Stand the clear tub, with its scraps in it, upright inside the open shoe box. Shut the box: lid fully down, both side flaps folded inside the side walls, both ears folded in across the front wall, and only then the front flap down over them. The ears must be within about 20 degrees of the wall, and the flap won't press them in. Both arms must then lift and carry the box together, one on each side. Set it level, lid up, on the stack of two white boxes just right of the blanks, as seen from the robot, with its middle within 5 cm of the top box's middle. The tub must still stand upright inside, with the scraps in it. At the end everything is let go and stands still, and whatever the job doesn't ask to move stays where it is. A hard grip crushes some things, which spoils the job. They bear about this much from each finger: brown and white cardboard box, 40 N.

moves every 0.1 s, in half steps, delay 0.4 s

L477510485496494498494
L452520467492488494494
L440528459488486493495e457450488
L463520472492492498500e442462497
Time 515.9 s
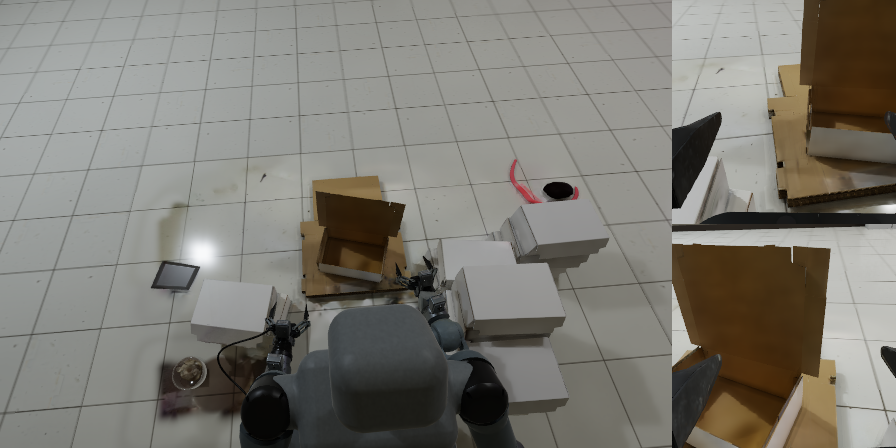C561 R560780371477527594597500524101e601756212 L456778331507526596600500492102e450728173

L469520472492494498493
L452524465490488493494
L440528459490486495495e478458493
L463518474494492498500e470470498
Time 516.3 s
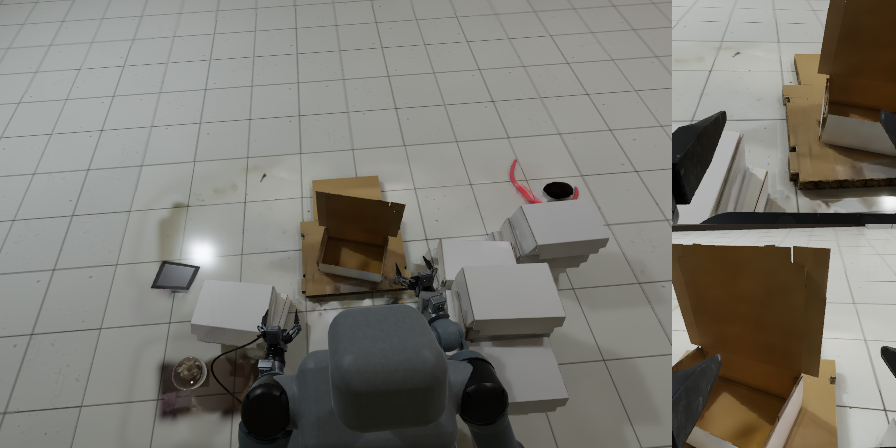C561 R560780371477527594597500524101e601756212 L448782326501531595600496500096e447722171

L465520472492494498493
L450522465490488493494
L440528459488486495500
L463518474492492498500e486476499
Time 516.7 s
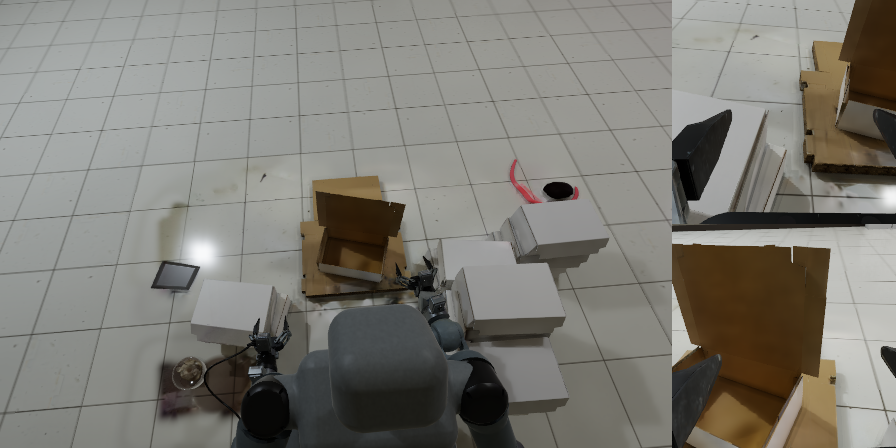C561 R560780371477527594597500524101e601756212 L439786320495536593599493508090e443715170

L463518472494492498493e482476501
L452522465492488496493
L440530457488486493495
L461518472492492496500
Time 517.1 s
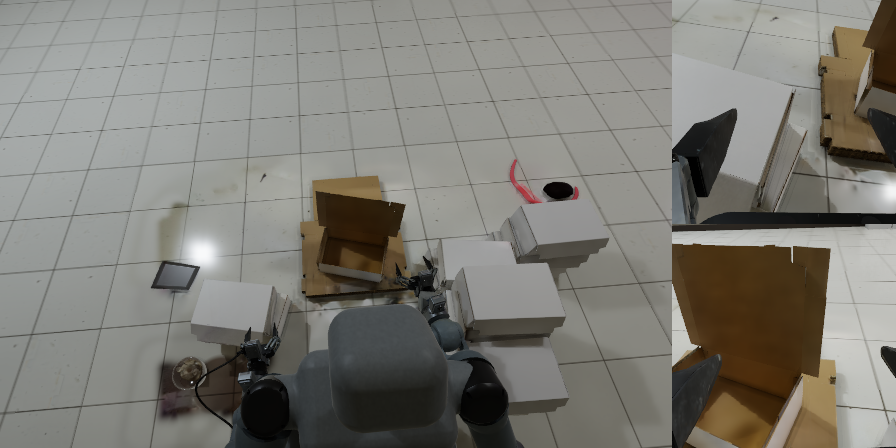C561 R560780371477527594597500524101e601756212 L430790314490542590598490516084e441710169

L461518472492492498493
L452522465490488495493
L440528459488486495495
L461518472494492498500e488486501
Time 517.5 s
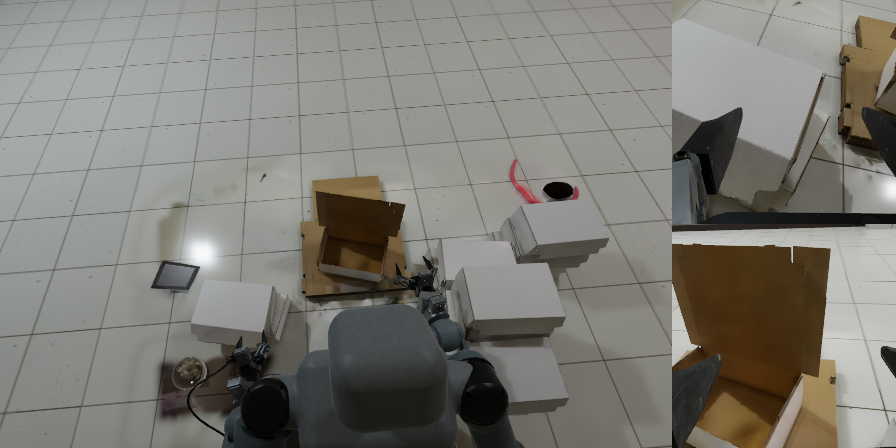C561 R560780371477527594597500524101e601756212 L420794307485547587596487524078e439706169

L461516472494492498494e488486501
L452524463490488493494
L440528459488486493495
L461516474492492498500
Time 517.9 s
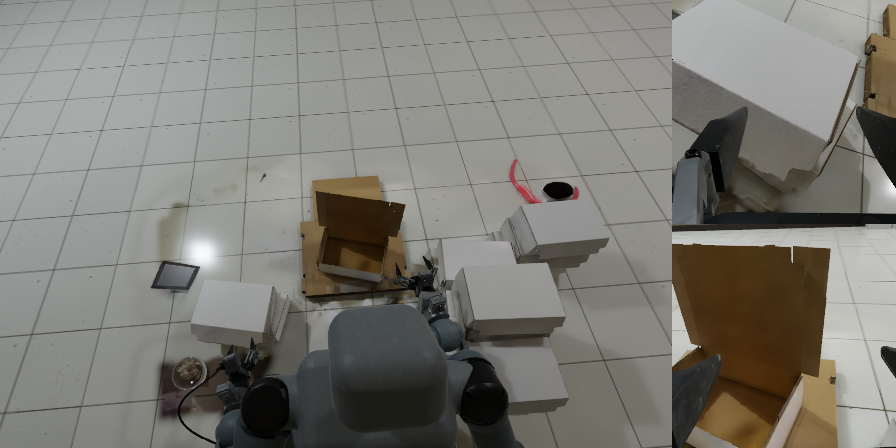C561 R560780371477527594597500524101e601756212 L411798301480553583593485532071e439703169

L461516474494492498493
L452522465492488494494
L440528457488488495500
L461516472492492498500
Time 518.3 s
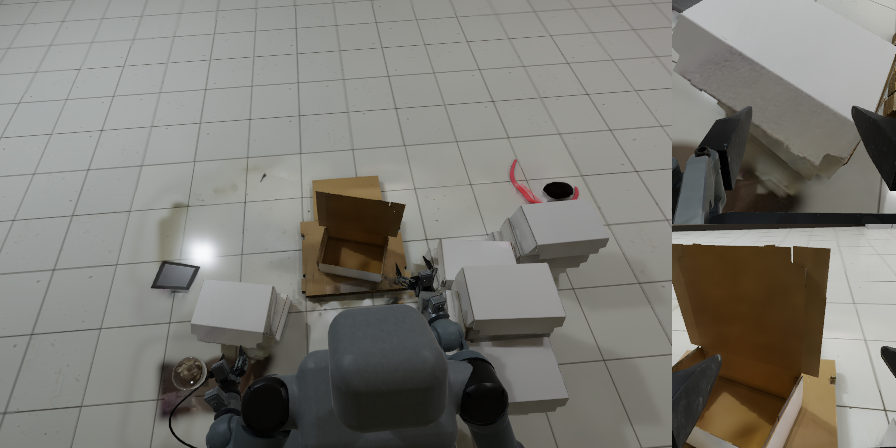C561 R560780371477527594597500524101e601756212 L402802295476558578590483541066e437701169

L461516474492492498493
L450524467490488493493
L436528461490486493495
L459516474494492498500
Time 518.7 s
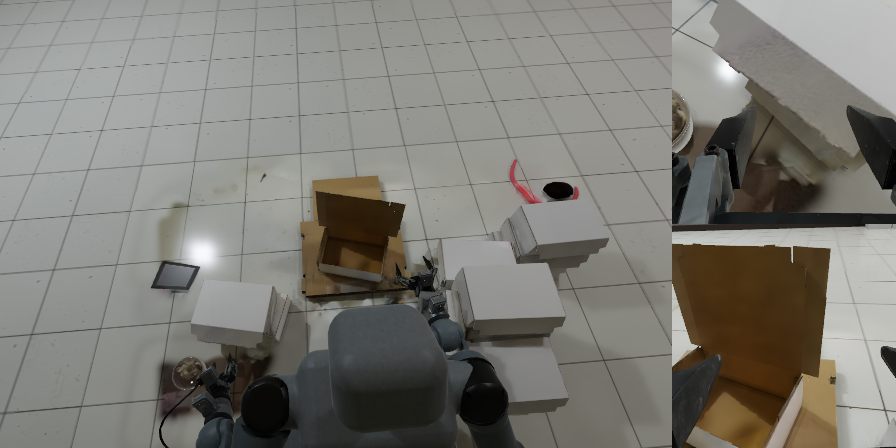C561 R560780371477527594597500524101e601756212 L394806289473563573586482548060e437700169

L461518478492492498493
L451528473490488495493
L437532471490486495495
L437536471490486493494
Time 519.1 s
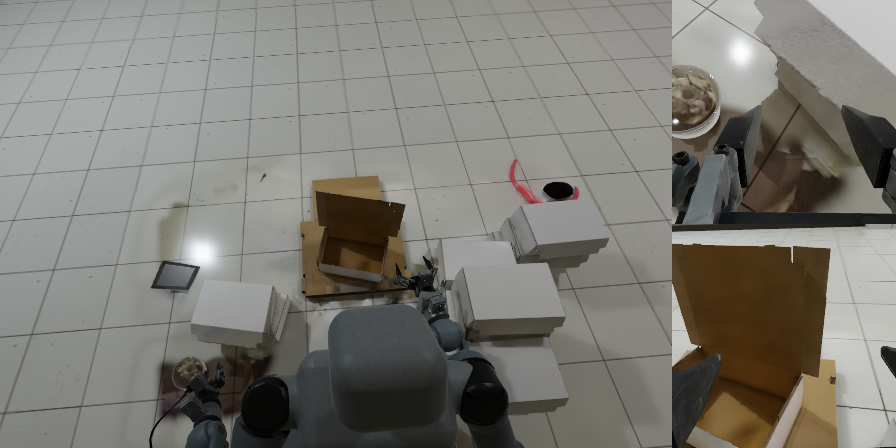C561 R560780371477527594597500524101e601756212 L384810283470568567581481555053e435700170

L437538475490486495495
L437540475490486495500
L439542479490488493494
L437544481490488495495
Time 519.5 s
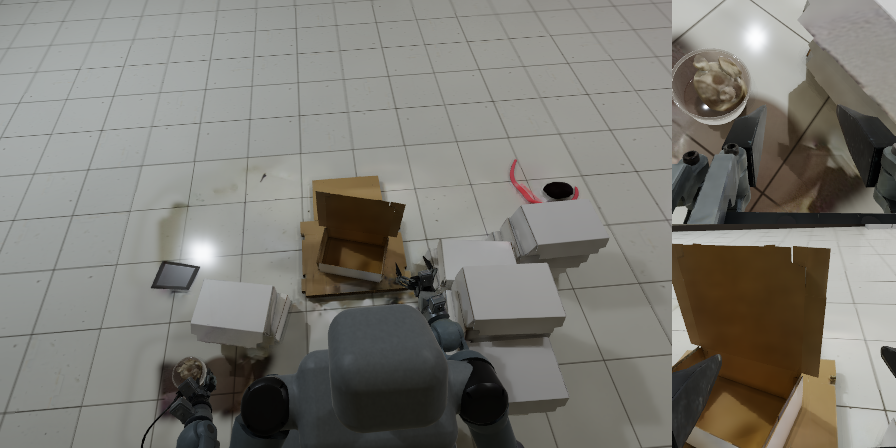C561 R560780371477527594597500524101e601756212 L376816278468573560576482563047e432702171

L439544483490486495500e475542521
L462528490494492498500
L462528494494492498494
L452540489492488496494
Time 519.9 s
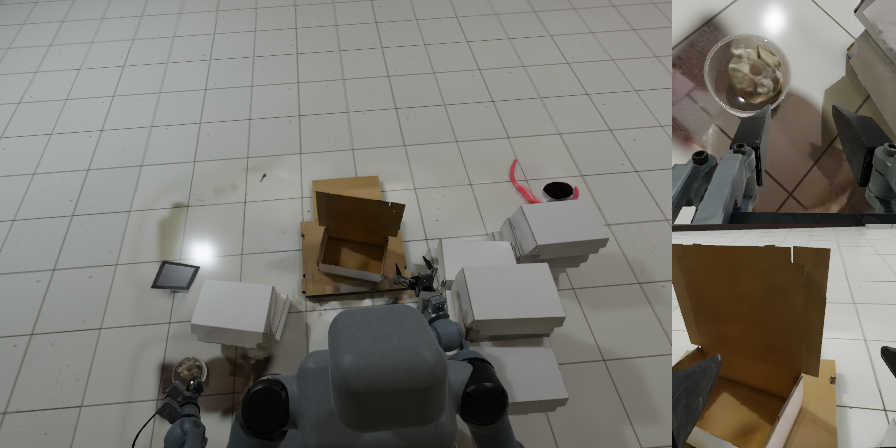C561 R560780371477527594597500524101e601756212 L362825273466579551568484572040e426708174

L446542489492488496500
L462530490494492496500
L468526492494494496495
L470526492494494498495
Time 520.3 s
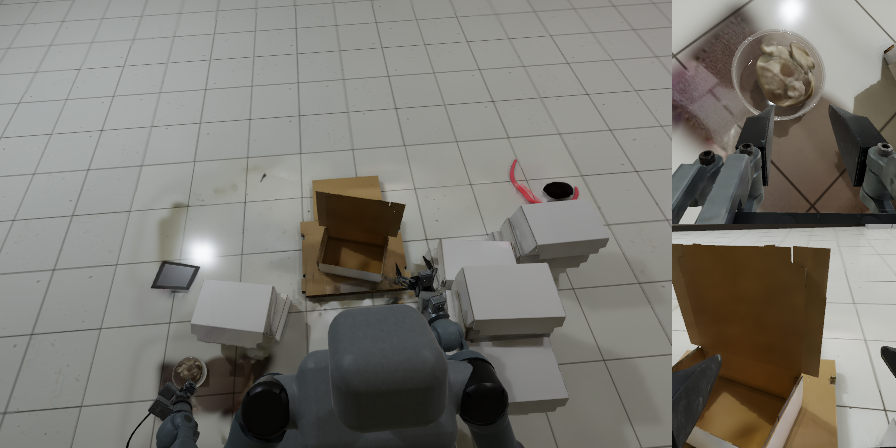C561 R560780371477527594597500524101e601756212 L355832270465582544563485576036e422714177

L470524492496494498500
L478520493496494498500
L480516493496494498500
L486512497
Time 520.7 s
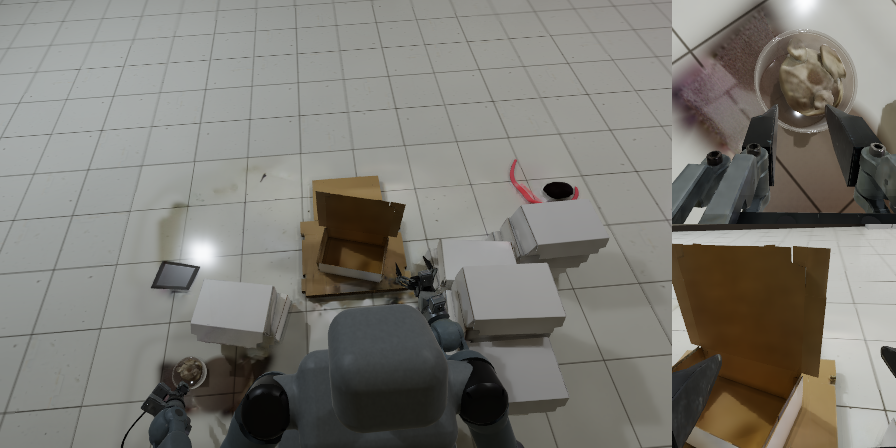C561 R560780371477527594597500524101e601756212 L346839269465586538557487581030e417719182

L486510497
L488512495498498498500
L488512495498496498500
L488510497
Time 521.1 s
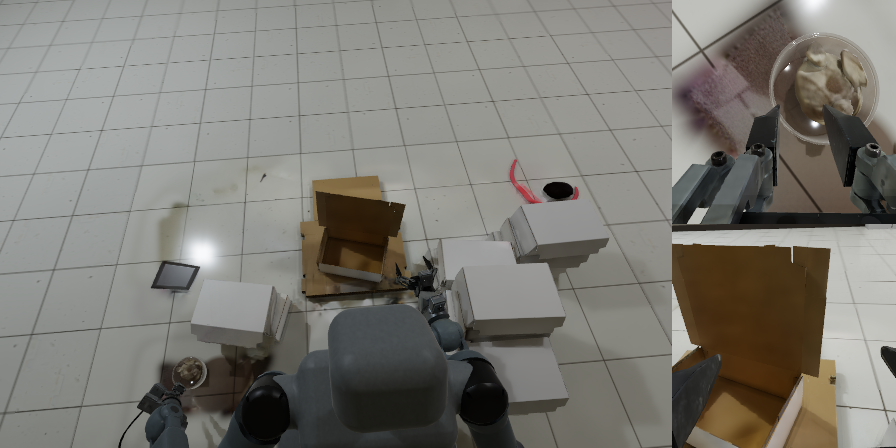C561 R560780371477527594597500524101e601756212 L342842268465587535554488583028e415722185

L492506498
L496502500
hold
hold
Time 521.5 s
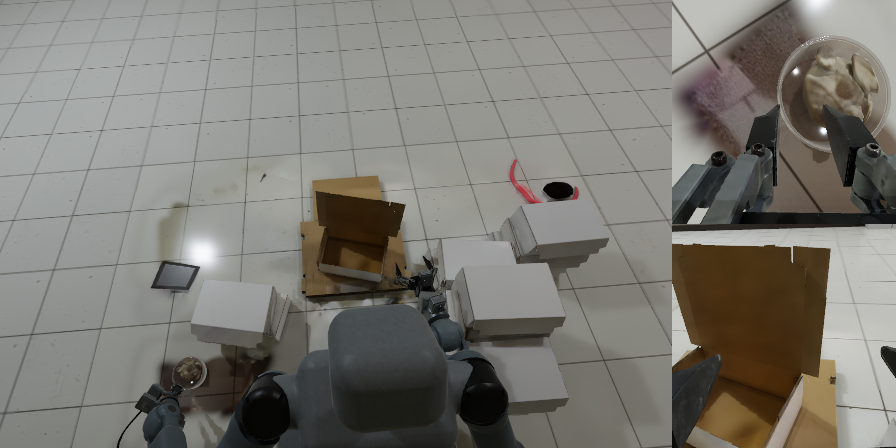C561 R560780371477527594597500524101e601756212 L339845267465588534552488584028e414724187

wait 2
L488528503498500500500
L476554507
L476550505
L478552501
L476562503
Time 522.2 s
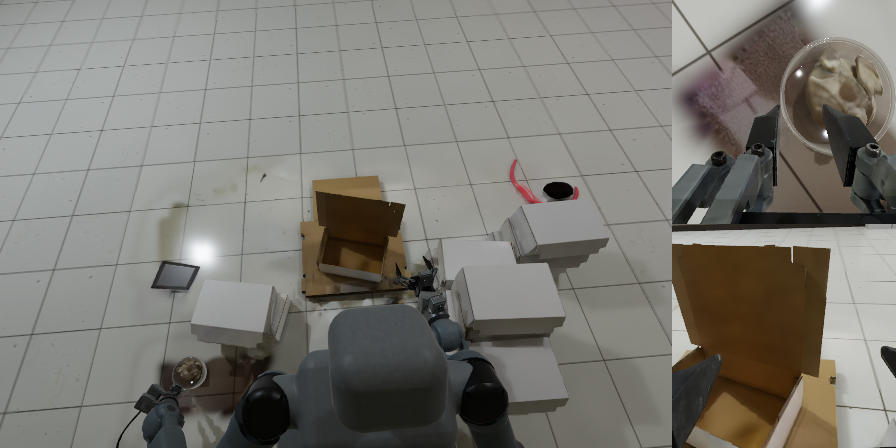C561 R560780371477527594597500524101e601756212 L338846267466588533552489585028e413725188

L482546503
L488546503
L489558509
L491548510
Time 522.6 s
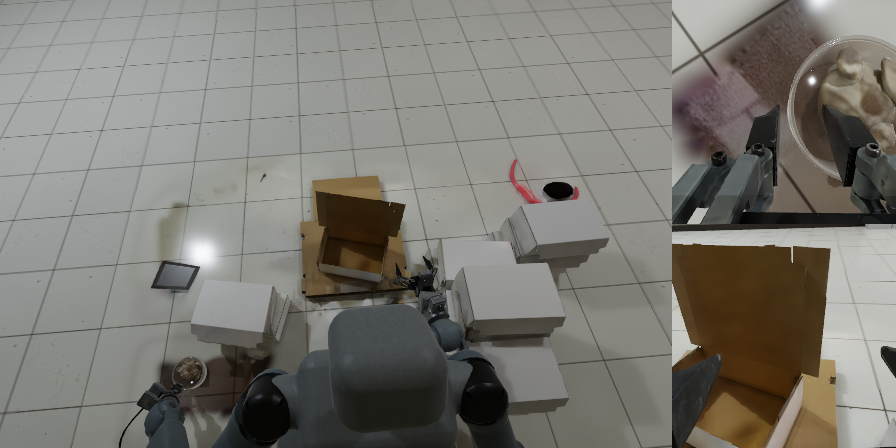C561 R560780371477527594597500524101e601756212 L334857269466588533552489585028e410732195

L492530502
L494514498498498500472
L498504500500498500472
L500500500500500500484
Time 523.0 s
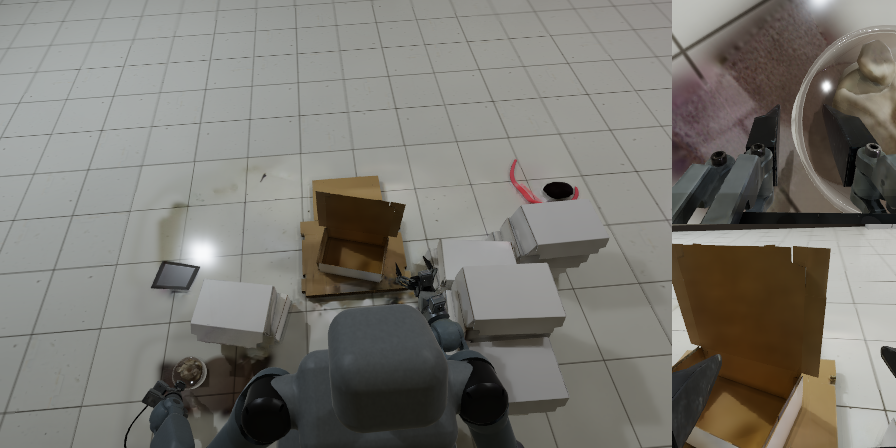C561 R560780371477527594597500524101e601756212 L332868271466588533552489585028e409739201

hold
hold
hold
L500482498
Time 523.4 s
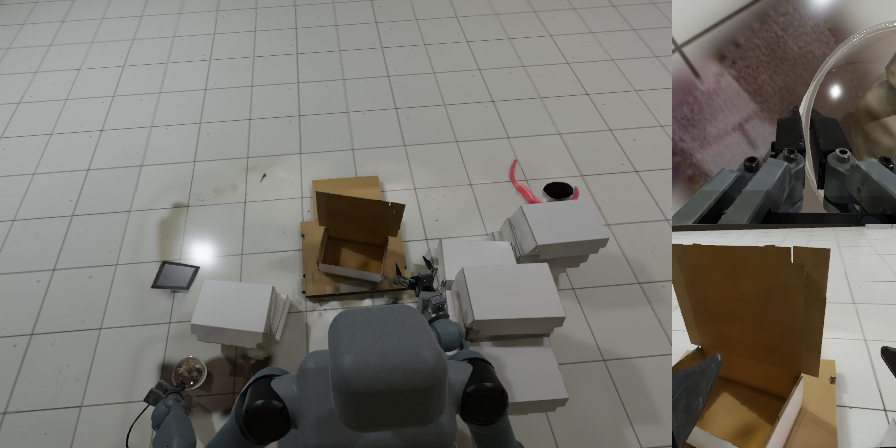C561 R560780371477527594597500524101e601756212 L331870271466588532551489585005e408742204

L498466496
L502440498
L506422502
L510410505
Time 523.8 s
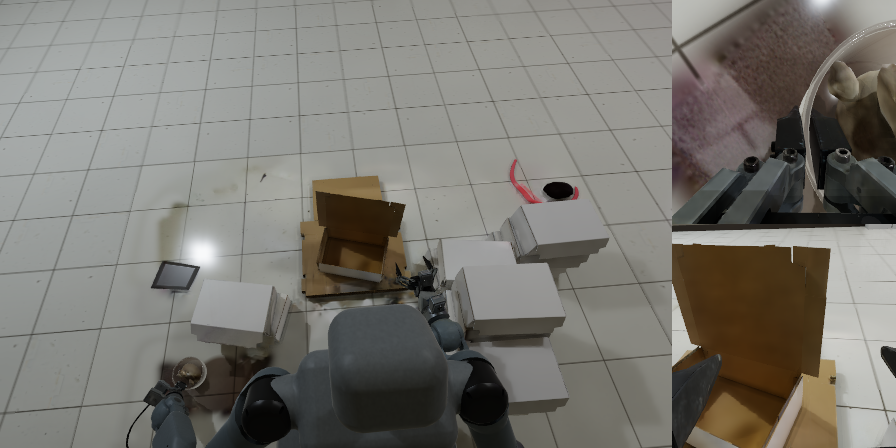C561 R560780371477527594597500524101e601756212 L331870271466588532551489585005e408742204

L512406507
L514404503
L516406497
L510444499
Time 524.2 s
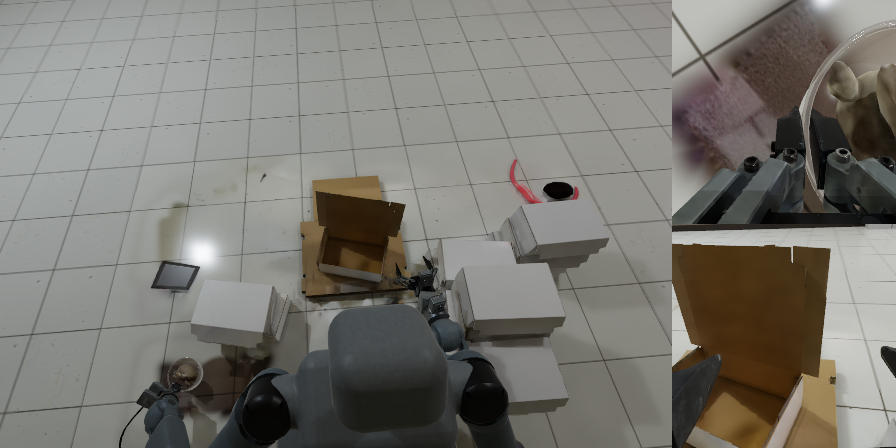C561 R560780371477527594597500524101e601756212 L332858269466589531551490586005e409733196

L504480504
hold
hold
hold
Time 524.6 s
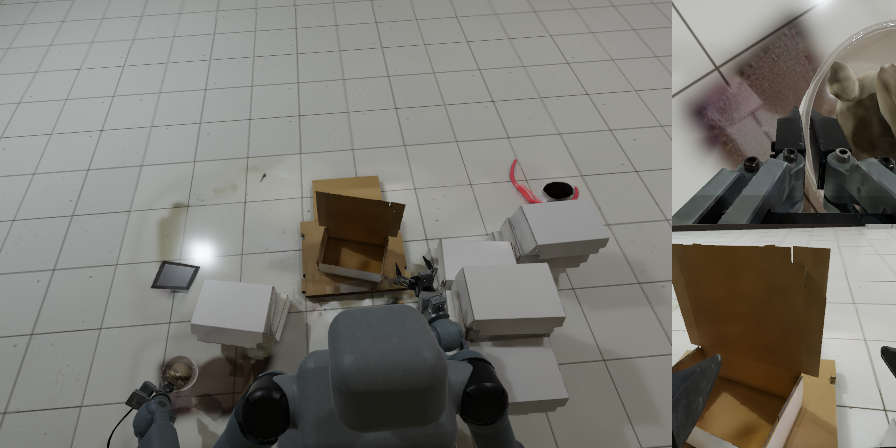C561 R560780371477527594597500524101e601756212 L334840269466588532551489585005e410723189

L528488505
L556476511500502500496
L571470520502506500496
L543478516
L543478514e505474488
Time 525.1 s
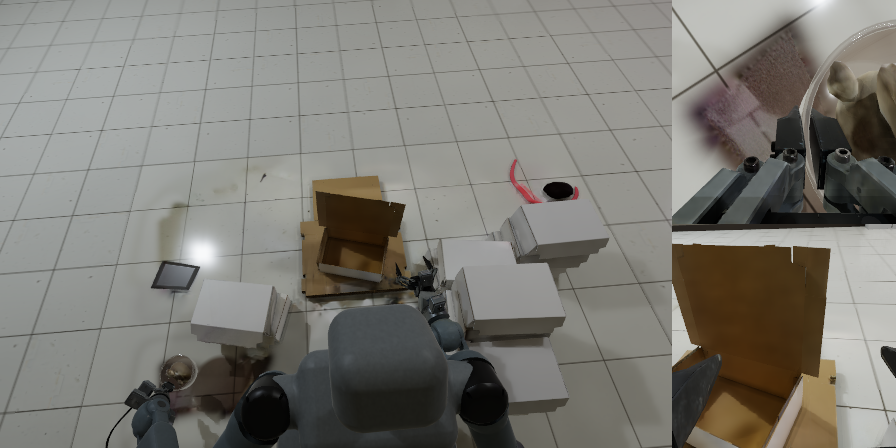C561 R560780371477527594597500524101e601756212 L335839269465588532551490585005e411721187

L553472513500504502496e509470484
L571470518500506500496
L545480512
L543478514502504500496
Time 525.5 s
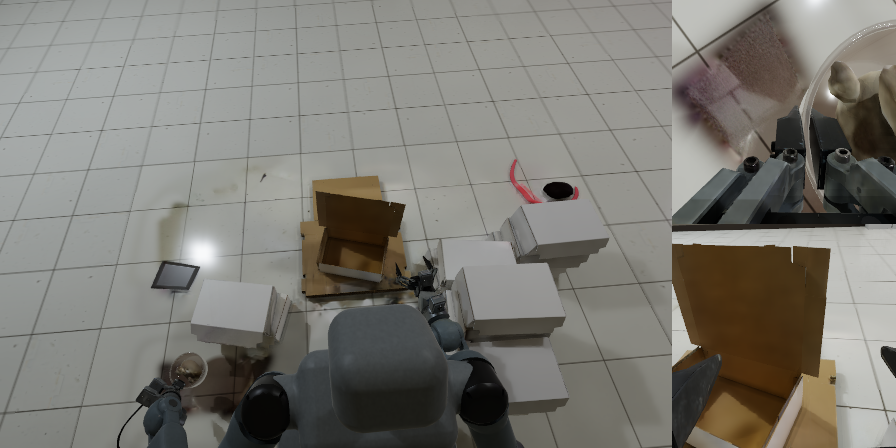C561 R560780371477527594597500524101e601756212 L345834271466588533553489584005e416718183

L553472513
L569470516500504498496
L545480514
L543478514502504500496
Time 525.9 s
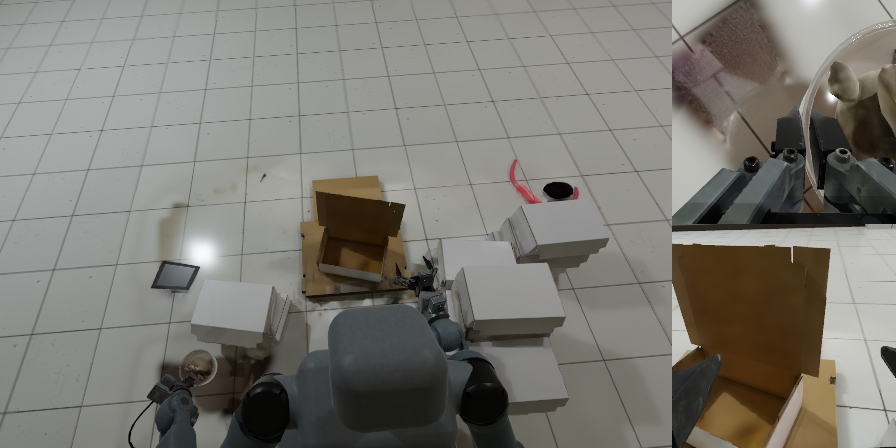C561 R560780371477527594597500524101e601756212 L356829273466588533555490583005e418714180

L556474511500504502496
L569470518
L547480515
L545480516502504498496
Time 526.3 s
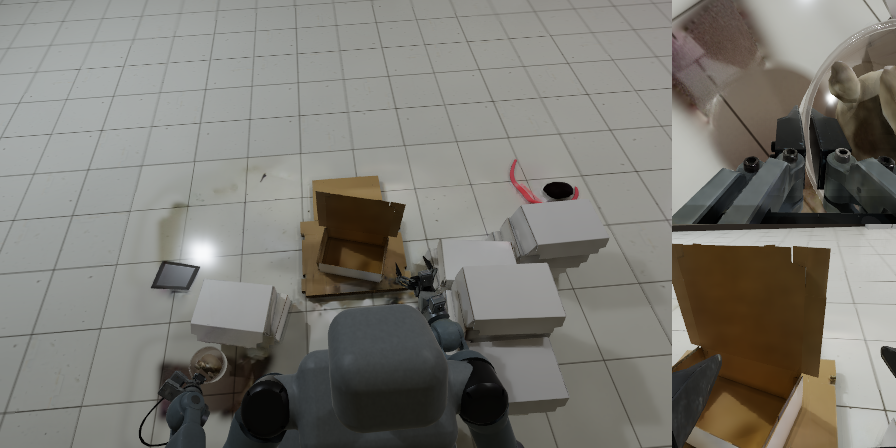C561 R560780371477527594597500524101e601756212 L366825275467588534556489582005e422712177

L555476517500504500496
L567472524500506500496
L569474530502506500496
L566476532
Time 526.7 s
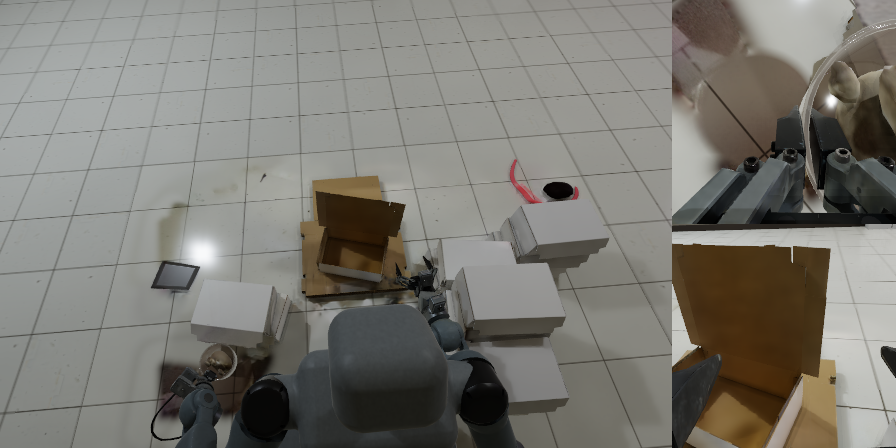C561 R560780371477527594597500524101e601756212 L376820277468588534558490581005e425710175

L564478533502504498496
L564480541502508498496
L562482543502510500496
L560484545502510500496
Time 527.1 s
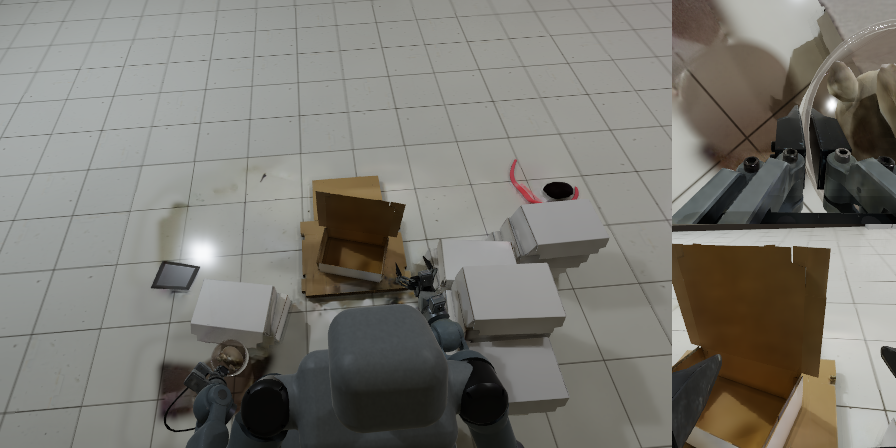C561 R560780371477527594597500524101e601756212 L388815281468588534560491579005e427709174

L555486549502510498496
L555488555502512498496
L553490553502512500496
L551494557502512500496
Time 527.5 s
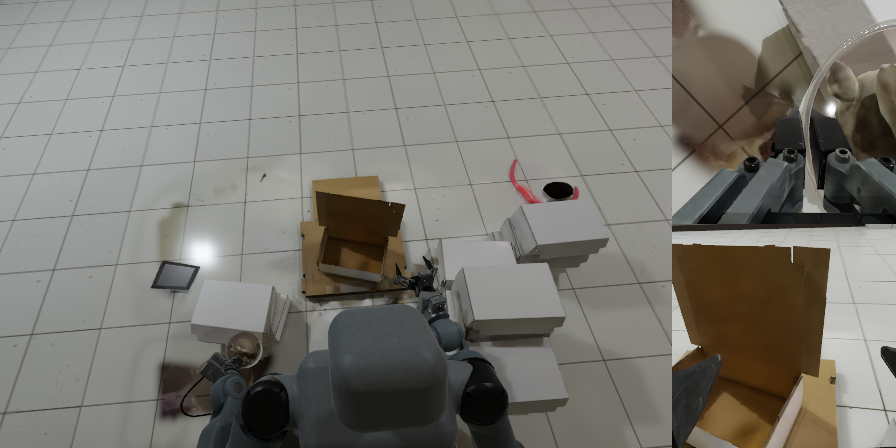C561 R560780371477527594597500524101e601756212 L401812288470588536564490576005e426713176

L551496561502512498496
L551496565502514498496
L547498565502514500496
L545498564502512500496
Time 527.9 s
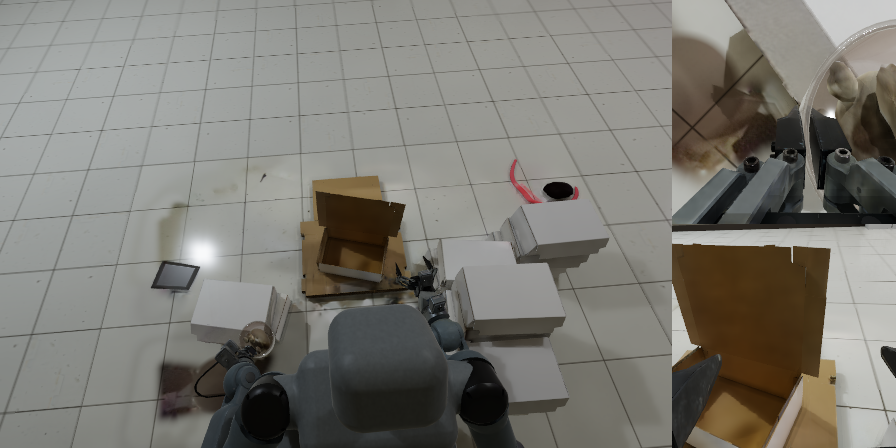C561 R560780371477527594597500524101e601756212 L411810298473588538569490572005e420721181

L543502564500512500496
L528500544502508498496
L526500543502508498496
L535504550500510500496
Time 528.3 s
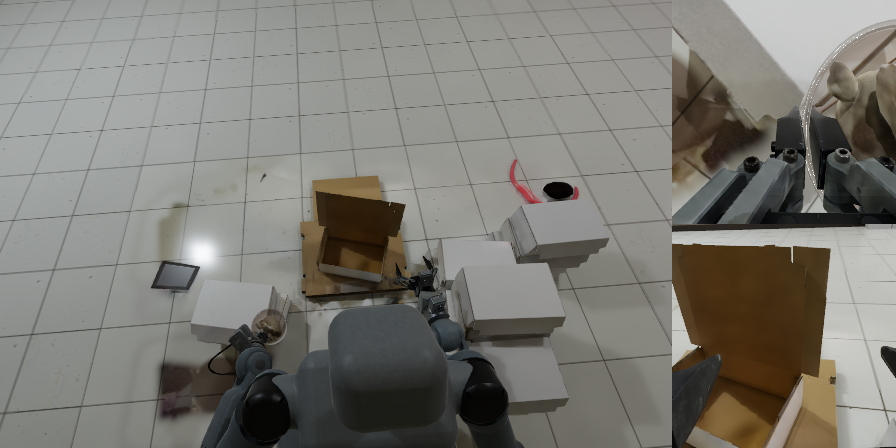C561 R560780371477527594597500524101e601756212 L420810310477588541575490565005e414732191

L541500564502510500496
L526502541500506500496
L526502541500508500496e479524557
L535504552500510500496e476528573
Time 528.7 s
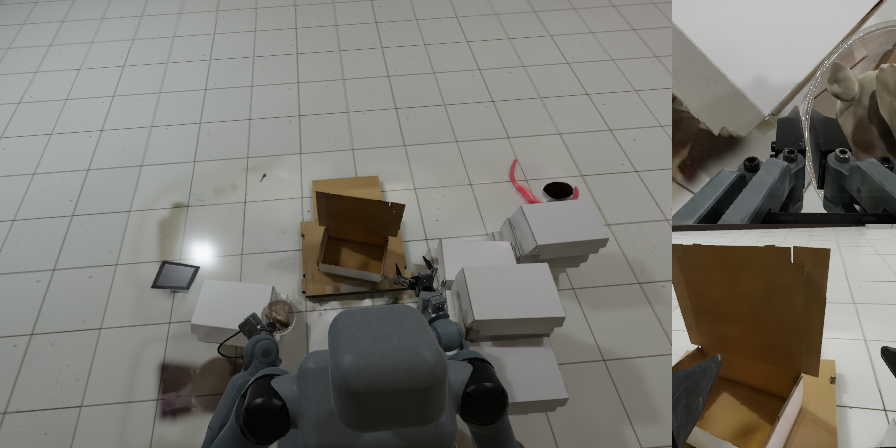C561 R560780371477527594597500524101e601756212 L427810320480588542579489560005e411741201

L539500564502512502496
L526500541502508500496
L528502542500506500496
L535504552500508500496e490524574
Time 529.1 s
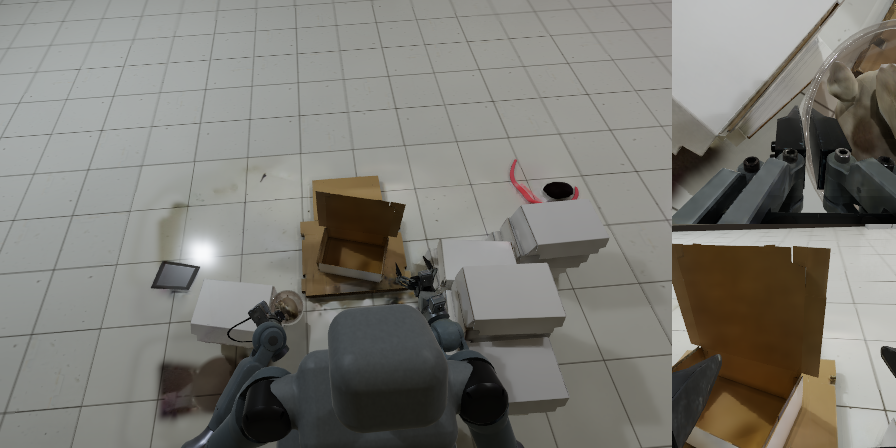C561 R560780371477527594597500524101e601756212 L433811328482589543582489556005e409749212

L543500564502512498496e485520585
L520500541500508502496
L524502541500506502496
L537504552500510500496e496512570
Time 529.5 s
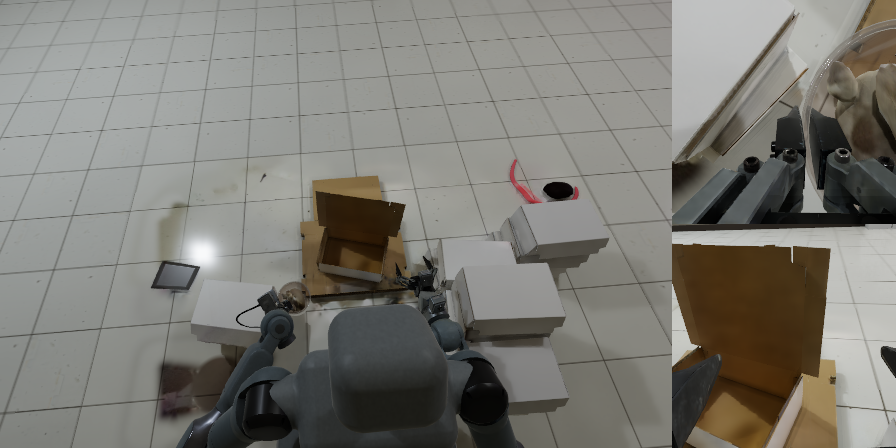C561 R560780371477527594597500524101e601756212 L441811339485588545586489550005e409756225

L541502562500512500496e492506584
L518500541500506502496
L524502541500506500496
L535504552500510500496e501502566
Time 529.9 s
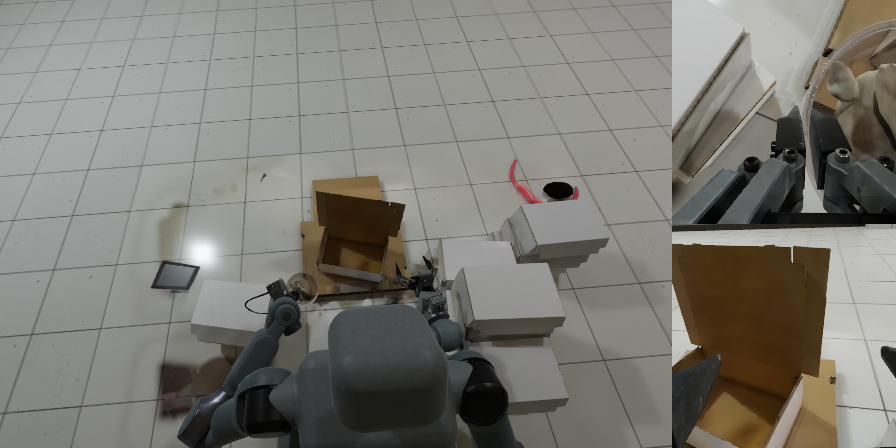C561 R560780371477527594597500524101e601756212 L448811349488588545589489544005e408760237

L541502562502510500496e496496580
L520500541502506502496
L524504539500508500496
L535506550498510500496e505494564
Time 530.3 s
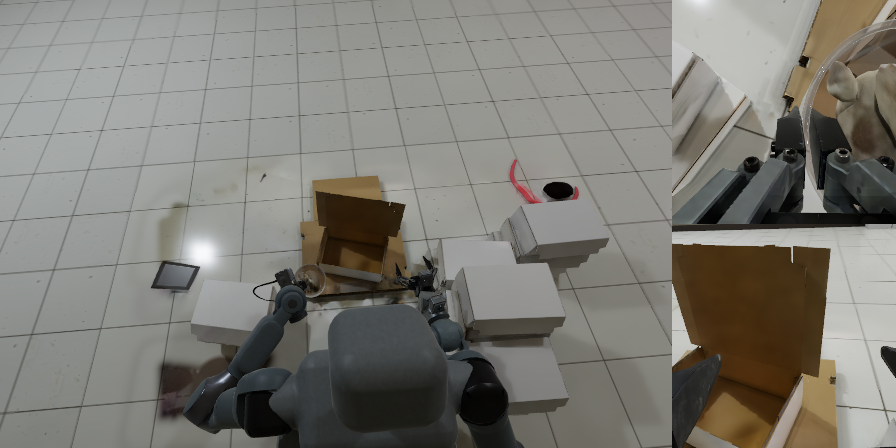C561 R560780371477527594597500524101e601756212 L455812358491588546592489538005e408761250

L541504562500510500496e504488578
L520500543502506502496
L524508537500506502496
L538514546500510500496e511490559
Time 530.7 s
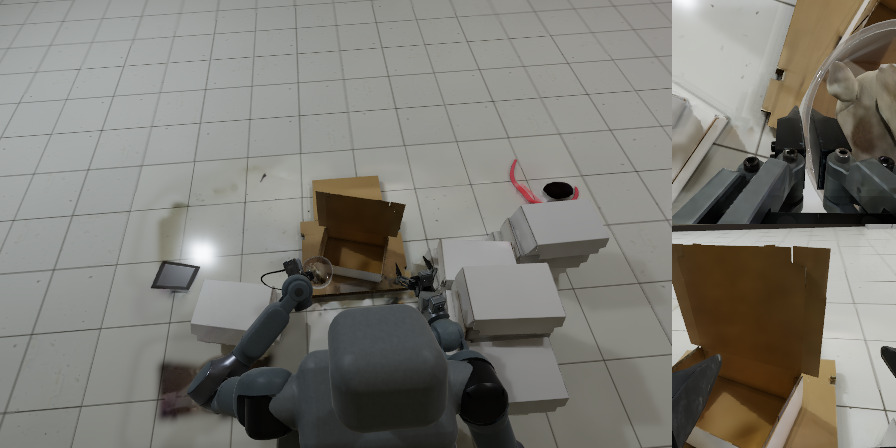C561 R560780371477527594597500524101e601756212 L460812366494588547594489533005e409761260

L545514558500510500496e510484569
L518508537
L524512533500504500496
L536522542e519492549
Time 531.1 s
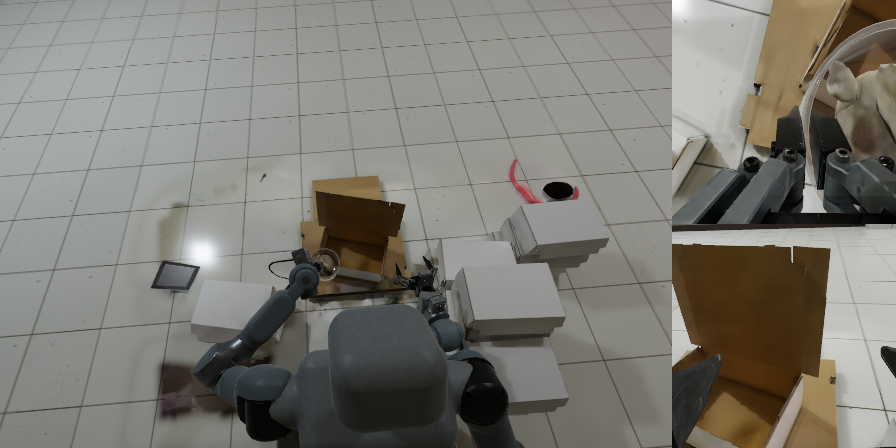C561 R560780371477527594597500524101e601756212 L469813377497588547596489526005e411760273

L545524552500504500496e527488561
L522514535
L522518531500502502496
L534526540500504502496
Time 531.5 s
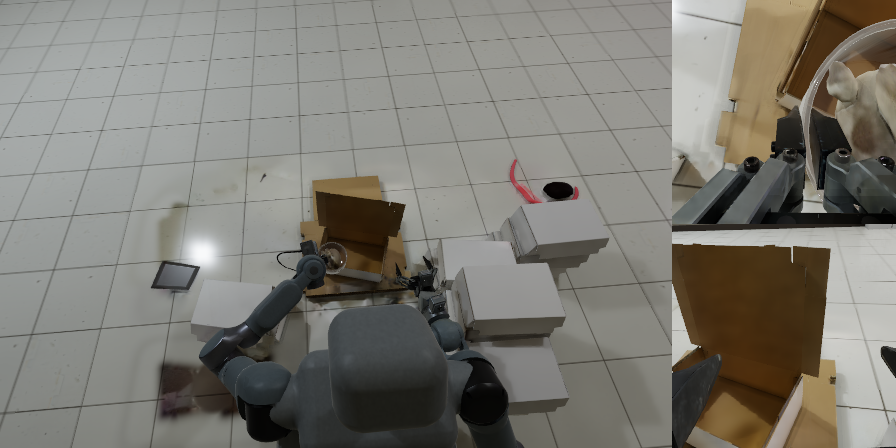C561 R560780371477527594597500524101e601756212 L474815384499588547597489522005e413759281

L546528542e534490548
L522520531500502502496e514484539
L517516527
L519516525500502500496
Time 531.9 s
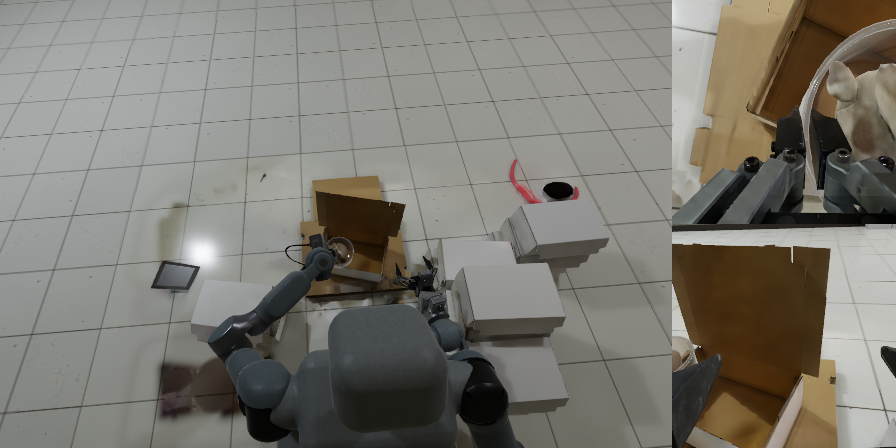C561 R560780371477527594597500524101e601756212 L483820393501588547597489520005e419758291

L523514523
L511512521500502502496
L511510517e507486522
L507508514e501484522
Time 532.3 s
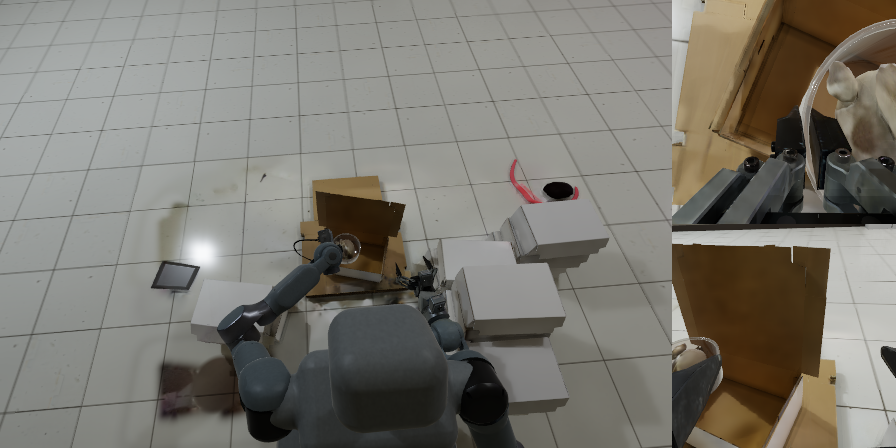C561 R560780371477527594597500524101e601756212 L489823399501588547598489518005e424757298

L505504514
L507506512
L509506511502502500496
L507506512
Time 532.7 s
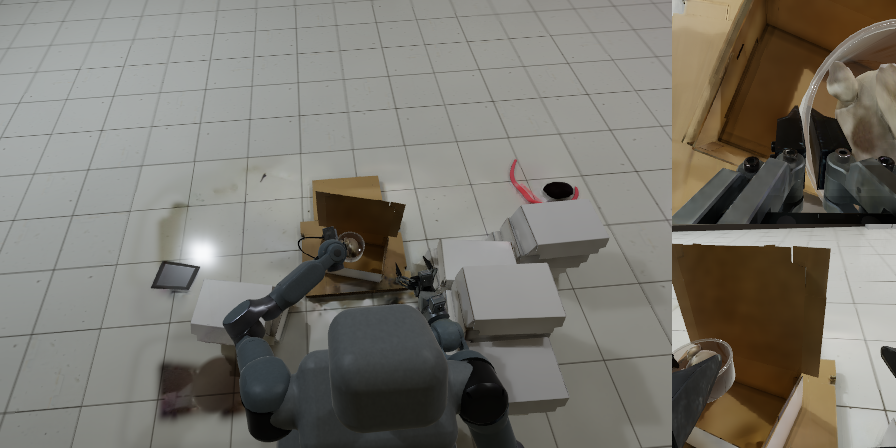C561 R560780371477527594597500524101e601756212 L493826402502588547598489516005e427756301

L504504508
L502500504e497488512
L500498504e493488510
L496498504
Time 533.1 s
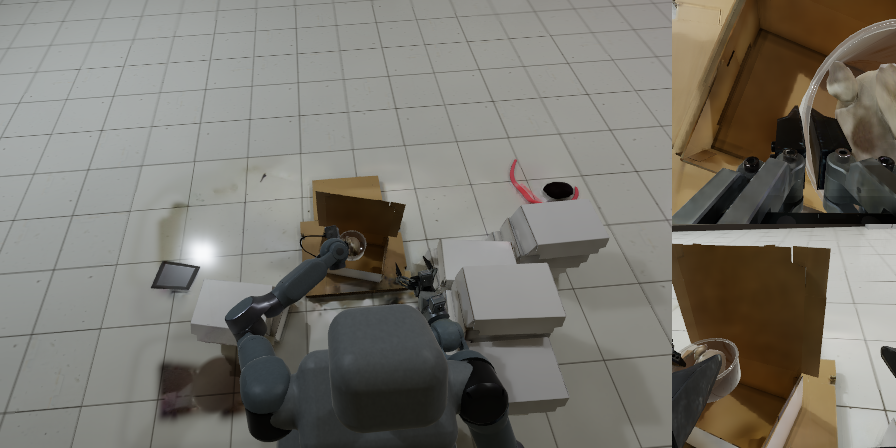C561 R560780371477527594597500524101e601756212 L495827405503588547598489515005e429755304

L496498504
L496500502
hold
hold
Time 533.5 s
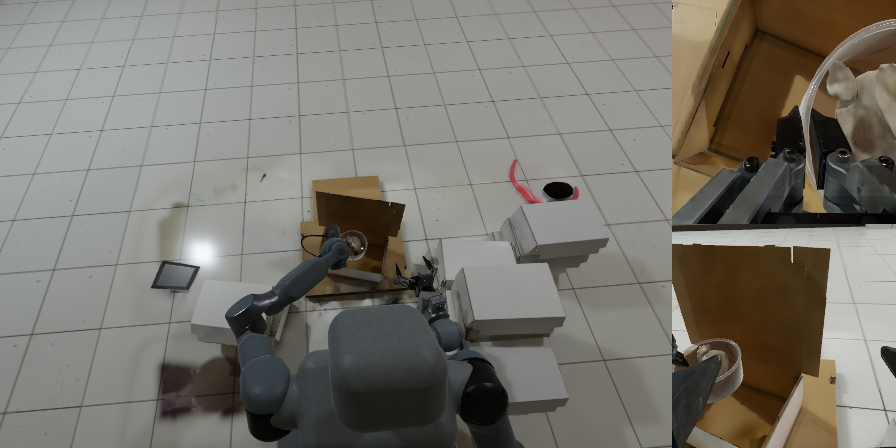C561 R560780371477527594597500524101e601756212 L496828405503588547598489515005e429754305

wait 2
R499500510494500498500 L502528504
R497502520488500497500 L504558504
R497492524492500498500 L502562498
R497492524490500497500 L500564496
R497498524486500497500 L502568502
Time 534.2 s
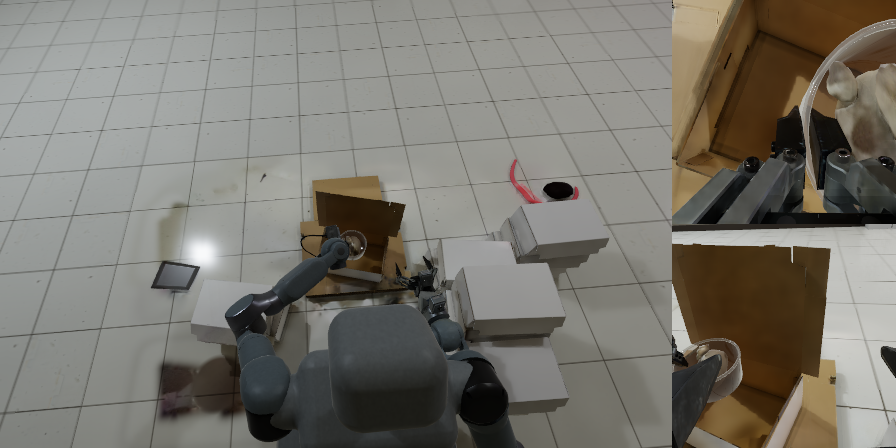C561 R560781371478528593597500523101e601757212 L495828406503588548598489515005e429754305

R497490522492500498500e520514541 L502562496
R497492524492498498500e523514549 L498564496
R495500526486498497500 L502568502
R497496522490500497500 L500554496
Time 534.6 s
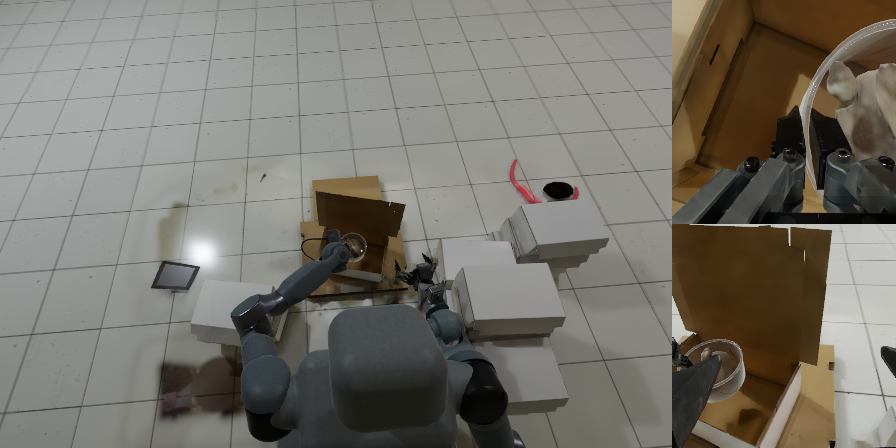C561 R560782375478538590597500523101e601761219 L496840407503588548598489515005e432755305

R495494524490500497500e521510555 L496538494
R495500528486500497500e601474597 L500528500
R498496536486498495500 L502522498
R498502534484498491500 L500516496
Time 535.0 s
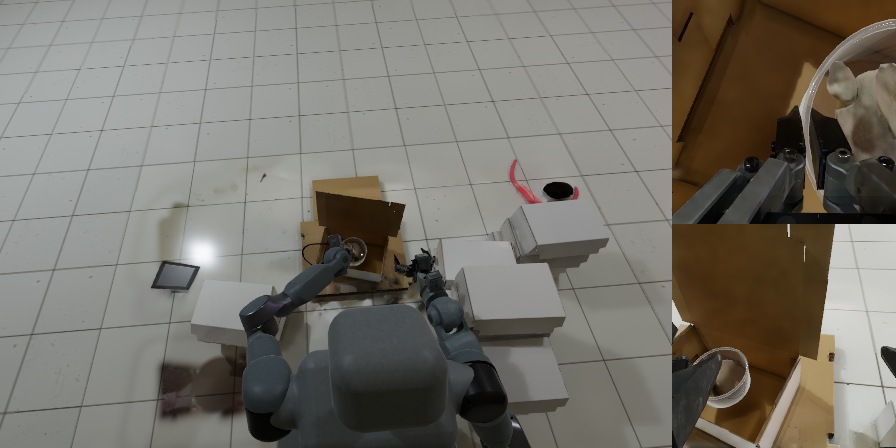C561 R560782380479545587597500524101e605764229 L497852407503588548598489515005e437758305

R496504536482498493500e589436629 L502508498498500500518
R496504538484498493500e568436622 L504504496498500500518
R502506540490500493495 L500472492500500500514
R500508538494500496494 L497440488
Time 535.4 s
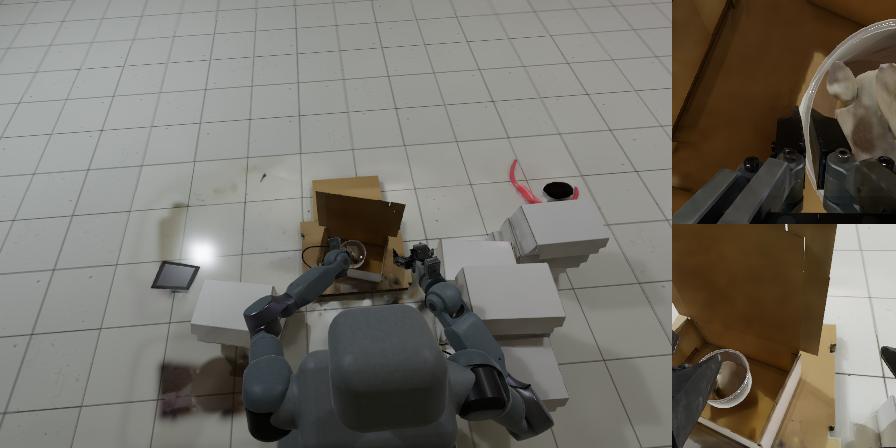C561 R559782385480555581597502523101e620760247 L496857407502588548598489515005e440758305

R499512528e510482545 L503436490
R500512532496500498493e510480547 L502436502508514496500
R500516536494500498495 L493432510514524495500
R502512532 L483446509512520497500
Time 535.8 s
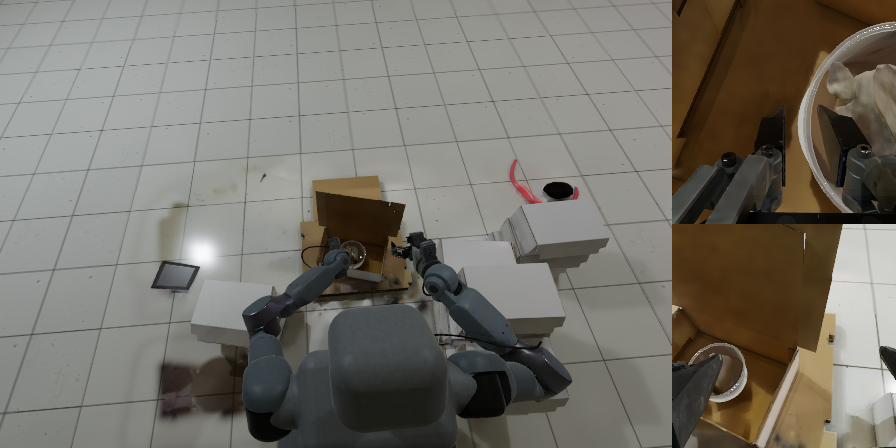C561 R558783392481563575597501524099e632750268 L495855406501588547598491516021e438758305

R498514530496500500494e502484542 L490446507512522497500
R496516536494500498494e503476552 L487440509516526497500
R504510534 L480450509514520499500
R500512532496500498493 L482454503512520499488
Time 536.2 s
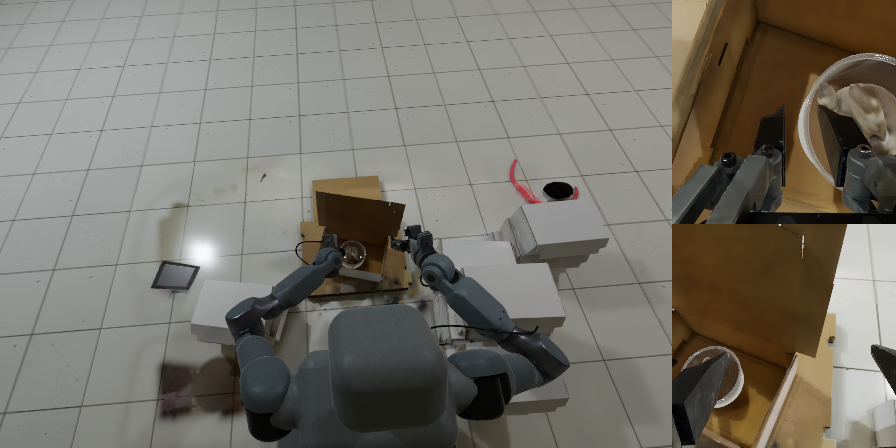C561 R557786398482566573597501524092e632748277 L492842407507585552599488506022e426754303

R496516530494500500494e498482540 L484452503512524499488
R498514532496500500500e504472544 L474454507512520499492
R505508520 L488472501508510498500
R504504506 L494480498506508498490
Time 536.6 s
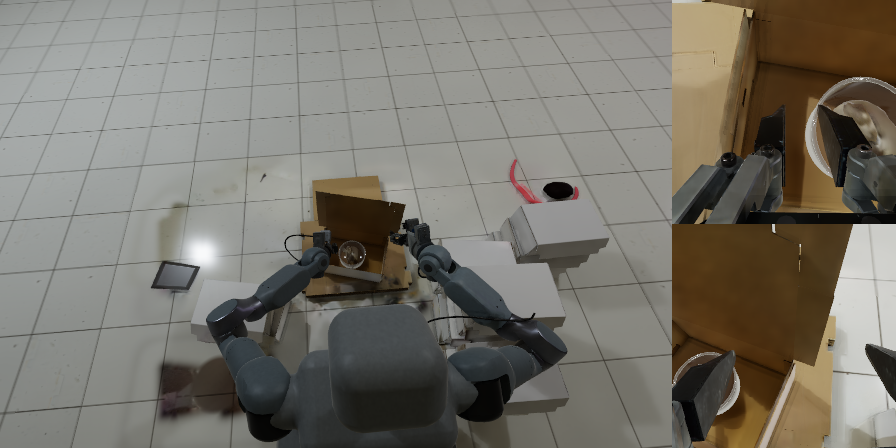C561 R557787404482568572597501523086e632746284 L489832410516580558599487491022e416749300

Re513472517 L496480498506512498490
Re519462521 L486478503506510500500
R504500502 L490482503504508500500
L496484500504508498500
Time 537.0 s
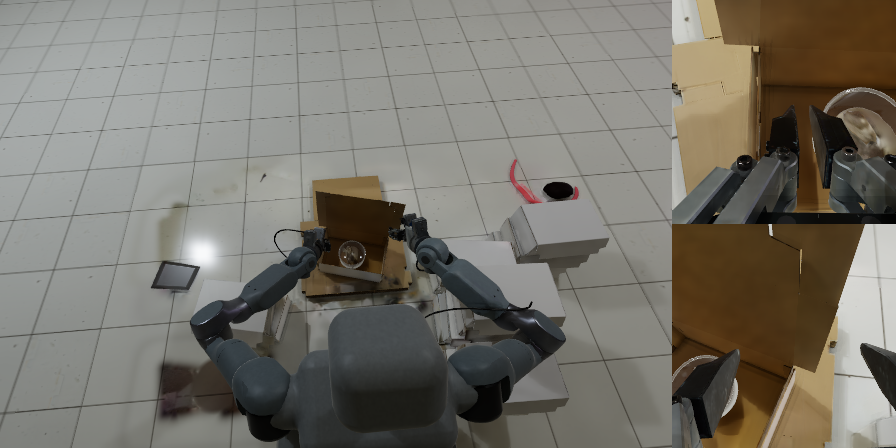C561 R556790409482570569597501524080e632743291 L485823410525574562596487477007e407743297

Re513468517 L494488500504506500500
Re519456523 L494488500504504500500
R508498502 L498486500504506498500
L496488500502506498500
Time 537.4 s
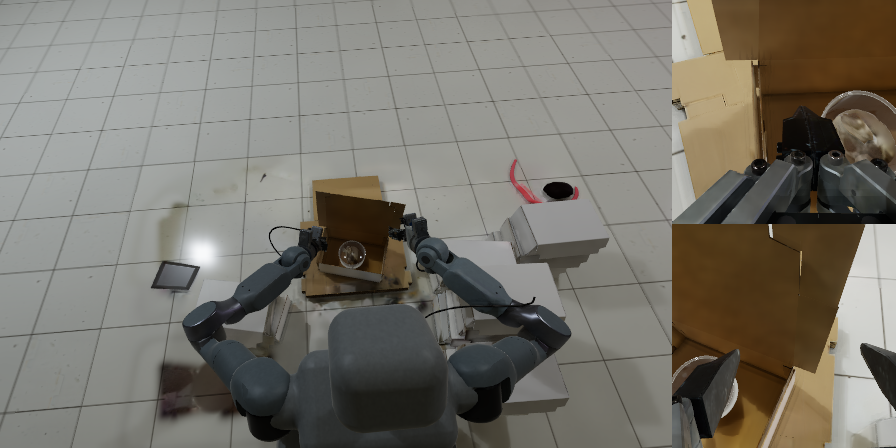C561 R556790409482570569597501524080e634738293 L483819411530572563594487469000e403740296

L496494500
Re509474513
Re507478512
hold
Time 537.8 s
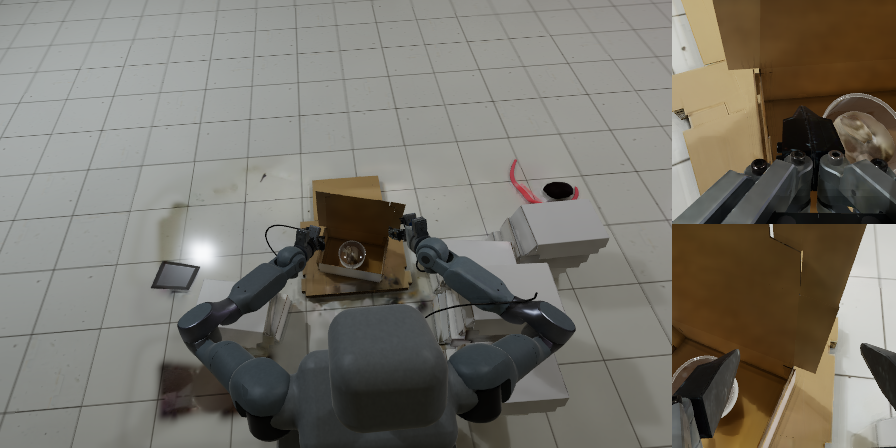C561 R556790409482570569597501524080e635735294 L482817411533570564593487465000e401738295

hold
hold
R503514522 L485494519508512500500
R506528546 L468486540516524499500
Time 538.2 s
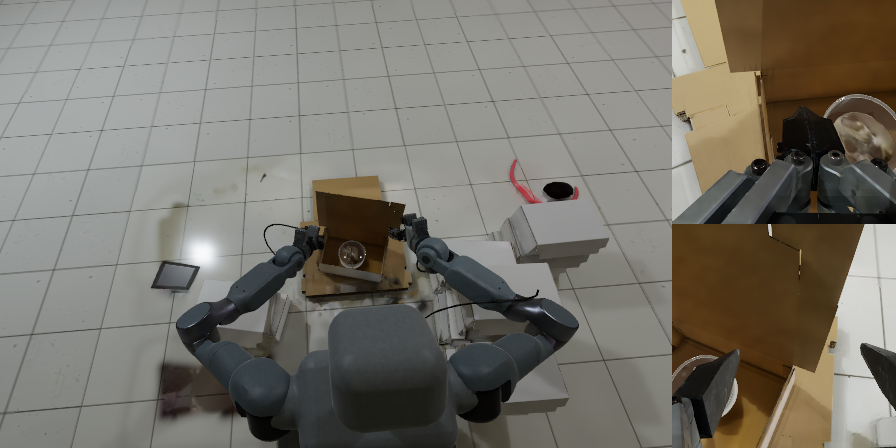C561 R556790409482570569597501524080e636733296 L481816411534570564593487465000e401738295

R503540556 L441484557518524499500
R499544552e476498541 L439486559518522499500
R493548548e476496543 L443486557518522499500
R492548546 L445488557516524499500
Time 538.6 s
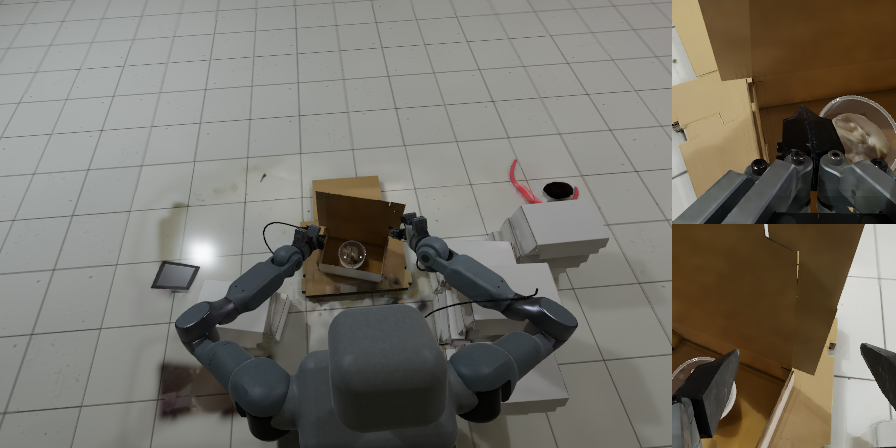C561 R556791411482570569597501524080e636732296 L483815412538568563591487459000e400737295

R490544538 L447486559518524499500
R494536534 L441486561518522501500
R499518520 L457496562514518501500
R500504506e499482516 L472498567512514501500e577518562
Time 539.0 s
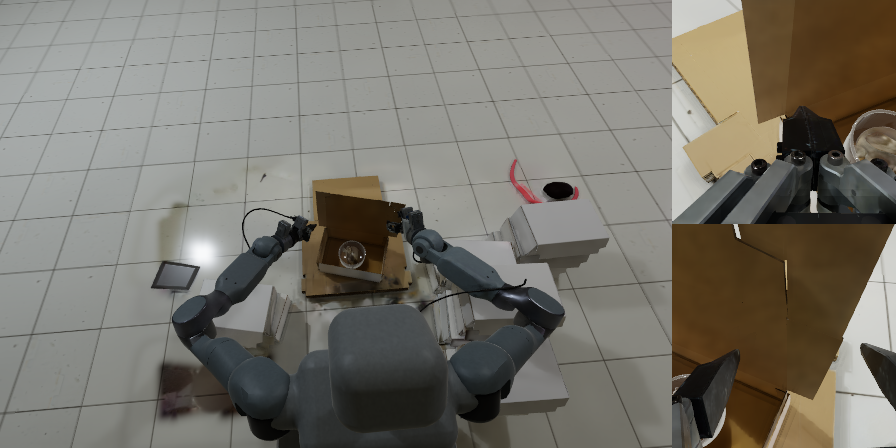C561 R556801422482570569597501524080e631734304 L473811423554557562579493439000e400733299

Re505478514 L505508564508506500500e587520561
L517514565
L525516549
L523508515
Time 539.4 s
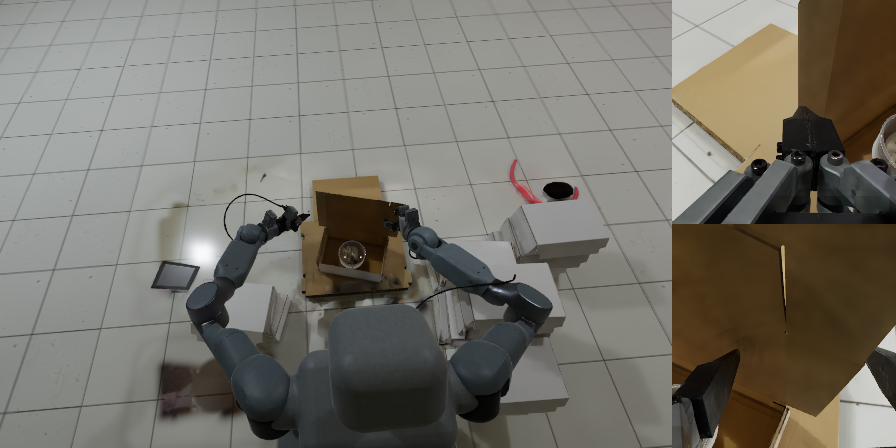C561 R554807427482570569597502524080e626736307 L467808433566549557566500425000e409733309

L519504487
Re503482512 L520502459
Re503480512 L525500447
L523498447
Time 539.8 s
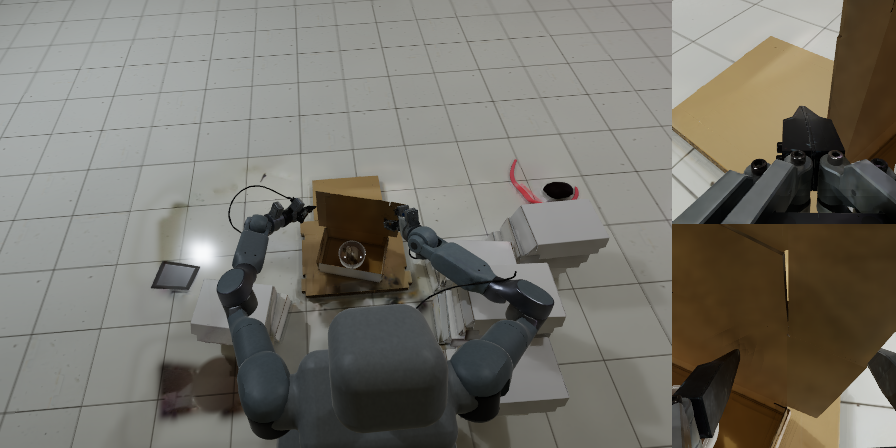C561 R554806428482570569597501524080e627734309 L473810443567547557564502423000e425735319

L527500449
L538500458
L542500464
L539498478
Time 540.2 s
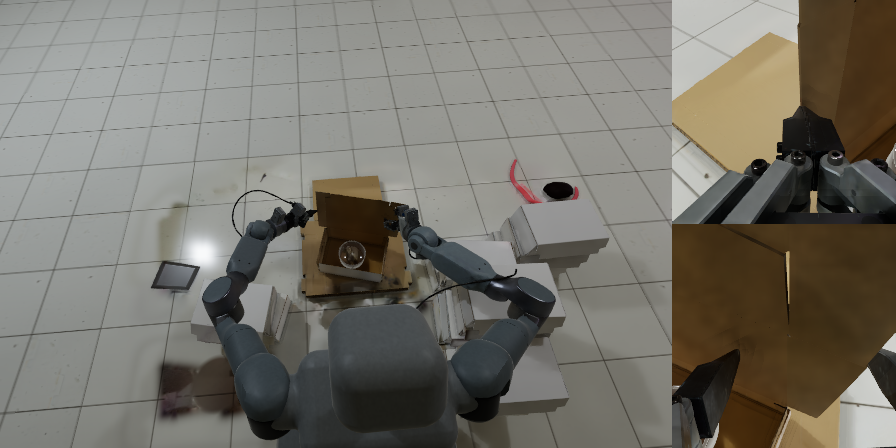C561 R554806428482570569597501524080e627732310 L474810437565548559566503425000e415736312

Re501484510 L537500486e503514490
Re501484510 L524498493e506514494
L514496499
L495468510
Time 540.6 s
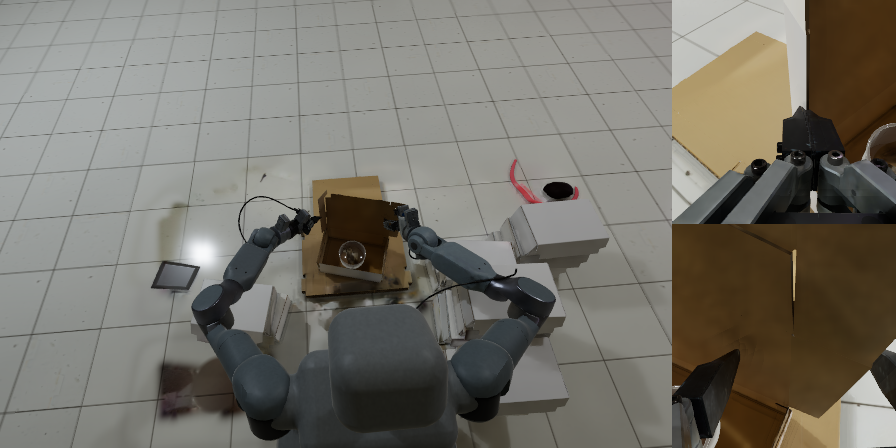C561 R554806427482570569597501524080e627732310 L480810430566548559566502425000e409736307

L487442515
L481424523
L489424521
L495426520
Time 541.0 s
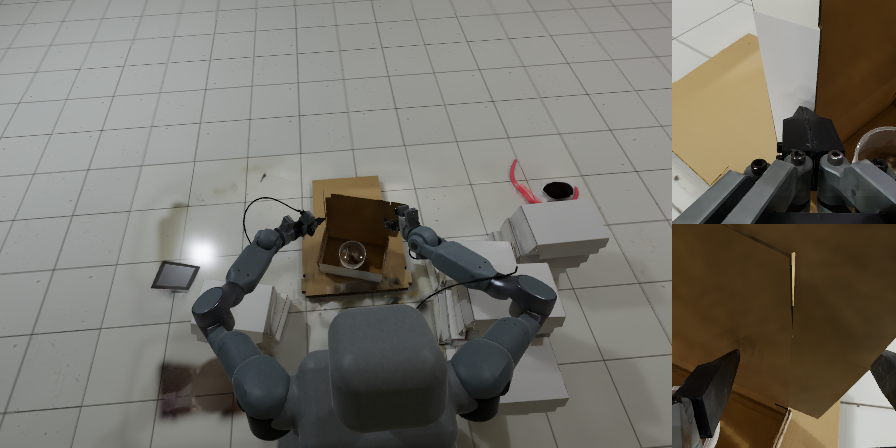C561 R554806428482570569597501524080e628730311 L483810428566548558565502424000e409737305

Re500488508 L499422522
R492500500e497490512 L511424519
R482500497 L525426513e498490504
R480500497 L524454505e502500500
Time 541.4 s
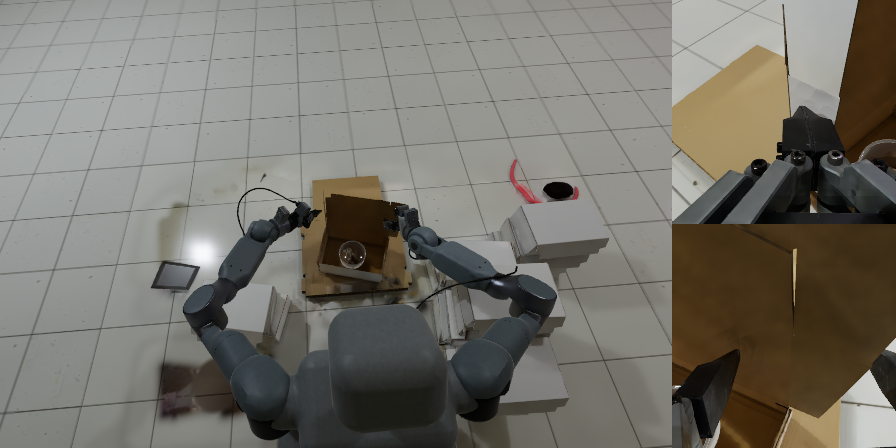C561 R554806427482570569597501524080e628730311 L480797432566548558565502424000e405732306

R481500477 L540484502
R488502459 L558512495
R481504451 L567526489
R476504453 L555540487
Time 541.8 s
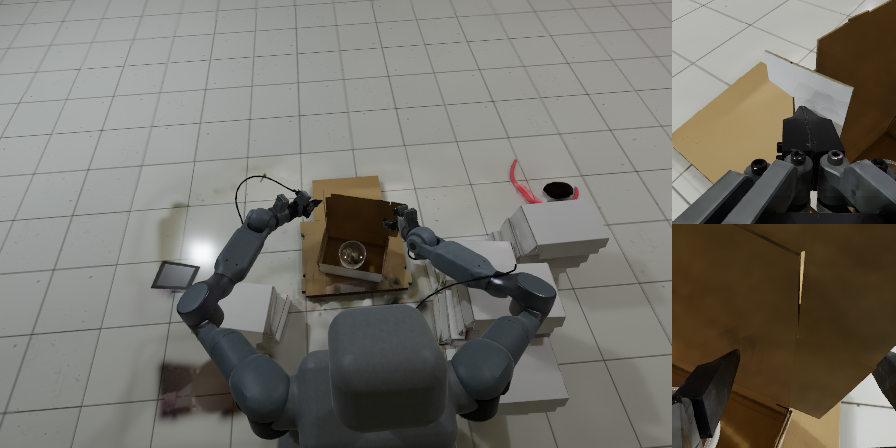C561 R553806427483570569597501523080e628729312 L482783435566548558565502424000e404729307

R468504460 L529544489
R466504466 L514542493
R463504478 L502532498
R459504486 L500524498
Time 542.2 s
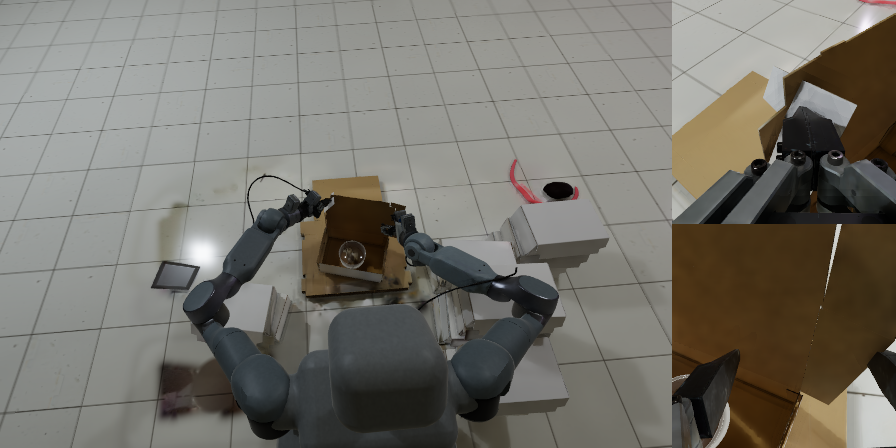C561 R551806421483570570597500523080e629729310 L492785434566547558565502424000e407731308

R464504494 L500512500
R470504500 L500504502
R482502501
R494500502
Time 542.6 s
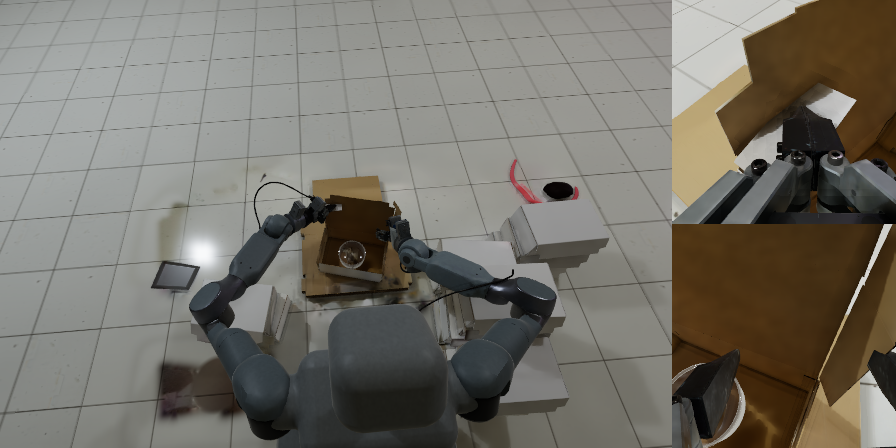C561 R545806416483570570597500523080e628731310 L495792433566547558565502424000e409734308

R512474503
R524448503
R528436509
R512434509
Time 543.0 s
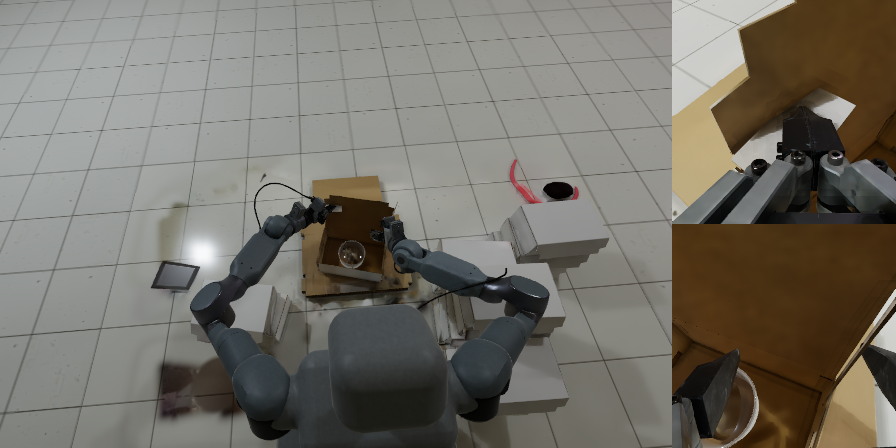C561 R540806416482570570597501524080e626732312 L495793433566548558565502424000e410735308

R502430508
R497426512
R469454514
R441480517
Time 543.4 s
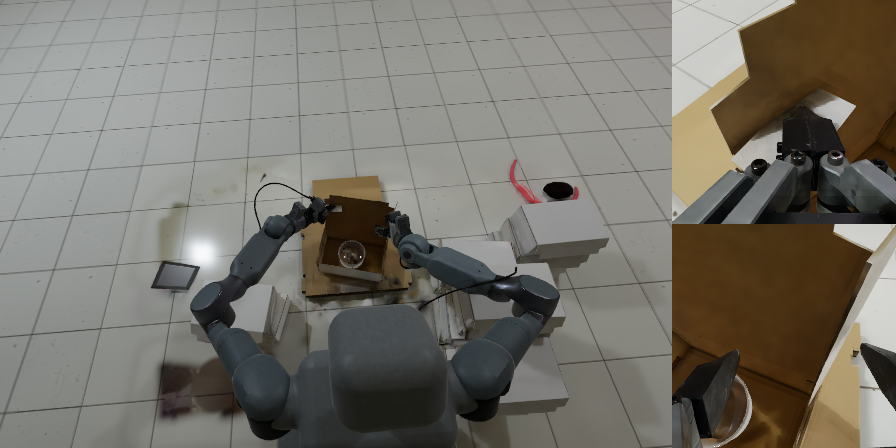C561 R544798416483570569597501524080e629728311 L495793433566547558565502424000e410735308

R447498509
R463518510
R463540510e466506530
R462548502e469506526
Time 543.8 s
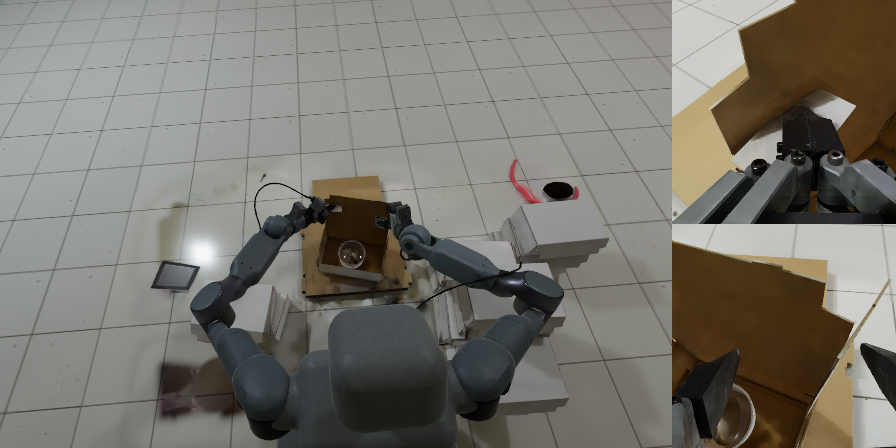C561 R542786419483570570597501523080e628725314 L495793433566547558565502424000e410735308

R480546501
R494536502 L498488498
R496532496 L498474498
R500518498 L492460496e487496489
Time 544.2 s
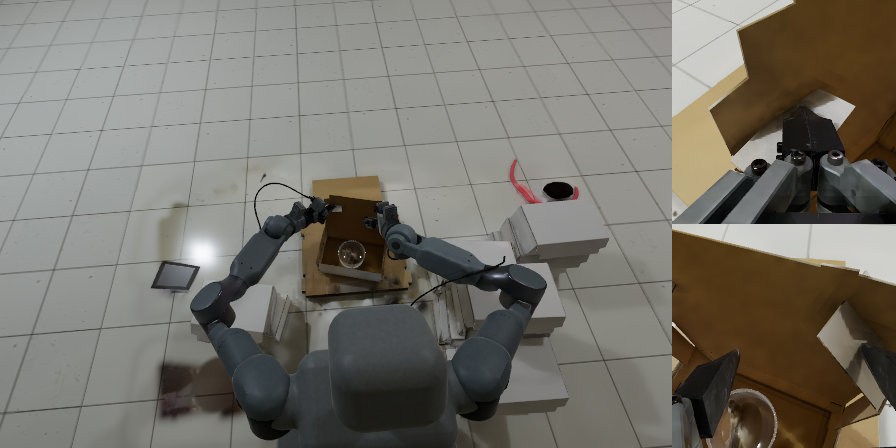C561 R533788421482569570597502524080e622728319 L495793433566547558565502424000e410735308

R498510498 L486452495e481494485
R498488498 L468464492
R498476496 L458480492
R500470498 L460488496
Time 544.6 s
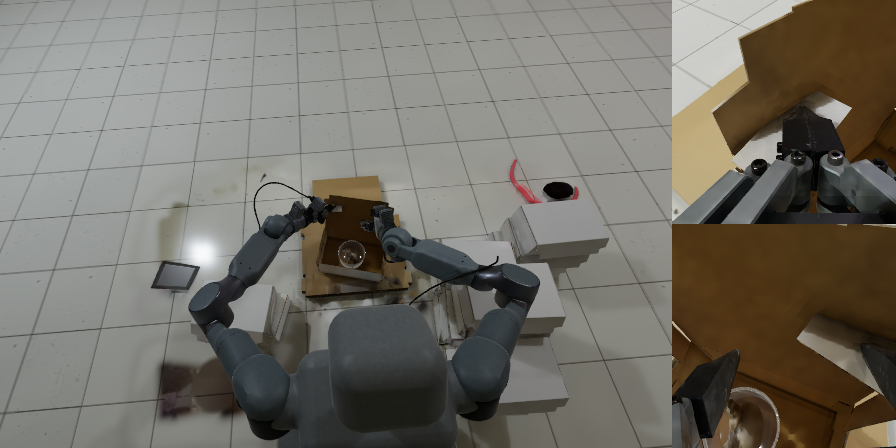C561 R531795421482570570597501524080e619729320 L495790432566548558565502424000e408734307

R504470498e510474507 L472488501
R508472496e512472505 L478490503
R508472496 L476492505
R504480494 L478494505
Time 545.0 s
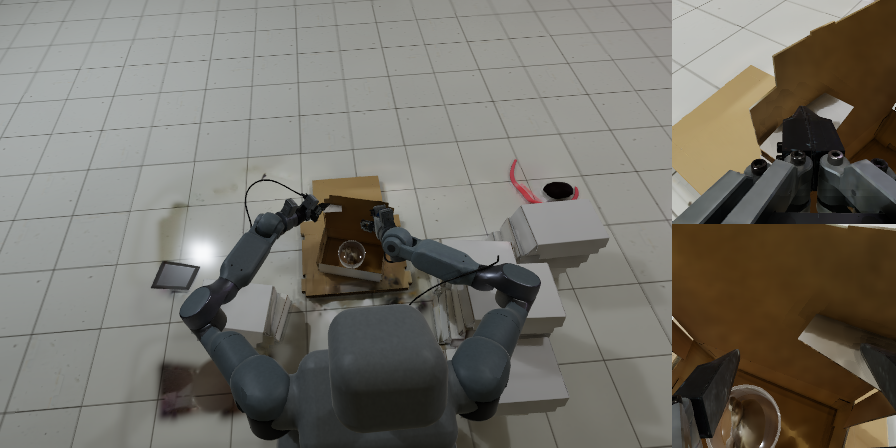C561 R531793420482570569597501524080e620728320 L488785431566548558565502424000e404732304

R502484494 L482494505
R504482498 L486494503
R506484498 L484494503
R504482498 L484494503
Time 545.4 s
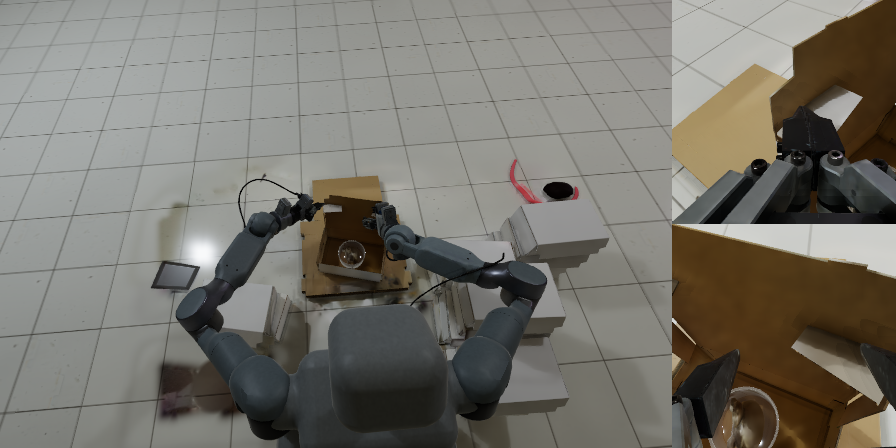C561 R532788420482570569597501524080e622725320 L484784431566548558565502424000e403731303

R504486498e506478506 L486494503
R500492500e504480506 L492496504
R502498500 L496496502
L498496502
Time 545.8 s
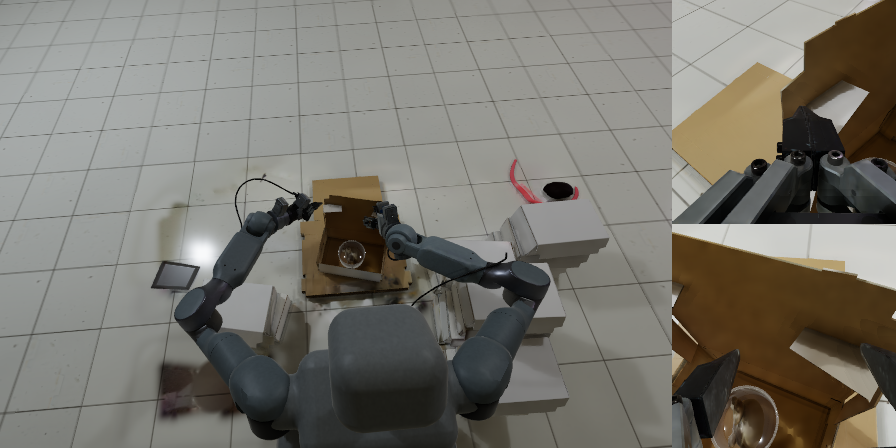C561 R533786419482570569597501524080e623723320 L481784431566548558565502424000e402731303

L500496500
L500496500
L500496500
hold
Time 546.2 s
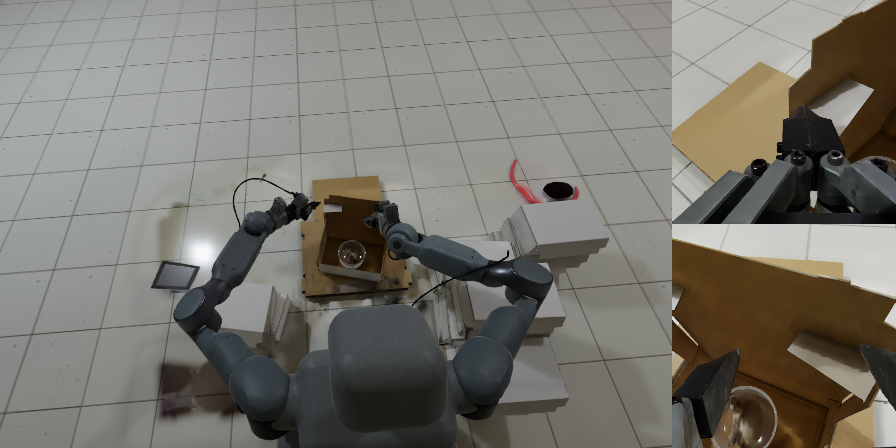C561 R533784419482570569597501524080e624721321 L480784432566548558565502424000e402730303

hold
hold
hold
R527500489492496498471 L485522513
R555500479486492495471 L471542526
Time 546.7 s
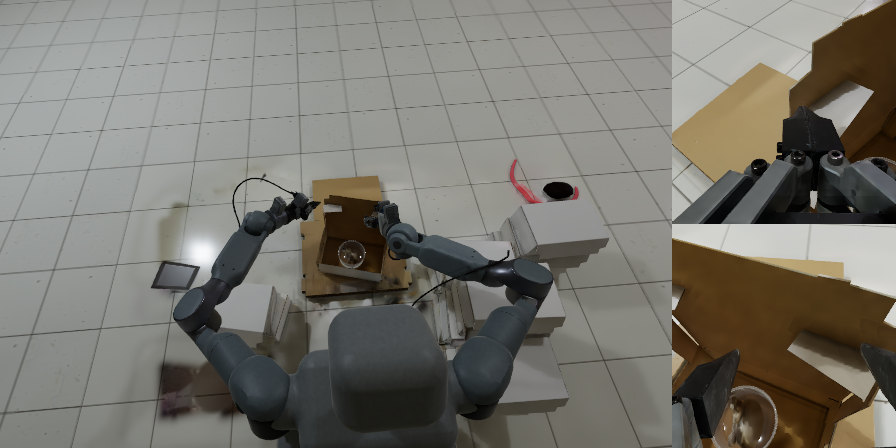C561 R533784419482570569597501524080e624721321 L480783432566547558565502424000e402730303

R573496480488492493481 L458560534498496502500
R541496488494494496500 L469540522
R539498486494494496471 L493540526
R551500477488492495471e533454478 L514548539
R573500478486492493481e538444470 L518562543
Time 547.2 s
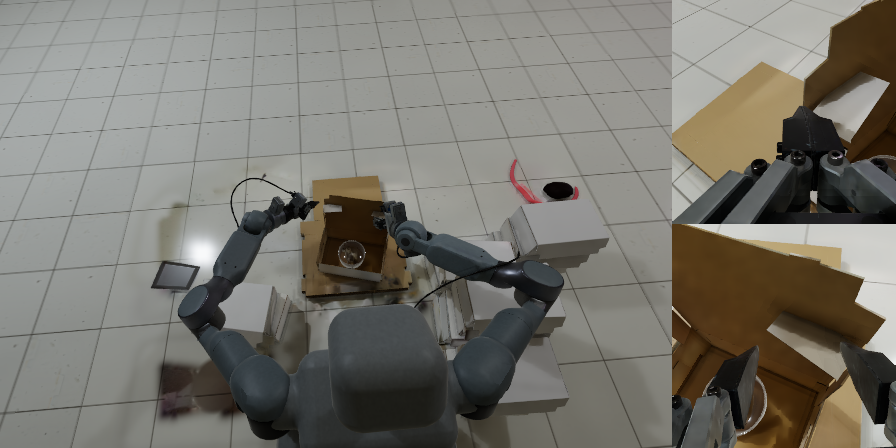C561 R539785416481574565596501527056e628718318 L478786434567547558565502424000e404731305

R545496488494494496495 L500542530
R541506486490494495476 L515532515
R548514472484488493476 L546526506
R551508487488494493487e515460491 L556522499
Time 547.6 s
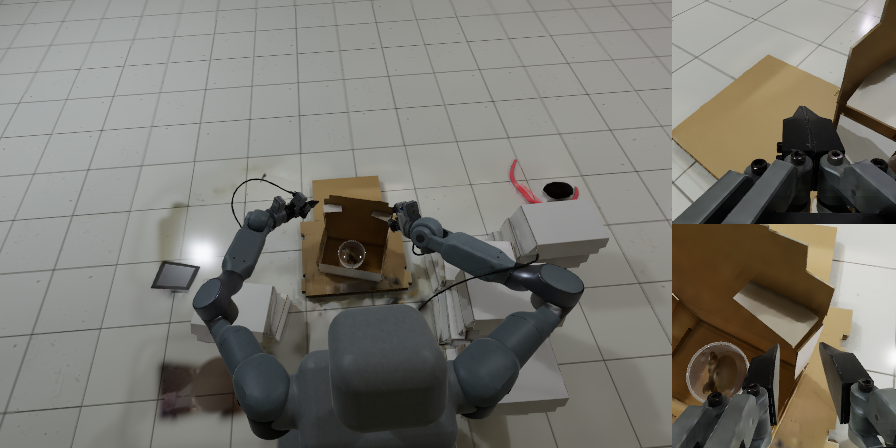C561 R551785412480580557595500533026e635711312 L478796441566547558565502424000e413734311

R535518488484492491500e497430518 L528516471
R525528481479484489500 L503510450
R523528487479484487500 L498512430
R516524493483488489500e459416548 L502510424e451524437
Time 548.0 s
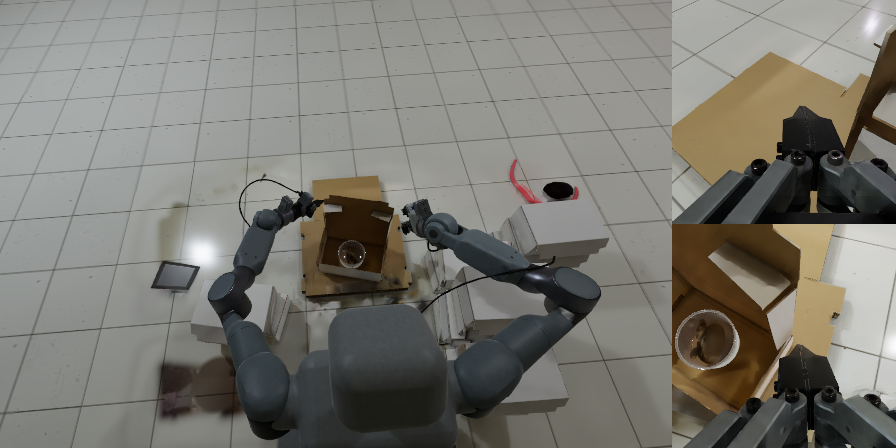C561 R559786407479585549592500539000e639704309 L484801445565547559566502425000e419736315

R510522495485488489500 L500512424e455522436
R512514501492494494500 L505508452
R510512503 L504514454
R504518500e479470517 L499520444
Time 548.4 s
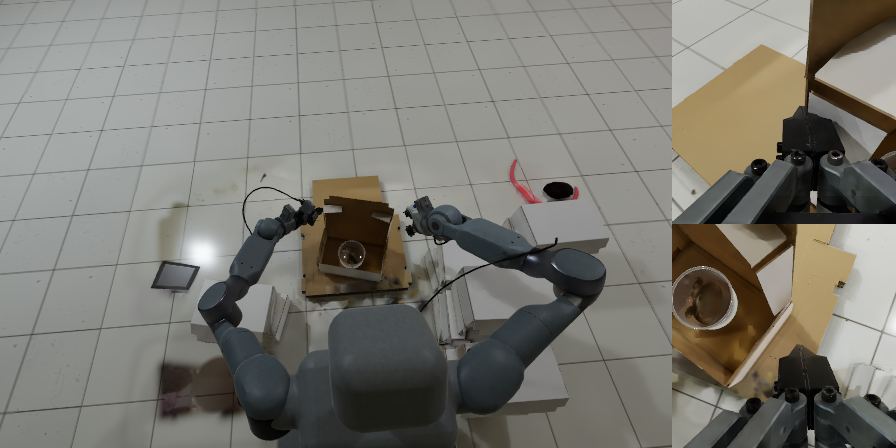C561 R562792403480592534588502548000e635689315 L483804435565548559567503425000e413738308

R500522496498500498500e473464521 L492536429
R504516498 L496542432
R502514500 L499546436
R498516500e477480515 L497550438
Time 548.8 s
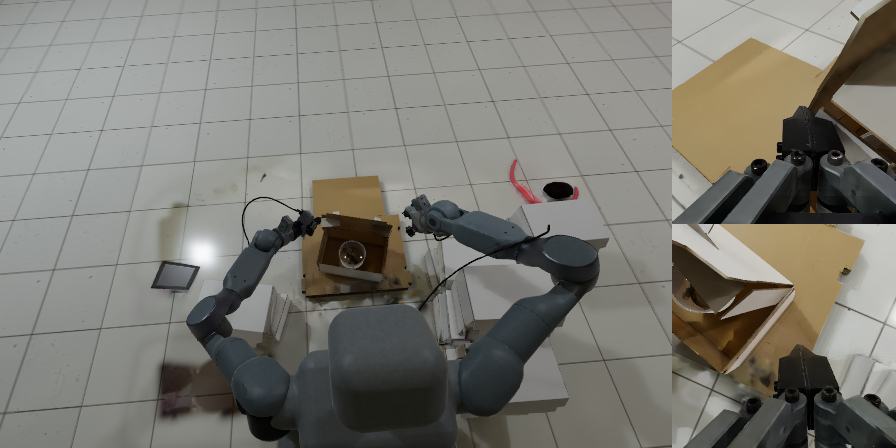C561 R563795402481594528586502551000e630681320 L482806424565548559566502425000e406741299

R496520498e471474520 L499556444498492500500
R500516500 L499560450498480500500
R500514502 L509554448498480498500e503534446
R498516500 L511554450500478498500e509540446
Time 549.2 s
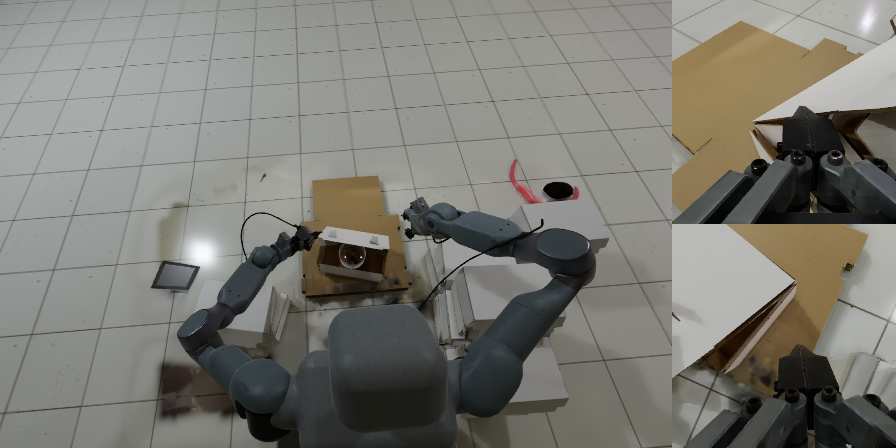C561 R562798402482594528586502551000e627677322 L480814412565547559566502425000e401743290

R496520498e473484519 L506558456500472498500
R498518500e469478518 L512546463498480498500
R500516502 L511536473498478500500
R500518502 L505532484500470500500
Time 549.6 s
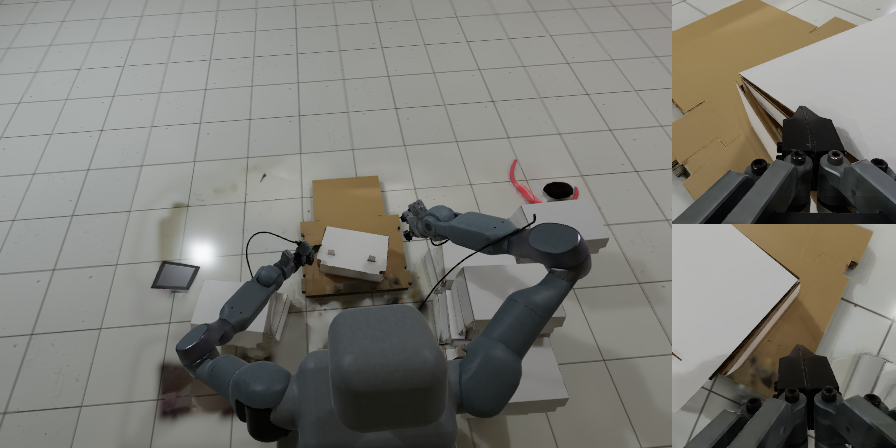C561 R561801401482594528586501551000e623675325 L478825403556548568576502435000e400747281

R496524498 L515536477498476498500
R496526498e477500517 L511530483498482498500
R496524498e475496517 L496498470500490498500
R498520498 L493476446
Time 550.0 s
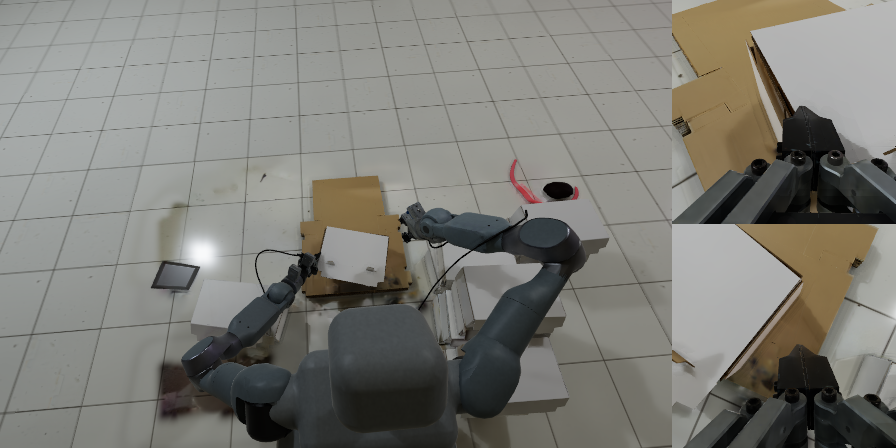C561 R561805401482594528586501551000e619673328 L478834398541548578587503452000e403753273

R498514502 L493478452e476488459
R496516500 L517488449e490498461
R496518500 L525498437
R498516500 L523504443
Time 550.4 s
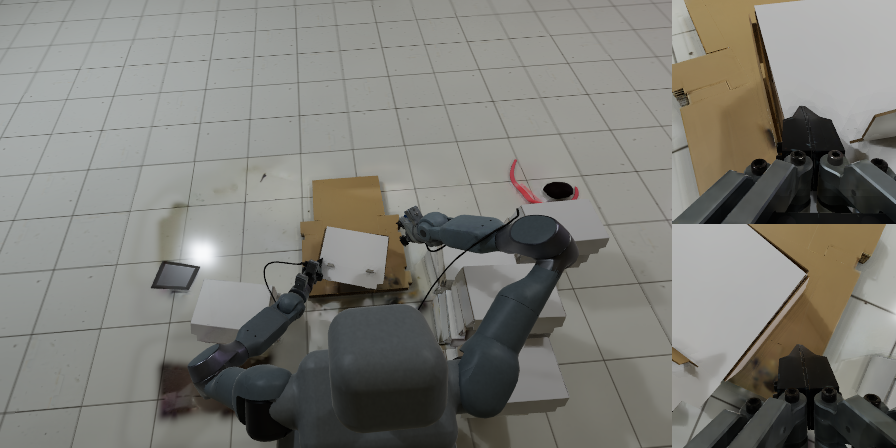C561 R559809400482594528586501551000e616674330 L478836393533548581592502461000e405757269

R496518500 L527514445
R494520500e483506513 L529522443
R494514500e483500511 L522522455
R498516500 L519536481
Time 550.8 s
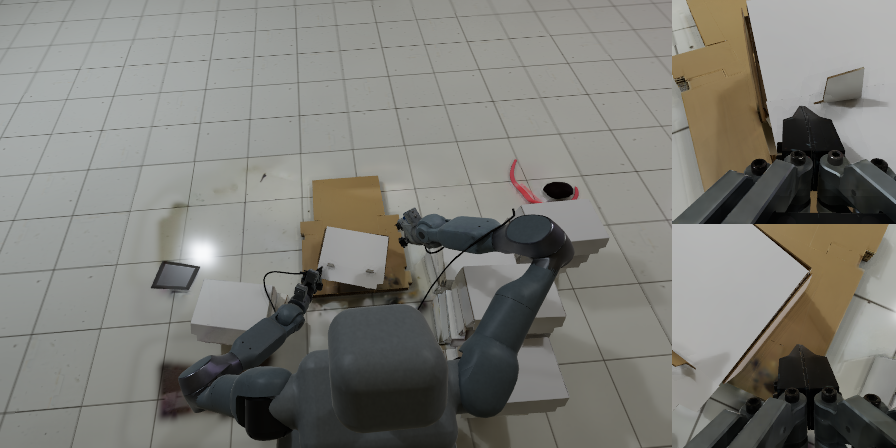C561 R559812400482594528586501551000e615675332 L479834382533548581592502462000e402755261

R496520500 L514552501
R494524498 L511568511
R494524498 L505564524e547536513
R494524500 L502546538e543532516
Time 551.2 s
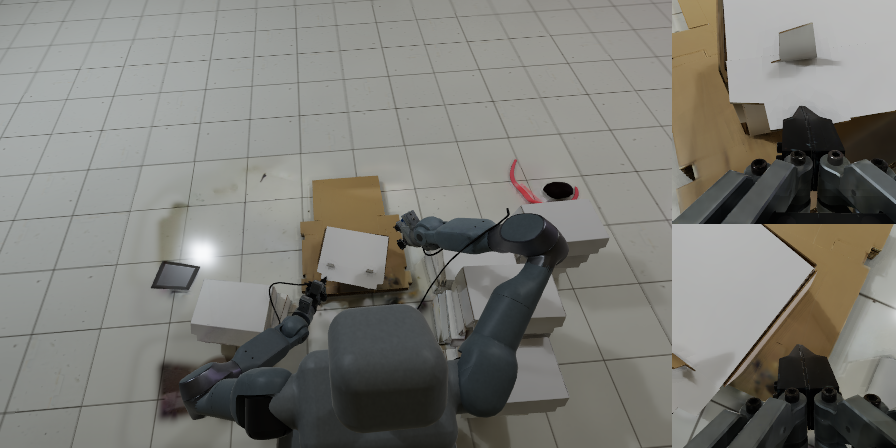C561 R558815399482594528586501551000e613676333 L483838373533548581592501461000e402756257

R492524500 L500538540
R492522500 L500526538
R492522500 L500516536
R496514502 L501508528
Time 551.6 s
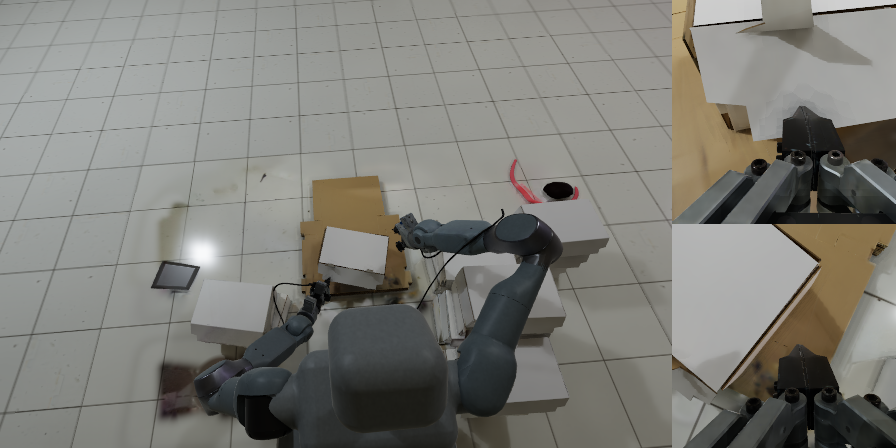C561 R557820399482594528586501551000e611679335 L487849377534548581592501461000e411763260

R498506502 L501504522
R498500504 L490484493503512510500
R496500502 L480462469507524518500
R498500502 L475462475509528520514
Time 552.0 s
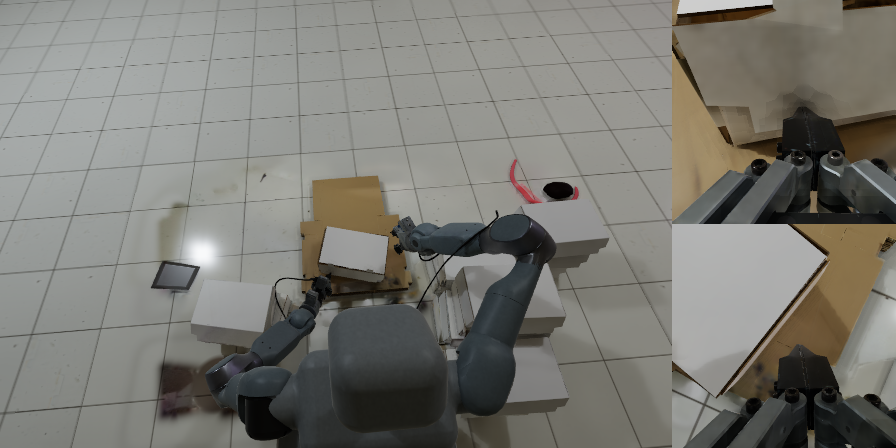C561 R556824398482594528586501551000e610681336 L488853383534548581592501461000e416766264

L488468491509528520510
L488476503509528520519
L484482507509528520512
L481484509509528520518
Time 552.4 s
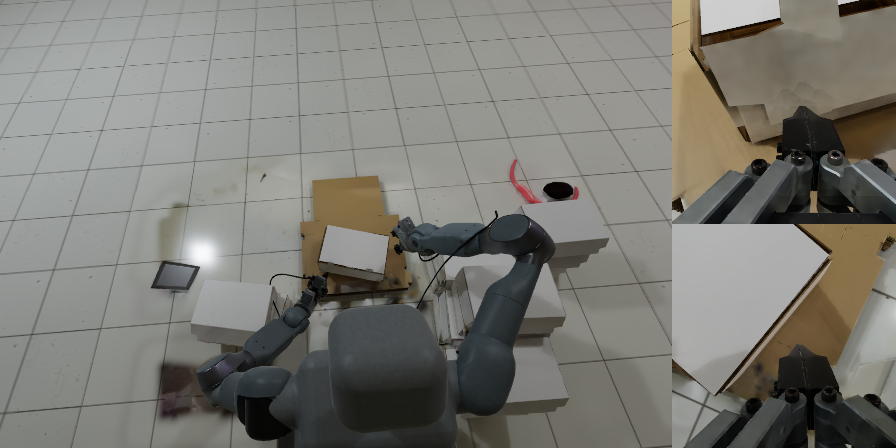C561 R556824398482594528586501551000e609682336 L484849382538548579587511452001e410761265

L480486509507528520513
L475486511509528520519e481478513
L477484511509526522513e483478513
L475486511509526520519
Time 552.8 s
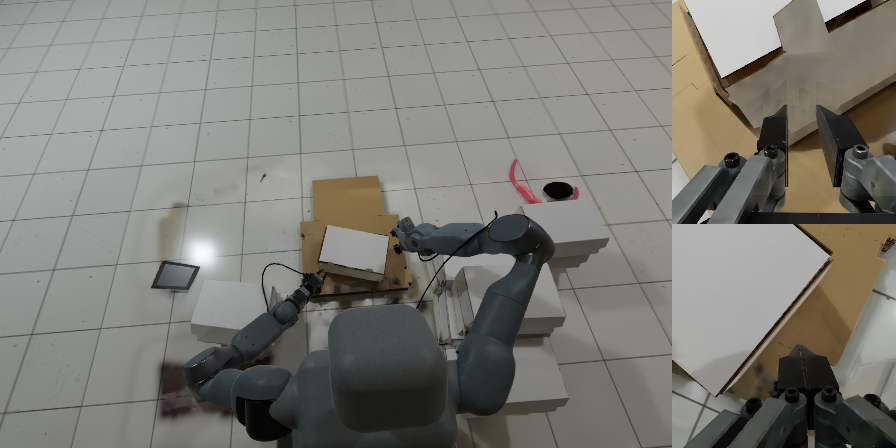C561 R556824398482594528586501551000e609682336 L482844382547550573572527436021e403755268

L479482511509528520513
L477486511509526522519
L479486511509526520513
L488492505503516512508
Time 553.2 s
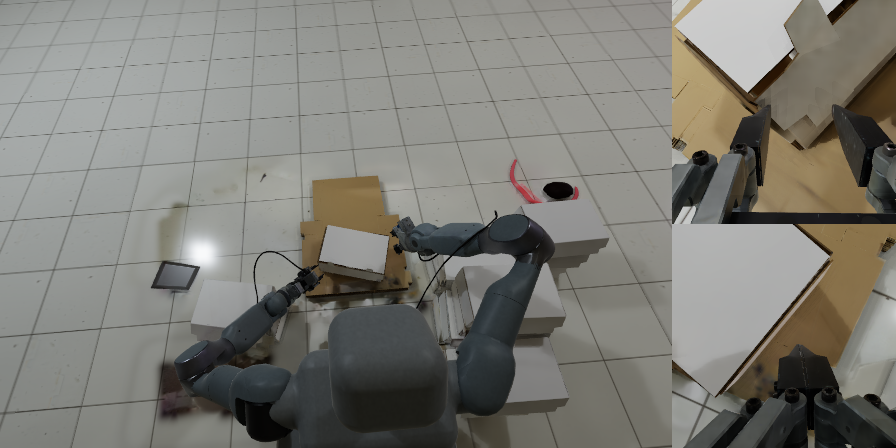C561 R556824399482594528586501551000e609682336 L479842383552553567555539426041e399750271

L484494505503514512513
L488496501505518514512
L486490507505516512508
L490496503502508506500
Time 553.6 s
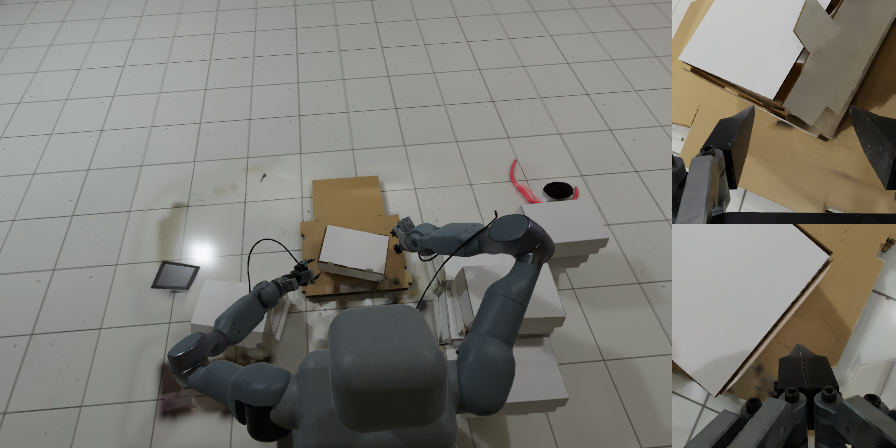C561 R556824399482594528586501551000e609682336 L475838385557557559531551420063e396744276

L490498503504508506511
L490498501503514510511
L486494505503514512508
L488492507505512510500
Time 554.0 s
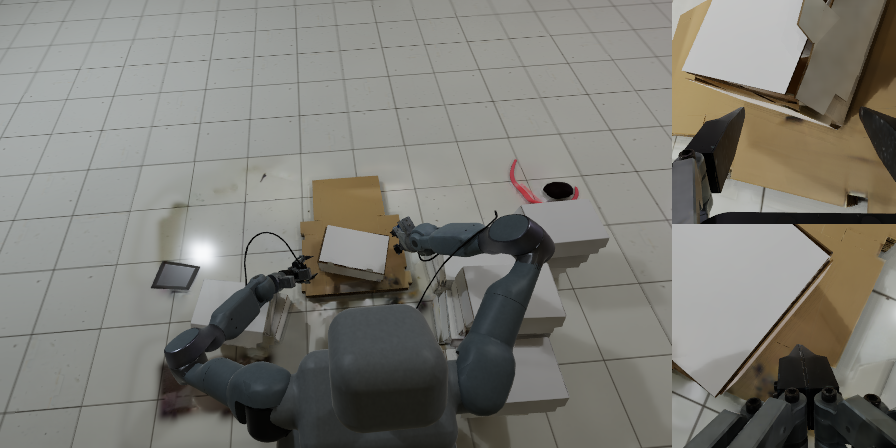C561 R556824399482594528586501551000e609682336 L473837385558560555519556419075e394741278

L494498502502508506500
L496502498
hold
L498504498
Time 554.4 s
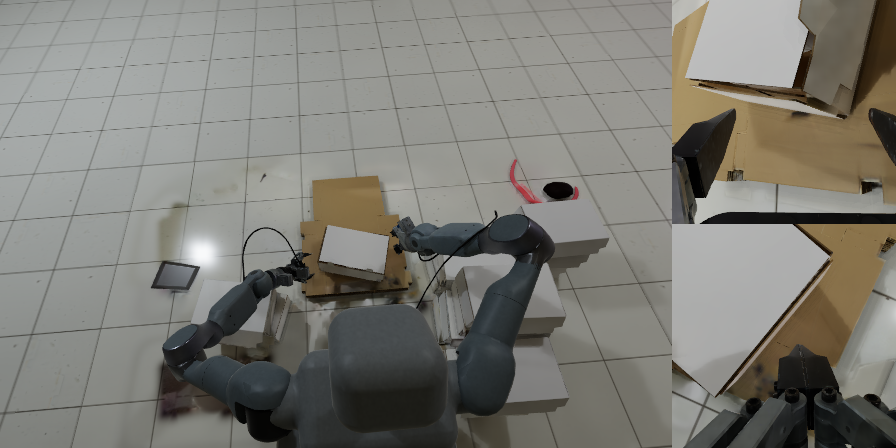C561 R556824399482594528586501551000e609682336 L471836386559562552509558419086e394740280

L500504498
L500504498
hold
hold
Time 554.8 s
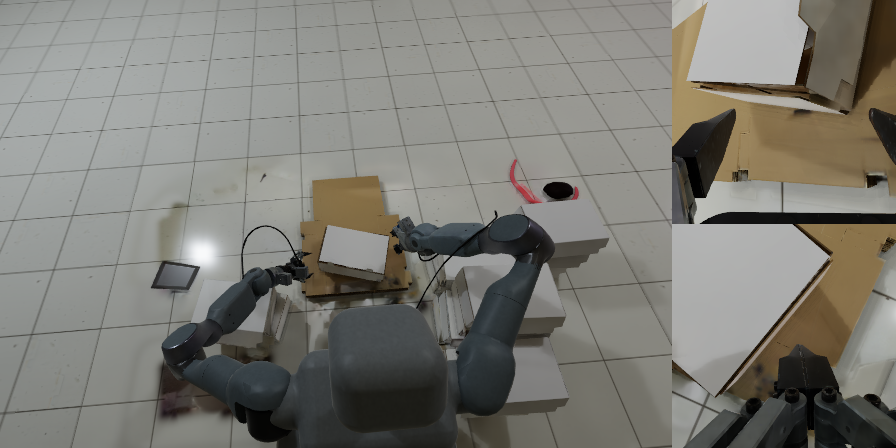C561 R556824399482594528586501551000e609682336 L471835386559564550505559419086e394739281

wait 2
R496528500 L501516524504510506500
R494554498500502500500 L503532550505520512500
R496554494 L497528554505514512500
R498552496500504500500 L489530554505512512500
R494558500 L495542554503516512500
R496554496e494550502 L497534552503512510500
R496552498e496552500 L499536552502504506500
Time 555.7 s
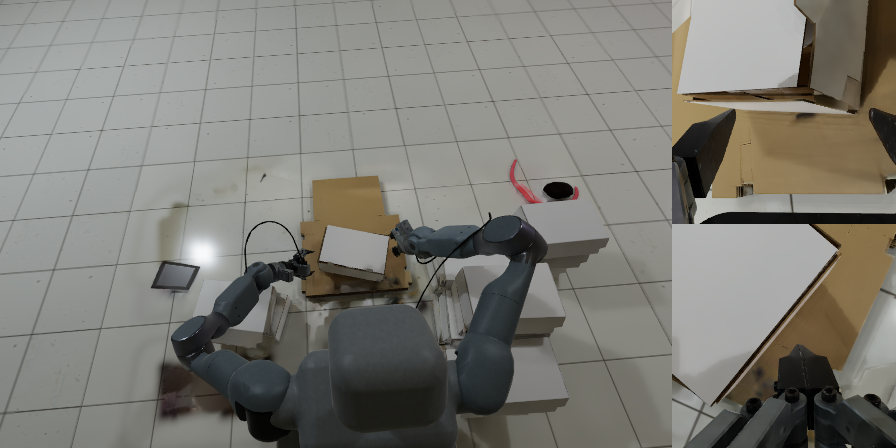C561 R555830398482594528586501551000e607686338 L473839389560565546495561421086e398741286

R494556502 L505546550
R496542500 L508530534
R490516503 L503512512
R483500509 L512504501
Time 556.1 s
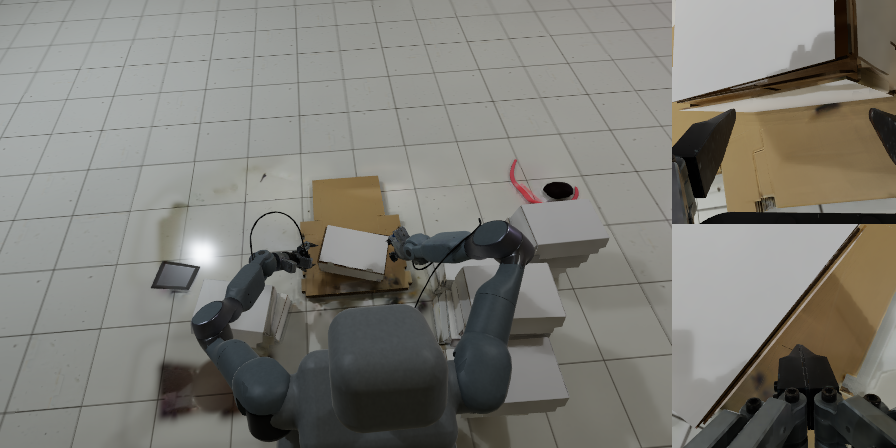C561 R553842398483594528586501550000e604696339 L474847400560568542482562424086e409744298

R480500505 L528500495
R486502501 L528500493
R492502502 L520500495
R488500501 L522500493
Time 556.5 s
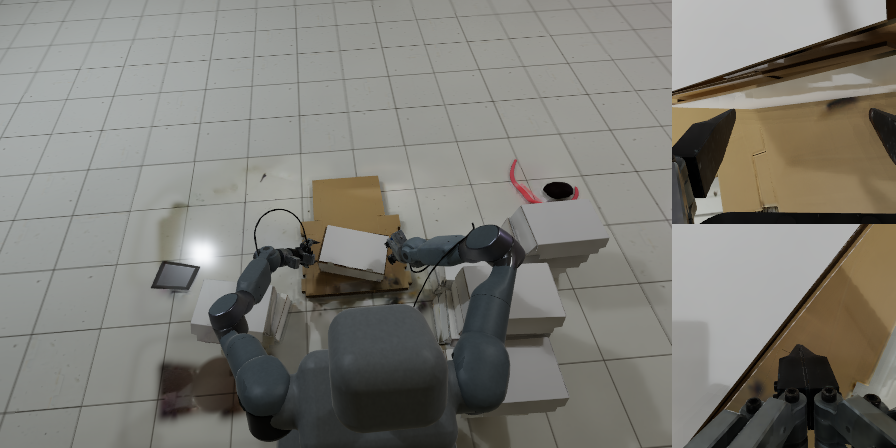C561 R552848398483594528587501550000e602702340 L476852406559569542482562424086e417747304

R486488499 L522488493
R486478499 L520478493
R488456499 L522456495500504494500
R492440502e533468488 L526438499500504492500
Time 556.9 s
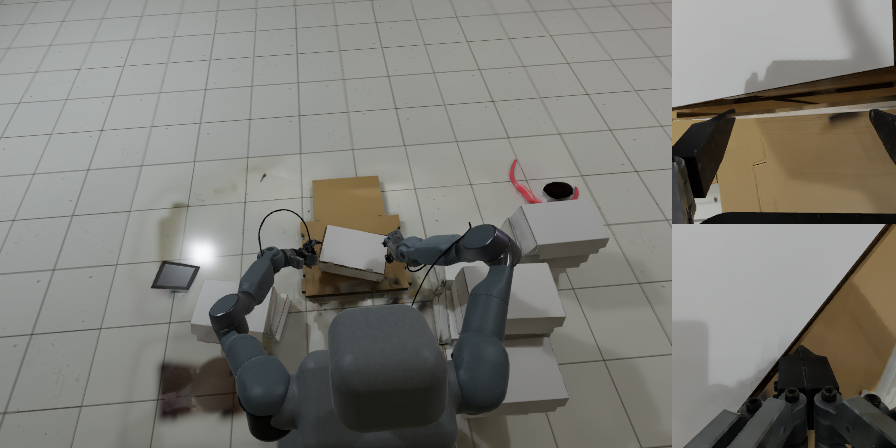C561 R550848399483594529587500550000e600702341 L479852406559569542482562424086e417747304

R492432502e537464484 L528426501502506492500
R490430499 L528424501502506492500
R486454501 L522452501500504494500
R486480501 L522476501
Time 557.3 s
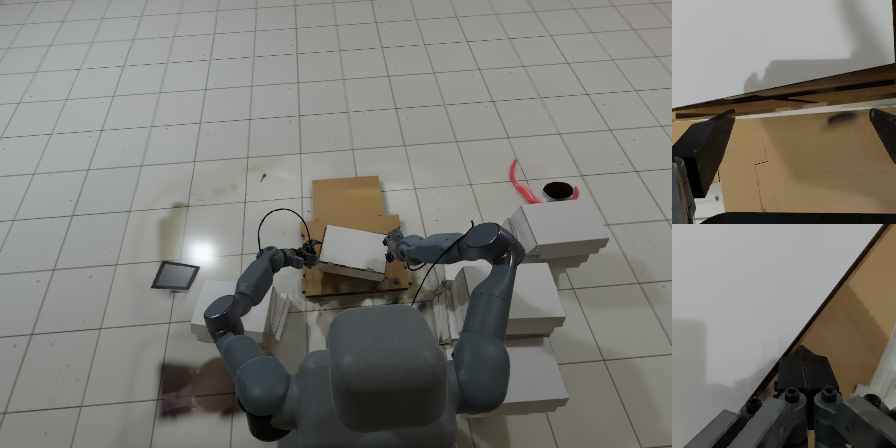C561 R551844399484595528587500549000e602699340 L479848404559569542482561423086e414746302

R486494497 L520492495e504510494
R486496497 L520492495e504510494
R486496499 L522492497
R488496499 L522492497
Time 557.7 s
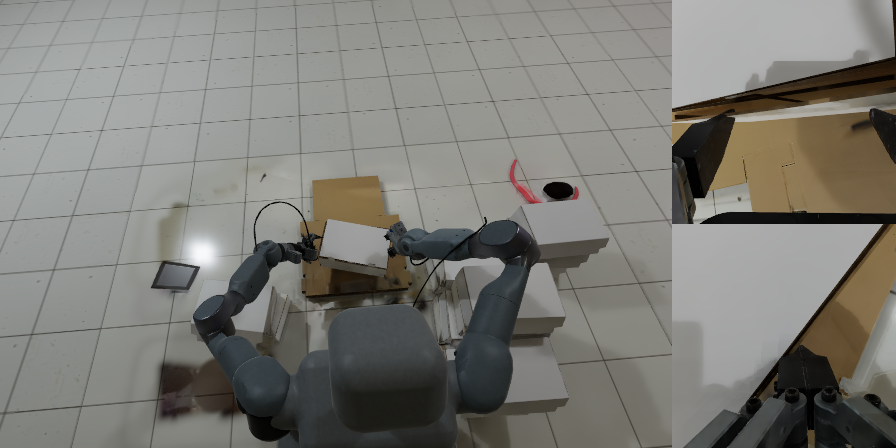C561 R551834399484595529587499549000e607693338 L480838405561568541482562424086e409742301

R488496499 L522492497
R488496499 L522492497
R516466499 L551462491500504494500
R544434498500496502500 L579432484501504490500
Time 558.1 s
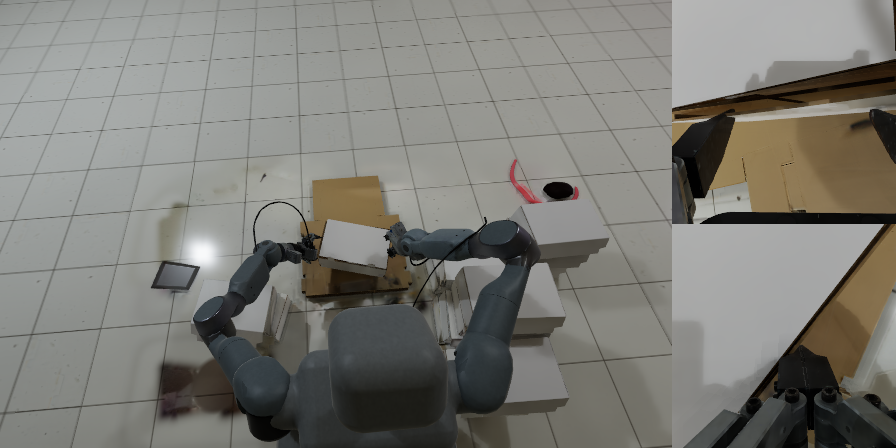C561 R551834399484595528587500549000e608692338 L480838405561568541482562423086e409743300

R562420503502494502500 L597412481501504486500
R558422501500494502500 L595412479501504488500
R556424497498494502500 L595410479501506488500
R558422499500494502500 L595408479501506486500
R558426497502494504500 L597414479501506486500
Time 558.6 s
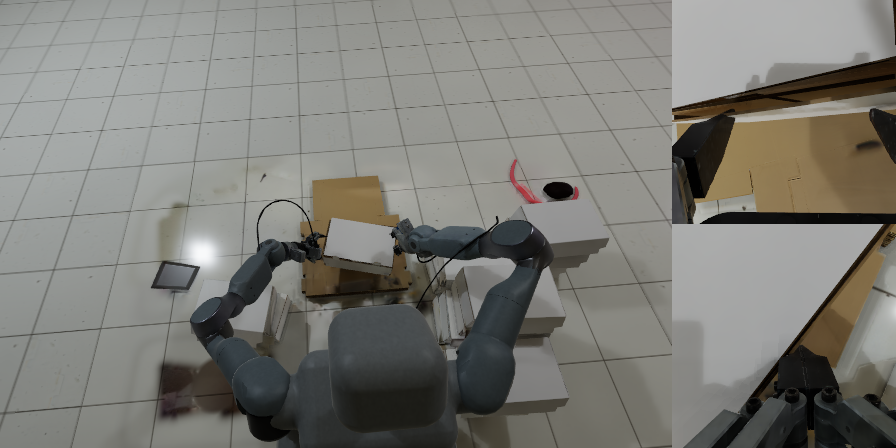C561 R558826399484595528586500551000e614687334 L487831404562567541485562423086e408742299

R558430497500494504500 L597420475501506488500e510512501
R556446497500494502500 L595434477501506488500e516518501
R556458499 L593446477503506488500
R542470496500496502500 L579462476501506490500
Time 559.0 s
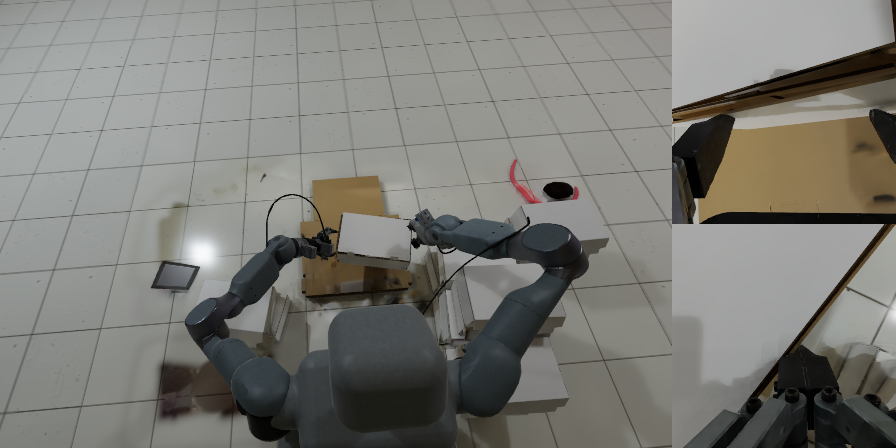C561 R572811399483595527584500554000e624676325 L501816401566563540488562422086e406741298

R544476496e507474480 L583466474501504490500
R550480497500496504500e505474482 L591470475501504490500
R552484499 L590472473501506490500
R550490499500496504500 L587478475501506490500
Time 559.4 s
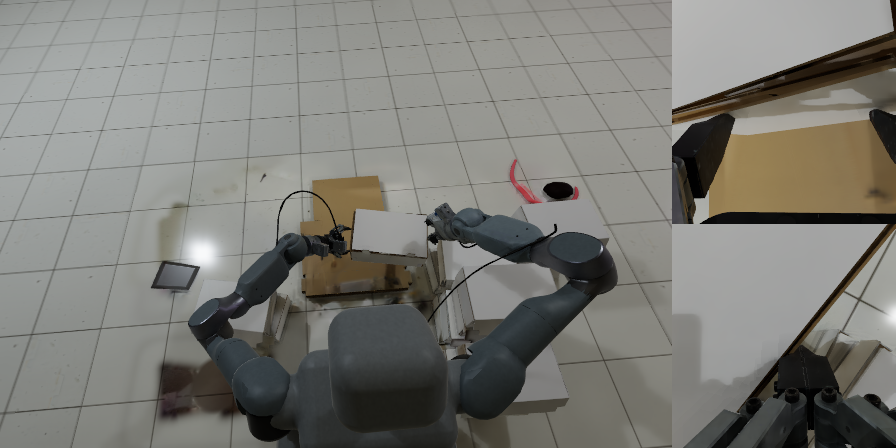C561 R586802399482595527582499557000e631671316 L514806399570560540491562422086e408743299

R552492499500494504500 L591484475501506490500
R554494497 L594484473501506490500
R550494499502496504500 L592486473501504490500e542530504
R552494499502494504500e507498488 L592486473501504490500e546532502
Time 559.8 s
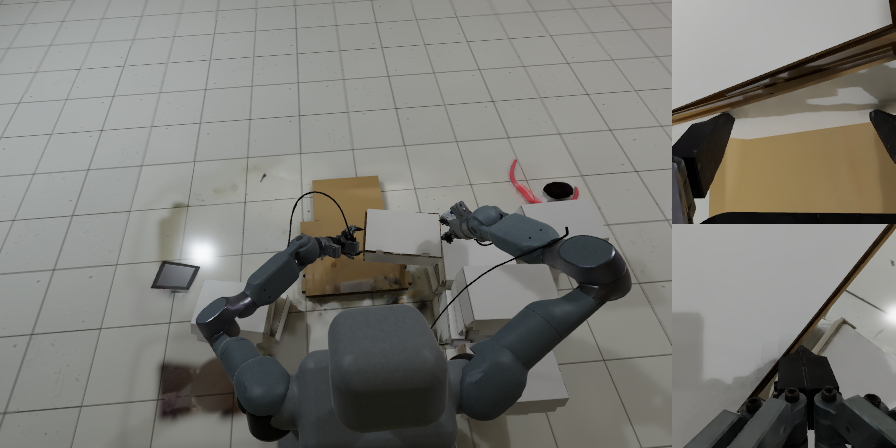C561 R598799398481595526580500560000e634667311 L526803396572557540493563422086e412745301

R550494497e505498490 L592486471499506488500
R550492499500496504500 L589484475501506488500
R550494499500494506500 L591486475501504490500
R550496497500496504500 L590484471501504490500
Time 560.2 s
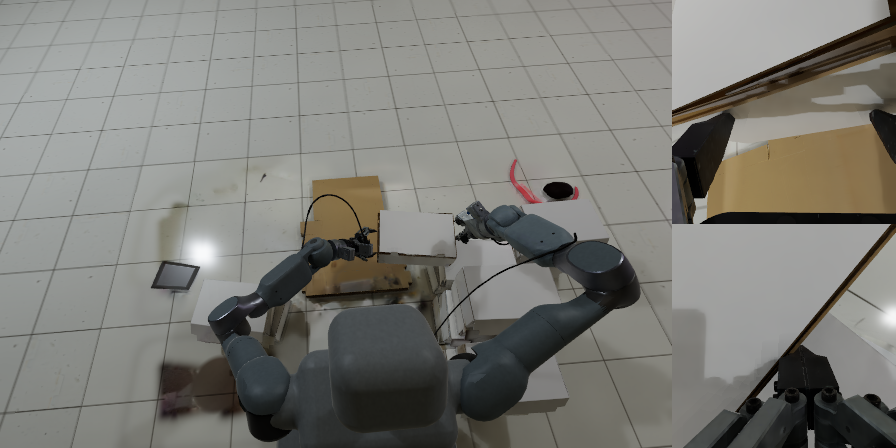C561 R611799397481595525578499562000e636668308 L540803394574554540495563422086e419750302

R550498495500496504500 L592484469501506490500
R550496495500494504500 L592486471499506490500
R550498497e513520489 L590484471499506490500
R548498497500496504500e513524491 L588486471501506490500
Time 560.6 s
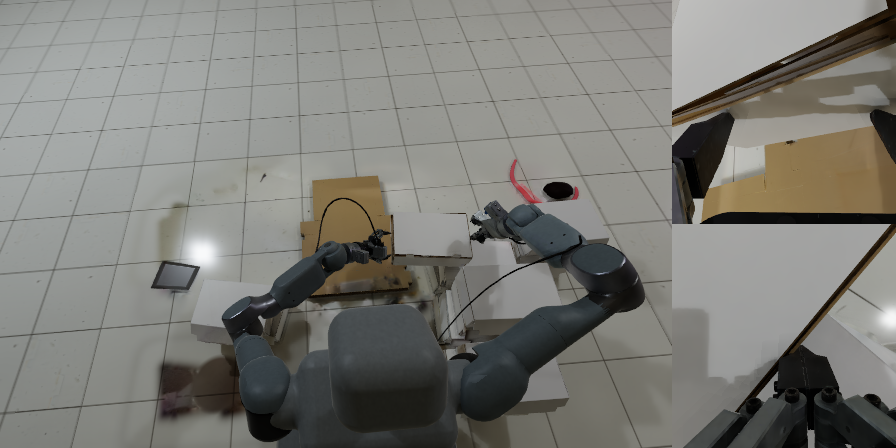C561 R625798397480595525577499564000e638668306 L554802391577551539498563422087e427754304

R548496499502494506500 L590486473501504490500
R544496498502496506500 L586486472501504490500
R546500496500496504500 L586486470501504490500
R546502496500494504500 L588488471501504490500
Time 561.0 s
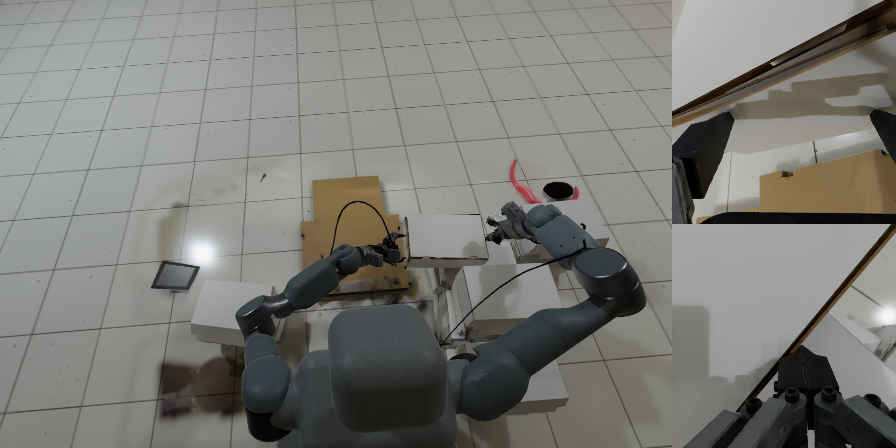C561 R639798396480595524575499566000e639671305 L568802389579547538500563422087e436757305

R538502498500494504500 L578486472500506492500
R538504496500494504500 L578488472500506492500
R542504498500494504500 L584490472501504490500
R532504498 L574488470501504490500
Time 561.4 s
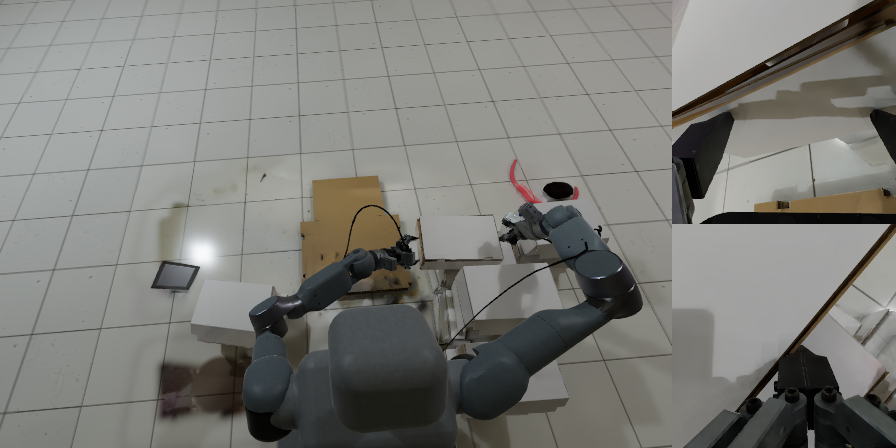C561 R652798395479595524573499568000e640675305 L581803386581544539503563422087e445760306

R524510499e499536510 L564494471501504490500e536496510
R522516499500494504500e495546514 L565500475502504492500e539494512
R514524495500496504500 L555506475502506494500
R500528498 L539506478500506494500
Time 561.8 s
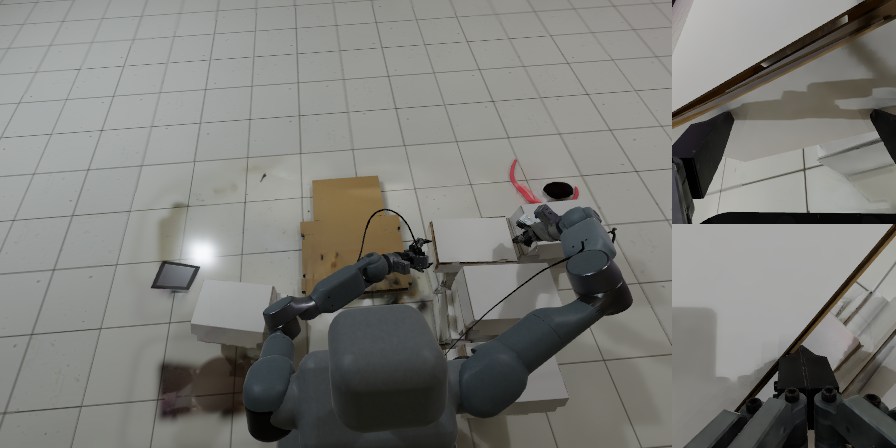C561 R664799394478595523571499570000e640681308 L593804383583541538504563422087e454761306

R480522503500496506500 L521506487
R478518499498496506500 L519502487
R484514495498496506500 L515500485
R492508496498496504500 L513496485
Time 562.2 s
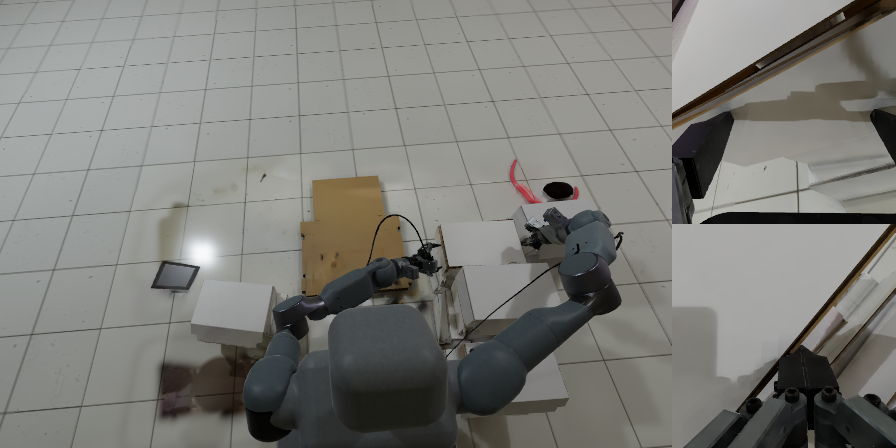C561 R672802393479595523571499570000e639687309 L601807380584538538506563422087e460761307

R498506496 L513492485
R504504500 L511492487
R508504500 L497494488
R510502501 L483494489
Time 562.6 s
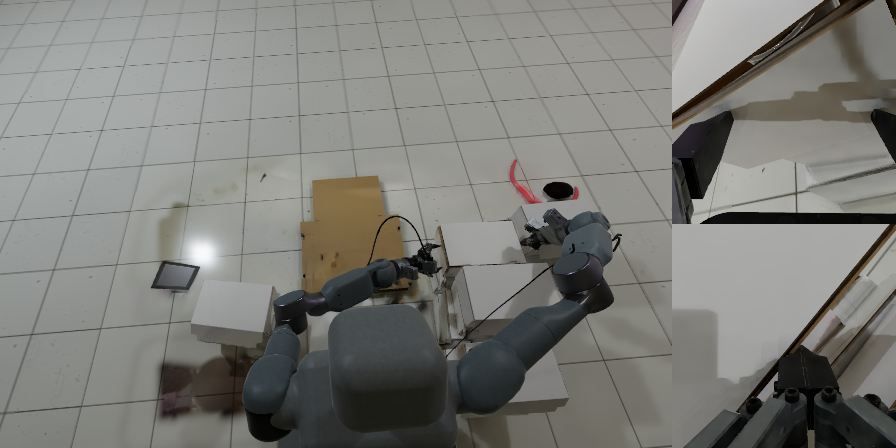C561 R672804394478594524571499571000e638690311 L601809381585538537506563423088e460758311

R512492501 L470490492
R514484499 L466488494
R510452503 L461460488
R510422505 L451438483e430482504
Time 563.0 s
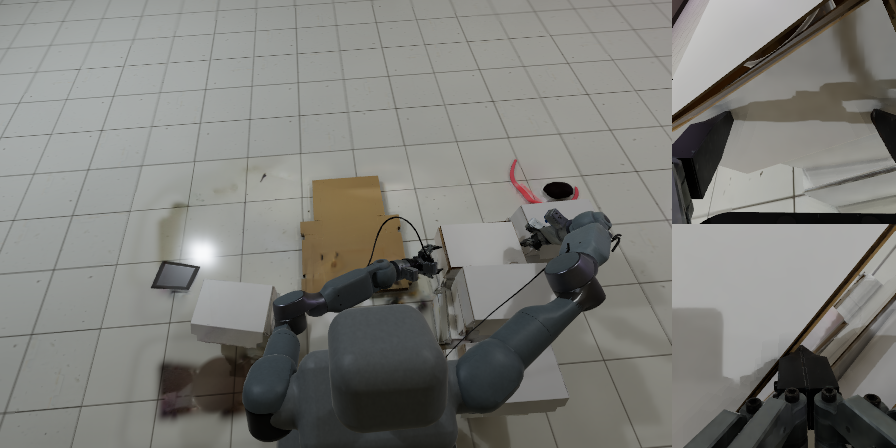C561 R673805393475594523569501572000e637694313 L601808379585537536505563423088e459758310

R506410504 L451422481e426478504
R504412502 L453420479
R502448500e509480482 L475450483
R502484498e507500490 L496476494
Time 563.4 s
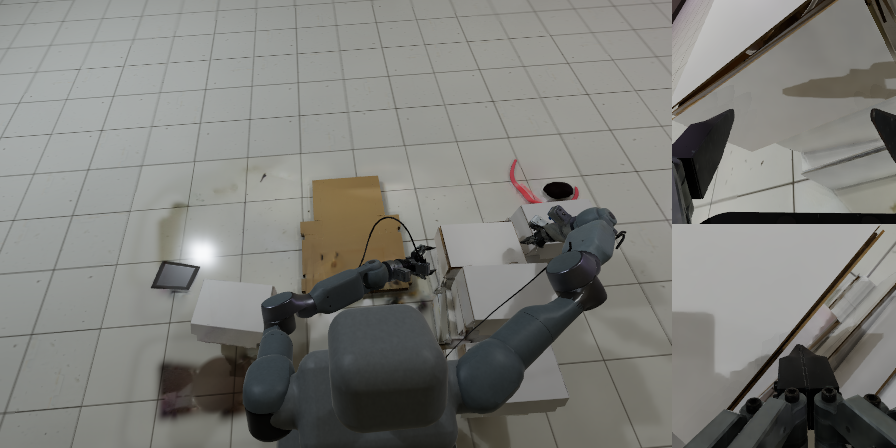C561 R674798394476594522569501572000e637692312 L593804377585538536505562422088e450757309

R498502496 L502496496
hold
R504502498
R504500498
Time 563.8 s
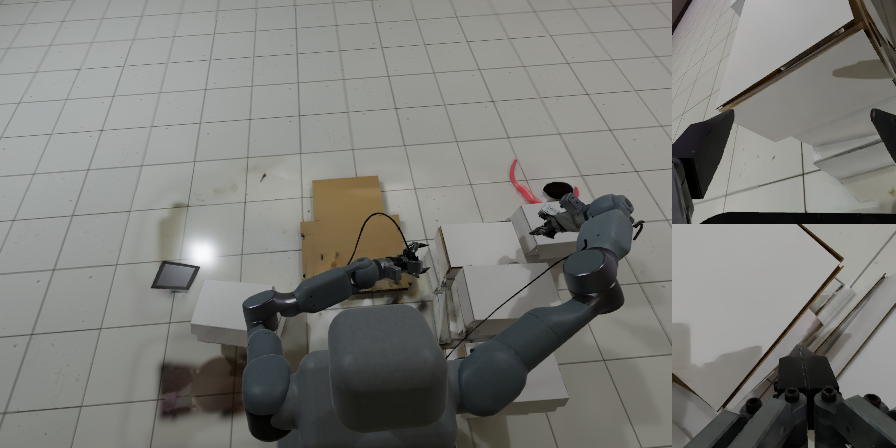C561 R675785395476594523569500572000e639684309 L585793374585537536505563422088e438754310

hold
hold
R502500498500500500540
R502500498500500500540
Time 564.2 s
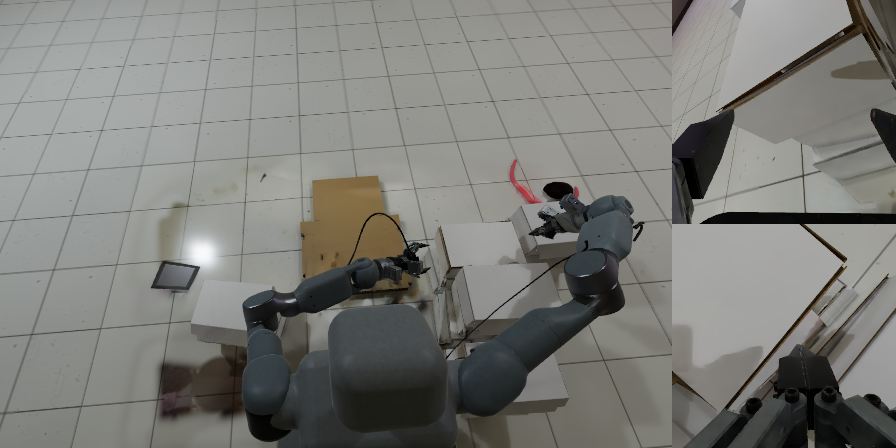C561 R674785395476594523569500572000e640684308 L585793374586537536505563422088e438754310

R502500498500500500540
R500500500500500500540
R500500500500500500539
R500500500500500500527
R500500500500500500511
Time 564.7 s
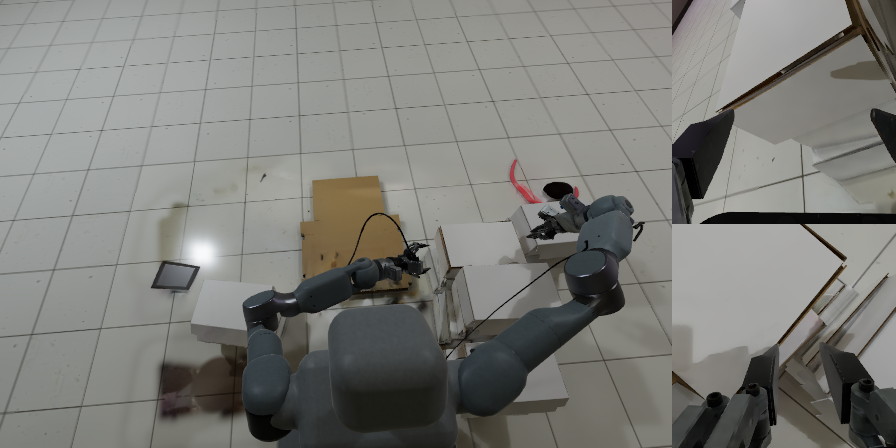C561 R674785395476594523569501572028e640684308 L585793374586537536505563422088e438754310

hold
hold
hold
hold
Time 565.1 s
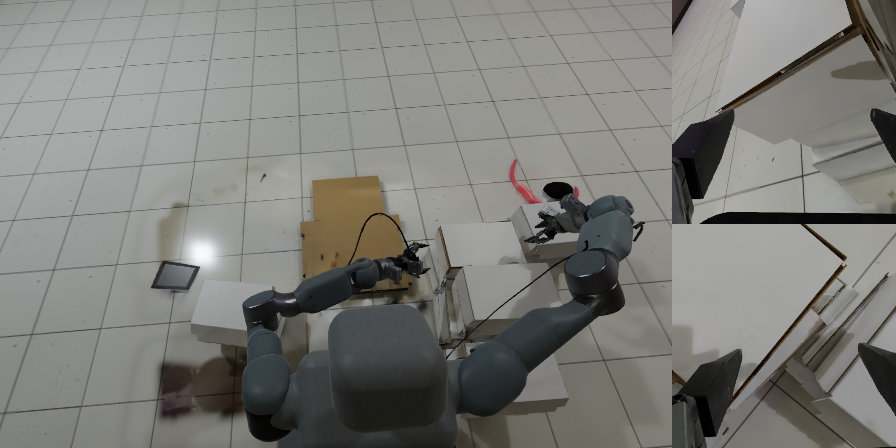C561 R675785395476594523569501572079e640684308 L585793374586537536505563422088e438754310

hold
hold
hold
hold
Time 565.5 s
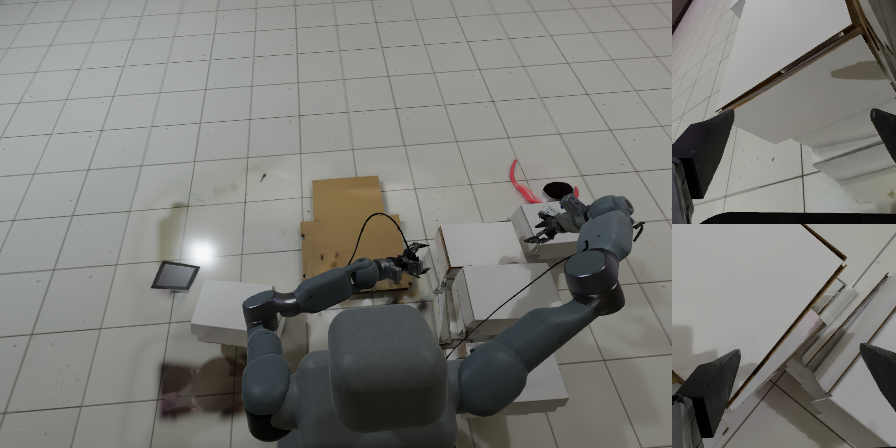C561 R675785395476594523569501572080e640684308 L585793374586537536505563422088e438754310

hold
hold
hold
hold
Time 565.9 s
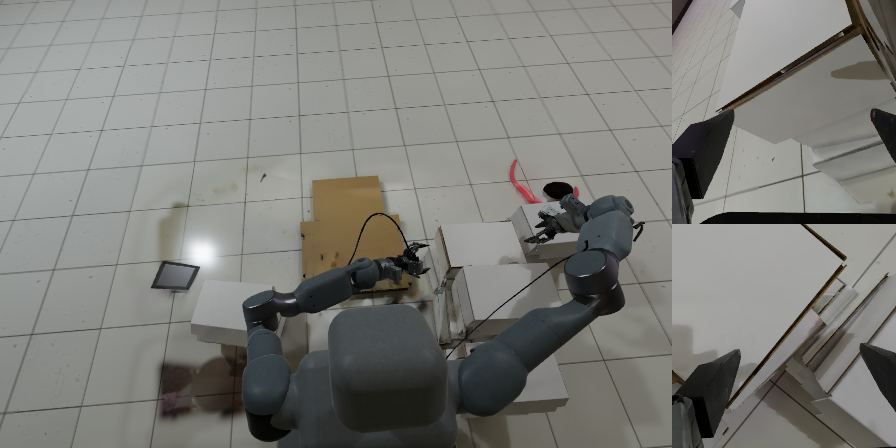C561 R675785395476594523569501572080e640684308 L585793374586537536505563422088e438754310

hold
hold
hold
hold
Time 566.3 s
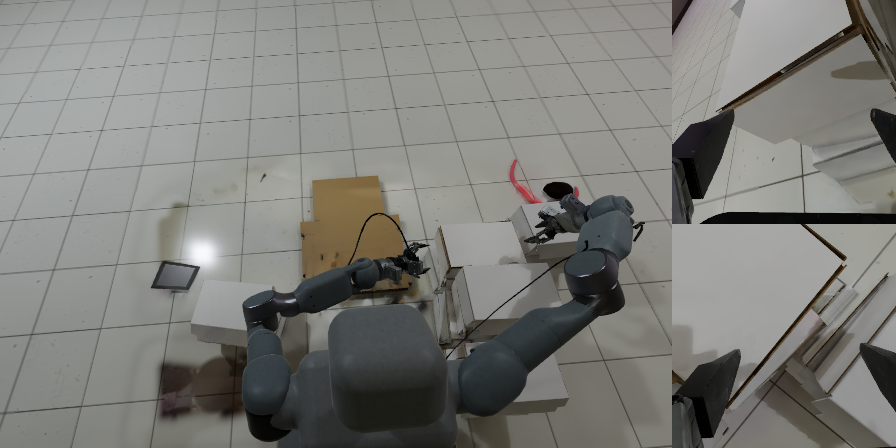C561 R675785395476594523569501572080e640684308 L585793374586537536505563422088e438754310

done
